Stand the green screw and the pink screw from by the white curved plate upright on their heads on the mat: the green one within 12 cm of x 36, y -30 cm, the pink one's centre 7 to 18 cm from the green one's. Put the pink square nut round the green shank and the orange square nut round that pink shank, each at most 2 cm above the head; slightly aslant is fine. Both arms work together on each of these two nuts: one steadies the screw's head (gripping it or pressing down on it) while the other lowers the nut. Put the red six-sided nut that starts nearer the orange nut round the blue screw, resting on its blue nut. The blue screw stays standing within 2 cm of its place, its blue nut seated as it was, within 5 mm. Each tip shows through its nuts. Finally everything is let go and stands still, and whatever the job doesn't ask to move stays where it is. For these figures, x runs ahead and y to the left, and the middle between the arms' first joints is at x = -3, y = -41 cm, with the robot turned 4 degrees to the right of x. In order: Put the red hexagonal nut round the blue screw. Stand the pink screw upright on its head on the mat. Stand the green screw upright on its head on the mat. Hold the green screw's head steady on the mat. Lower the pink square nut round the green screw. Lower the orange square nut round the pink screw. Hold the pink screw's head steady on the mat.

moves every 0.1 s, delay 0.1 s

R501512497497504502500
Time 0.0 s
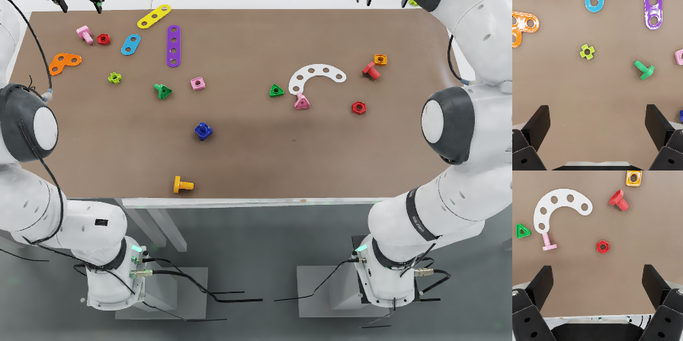C563 R585674459498600505600502493088e595624338 L386677459498600510600502497087e391625334

R502523494493508504500
R502536490489513506474
R503543489487516509474
R503546488486518510475
R503547487485519510492
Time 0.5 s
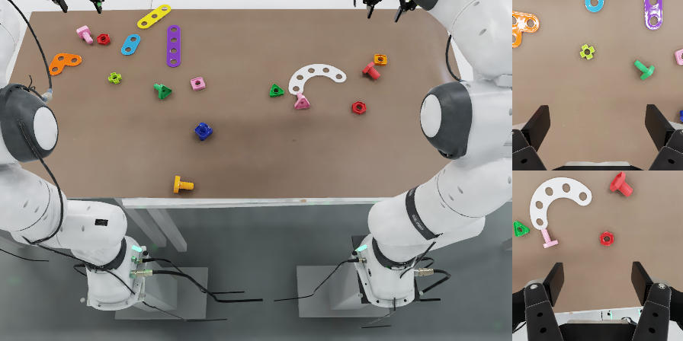C563 R586682457495600497599505484070e595624341 L386677459498600510600502497087e391625334

R503545486485520510500
R502544486485520510500
R501543486485520510500
R501543486485519510500
R501543486485519509500
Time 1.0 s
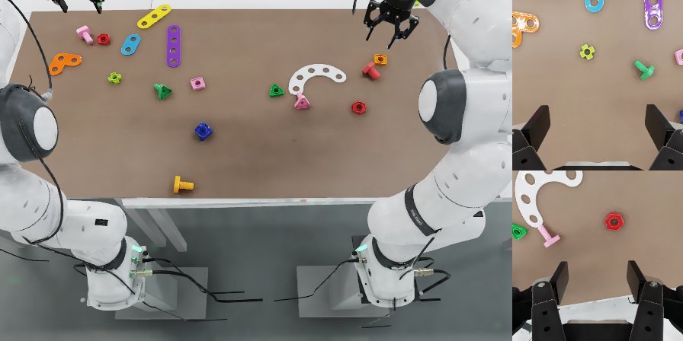C563 R587700453481596480591510460062e596626347 L386677459498600510600502497087e391625334

R501544487485520509500
R500543487485520510500
R500543487485520510500
R501543487485520510500
R501542487485520509500
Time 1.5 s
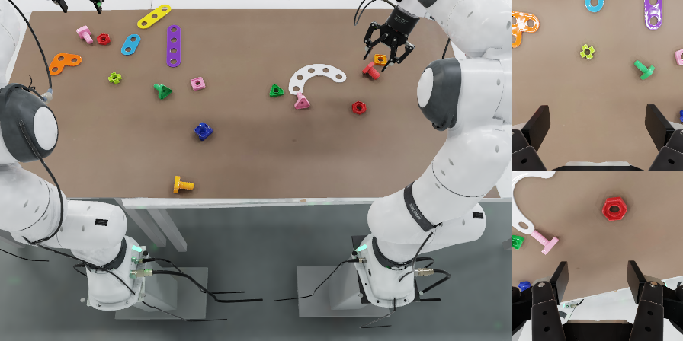C563 R588718448465588469578510438062e598629354 L386677459498600510600502497087e391625334

R500529491489515507500
R500526493490513506500
R499522494491513506500
R498521494492513506500
R499516495494510505500
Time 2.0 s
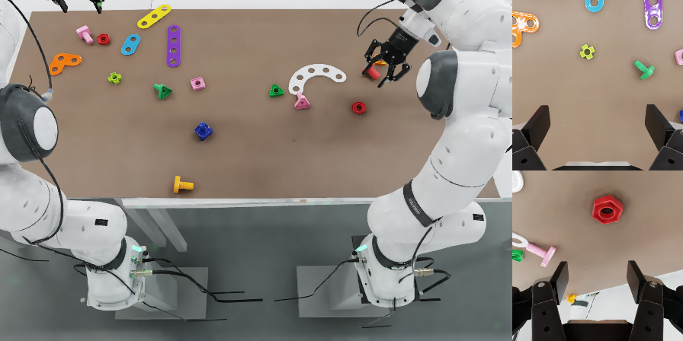C563 R589731445451579463565505424062e601632361 L386677459498600510600502497087e391625334

R499514496495509504500
R499512497496508504500
R498510498496507503500
R499510498496507503500
R499510499497507503500
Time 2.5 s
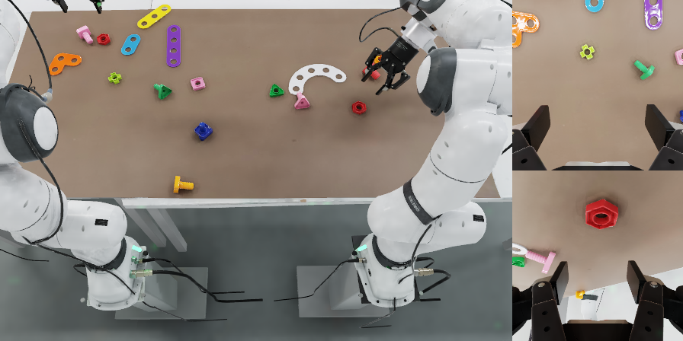C563 R590737443445574462558502418062e602634364 L386677459498600510600502497087e391625334

R499509499497506503500
R499509499497506503500
R499508499498506502500
R499505500498505502500
R499502501499504501500
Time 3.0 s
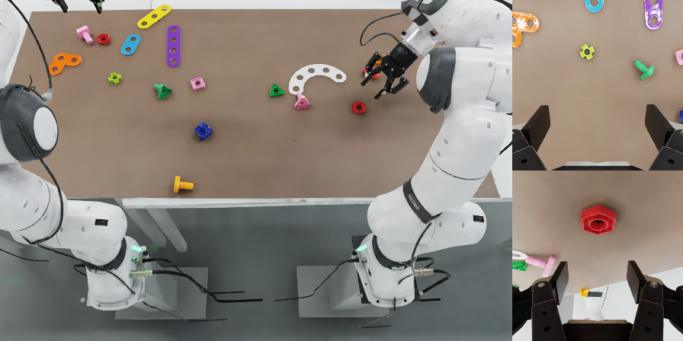C563 R590741442441571462554499416062e603635366 L386677459498600510600502497087e391625334

R499501502500504501500
R498500502500503501500
R498500502500503501500
hold
hold
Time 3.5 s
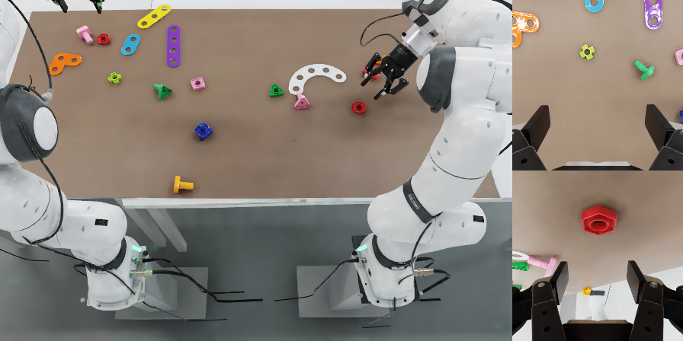C563 R589741442440571463552499415062e603636366 L386677459498600510600502497087e391625334

hold
hold
hold
hold
hold
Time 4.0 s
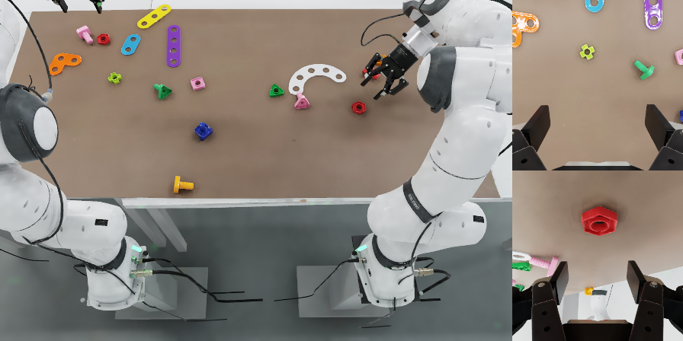C563 R590742442439570463551499414062e603636366 L386677459498600510600502497087e391625334

hold
R496511496
R493521493500498500500
R493522493
R491524493501497500500
R492523495501497501500
R493522496502497501500
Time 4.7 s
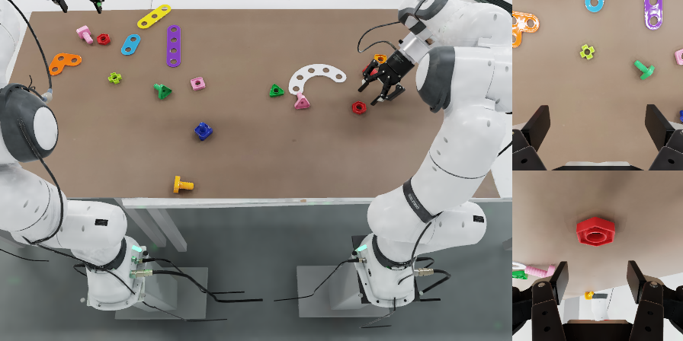C563 R588748440440571463550498414062e603636367 L386677459498600510600502497087e391625334

R495517497502497501500
R496515498502497501500
R496512499502496501500
R495512500502496501500
R496510500502497501500
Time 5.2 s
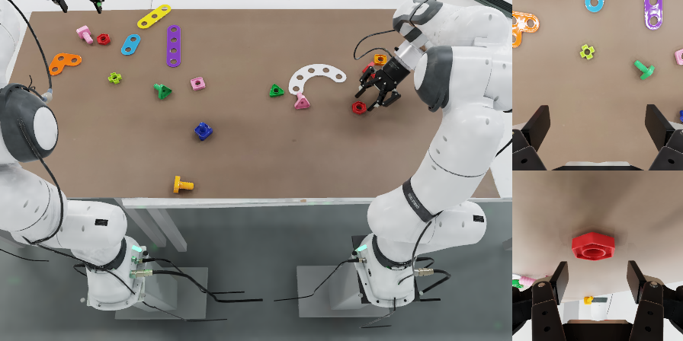C563 R587753439440571463550498414062e603637368 L386677459498600510600502497087e391625334

R496511500501497502500
R496511500501497502500
R497510500502497502500
R497510501502497501500
R497507501502497501500
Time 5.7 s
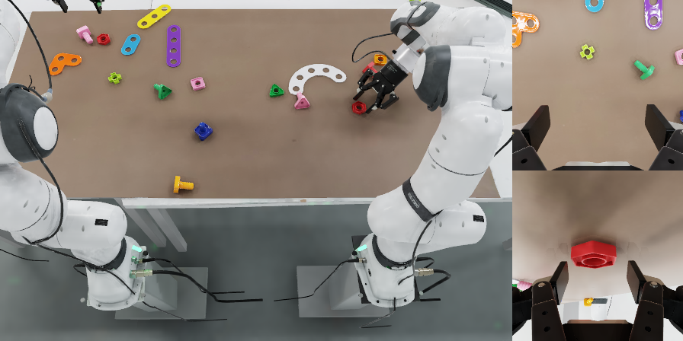C563 R586756438440571463550498414062e602637369 L386677459498600510600502497087e391625334

R497505501502497501500
R497504501502497501500
R498503501502497501500
R498503500502497501500
R498503500502497501500
R498503500501497501500
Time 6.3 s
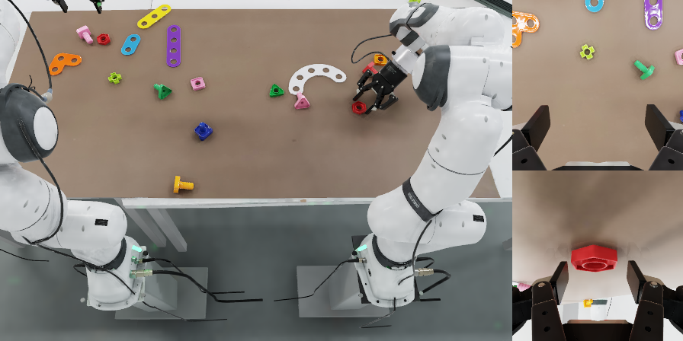C563 R586757438440571463551498414062e602638370 L386677459498600510600502497087e391625334

R498502501
R499502501
hold
R501500502
R501499502
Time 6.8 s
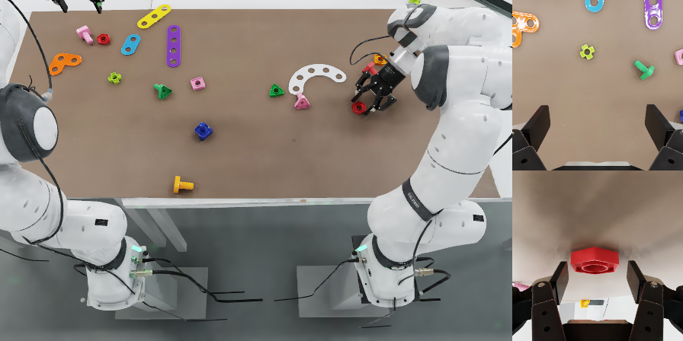C563 R585758438440571462553499415062e602638370 L386677459498600510600502497087e391625334

R501499502
R501499502
R501499502
hold
hold
hold
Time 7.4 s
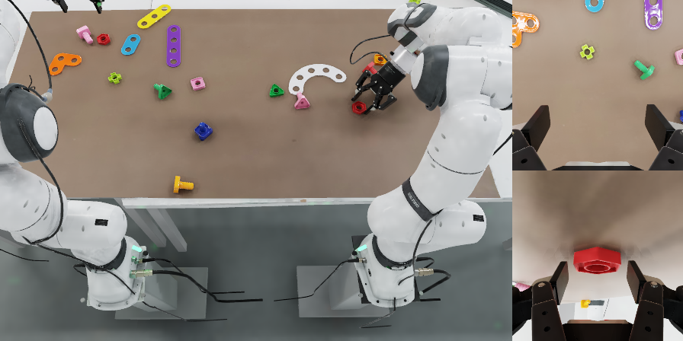C563 R585757439440571463553500415062e602638370 L386677459498600510600502497087e391625334

hold
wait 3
R501499499500500500460
R501499499500500500460
R501499499500500500460
R500499499500500500460
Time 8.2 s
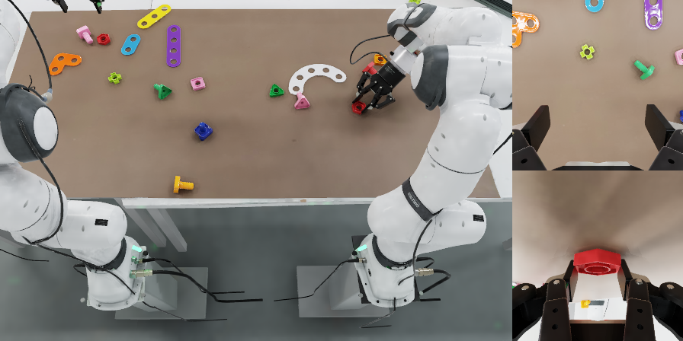C563 R585758439440571463553500415044e602638370 L386677459498600510600502497087e391625334

R500499499500500500460
R501499499500500500460
R500485499
R499470499
R495450498
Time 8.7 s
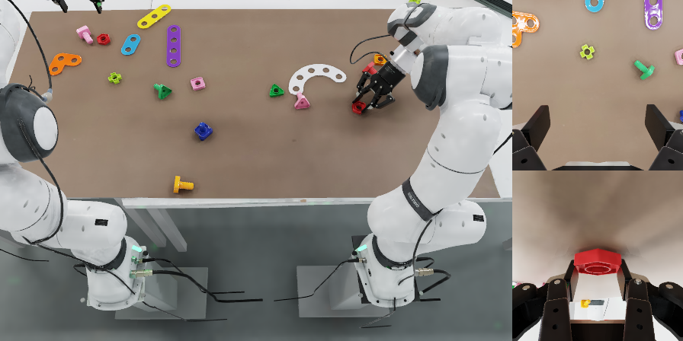C563 R585757439440571462553500415043e602638370 L386677459498600510600502497087e391625334

R491435496500502499490
R475437492500503499490
R461445488500503498490
R450466485500503498490
R443484483499503498490
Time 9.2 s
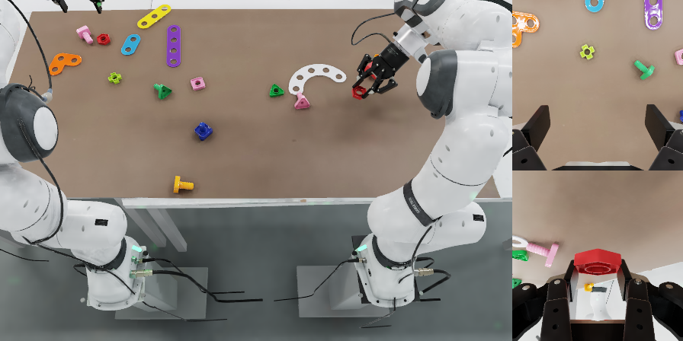C563 R579737439439570463552501415043e601632361 L386677459498600510600502497087e391625334

R444497482499503499490
R461504487500503498490
R464505489501504498490
R462503490501505499490
R455501489501505499490
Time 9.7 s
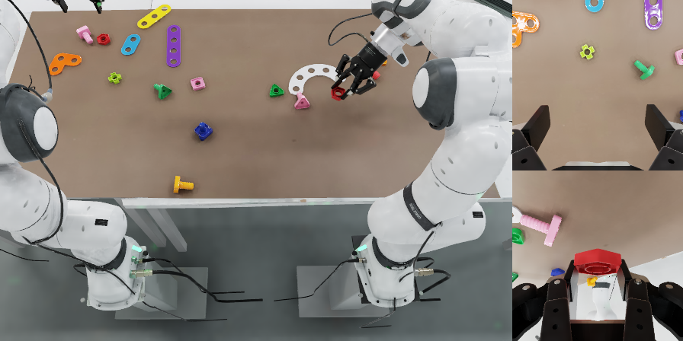C563 R563734435439570462553499415043e597630356 L386677459498600510600502497087e391625334

R465501490501504498490
R463500489501504498490
R461500489502504498490
R455500488502505498490
R466500489502504498490
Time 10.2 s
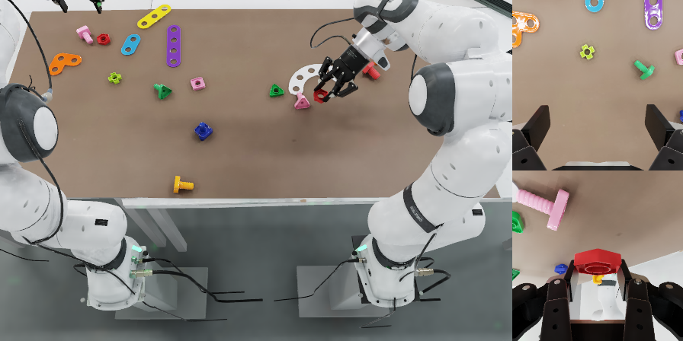C563 R548734433438569463551499414043e594629354 L386677459498600510600502497087e391625334

R464500488501504498490
R463500489501504498490
R457500489501505498490
R467501490501504498490
R465501489502504498490
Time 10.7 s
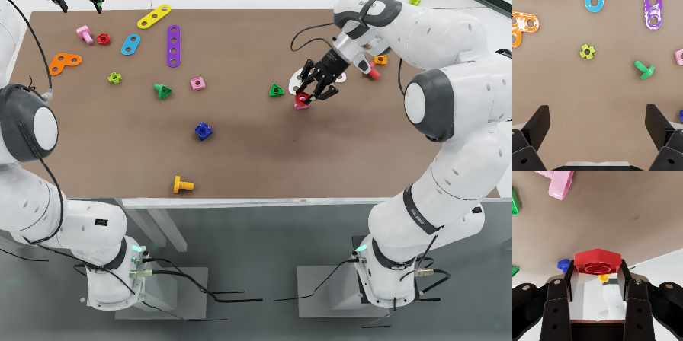C563 R535734431438569464550499413043e591628352 L386677459498600510600502497087e391625334

R463500489502505499490
R457500488502505499490
R467500489501504498490
R466501489501504498490
R464500490501505498490
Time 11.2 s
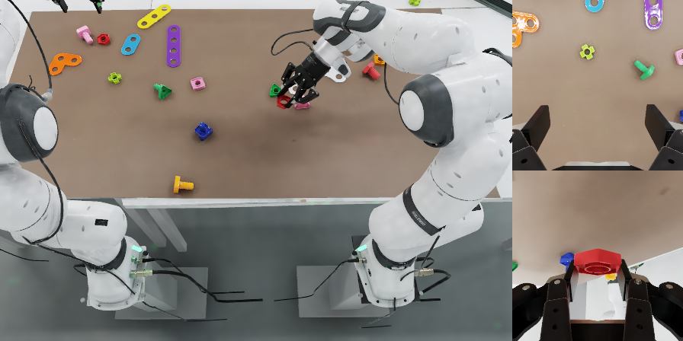C563 R520734428437569464549499413043e588628351 L386677459498600510600502497087e391625334

R458501489501505498490
R468501490501504498490
R465502490501504498490
R463502492501504499490
R457503492501504499490
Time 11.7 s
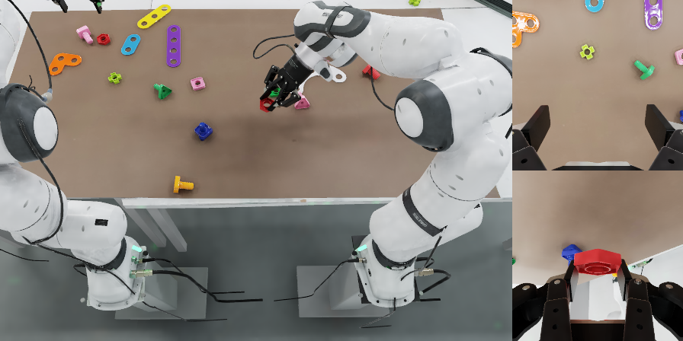C563 R506734425437570466547499412043e585628350 L386677459498600510600502497087e391625334

R467504494501504499490
R464505494501504498490
R460504496500504499490
R453504496500504499490
R463504498500504499490
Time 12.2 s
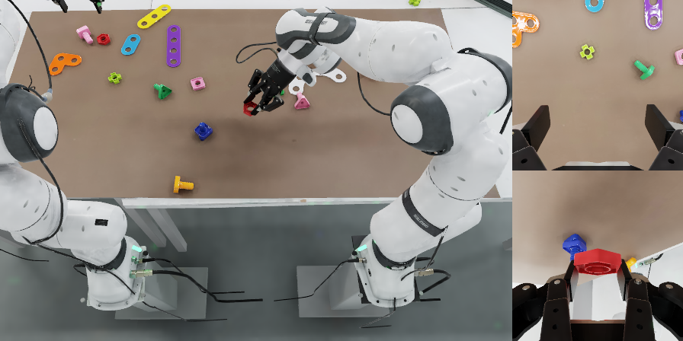C563 R493733421437570467546500411043e582628350 L386677459498600510600502497087e391625334

R460504499500504499490
R458504499500504499490
R452503498501504500490
R461503499501503500490
R459504498500503500490
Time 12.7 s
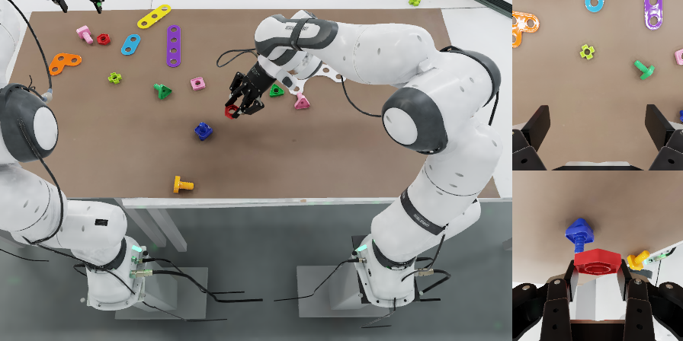C563 R479734419436570468544500410043e578630352 L386677459498600510600502497087e391625334

R458504498500504499490
R455503498500504500490
R462503499500504500490
R467508499500503500490
R472511501500504500490
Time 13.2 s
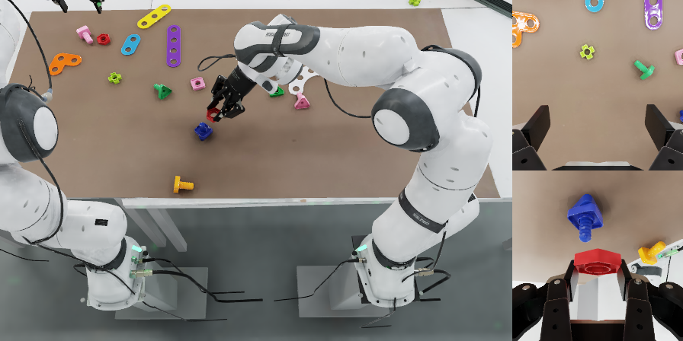C563 R466734416436570469543499410043e574632355 L386677459498600510600502497087e391625334

R475513501500504500490
R476513501500503500490
R480511501500503500490
R484510502501503500490
R487510502501503500490
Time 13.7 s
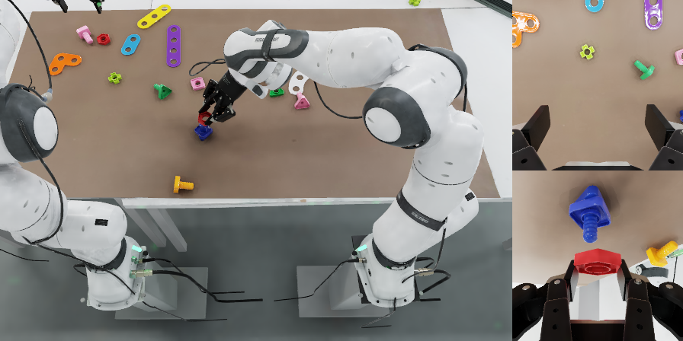C563 R460737416436570469543499410043e571635358 L386677459498600510600502497087e391625334

R489510502501503499490
R490511501
R490511501
R491510501
R492507501
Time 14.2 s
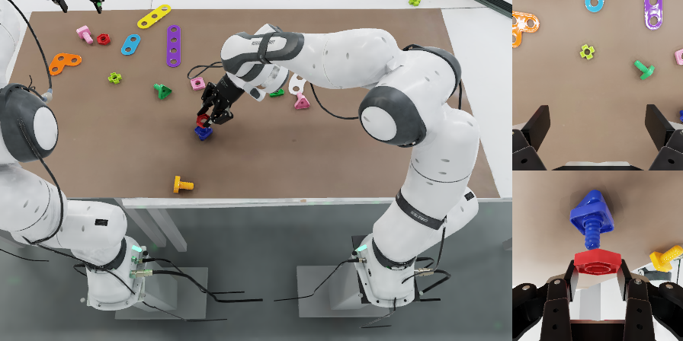C563 R459741416436571469542499409043e570636359 L386677459498600510600502497087e391625334

R492505501
R492503502
R492502502
R493502501
R493502501
R494502500
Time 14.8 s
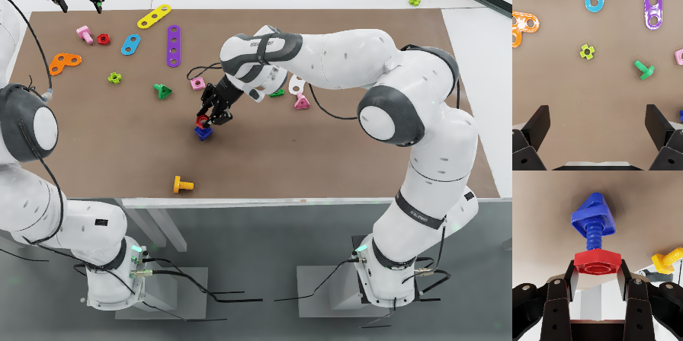C563 R458742416436571470542499409043e569637360 L386677459498600510600502497087e391625334

R496502500
R498501500
hold
hold
hold
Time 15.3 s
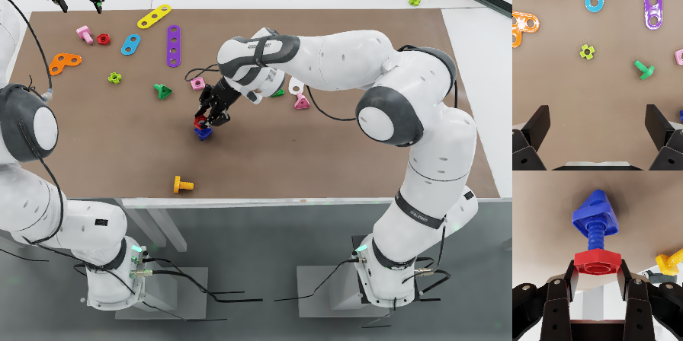C563 R456743416436571471540500409043e568637360 L386677459498600510600502497087e391625334

R501499502
R501500503
R501500502
R501500502
R501502501
R502503501
R502504501
R502505501
R502505501
R501505501
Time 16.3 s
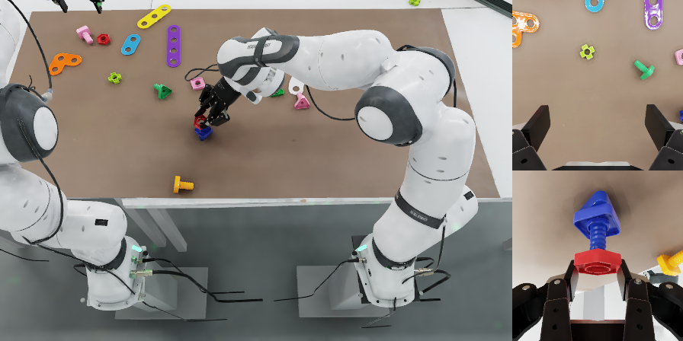C563 R456743416436571471540499408043e568637360 L386677459498600510600502497087e391625334

R501506501
R501506501
R501509501
R501510501
R501511500
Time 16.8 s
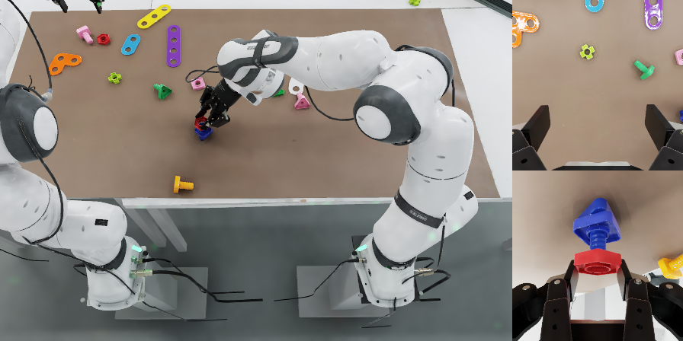C563 R456745417436571472539499408043e568638361 L386677459498600510600502497087e391625334

R500511500
R500511500
R500511500502498502490
R500509499502498502490
R500506499502498502490
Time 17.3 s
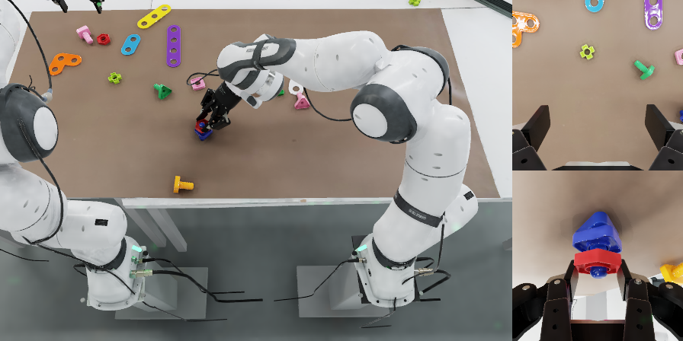C563 R457749417436571472538498408043e567639363 L386677459498600510600502497087e391625334

R501503499502498501490
R501501499502497501490
R501500499502497501490
R501500499502497501490
hold
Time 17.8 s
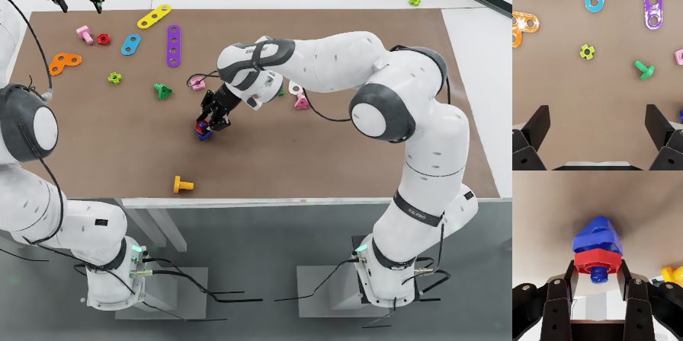C563 R456750417436571472539498408043e566640363 L386677459498600510600502497087e391625334

hold
hold
hold
hold
R501500499499500500527
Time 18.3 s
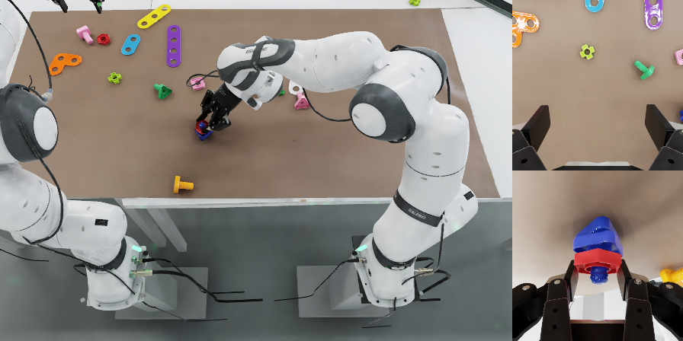C563 R456750417436571472540500408043e566640363 L386677459498600510600502497087e391625334

R501500499499500500527
R501500499499500500527
R501500499499500500520
R507488502499500500506 L503509501497497499460
R512475504 L506518503495494498460
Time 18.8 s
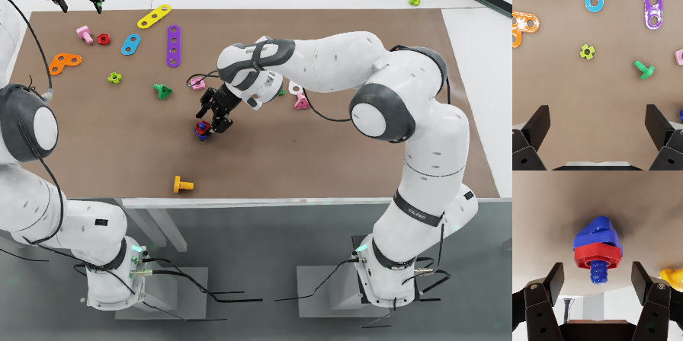C563 R456750417436571472540500409070e567640363 L386677459498600509600502497087e391625334

R521464508500496500500 L509526504492491496460
R528455511501491499500 L512530505490489495472
R531456511503489498500 L513528505491489495488
R537464515504486496471 L513526506490488495494
R542474517504483496471 L514525506490487494500
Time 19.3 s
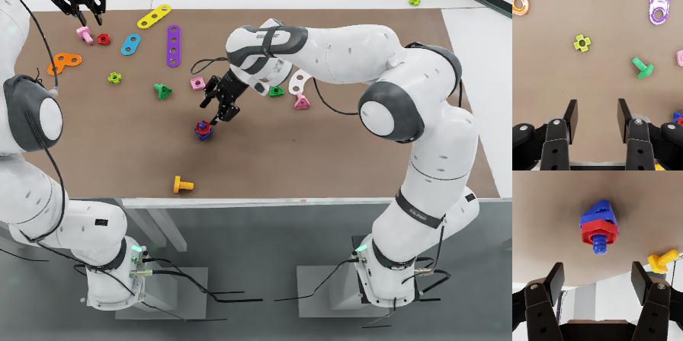C563 R462739420437570467548501412069e571637362 L388687460501600501600499507040e391626340

R537483515504484496473 L513520506491489495500
R540492518504482496489 L512521506491488495500
R542499520504481496500 L512523506490488494500
R537502520503483496500 L511520506491489494500
R537505523503482497500 L511522507490488494500
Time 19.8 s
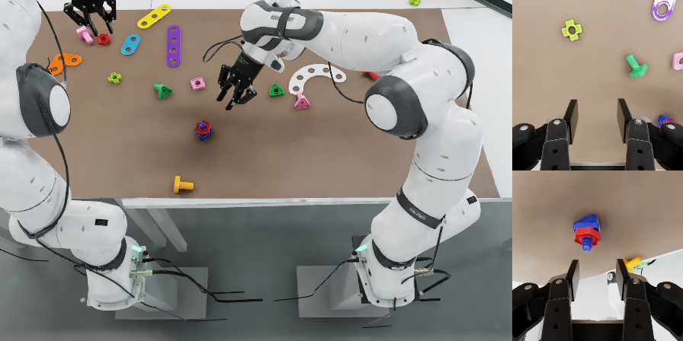C563 R476733425447573457565503424040e574637363 L392697461506599490598496520040e392628348

R539507525504481496500 L511524507490487494500
R535507523503482496500 L510521506491488495500
R537506525503482496500 L510522507490488495500
R540506526504481496500 L511523506490488494500
R537506524504482496500 L510520506491489495500
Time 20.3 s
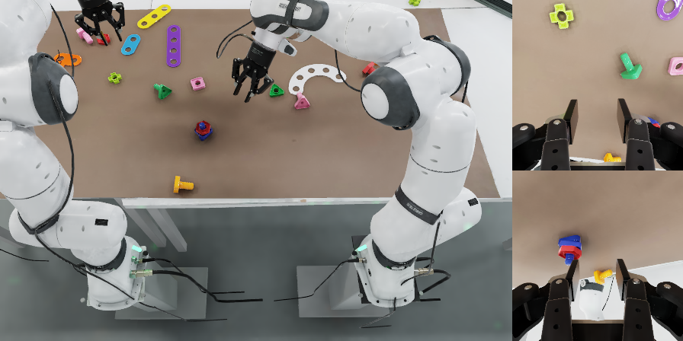C563 R488734432457575450579504439040e575640369 L395706463513597481594494532040e392631356

R539506525504482496500 L510522507490488495500
R541506526504481496500 L511523507489487494500
R537505524503483496500 L510520507491488494500
R539505525503482496500 L510522508490488494500
R542506527504481495500 L511523507490487495500
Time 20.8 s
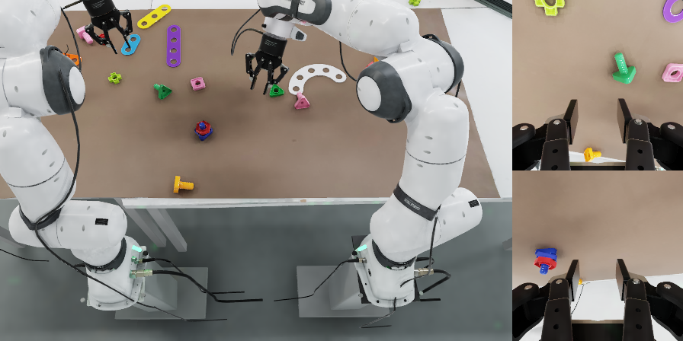C563 R503735440471578445592506460040e576646376 L399716464522593472588493546040e392636365

R538505525504483495500 L510520506490489495500
R539505526504482495500 L511522507490488495500
R542505527504481495500 L512523507490488494500
R539504524504483495500 L510520507491488495500
R539504525504483495500 L510520507490488495500
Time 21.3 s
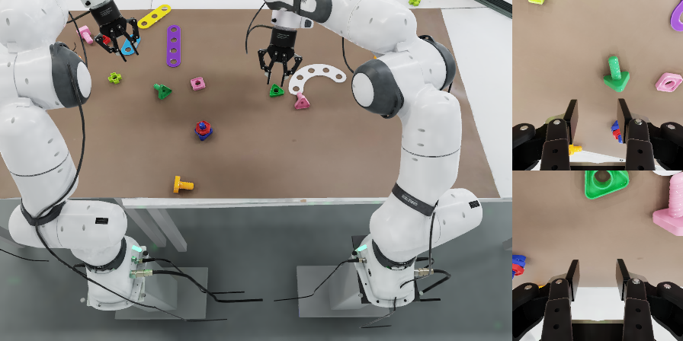C563 R517737448486581443598505483040e576652382 L402726466530589465581495558040e391642373

R538504524503484495500 L510518507490489495500
R535503522503485495500 L510517507491490495500
R529503519503488496500 L508513507493491496500
R525503517503490496500 L507511506494492496500
R523502515503491496500 L507507505494493496500
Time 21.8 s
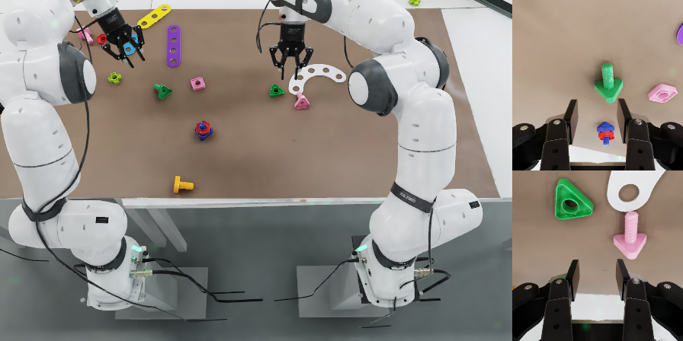C563 R528738454497583444600504501040e576657386 L405734467538584461574498567040e390647379

R521500513502493495500 L506505504495494497500
R519499511502494495500 L506504504496495497500
R518499510502495495500 L506504504496495497500
R517500510502495496500 L506503504496495497500
R517500510502495496500 L506503504496495497500
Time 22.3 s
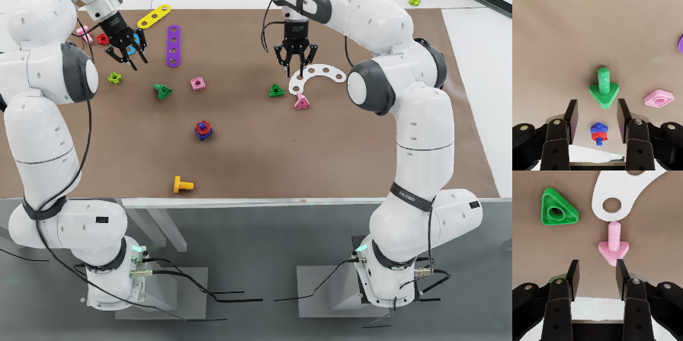C563 R532739457502584446600504508040e576659387 L406737468541581459571499570040e390650381

R518500510502495496500 L505503504496495497500
R515500508502496495500 L505502503497496497500
R513499506501497495500 L504500503497497498500
R510499505501498495500 L504498502498497498500
R509499505501499496500 L504496503498498498500
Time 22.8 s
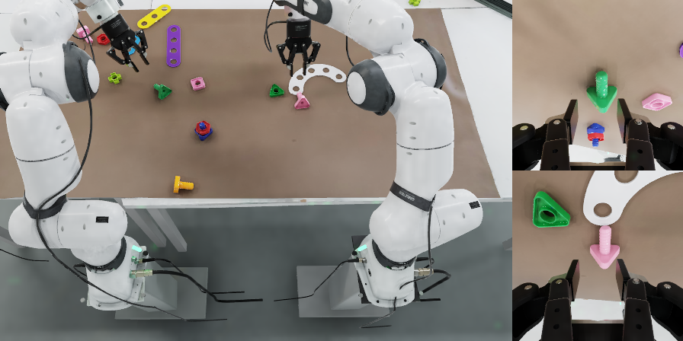C563 R535739458504584446599504512040e576659388 L407740468543580458569500572040e389651383

R508499505502499496500 L504496502498498498500
R508499504502499496500 L504496502498498498500
R507499503501499496500 L503498502499498498500
R504499502 L502499502
R502499501
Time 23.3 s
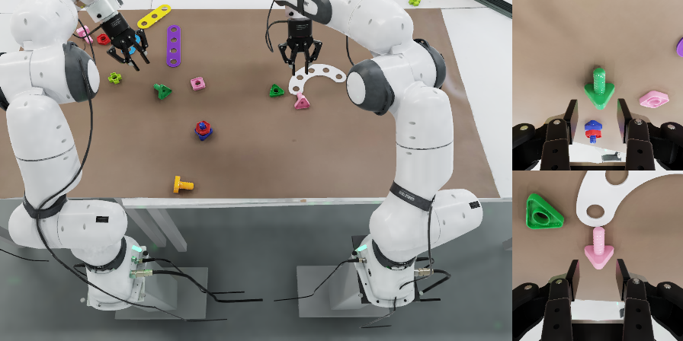C563 R537739459506585447599501513040e576660388 L407739469544579458568500573040e389652383

R499501501
hold
hold
hold
hold
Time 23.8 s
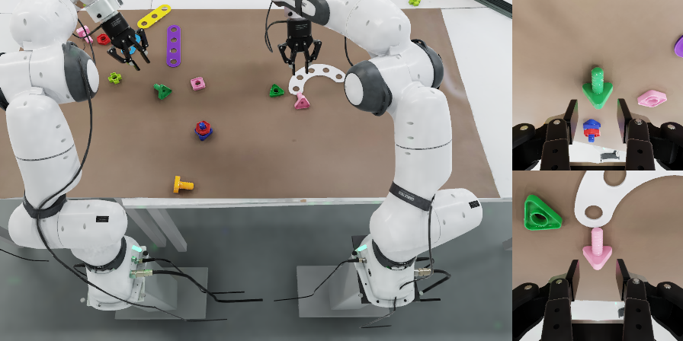C563 R537739460508585447599500514040e575661388 L408739469545579458568500573040e389652384

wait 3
R501510493 L505509494
R502520486500499500500 L511519488
R502530480 L517529483
R503534476 L520533480
R503529475 L519529479
R504521476 L515522480
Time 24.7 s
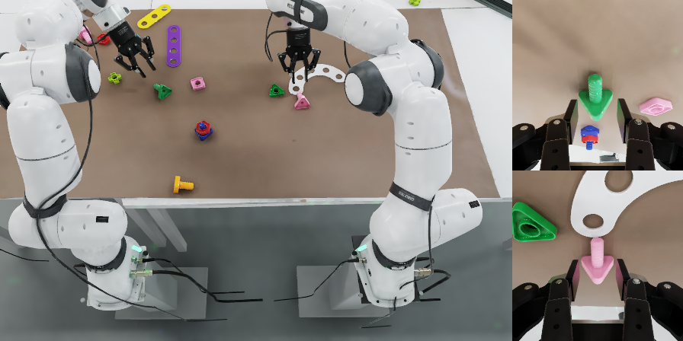C563 R537748457509584446599499514040e575660388 L412746466546578457568501574040e390652384

R503515479 L511516482
R503511482502499502500 L508510484
R502506485502499502500 L504505487
R502506487502499502500 L503503488
R502506488502499502500 L503503488503500500500
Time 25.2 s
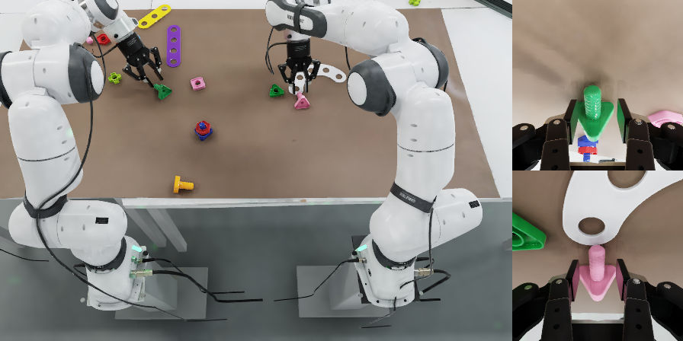C563 R538754452509584446599498514040e576657386 L416753463546578456567502574040e392652383

R501506489502499502500 L504504489503500500500
R501506489502499502500 L504505489503501500500
R501506489502500502500 L505505489503501500500
R501505489502500502500 L504504489503501500500
R501504490502500502500 L503503490503501500500
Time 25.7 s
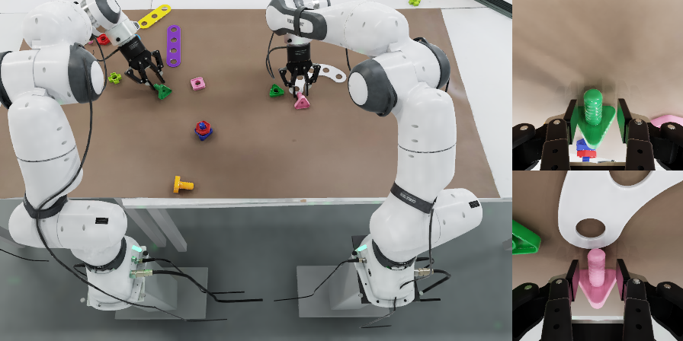C563 R538757450509584446599498514040e576656385 L417755461546578457566502575040e392651383

R501502491502500502500 L502501491503501500500
R500500492502500502500 L501499492503501500500
R500499493502500502500 L500498493503502500500
R500499494502500502500 L500497493504502500500
R500499494502500502500 L500498493503502500500
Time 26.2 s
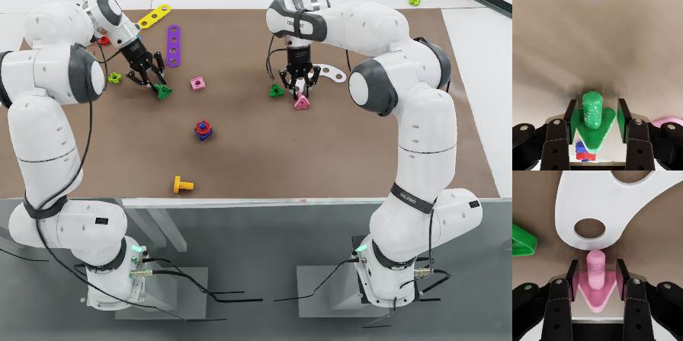C563 R538758449510583446599498514040e576656385 L418756461546578457566502575040e392651382

R501499493 L499499493
R501501491 L498501494
R501502492 L498502497
R500504495 L498503500
R499503498 L499502502
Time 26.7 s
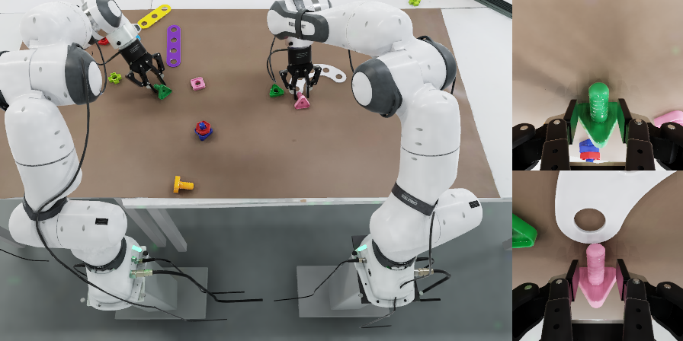C563 R539757448509585448599498515040e577652383 L418755459546579458567500574040e393648380

R498502500 L499501502
R497501501 L500501503
R497500502 L500501503
R497500502 L500501503
R498501502 L500501503
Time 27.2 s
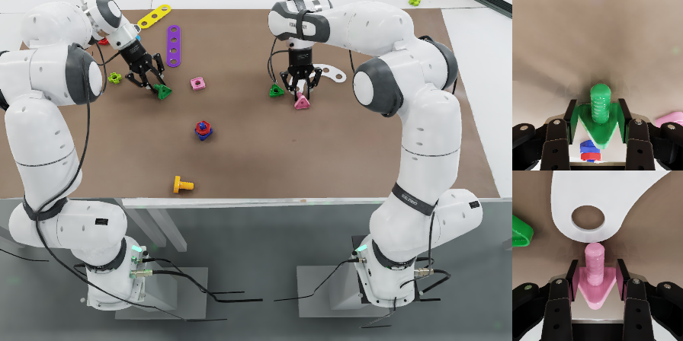C563 R539757447508585447599499514040e577652383 L418756458545579458567500574040e393648380

R498501502 L500501503
R499501502 L500501503
R499501503 L500501502
R499501503 L500501502
R499501503 L500502501
R499501502 L500502501
hold
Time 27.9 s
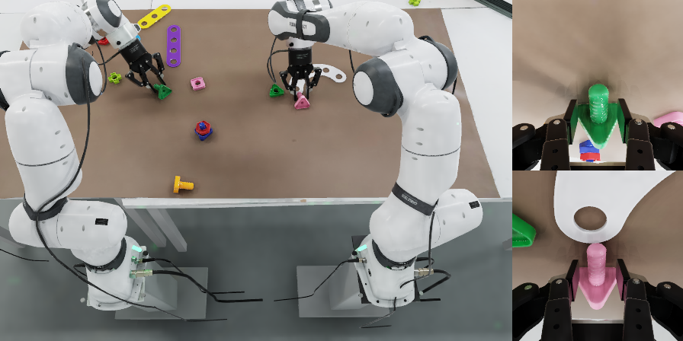C563 R539757448508585447599500514040e577652383 L418755459545579459568500574040e393648380

hold
hold
hold
L500498499
L500498499
R500499499500500500460 L500499499500500500460
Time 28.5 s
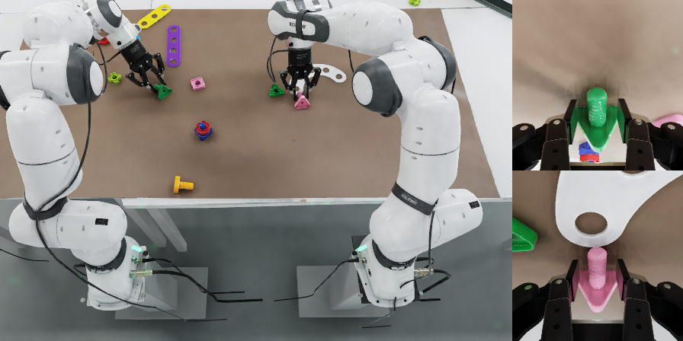C563 R538758448508585448599500514040e577653383 L418756459545579459568500574040e393649380

R501498499500500500460 L500499499500499500460
R501499499500500500462 L500499499500499500461
R501499499500500500478 L499499499500499500479
R501499499500500500484 L500499499500499500484
R501499499500500500484 L500499499500499500484
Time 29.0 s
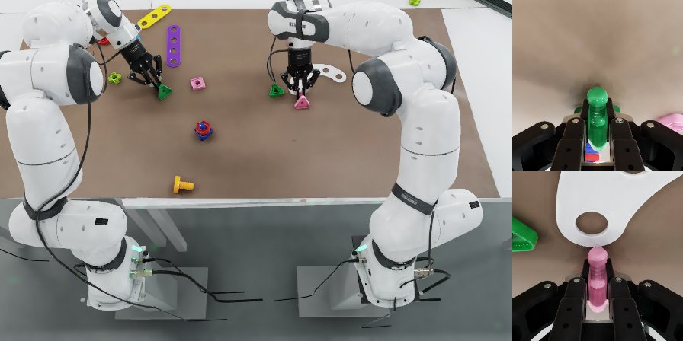C563 R538757448508585448599500514017e577653383 L418756459545579458568500574016e393648380

R501499499500500500484 L500499499500500500484
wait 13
R500490497 L502488497501501499490
R499480496500499501490 L505476495502502499490
R496473497504496505490 L508472494508506496490
R494470498508493509490 L510471493513511494490
R492473498511491512490 L512477492517515492490
R491477499513491514490 L512483492519517491490
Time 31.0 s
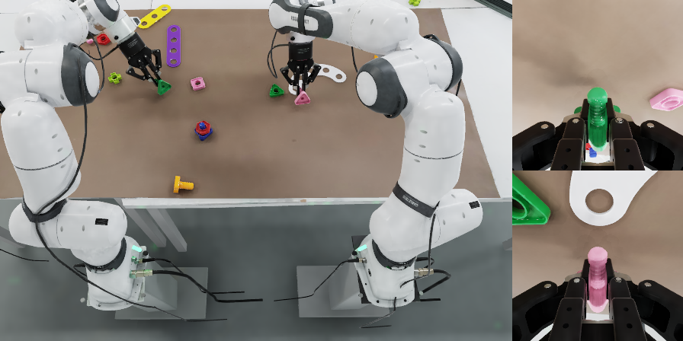C563 R537750448505587450598505519017e578648379 L420748459546580461572493569016e393644376

R490483499514490515490 L513488492520517491490
R489486500514490515490 L514490492521517490490
R487489502514490515490 L515491493521517490490
R485490503514490515490 L516490492521517490490
R483491504514490515490 L516491492521517490490
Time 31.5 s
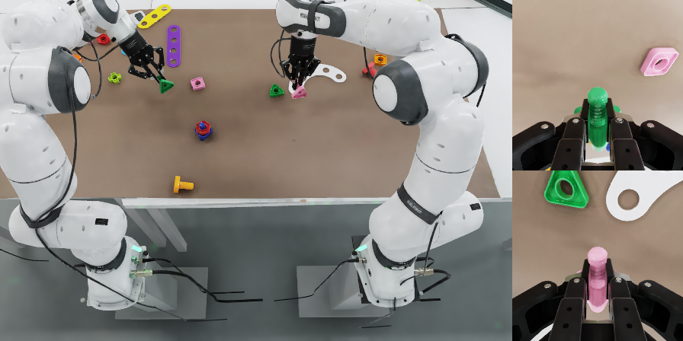C563 R533742448493593464592519533017e582638369 L424742456547583470583470548016e393637367

R482492505514490515490 L516491493521517490490
R481493506514490515490 L517492493521517490490
R481494507514490515490 L517493493521517490490
R480495508514490515490 L517494493521517490490
R480495509514490514490 L517495493521517490490
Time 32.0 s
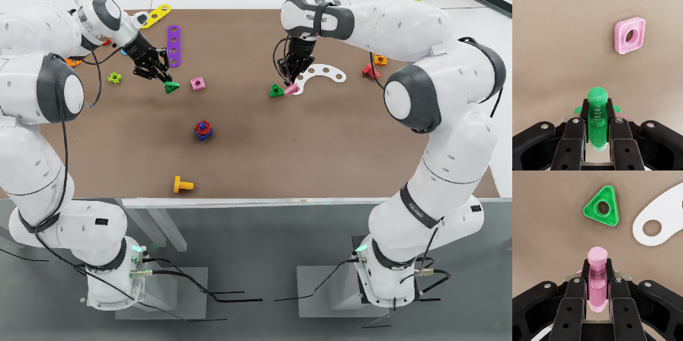C563 R526739450478595477582531549017e584633362 L431739453552583479585452520016e394633358

R479496509514490514490 L517495493522517490490
R479496509514490515490 L516496494522517490490
R479497509514490515490 L516496494522517490490
R480498510514490515490 L516496494522517490490
R480498510514491514490 L516497494522517491490
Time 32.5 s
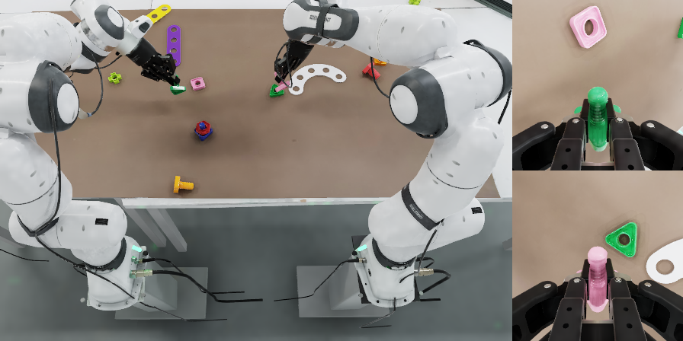C563 R518738453461591487567537564017e586632359 L437737450558580487579440488016e394630352

R479498510514491514490 L516497495522516491490
R478498510515491514490 L517497495522516491490
R478498510515490514490 L517497495522516491490
R478499510514490514490 L516498495522517491490
R478500511514490514490 L516498495522517491490
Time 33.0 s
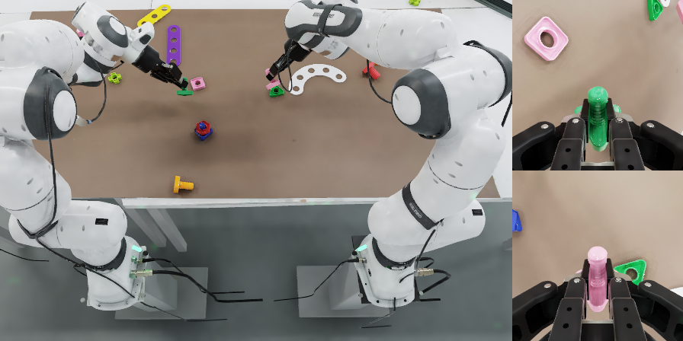C563 R512737455446584495552537577017e586631358 L444737447565575492567438460016e395628348

R478502513514491514490 L516499496522516491490
R477505514513491515490 L517499496522516491490
R476507515513490515490 L517500496522516491490
R475509516513490515490 L517500496522516491490
R475509517513490515490 L517501497522516491490
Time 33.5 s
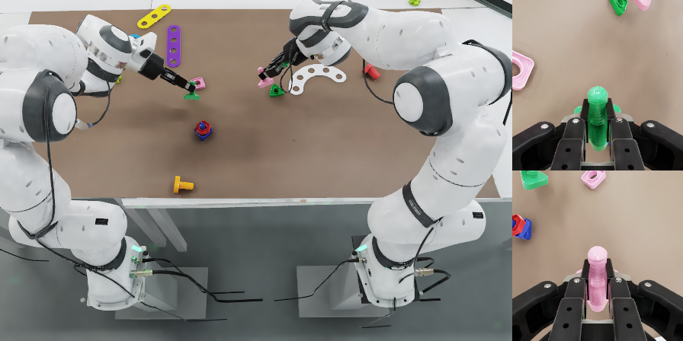C563 R505737456430572500532531590017e587632361 L451738444574567495546445430016e395628347

R474509518513491515490 L517502497522516491490
R473508520513491516490 L517504497521517491490
R473509520512490516490 L517505497521517491490
R474510520512490517490 L517508499521517490490
R474510519512490518490 L518511500521517490490
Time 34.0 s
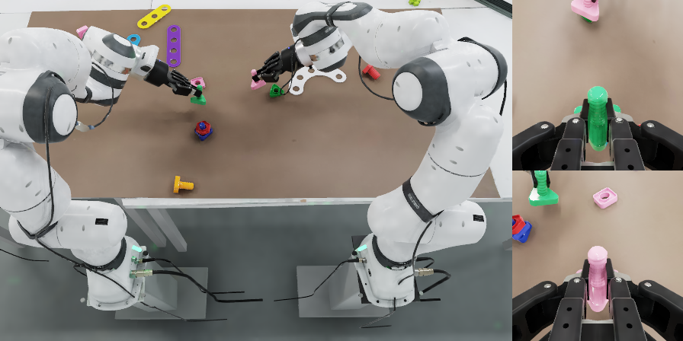C563 R498741458419559501515519597017e589637368 L456738440579561495524461411016e396628348

R476512518511489519490 L517514501520517490490
R478513517511489519490 L516516502520518490490
R480514517510490518490 L515518504520518489490
R481515517510492517490 L514518506520517489490
R484510516507495513490 L511514510515512491490
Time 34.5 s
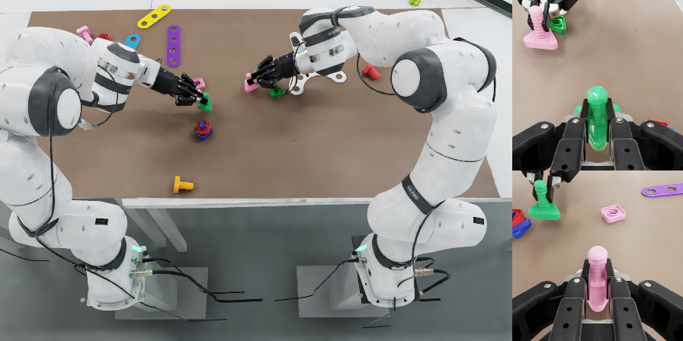C563 R494747460410543496499506600017e593645379 L461743436584554491500483401016e396630352

R486508514504497510490 L510513512512509492490
R488505513502498507490 L509512513509507494490
R489503511501499506490 L508512512508506494490
R490501510501499505490 L507509512506504495490
R491502509501500504490 L506509512505503496490
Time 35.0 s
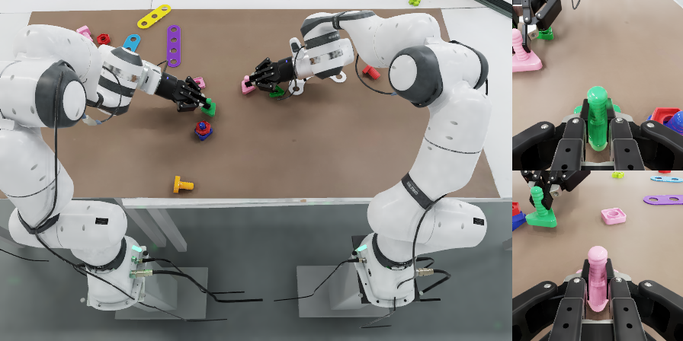C563 R492751461407536494494501600017e594651385 L463747436586550488489495401016e396632357

R491503509500500504490 L506509513504502496490
R491504509500500503490 L506509512504502496490
R491505509500500503490 L506510512503501497490
R491506509500500503490 L505511512503501497490
R491505509500500503490 L505509513502500497490
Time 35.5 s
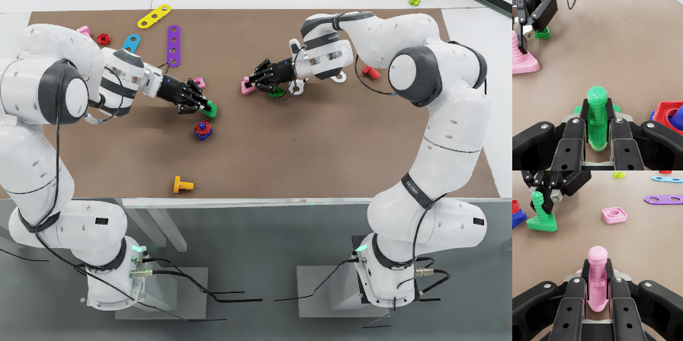C563 R492752461407536494494500600017e595652385 L463750435586549487486497401016e396633360

R492504509500500503490 L505507513502500497490
R492503509 L505505514503500497490
R492503509 L505503513503500498490
R492503509 L504503513503500498490
R492503509 L504503513503500498490
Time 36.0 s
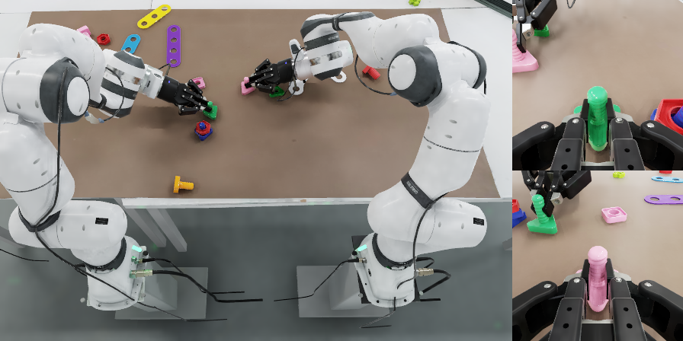C563 R491753461407535494494500600017e595653386 L463751436586549487486497401016e396634361

R493504508 L503504511
R495503506 L502505508
R497503504 L501504505
R499503501 L501502502
R501503500
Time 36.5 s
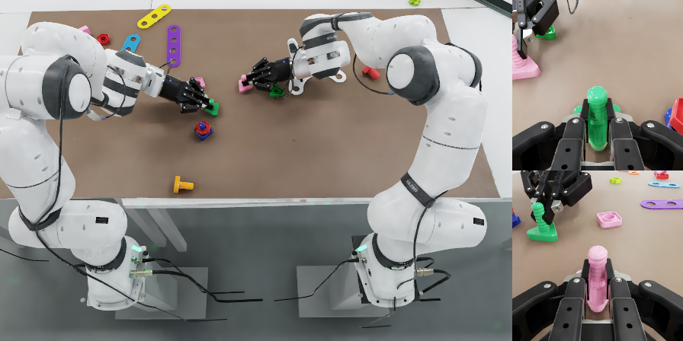C563 R489753464405532494494500600017e595655388 L464752439587547487486500401016e396636364

R502503499
R502503499
R502503499
R502503499
R502503499
R502503499
R502503499
R502503499
R502503499
R502503499500500498530 L499499499500500500530
R502503499500500499530 L499499499500500500530
R502503499500500499530 L499499499500500500530
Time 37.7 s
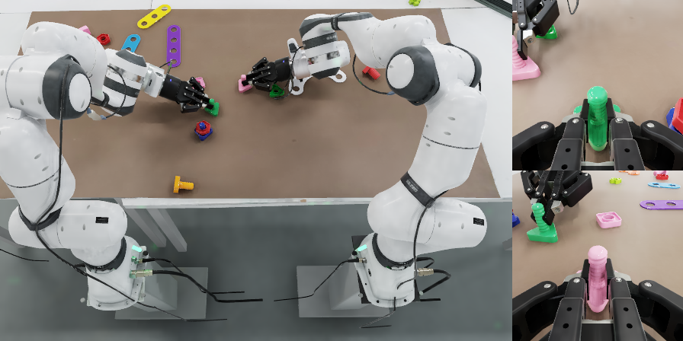C563 R489753464406532494494500600022e595656388 L464752439587547488486500401022e396636364

R500499497500500500519 L500499498499500500519
R498485496500499501506 L493489500499500500505
R497472496 L486480503
R494459492500501499523 L478473510499497502515
R492448487499502496523 L472469515499494504515
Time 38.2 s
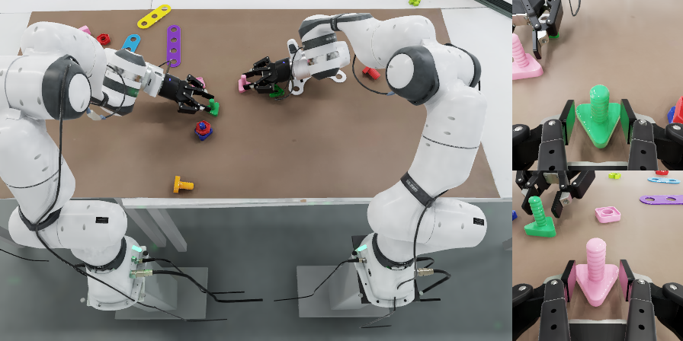C563 R489754464406534495494499600047e595655388 L463751440587548489487501401046e395635363

R493449485498503495522 L473471514498494504514
R489455475498505491508 L475478514497492507500
R484463467497507488500 L477486514497490509500
R483471466497508488500 L480492512497490510500
R479479461497509487500 L481495512497489510500
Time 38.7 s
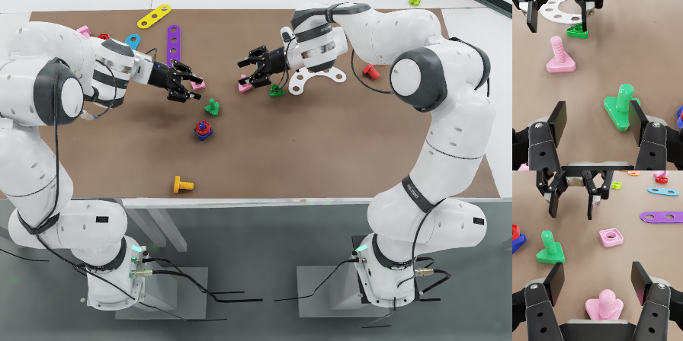C563 R485741461408540497496499600069e592646380 L456744448586551499498501400061e394632358

R478486459497510487500 L482496514497487510500
R481491462497509489500 L485497513497488509500
R482498464497509489500 L488497514497488509500
R485502468497509491500 L490497514497489508500
R488504473497509492500 L491498513497489507500
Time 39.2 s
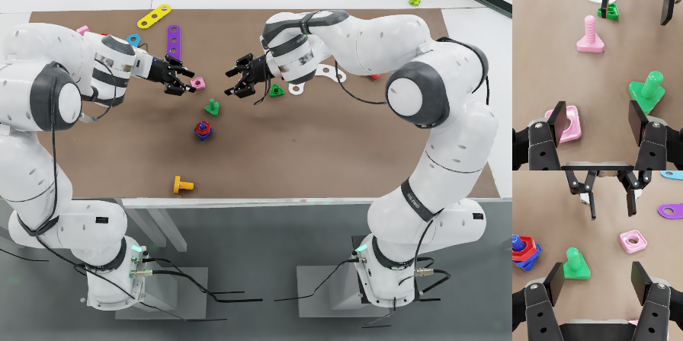C563 R476738448417555503503499600069e584637368 L450744455579561511514500401061e395631354

R490504477497508494500 L492497511497491506500
R494500484497506496500 L495497506498494504500
R497500489497505498500 L496497506498494503500
R500501493497505498500 L496497507498494503500
R501502494497505498500 L496497508498494503500
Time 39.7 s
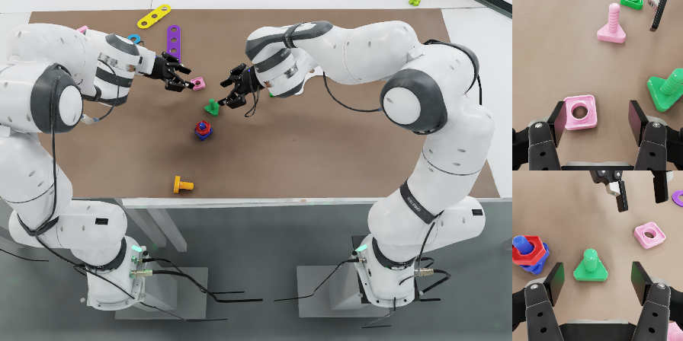C563 R471742441423563508509498600069e580636364 L447745460572567519526500403061e396630354

R499503493497505498500 L497497508498495503500
R498504493497505498500 L498496508499495503500
R497505493497504498500 L498496509499495503500
R497506494497504498500 L498496509498495503500
R497505496497504499500 L500496508498496502500
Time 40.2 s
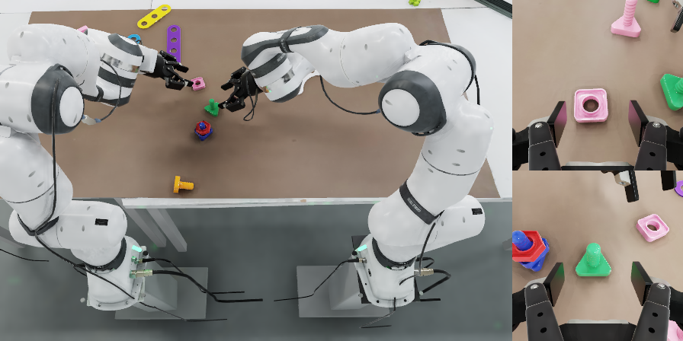C563 R471745440426566510512497599069e579636364 L445746463568570524532501405061e396630353

R498503497497503500500 L500495506
R498501498497503500500 L501495504
R499499499497503501500 L501495503
R499498499497503501500 L501495503
R498498499497502501500 L501495503
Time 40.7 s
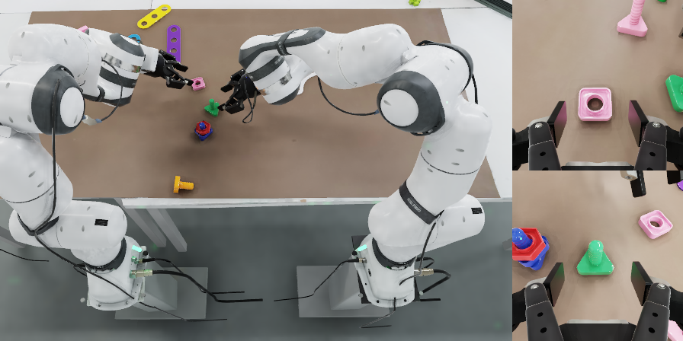C563 R471746439427567511513497599069e578636364 L445746464566570525535500406061e397630353

R498498499497502501500 L501496502
R498498499 L501498501
R499498499
R499497500
R499497500
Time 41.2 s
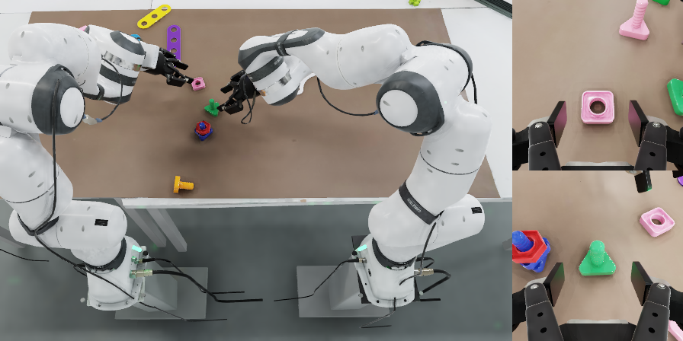C563 R471746439427567511515500599069e578636364 L445744465566571525536500407061e397630353

R499497500
R499497500
R499497500
R499497500
R500498500
hold
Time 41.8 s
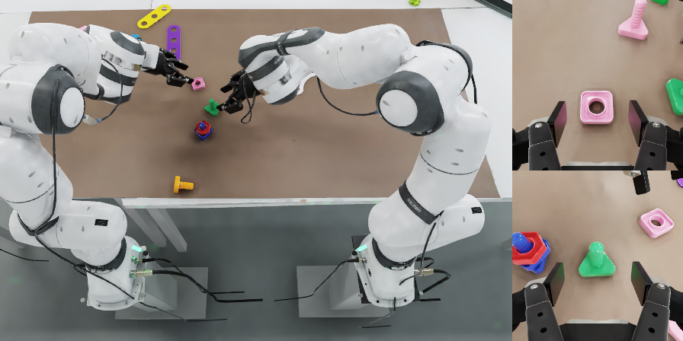C563 R471746439426567511515500599069e578636364 L446744464566571524535500406061e397630353

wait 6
R496510499501497500500 L504509502500501500500
R492517500501495500500 L508517503
R491519500501495500500 L508518503500502500500
R490523502500496500500 L510522505
R489524505500497500500 L510521507
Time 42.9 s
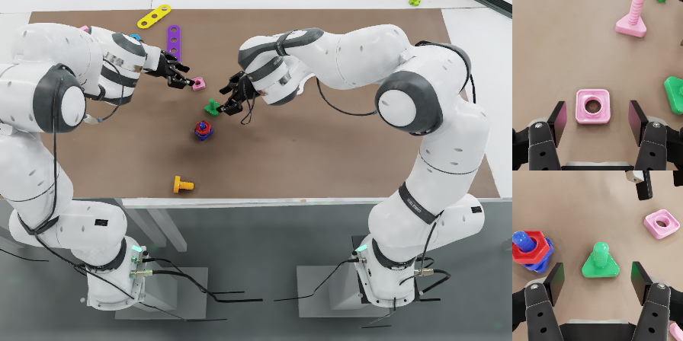C563 R470747438426567509513501599069e577637365 L446747463566571523534498406061e397631355

R488523507 L510520509
R490519508 L508515510503500500500
R491517508 L508513511504500500500
R492516509 L507512511504499499500
R493516509 L507512510504499499500
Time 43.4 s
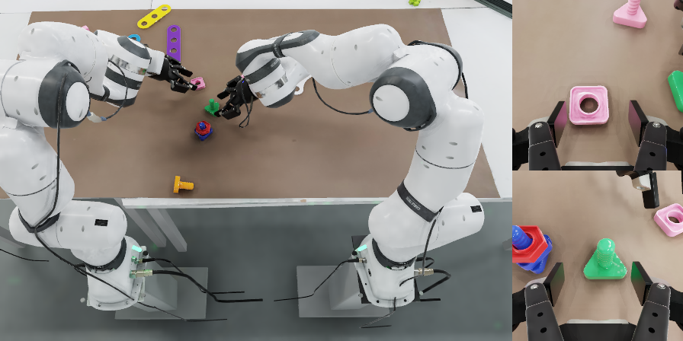C563 R468752437426567506511502599069e576640369 L448752463566572521532497405061e398633358

R493516509 L507513510503499499500
R493516509 L507513510503499500500
R494515508 L507511510503499500500
R494514508 L506510510504499500500
R495512508 L506508509504499499500
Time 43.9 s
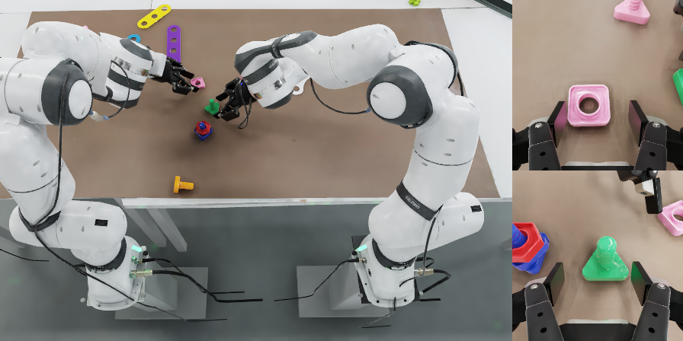C563 R467755437426567506510502599069e575642371 L449755464566572520532497405061e398634360

R496510509 L505507509504499499500
R496509509 L505505509503499499500
R496508508 L504505509503499500500
R496508508 L504504509503499500500
R496509508 L504505508503499500500
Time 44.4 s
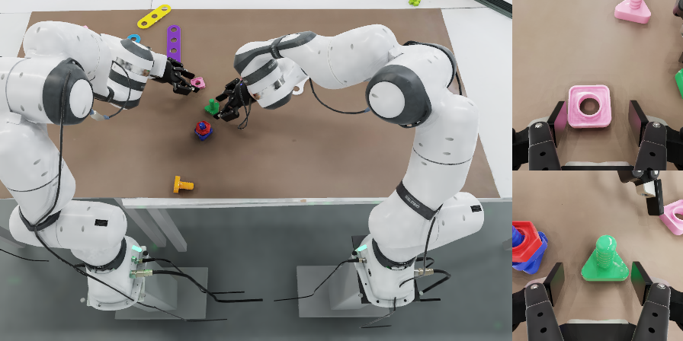C563 R466756438426567506510502600069e575642372 L449755464567572521532497405061e398634361

R496508506 L504505507
R497506504 L503504505
R497503502 L502502503
R498499501
R499497499
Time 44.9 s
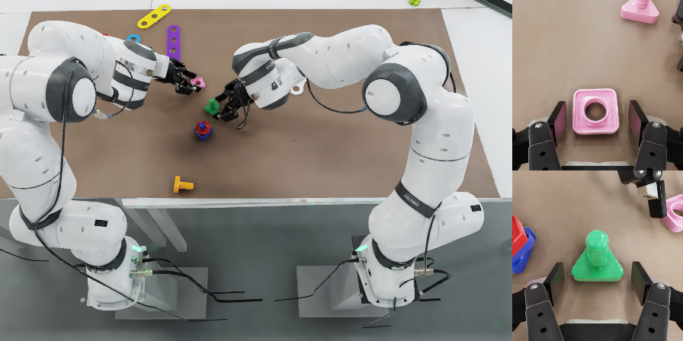C563 R466759440426567507510501599069e574645374 L450757466566571523533500406061e399635363

R500496499 L499498499
R502497498 L499499499
R503498499 L499499498
R503498499 L499499498
R503498499 L499499498
R503498499 L499499498
R503498498 L499499498
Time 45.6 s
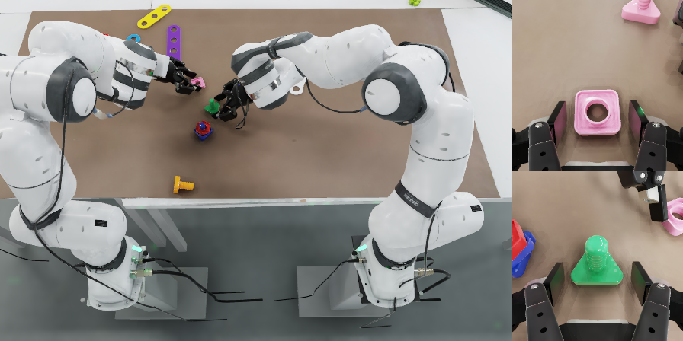C563 R465758440426567508510500599069e574645374 L450757466566571523533500406061e399635363

R502499498 L499499498
R502499497 L499499498
R502499497 L499499498
R502499497 L499499498
R502500497 L499499498
R501500498 L499499498
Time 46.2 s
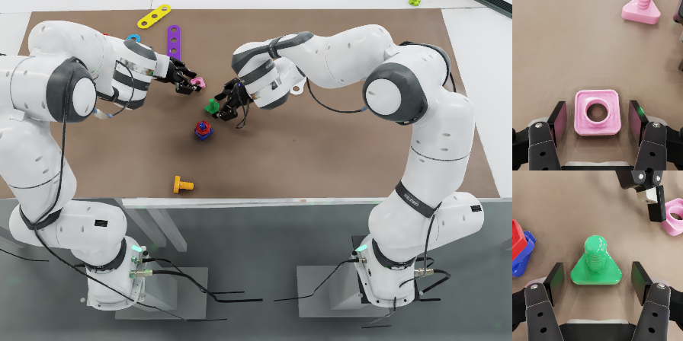C563 R465758440426567508510500599069e574645374 L450757466566571523533500406061e399635363

L499499498
L499499498
L499498499
L499498499
L499498499
R500500500500500500460 L499498499500500500460
R500500500500500500460 L499499500500500500460
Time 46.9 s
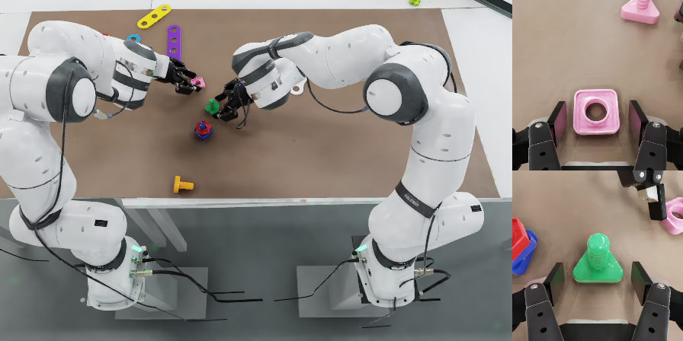C563 R466758439426567508510500599069e575644374 L450757466566571523533500406061e399635363

R500500500500500500460 L500500500500500500460
R500500500500500500460 L500500500500500500460
R500500500500500500460 L500501500500500500460
R500500500500500500460 L500501500500500499460
L501488500
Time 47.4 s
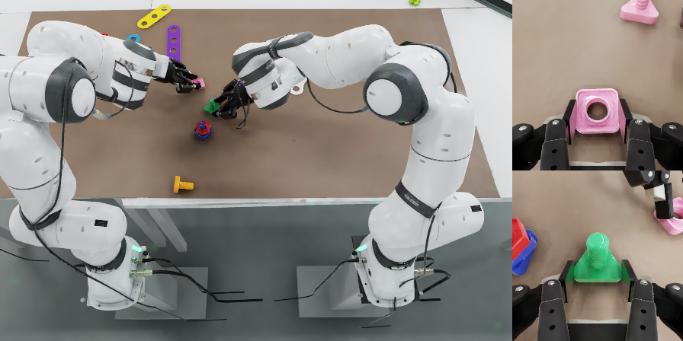C563 R466758439426567508510500599050e575644374 L450756466566571523533500406041e399635362

L501476499
L504462495500504500490
L505453490499508500490
L505453486498511501490
L507458477497513501490
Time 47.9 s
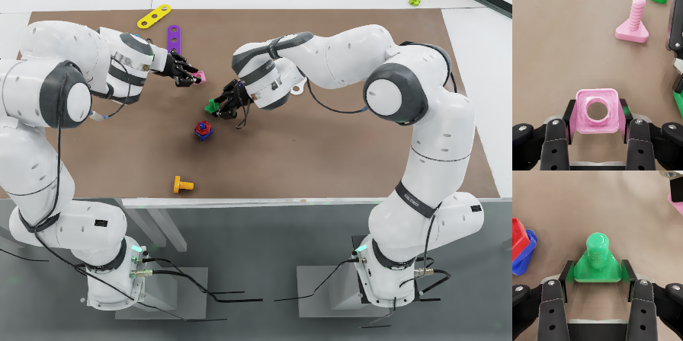C563 R466758439426567508510500599050e575644374 L452747466568570522529502404041e398632358

L510465470497514501490
L512473467497514502490
L514485461497514502490
L517494456497515503490
L519500455497515503490
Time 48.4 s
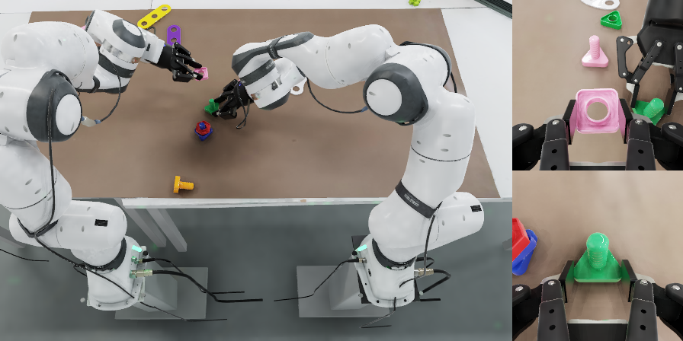C563 R466758439426567508510500599050e575644374 L456734458572569511513502401041e397629349

L518507459498514503490
L514511466499513503490
L509513472499511503490
L506512478499509503490
L505509483499508503490
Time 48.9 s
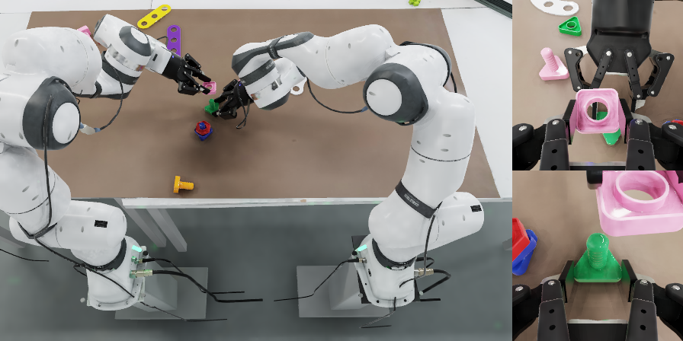C563 R466758439426567508510500599050e575644374 L463736444572569498497500400041e398628345

L503509488500506503490
L502510491500505503490
L501511493500504503490
L501512494499503503490
L501513496499503503490
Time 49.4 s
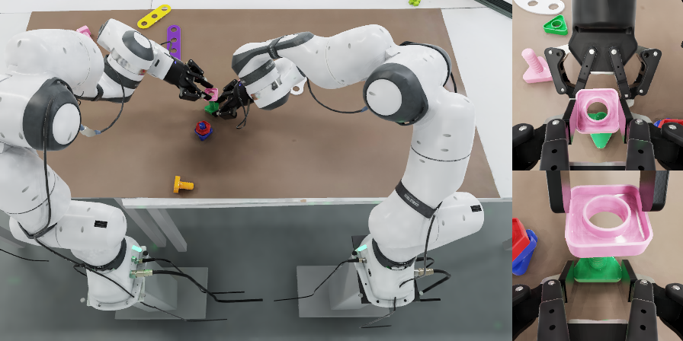C563 R466758439426567508510500599050e575644374 L465738440572569495493501400041e398628345

L502513497500502503490
L502511499500502503490
L502509501500502502490
L502507502
L502507503
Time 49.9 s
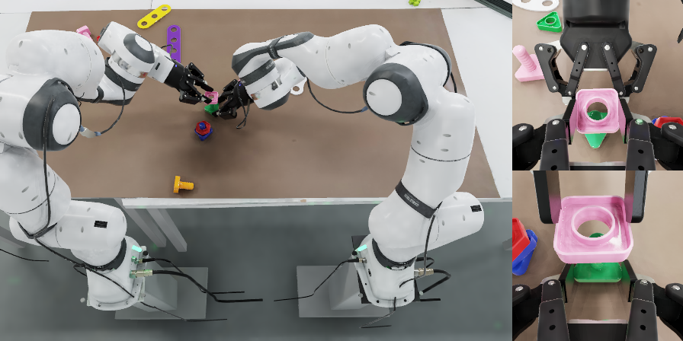C563 R466758439426567508510500599050e575644374 L464740438572570494492500400041e398628345

L502507503
L502507503
L501506503
L501504503
L500501504
L500500504
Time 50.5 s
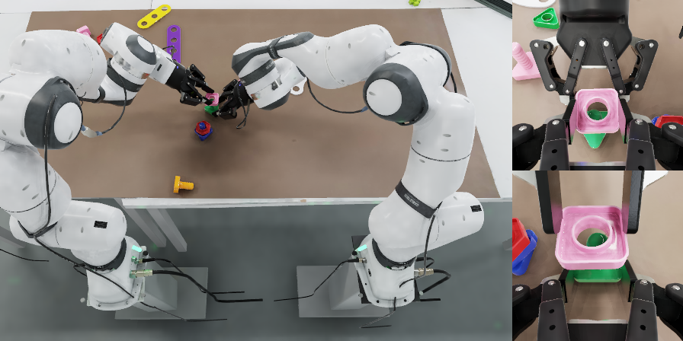C563 R466758439426567508510500599050e575644374 L465742438571570493491500400041e399628346

L500499503
hold
hold
hold
hold
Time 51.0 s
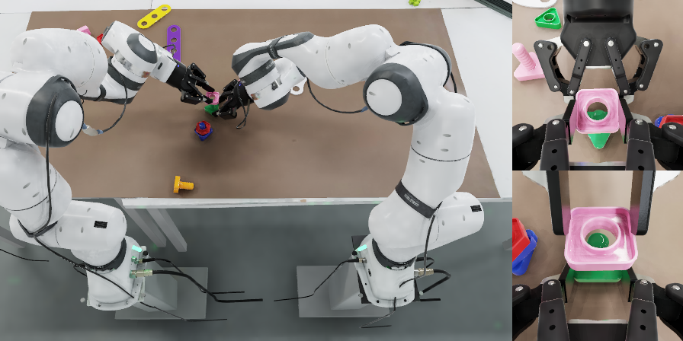C563 R466758439426567508510500599050e575644374 L465742439570571493490500400041e399628348

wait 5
L498499498
L498499498
L498499498
L499499497
L499499497
L499499497
L499499497
L499499498
L499499498
L499499498
L499499499
L499499499
L499498499
L499498499
hold
hold
hold
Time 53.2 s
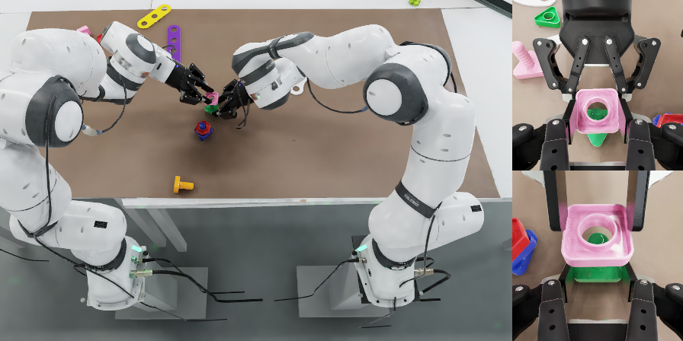C563 R466758439426567508510500599050e575644374 L464742439570571493490500400041e399628347

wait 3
L501501501
L502501501
L502501501
L502500501
L502501501
L502500501
L502500501
L502501501
L502500501
L502500501
L501500502
L501500502
L501500502
L501501502
L501501502
L501500502
L501501503
L501501503
L501501503
L501503502
L501504502
L501506501
L501507502
L501508502
L501508502
L501509502
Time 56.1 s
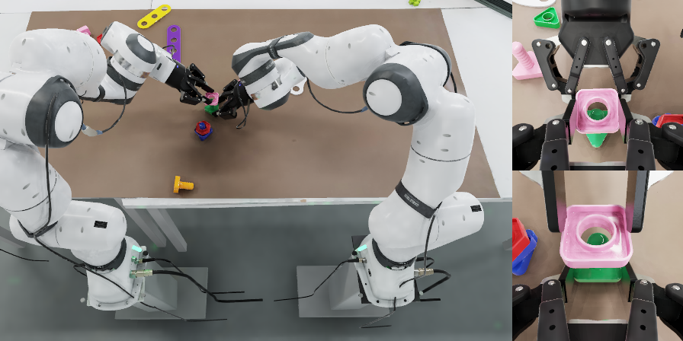C563 R466758439426567508510500599050e574644374 L465742439570571493490500400041e399628347

L501509503
L501513503
L501516503
L501519503
L501520503
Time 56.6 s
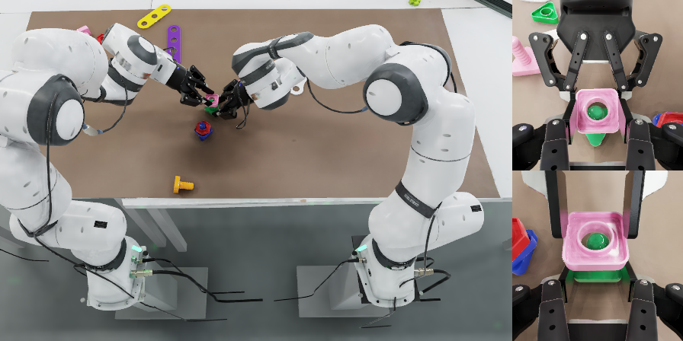C563 R466758439426567508510500599050e574644374 L464744438570571492491499400041e399629349

L501519503
L502514503
L503512503
L503511503
L503512503
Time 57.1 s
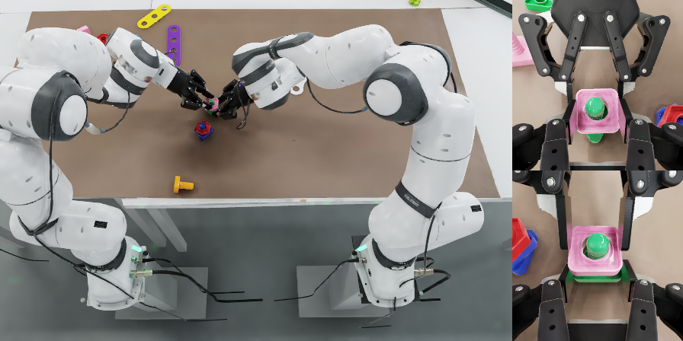C563 R466758439426567507510500599050e574644374 L464749438569572491490498401041e399630351

L503512503
L503510503
L503508503
L503506503
L503505503
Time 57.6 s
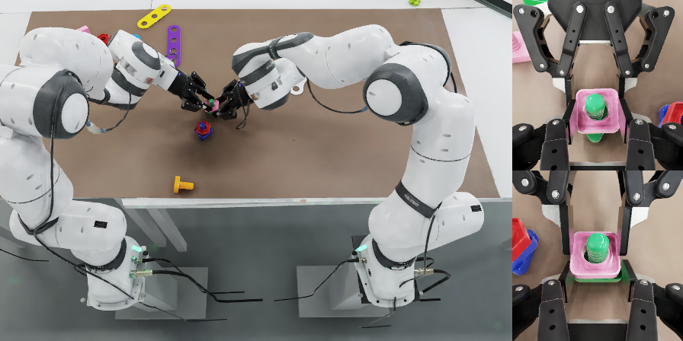C563 R466758439426567507510500599050e574644374 L464751438569572491490498401041e399630353

L503504503
L502503502
hold
hold
hold
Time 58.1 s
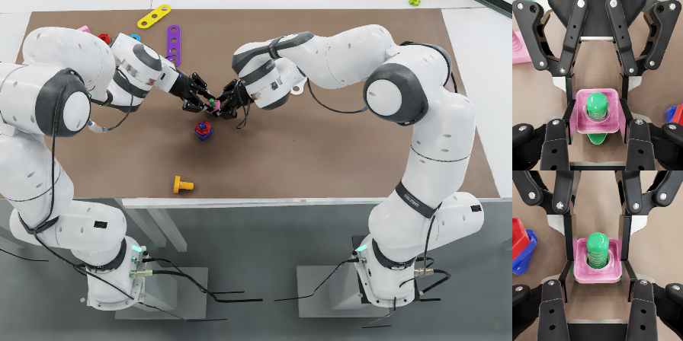C563 R466758440426567508510500599050e575644374 L465752439570571493490500400041e400631354

hold
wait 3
L500499500500500500528
L500499500500500500528
R499500500500500500520 L500499499500500500528
R499501500500500500520 L500499499500500500520
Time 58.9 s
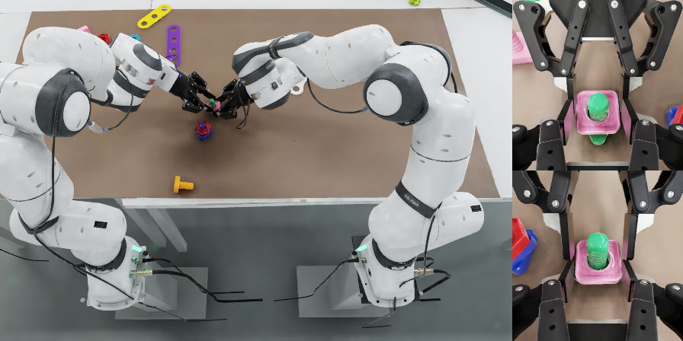C563 R466758440426567508510500599050e575644374 L465752439570571493490500400049e400631354

R499501500500500500520 L499499499500500500507
R499501500500500500513
R506488500
R514475499
R523463500500500500491
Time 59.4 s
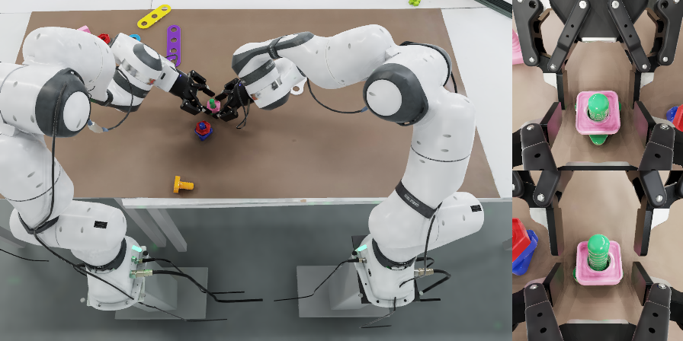C563 R466757440426567508510500599070e575643373 L465752439570571493490500400069e400631354

R531456498499500500491
R537456495498499499492
R545464496498499498500
R551472497498499497500
R554478499498499496500
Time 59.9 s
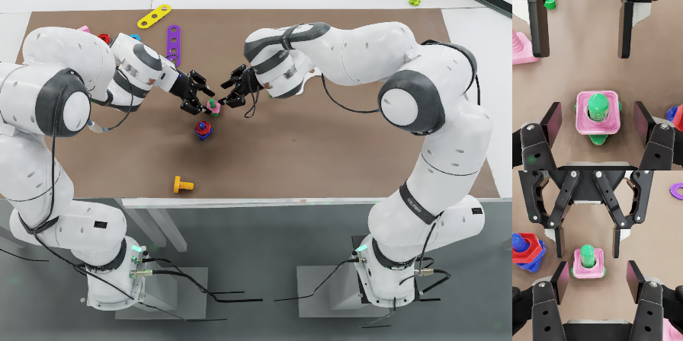C563 R473742442425565509511499599061e579635363 L465752439570571493490500400069e400631354

R556488502498499496500
R556495504497499497500
R555500506497499497500
R541502503498499497500
R541503504498498497500
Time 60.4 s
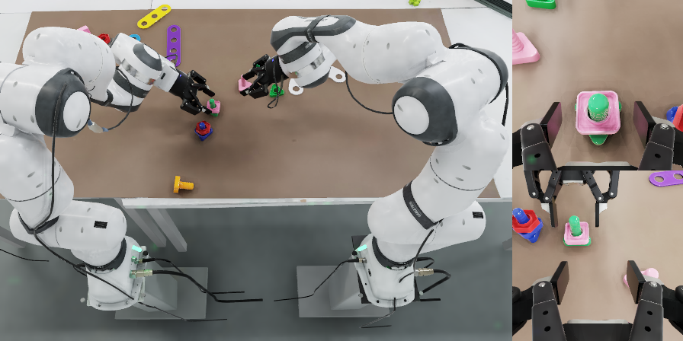C563 R491737447425566510512499599061e584630355 L465752439570571493490500400069e400631354

R542502504499498497500
R548502506499497497500
R540501503499497498500
R542501504499497498500
R543501504500497498500
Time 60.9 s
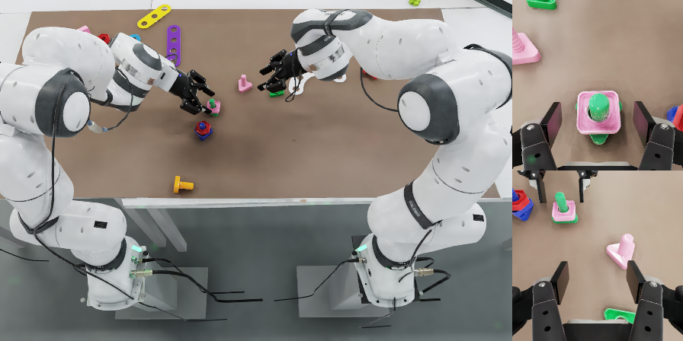C563 R504738452426566510513500599061e587630355 L465752439571571493490500400069e400631354

R548501506500497497500
R539501502500497497500
R541501503499497497500
R542501503499497498500
R547501506499497498500
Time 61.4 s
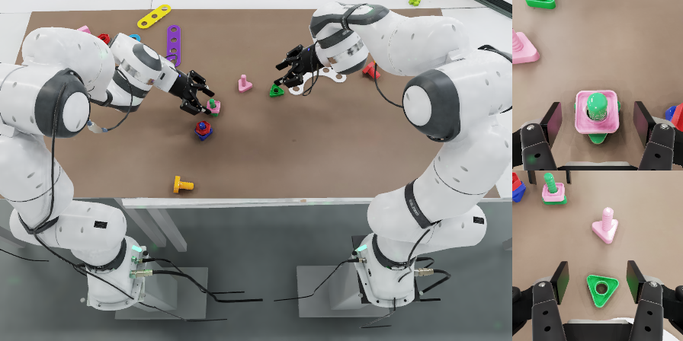C563 R518738457427567510513500599061e590629355 L465752439570571493490500400069e400631354

R538500504499497498500
R540500506499497498500
R540499508500497498500
R545499511500497498500
R536500508499497499500
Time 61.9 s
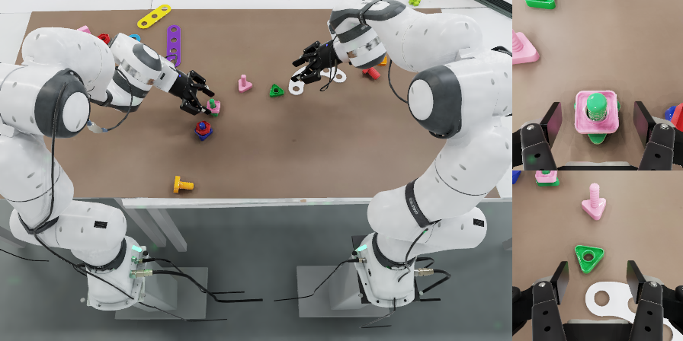C563 R530738460427568510514500599061e593629355 L465752439570571493490500400069e400631354

R538501509499497499500
R540502510499497499500
R545504513499497498500
R536505510499497499500
R537506512498497499500
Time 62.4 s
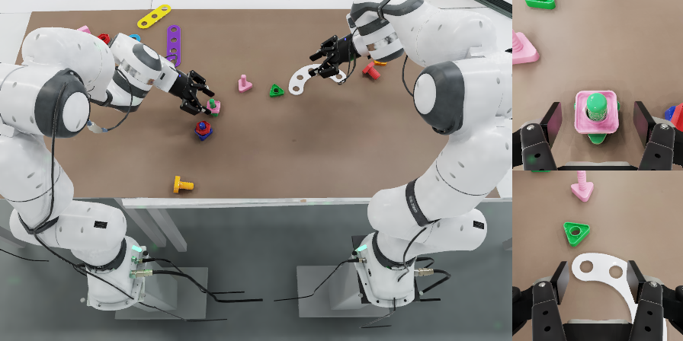C563 R546736465428568511514499599061e597630356 L465752439571571493490500400069e400631354

R539507513498497499500
R544507515498497499500
R536506512498497499500
R538507512498496499500 L501494501
R540507513498496499500 L501487501
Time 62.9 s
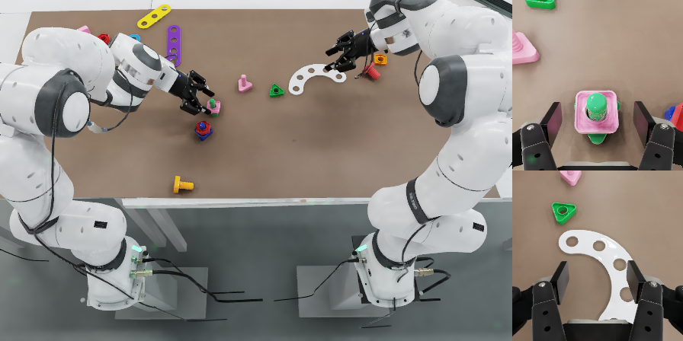C563 R558736470428569512515499599061e600631359 L465752439571571493490500400069e400631354

R545507514498496499500 L501482502
R537507511498497499500 L501484502
R539507512498497499500 L503479505499498501500
R541507512498497499500 L505476508498498502500
R546507514498497499500 L507471510498498502500
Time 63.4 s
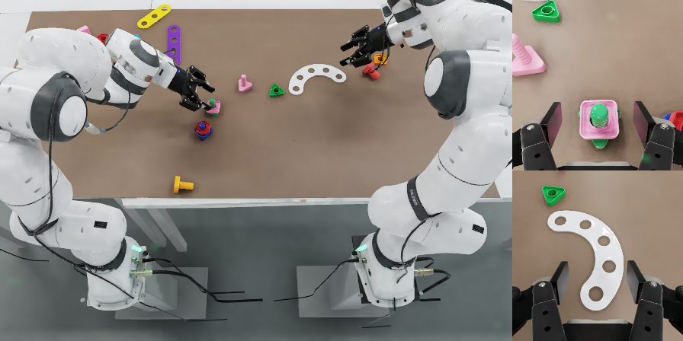C563 R572736475429569511515499599061e605634363 L465746440572569494490502400069e399629350

R538507510498497499500 L506477509498499502500
R540508511498497499500 L511481514498498502500
R542509511498496499500 L515486520498496502500
R547508513498496499500 L520487525498496501500
R538508510498497499500 L517493522498497502500
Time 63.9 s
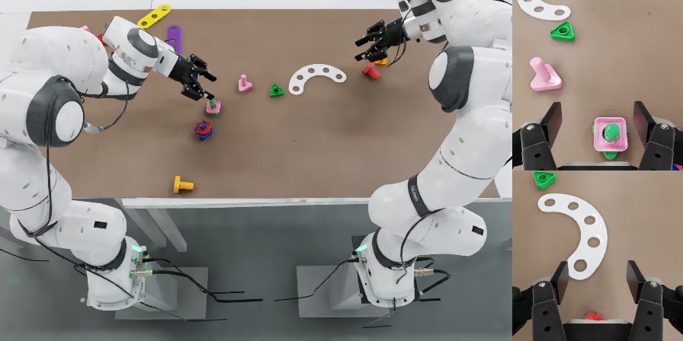C563 R585736480429569512515499599061e610637367 L469736444573568496494501400069e399628348

R540508511498497499500 L519500526498496502500
R542509511498497498500 L522507531498495502500
R547508512498497498500 L526511537498495501500
R539508509498497499500 L523513532498496501500
R541510509497497499500 L524518533498495500500
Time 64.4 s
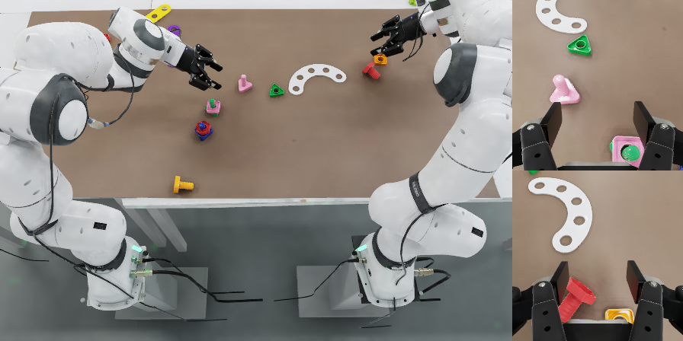C563 R597736485429569512515498599061e614641371 L473732449573568499498502400069e400629349

R540512508497497499500 L523520533498495500500
R539513508497497498500 L523520532498494500500
R537513507497497498500 L523518530498495499500
R527512503497497498500 L520515525498495499500
R521515501497497499500 L516516520499496499500
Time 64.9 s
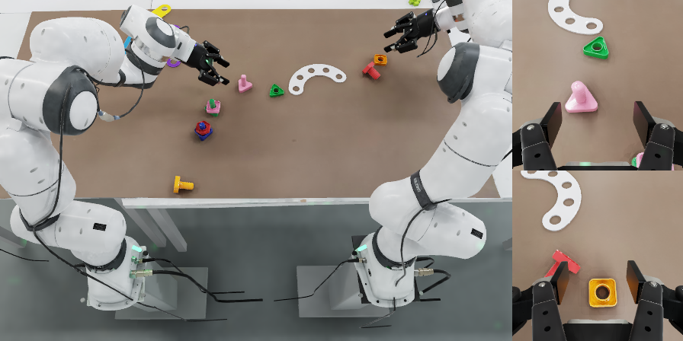C563 R610737490429569512515498599061e620647376 L479736457573568502501501400069e402633357

R517518499497497498500 L513517517499496499500
R515519497497497498500 L512518515499496499500
R515519496498497498500 L511518514499496499500
R515518496498497498500 L511517514499497499500
R515517496498497498500 L511517514
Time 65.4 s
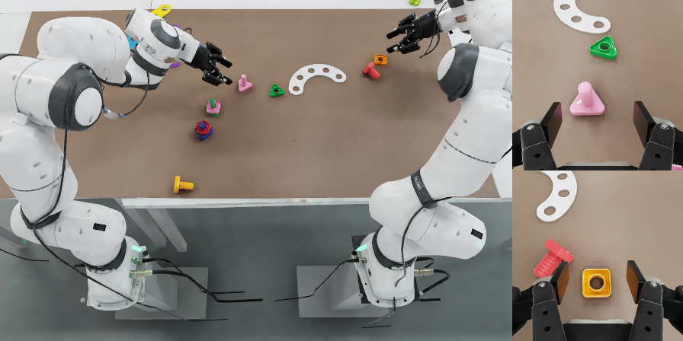C563 R613740492429569512515498599061e621650379 L481739459574567503504500400069e403635361

R515517496498498498500 L510516514
R515517496498498498500 L510516514501497500500
R514515496498498498500 L510514513
R512512496498498498500 L510512511
R511510496498497498500 L509511510
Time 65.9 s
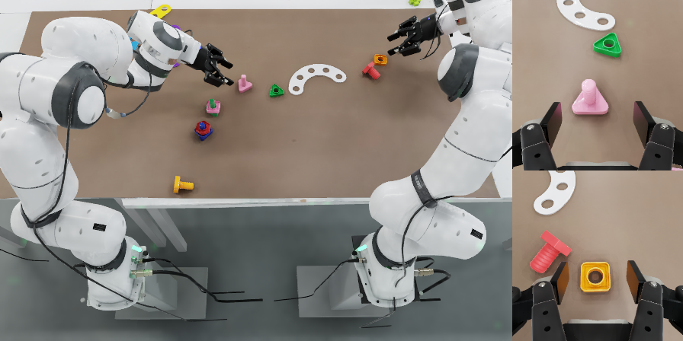C563 R614743492429569512515499599061e622652380 L481742461574568504506499400069e404635362

R510509496498497498500 L508510510
R510509495498497498500 L508510510
R509509494498497498500 L508510510
R508508495498498499500 L507509509
R505505497 L505507507
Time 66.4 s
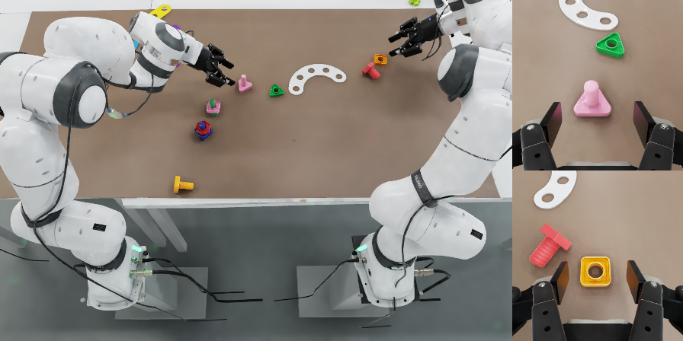C563 R616744491430570510513499599061e623653380 L483743462574568505507500400069e404636363

R503502498 L503503505
L501500502
L500498500
R498498500 L499497498
R498499500 L499498498
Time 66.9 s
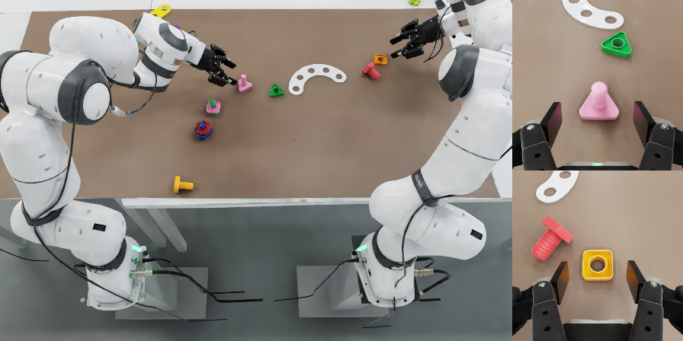C563 R618745491430570509512500599061e624654381 L484745464574567505507500400069e405638366

R498499500 L499498497
R498499500 L499498497
L499498497
L498498498
L498498498
L498498498
L498498498
R495509499 L503508497
R491517500 L507516497
R491518500 L508518497
R491523501 L509522498
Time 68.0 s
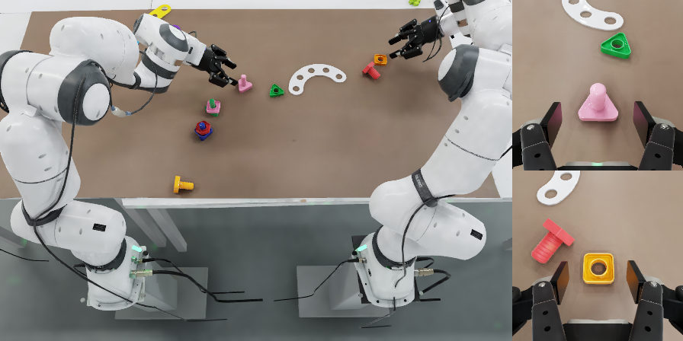C563 R616746491429570508512501599061e624654381 L485745463574567506507500400069e405638366

R493523502 L509523501
R494522503 L508524502
R496517503 L507520503
R496515503 L506518504
R497514503 L507516505
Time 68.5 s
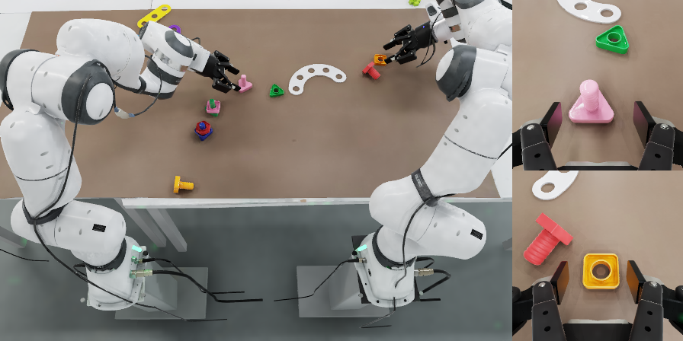C563 R614752490429570507512501599061e624656382 L487750461574568506507500400069e406639367

R497514503 L507515506
R497514503 L507516506
R496514503 L507516507
R497513503 L507515507
R497512503 L507514508
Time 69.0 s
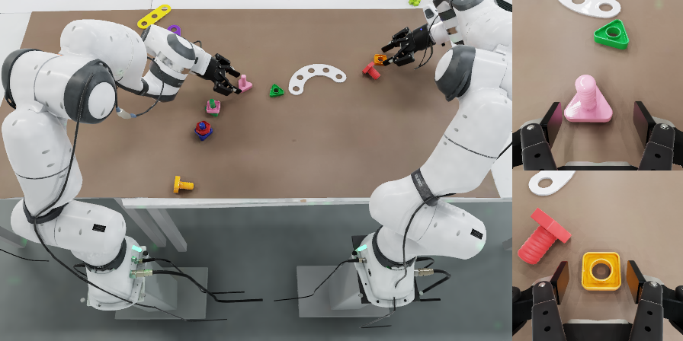C563 R613754491429570507511501599061e624657383 L487753461573568506507500400069e407640369

R498510503 L507511508
R498508503 L507509508
R499507503 L506508508
R499507503 L506508508
R498506502 L506508508
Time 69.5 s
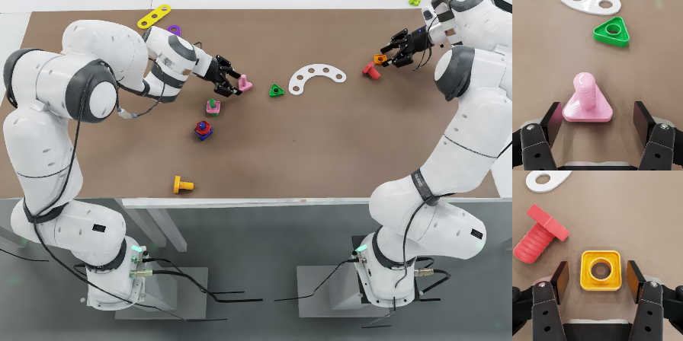C563 R613756491430571507512501599061e624657383 L488754461573568506507500400069e407641370

R498503502 L505507507
R498501502 L504506506
R499499502 L502503503
R500498501
hold
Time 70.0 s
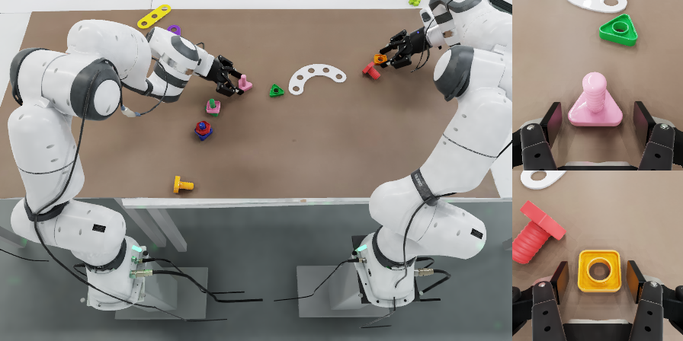C563 R612758491430571509512500599061e623657384 L489757463574567505507500400069e408643372

L499497498
L499498498
L499498498
L499498498
L499498498
L499498498
L498498498
L498498498
L498498498
L498498498
L498499498
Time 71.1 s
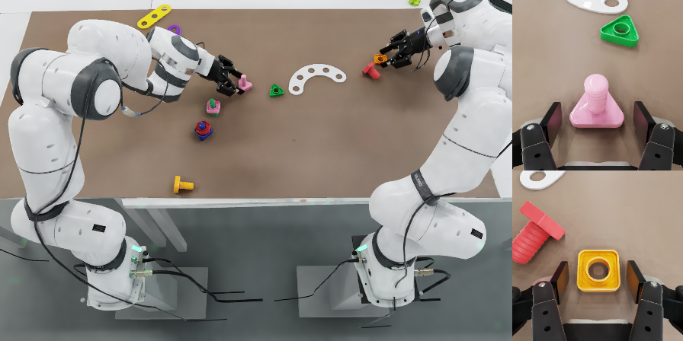C563 R612758491430570509513500599061e623657384 L489757463574567505507500400069e408643372

L498499498
L498500497
L499500498
hold
hold
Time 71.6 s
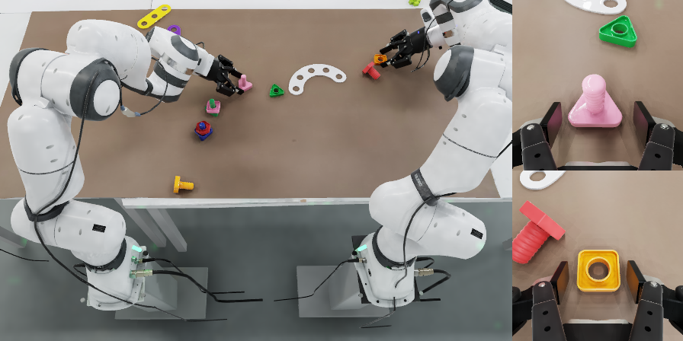C563 R612758491430570509513500599061e623657384 L489756463574567505507500400069e408643372

hold
hold
R500499499500499500460 L500500500499501500460
R500499499500499500460 L500500500499501500460
R500499499500499500460 L500500500499501500460
R500499499499500500460 L500500500499501500460
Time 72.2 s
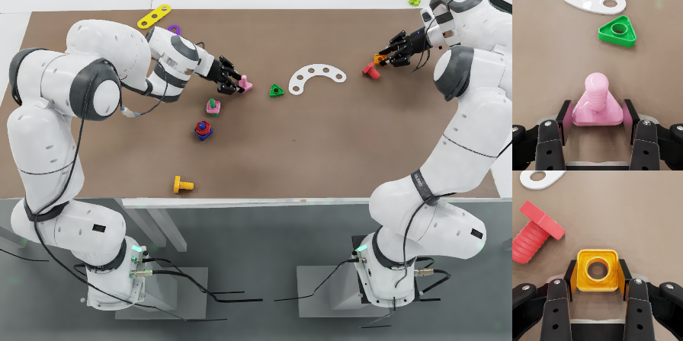C563 R612758491430570509512500599042e623657384 L489756463574567505507500400050e408643372

R500500499499500500460 L500501500499501500460
R500500499499500500460 L500501500499501500460
R499485499
R499470500
R496457499499499500490
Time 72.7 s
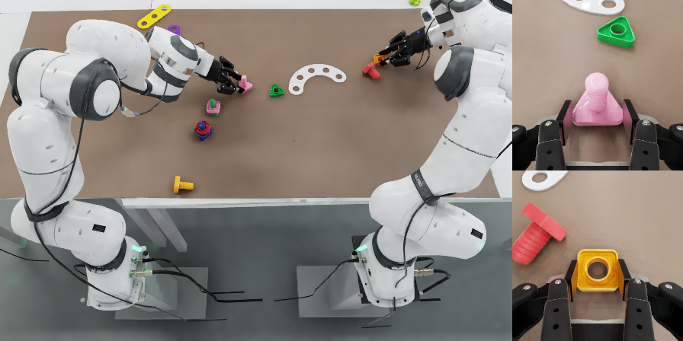C563 R612756491429570509512500599042e623656383 L489756462574567505507500400050e408643372

R494450499
R492449499 L500501502
R494465499 L500501502
R484475497498500498490 L500501502
R473483494
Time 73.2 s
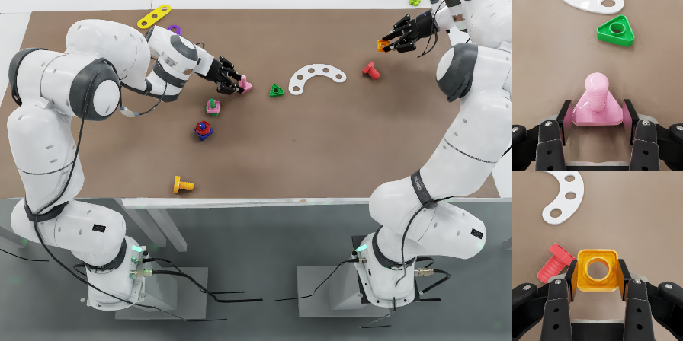C563 R610739491429570508510498599042e620650379 L489756463574567504506500400050e408643372

R464485492497499499490
R456490489
R453494488498500499490
R452499488
R465502492
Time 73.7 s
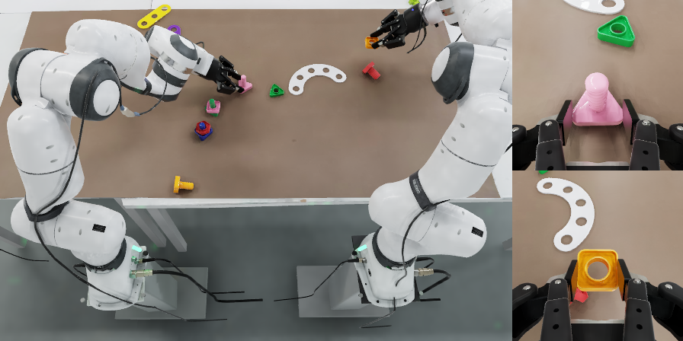C563 R596733488429570504505500600042e616645376 L489756463574567504506500400050e408643372

R465503492499502499490
R463503492
R457502492
R465502495500503499490
R464501494500502498490
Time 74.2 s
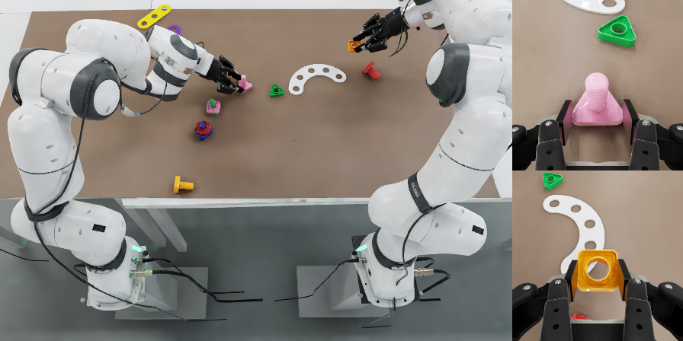C563 R581733484428570502503500600042e610641373 L489756463574567504506500400050e408643372

R462501493
R457501493
R466501495500503499490
R464501494
R463500493499502499490
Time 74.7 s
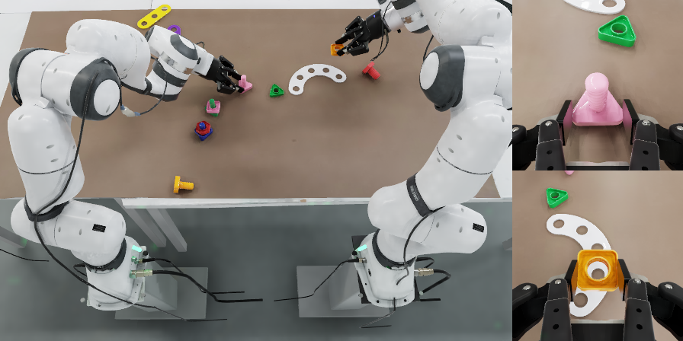C563 R567734481428570501501500600042e606639370 L489756463574567504506500400050e408643372

R458500493
R466500495
R463501495500502498490
R462501494
R457500493
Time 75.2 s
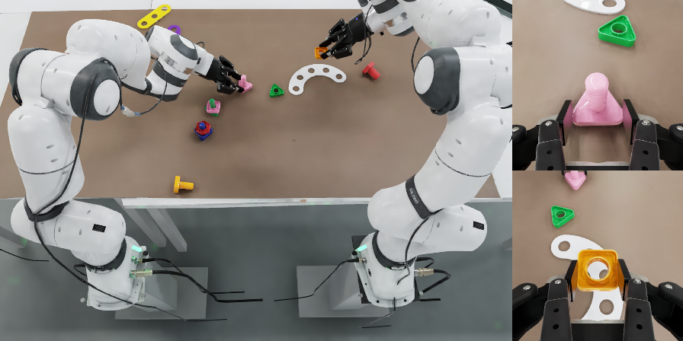C563 R554734478428570499499500600042e602637369 L489756463574567504506500400050e408643372

R465500495
R464500495500502499490
R462499494
R457499494
R466500496
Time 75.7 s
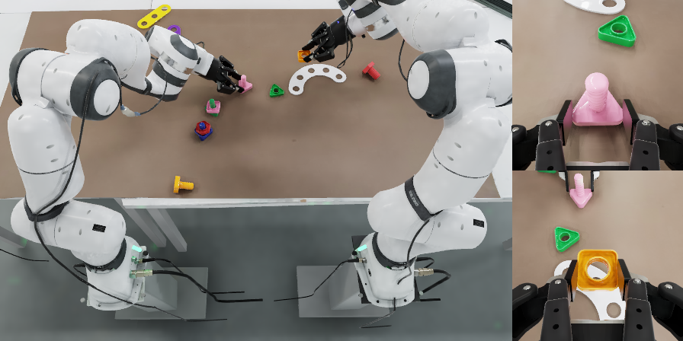C563 R539734474429570498498500600042e598636368 L489756463574567504506500400050e408643372

R464500495500502499490
R462499495
R457499494500502499490
R465499496
R463500496
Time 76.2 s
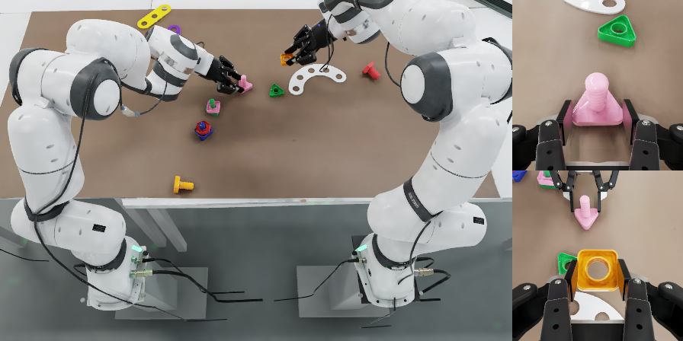C563 R524734471429570497496500600042e594636367 L489756463574567504506500400050e408643372

R461500496500502499490
R456500495
R464500497
R462501498500502500490
R460502498
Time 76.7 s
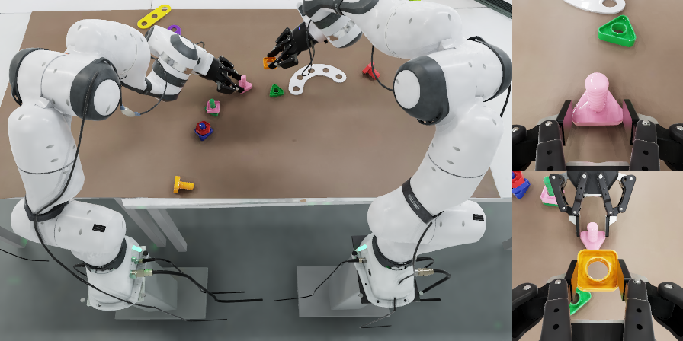C563 R512733467430571496494500600042e590636367 L489756463574567504506499400050e408643372

R456503498499502500490
R463503501
R466507503
R471510507500502501490
R473512508
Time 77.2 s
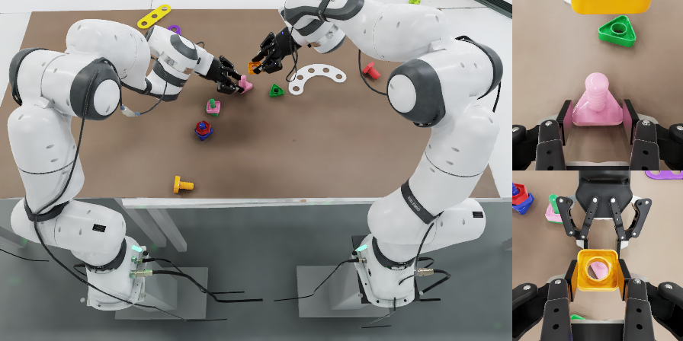C563 R499734462430571495492500600042e586636367 L489756463574567504506499400050e408643372

R474512509
R477509510
R481508511
R485508512500503501490
R488508512500503501490
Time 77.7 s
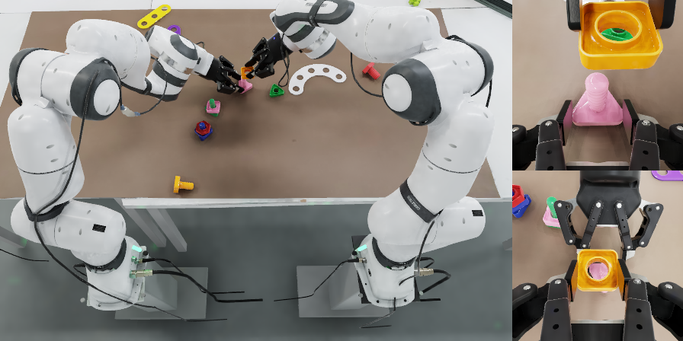C563 R494738461430572494492500600042e585638369 L489756463574567504506499400050e408643372

R488509512500503501490
R488509512
R488509512
R489506511
R489504511
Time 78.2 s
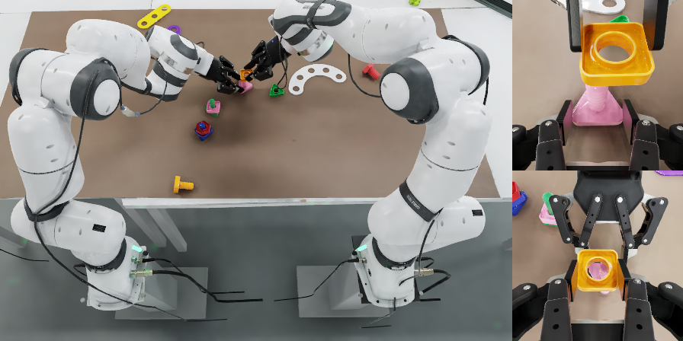C563 R493741461431572494492501600042e584639371 L489756463574567504506499400050e408643372

R490501512
R490500512
R490500512
R490500511
R491501509
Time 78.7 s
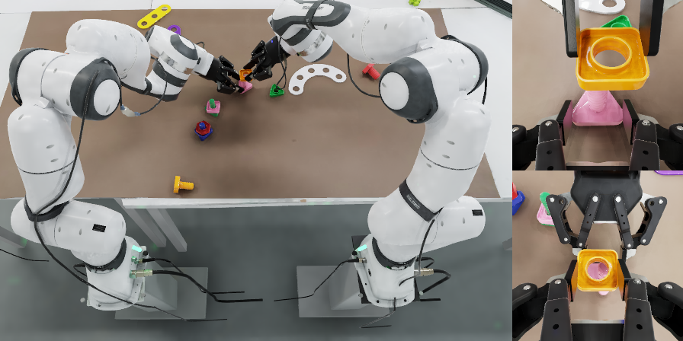C563 R492741462430572495493500600042e584640371 L489756463574567504506499400050e408643372

R494501507
R498501504
R500500502
R502499500
R502498499
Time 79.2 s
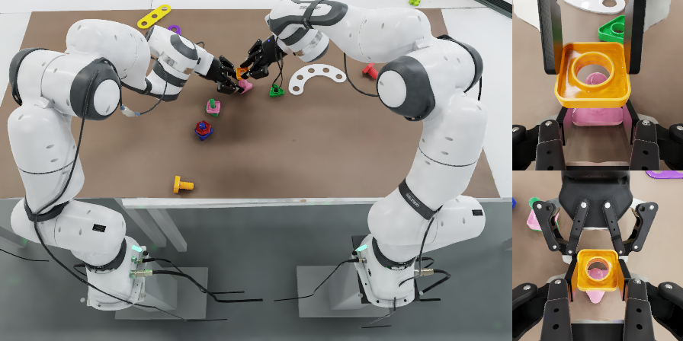C563 R489742464429571496494500600042e584642374 L489756463574567504506499400050e408643372

R502499498
R502499498
R503499498
R503500498
R502500498
R502500497
R502500497
R502500497
R502500496
R501500495
R501500495
R501500495
R502500497
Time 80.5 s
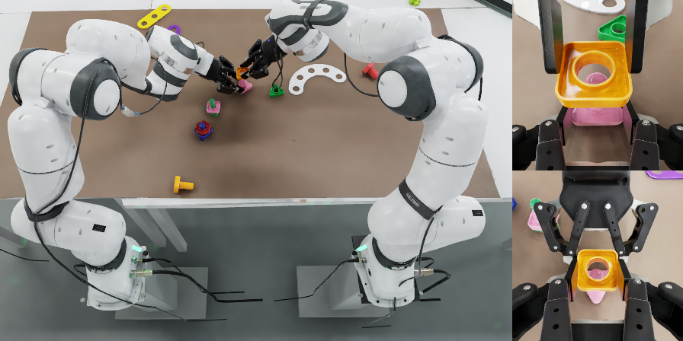C563 R489742464429571496494500600042e584641374 L489756463574567504506499400050e408643372

R502500498
R502500498
R501500498
R501500498
hold
hold
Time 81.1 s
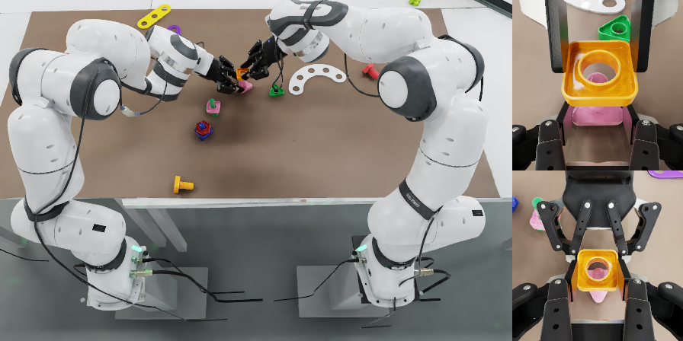C563 R490742463430571496494500600042e584641373 L489756463574567504506499400050e408643372

hold
hold
hold
R500500502
R499500502
R499500502
R499500502
R499500502
R499500502
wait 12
R498501500
R498501501
R498502500
R498503500
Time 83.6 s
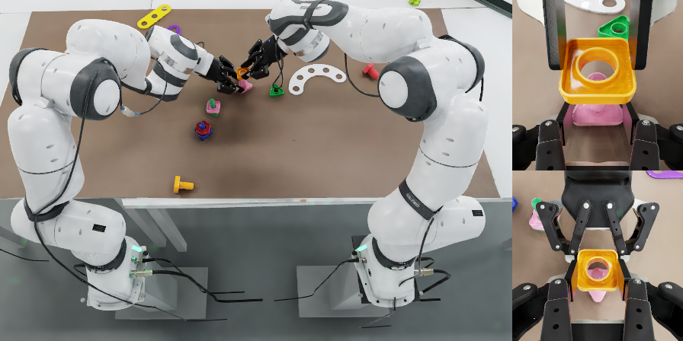C563 R490742463430571496495500600042e584641373 L489756463574567504506499400050e408643372

R498504500
R498505500
R498505500
R498505500
R499505500
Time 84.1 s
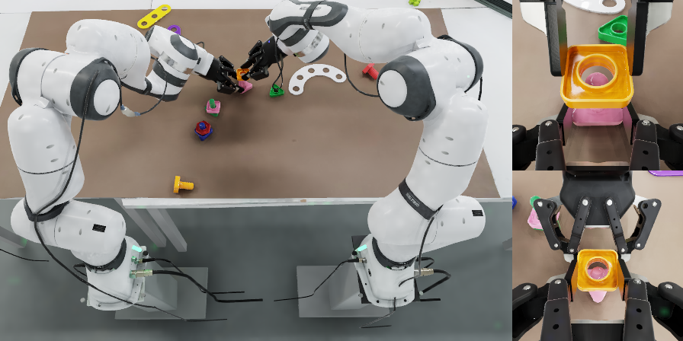C563 R490743464430571496495501600042e584642374 L489756463574567504506499400050e408643372

R499505500
R499508500
R498512500
R498514500
R498515499
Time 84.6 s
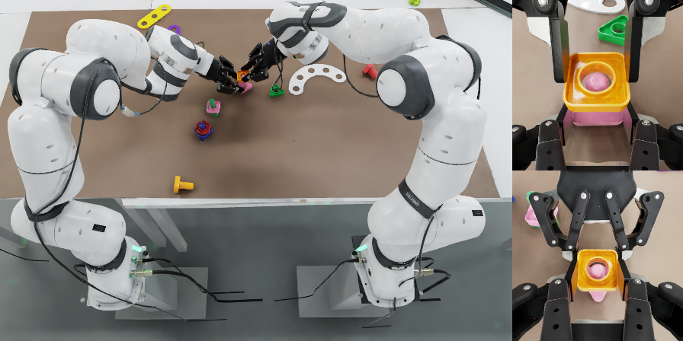C563 R490745464430571495495502600042e584642375 L489756463574567504506499400050e408643372

R498514499
R498509500502498501490
R498507500503498501490
R498507500503498501490
R499508500503498501490
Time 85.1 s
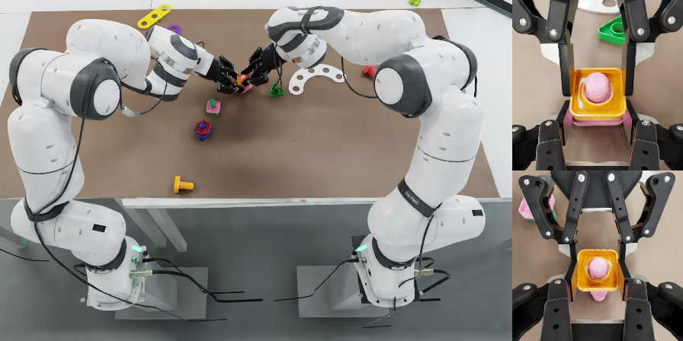C563 R490750463430571495495503600042e583644377 L489756463574567504506500400050e408643372

R498507500503498501490
R498505500502499501490
R498502500502499501490
R497500500503499501490
R497499500503499501490
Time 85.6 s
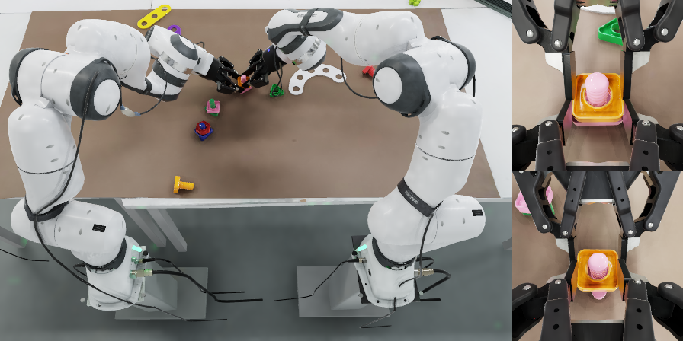C563 R490752463430572495495503600042e583645378 L489756463574567504506500400050e408643372

R497499500503499501490
R498499499
hold
hold
hold
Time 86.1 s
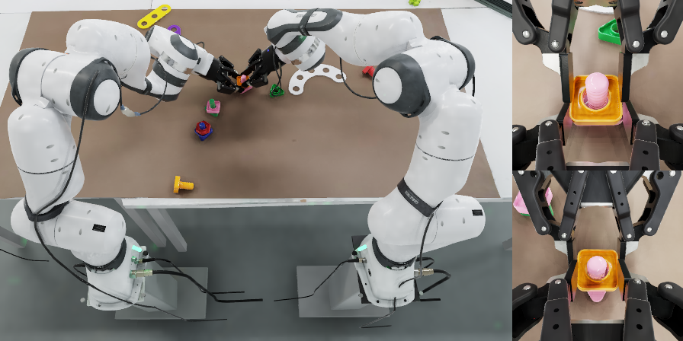C563 R489752464430571496494500600042e583645378 L489756463574567504506500400050e408643372

hold
hold
hold
hold
R501500498500500500528
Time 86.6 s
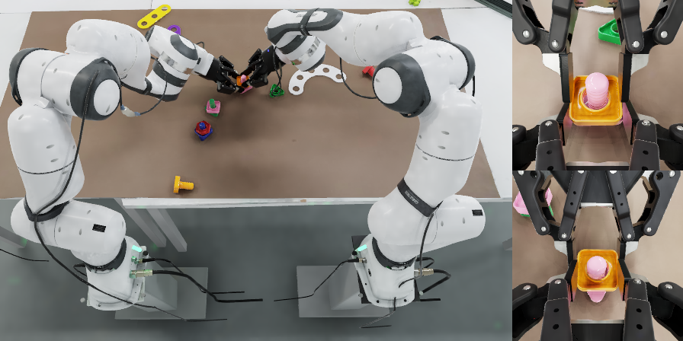C563 R489752464430571496494500600042e583645378 L489756463574567504506500400050e408643372

R500500498500499500528
R501500499500499500528 L500500500500500500520
R501499499500500500521 L500500500500500500520
R501500500499500500508 L500500500500500500520
L500499500500499500512
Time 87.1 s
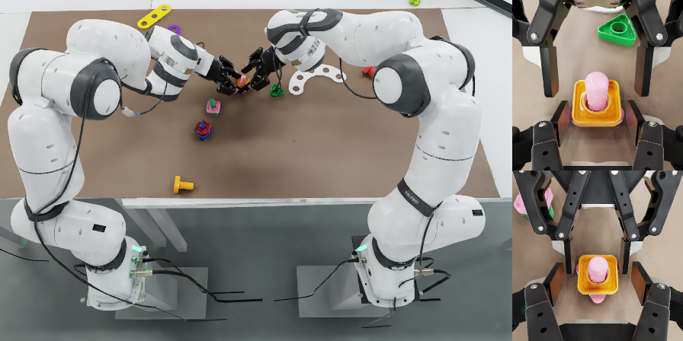C563 R489752463429571496494500600070e583645378 L489757463574568504506499400063e408643372

R505490500 L495483502
R509481500 L489469502
R517465501 L475455499
R524452499 L462444495
R533444498 L449439490
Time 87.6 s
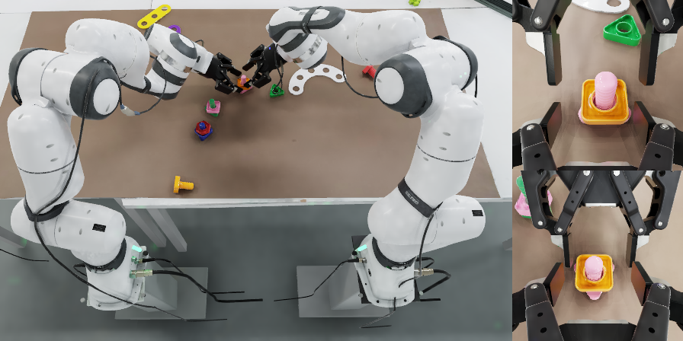C563 R491748465429570497494499600069e584644376 L487754465574568505506501400069e406642371

R539443496 L440440485
R541451493498500498500 L440449480
R540461492497500497500 L444457478
R536470491497500497500 L452465478
R532477492497500497500 L456470479
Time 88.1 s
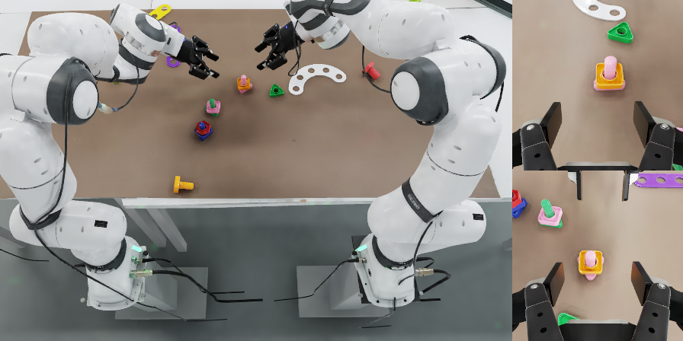C563 R502729467427569498494497600069e589636367 L468738466574567506506501400069e400635362

R528483492497500497500 L460473480
R524486493497500496500 L464475481
R521489493497500496500 L469477482
R516492493497500496500 L479480483
R513496492497500496500 L483482483
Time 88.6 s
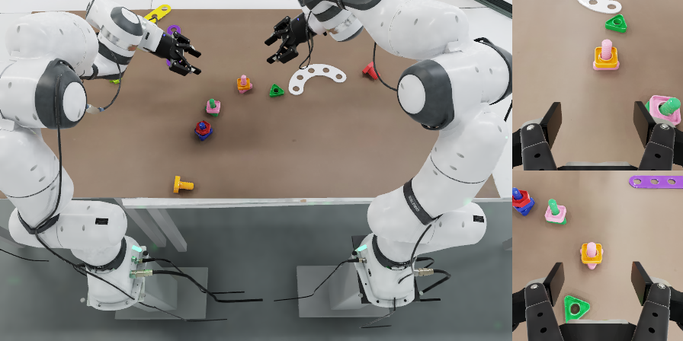C563 R509723467427569498494497600069e590633363 L455732465573568505507501400069e396632357

R511498492496499497500 L485483483
R509499492496499497500 L484483483
R509499493496500497500 L484483484
R509499494497500496500 L484483484
R508498495498500497500 L485483484
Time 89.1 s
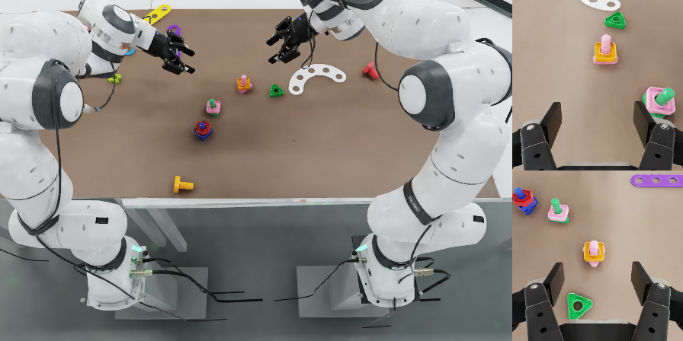C563 R510723466427569497494498600069e591633362 L451731464573568505507500400069e395631356

R505497496 L486483483
R502498497 L487483483
L490484483
L493485484
L495486484
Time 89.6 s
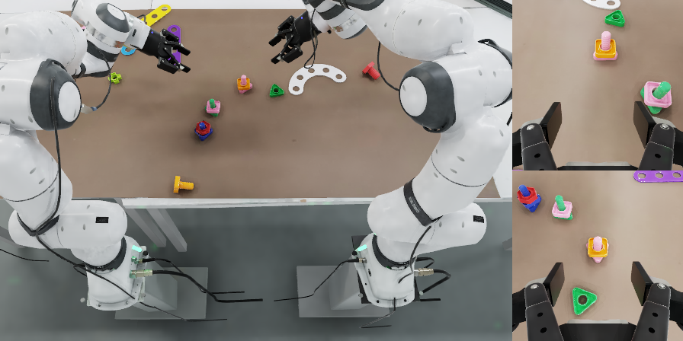C563 R512722465429571496494500600069e591632361 L448730464573568505507500400069e394631355

L496487484
L496487484
L496487484
L496487486
L497488490
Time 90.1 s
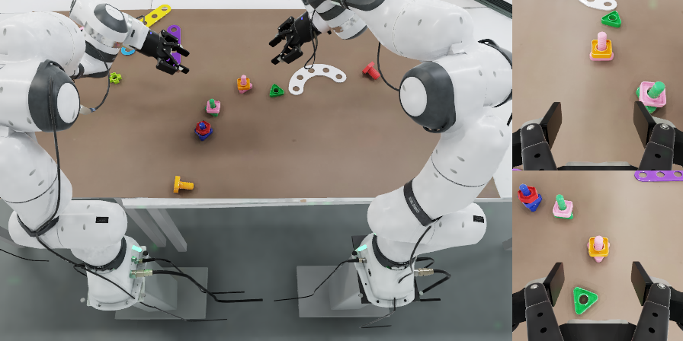C563 R512722464429571496494500600069e591632361 L447729463573568504506499400069e394630354

L499492495
L500496498
L502500501
L502502503
L502503504
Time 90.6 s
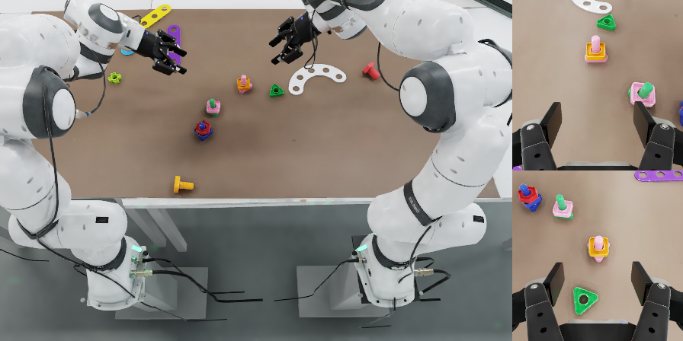C563 R512722464429571496494500600069e591632361 L446726459574568505507500400069e394629349

L502502504
L502502504
L501502504
R500500502 L501502505
R500500502 L501502505
R500500502 L501502505
R500500502 L501501505
R500500502 L501500504
R500500502 L501500503
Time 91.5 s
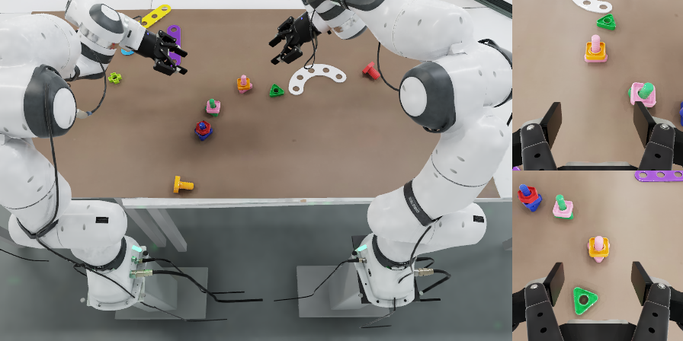C563 R512722464429571496494500600069e591632361 L446726460574568504507499400069e394629350

L500499502
hold
hold
hold
hold
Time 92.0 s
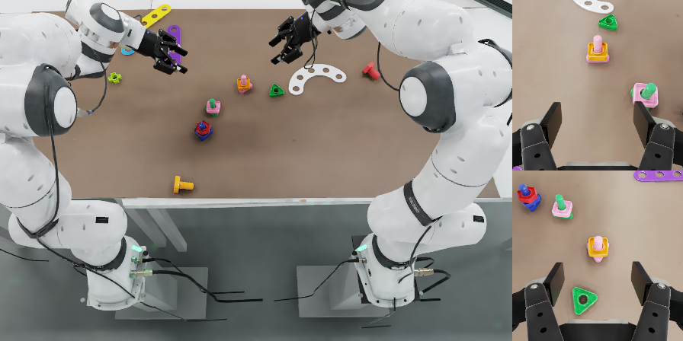C563 R512722465429571496494500600069e591632361 L446726460574567505507499400069e394629350

hold
hold
hold
hold
hold
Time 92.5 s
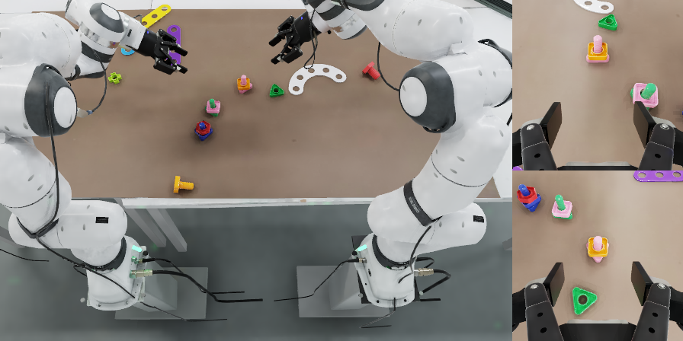C563 R512722465429571496494500600069e591632361 L446726460574567505507499400069e394629350

hold
hold
hold
hold
hold
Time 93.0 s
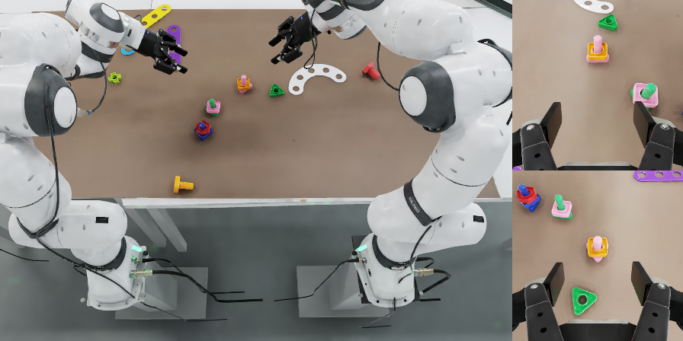C563 R512722465429571496494500600069e591632361 L446726460574567505507499400069e394629350

done
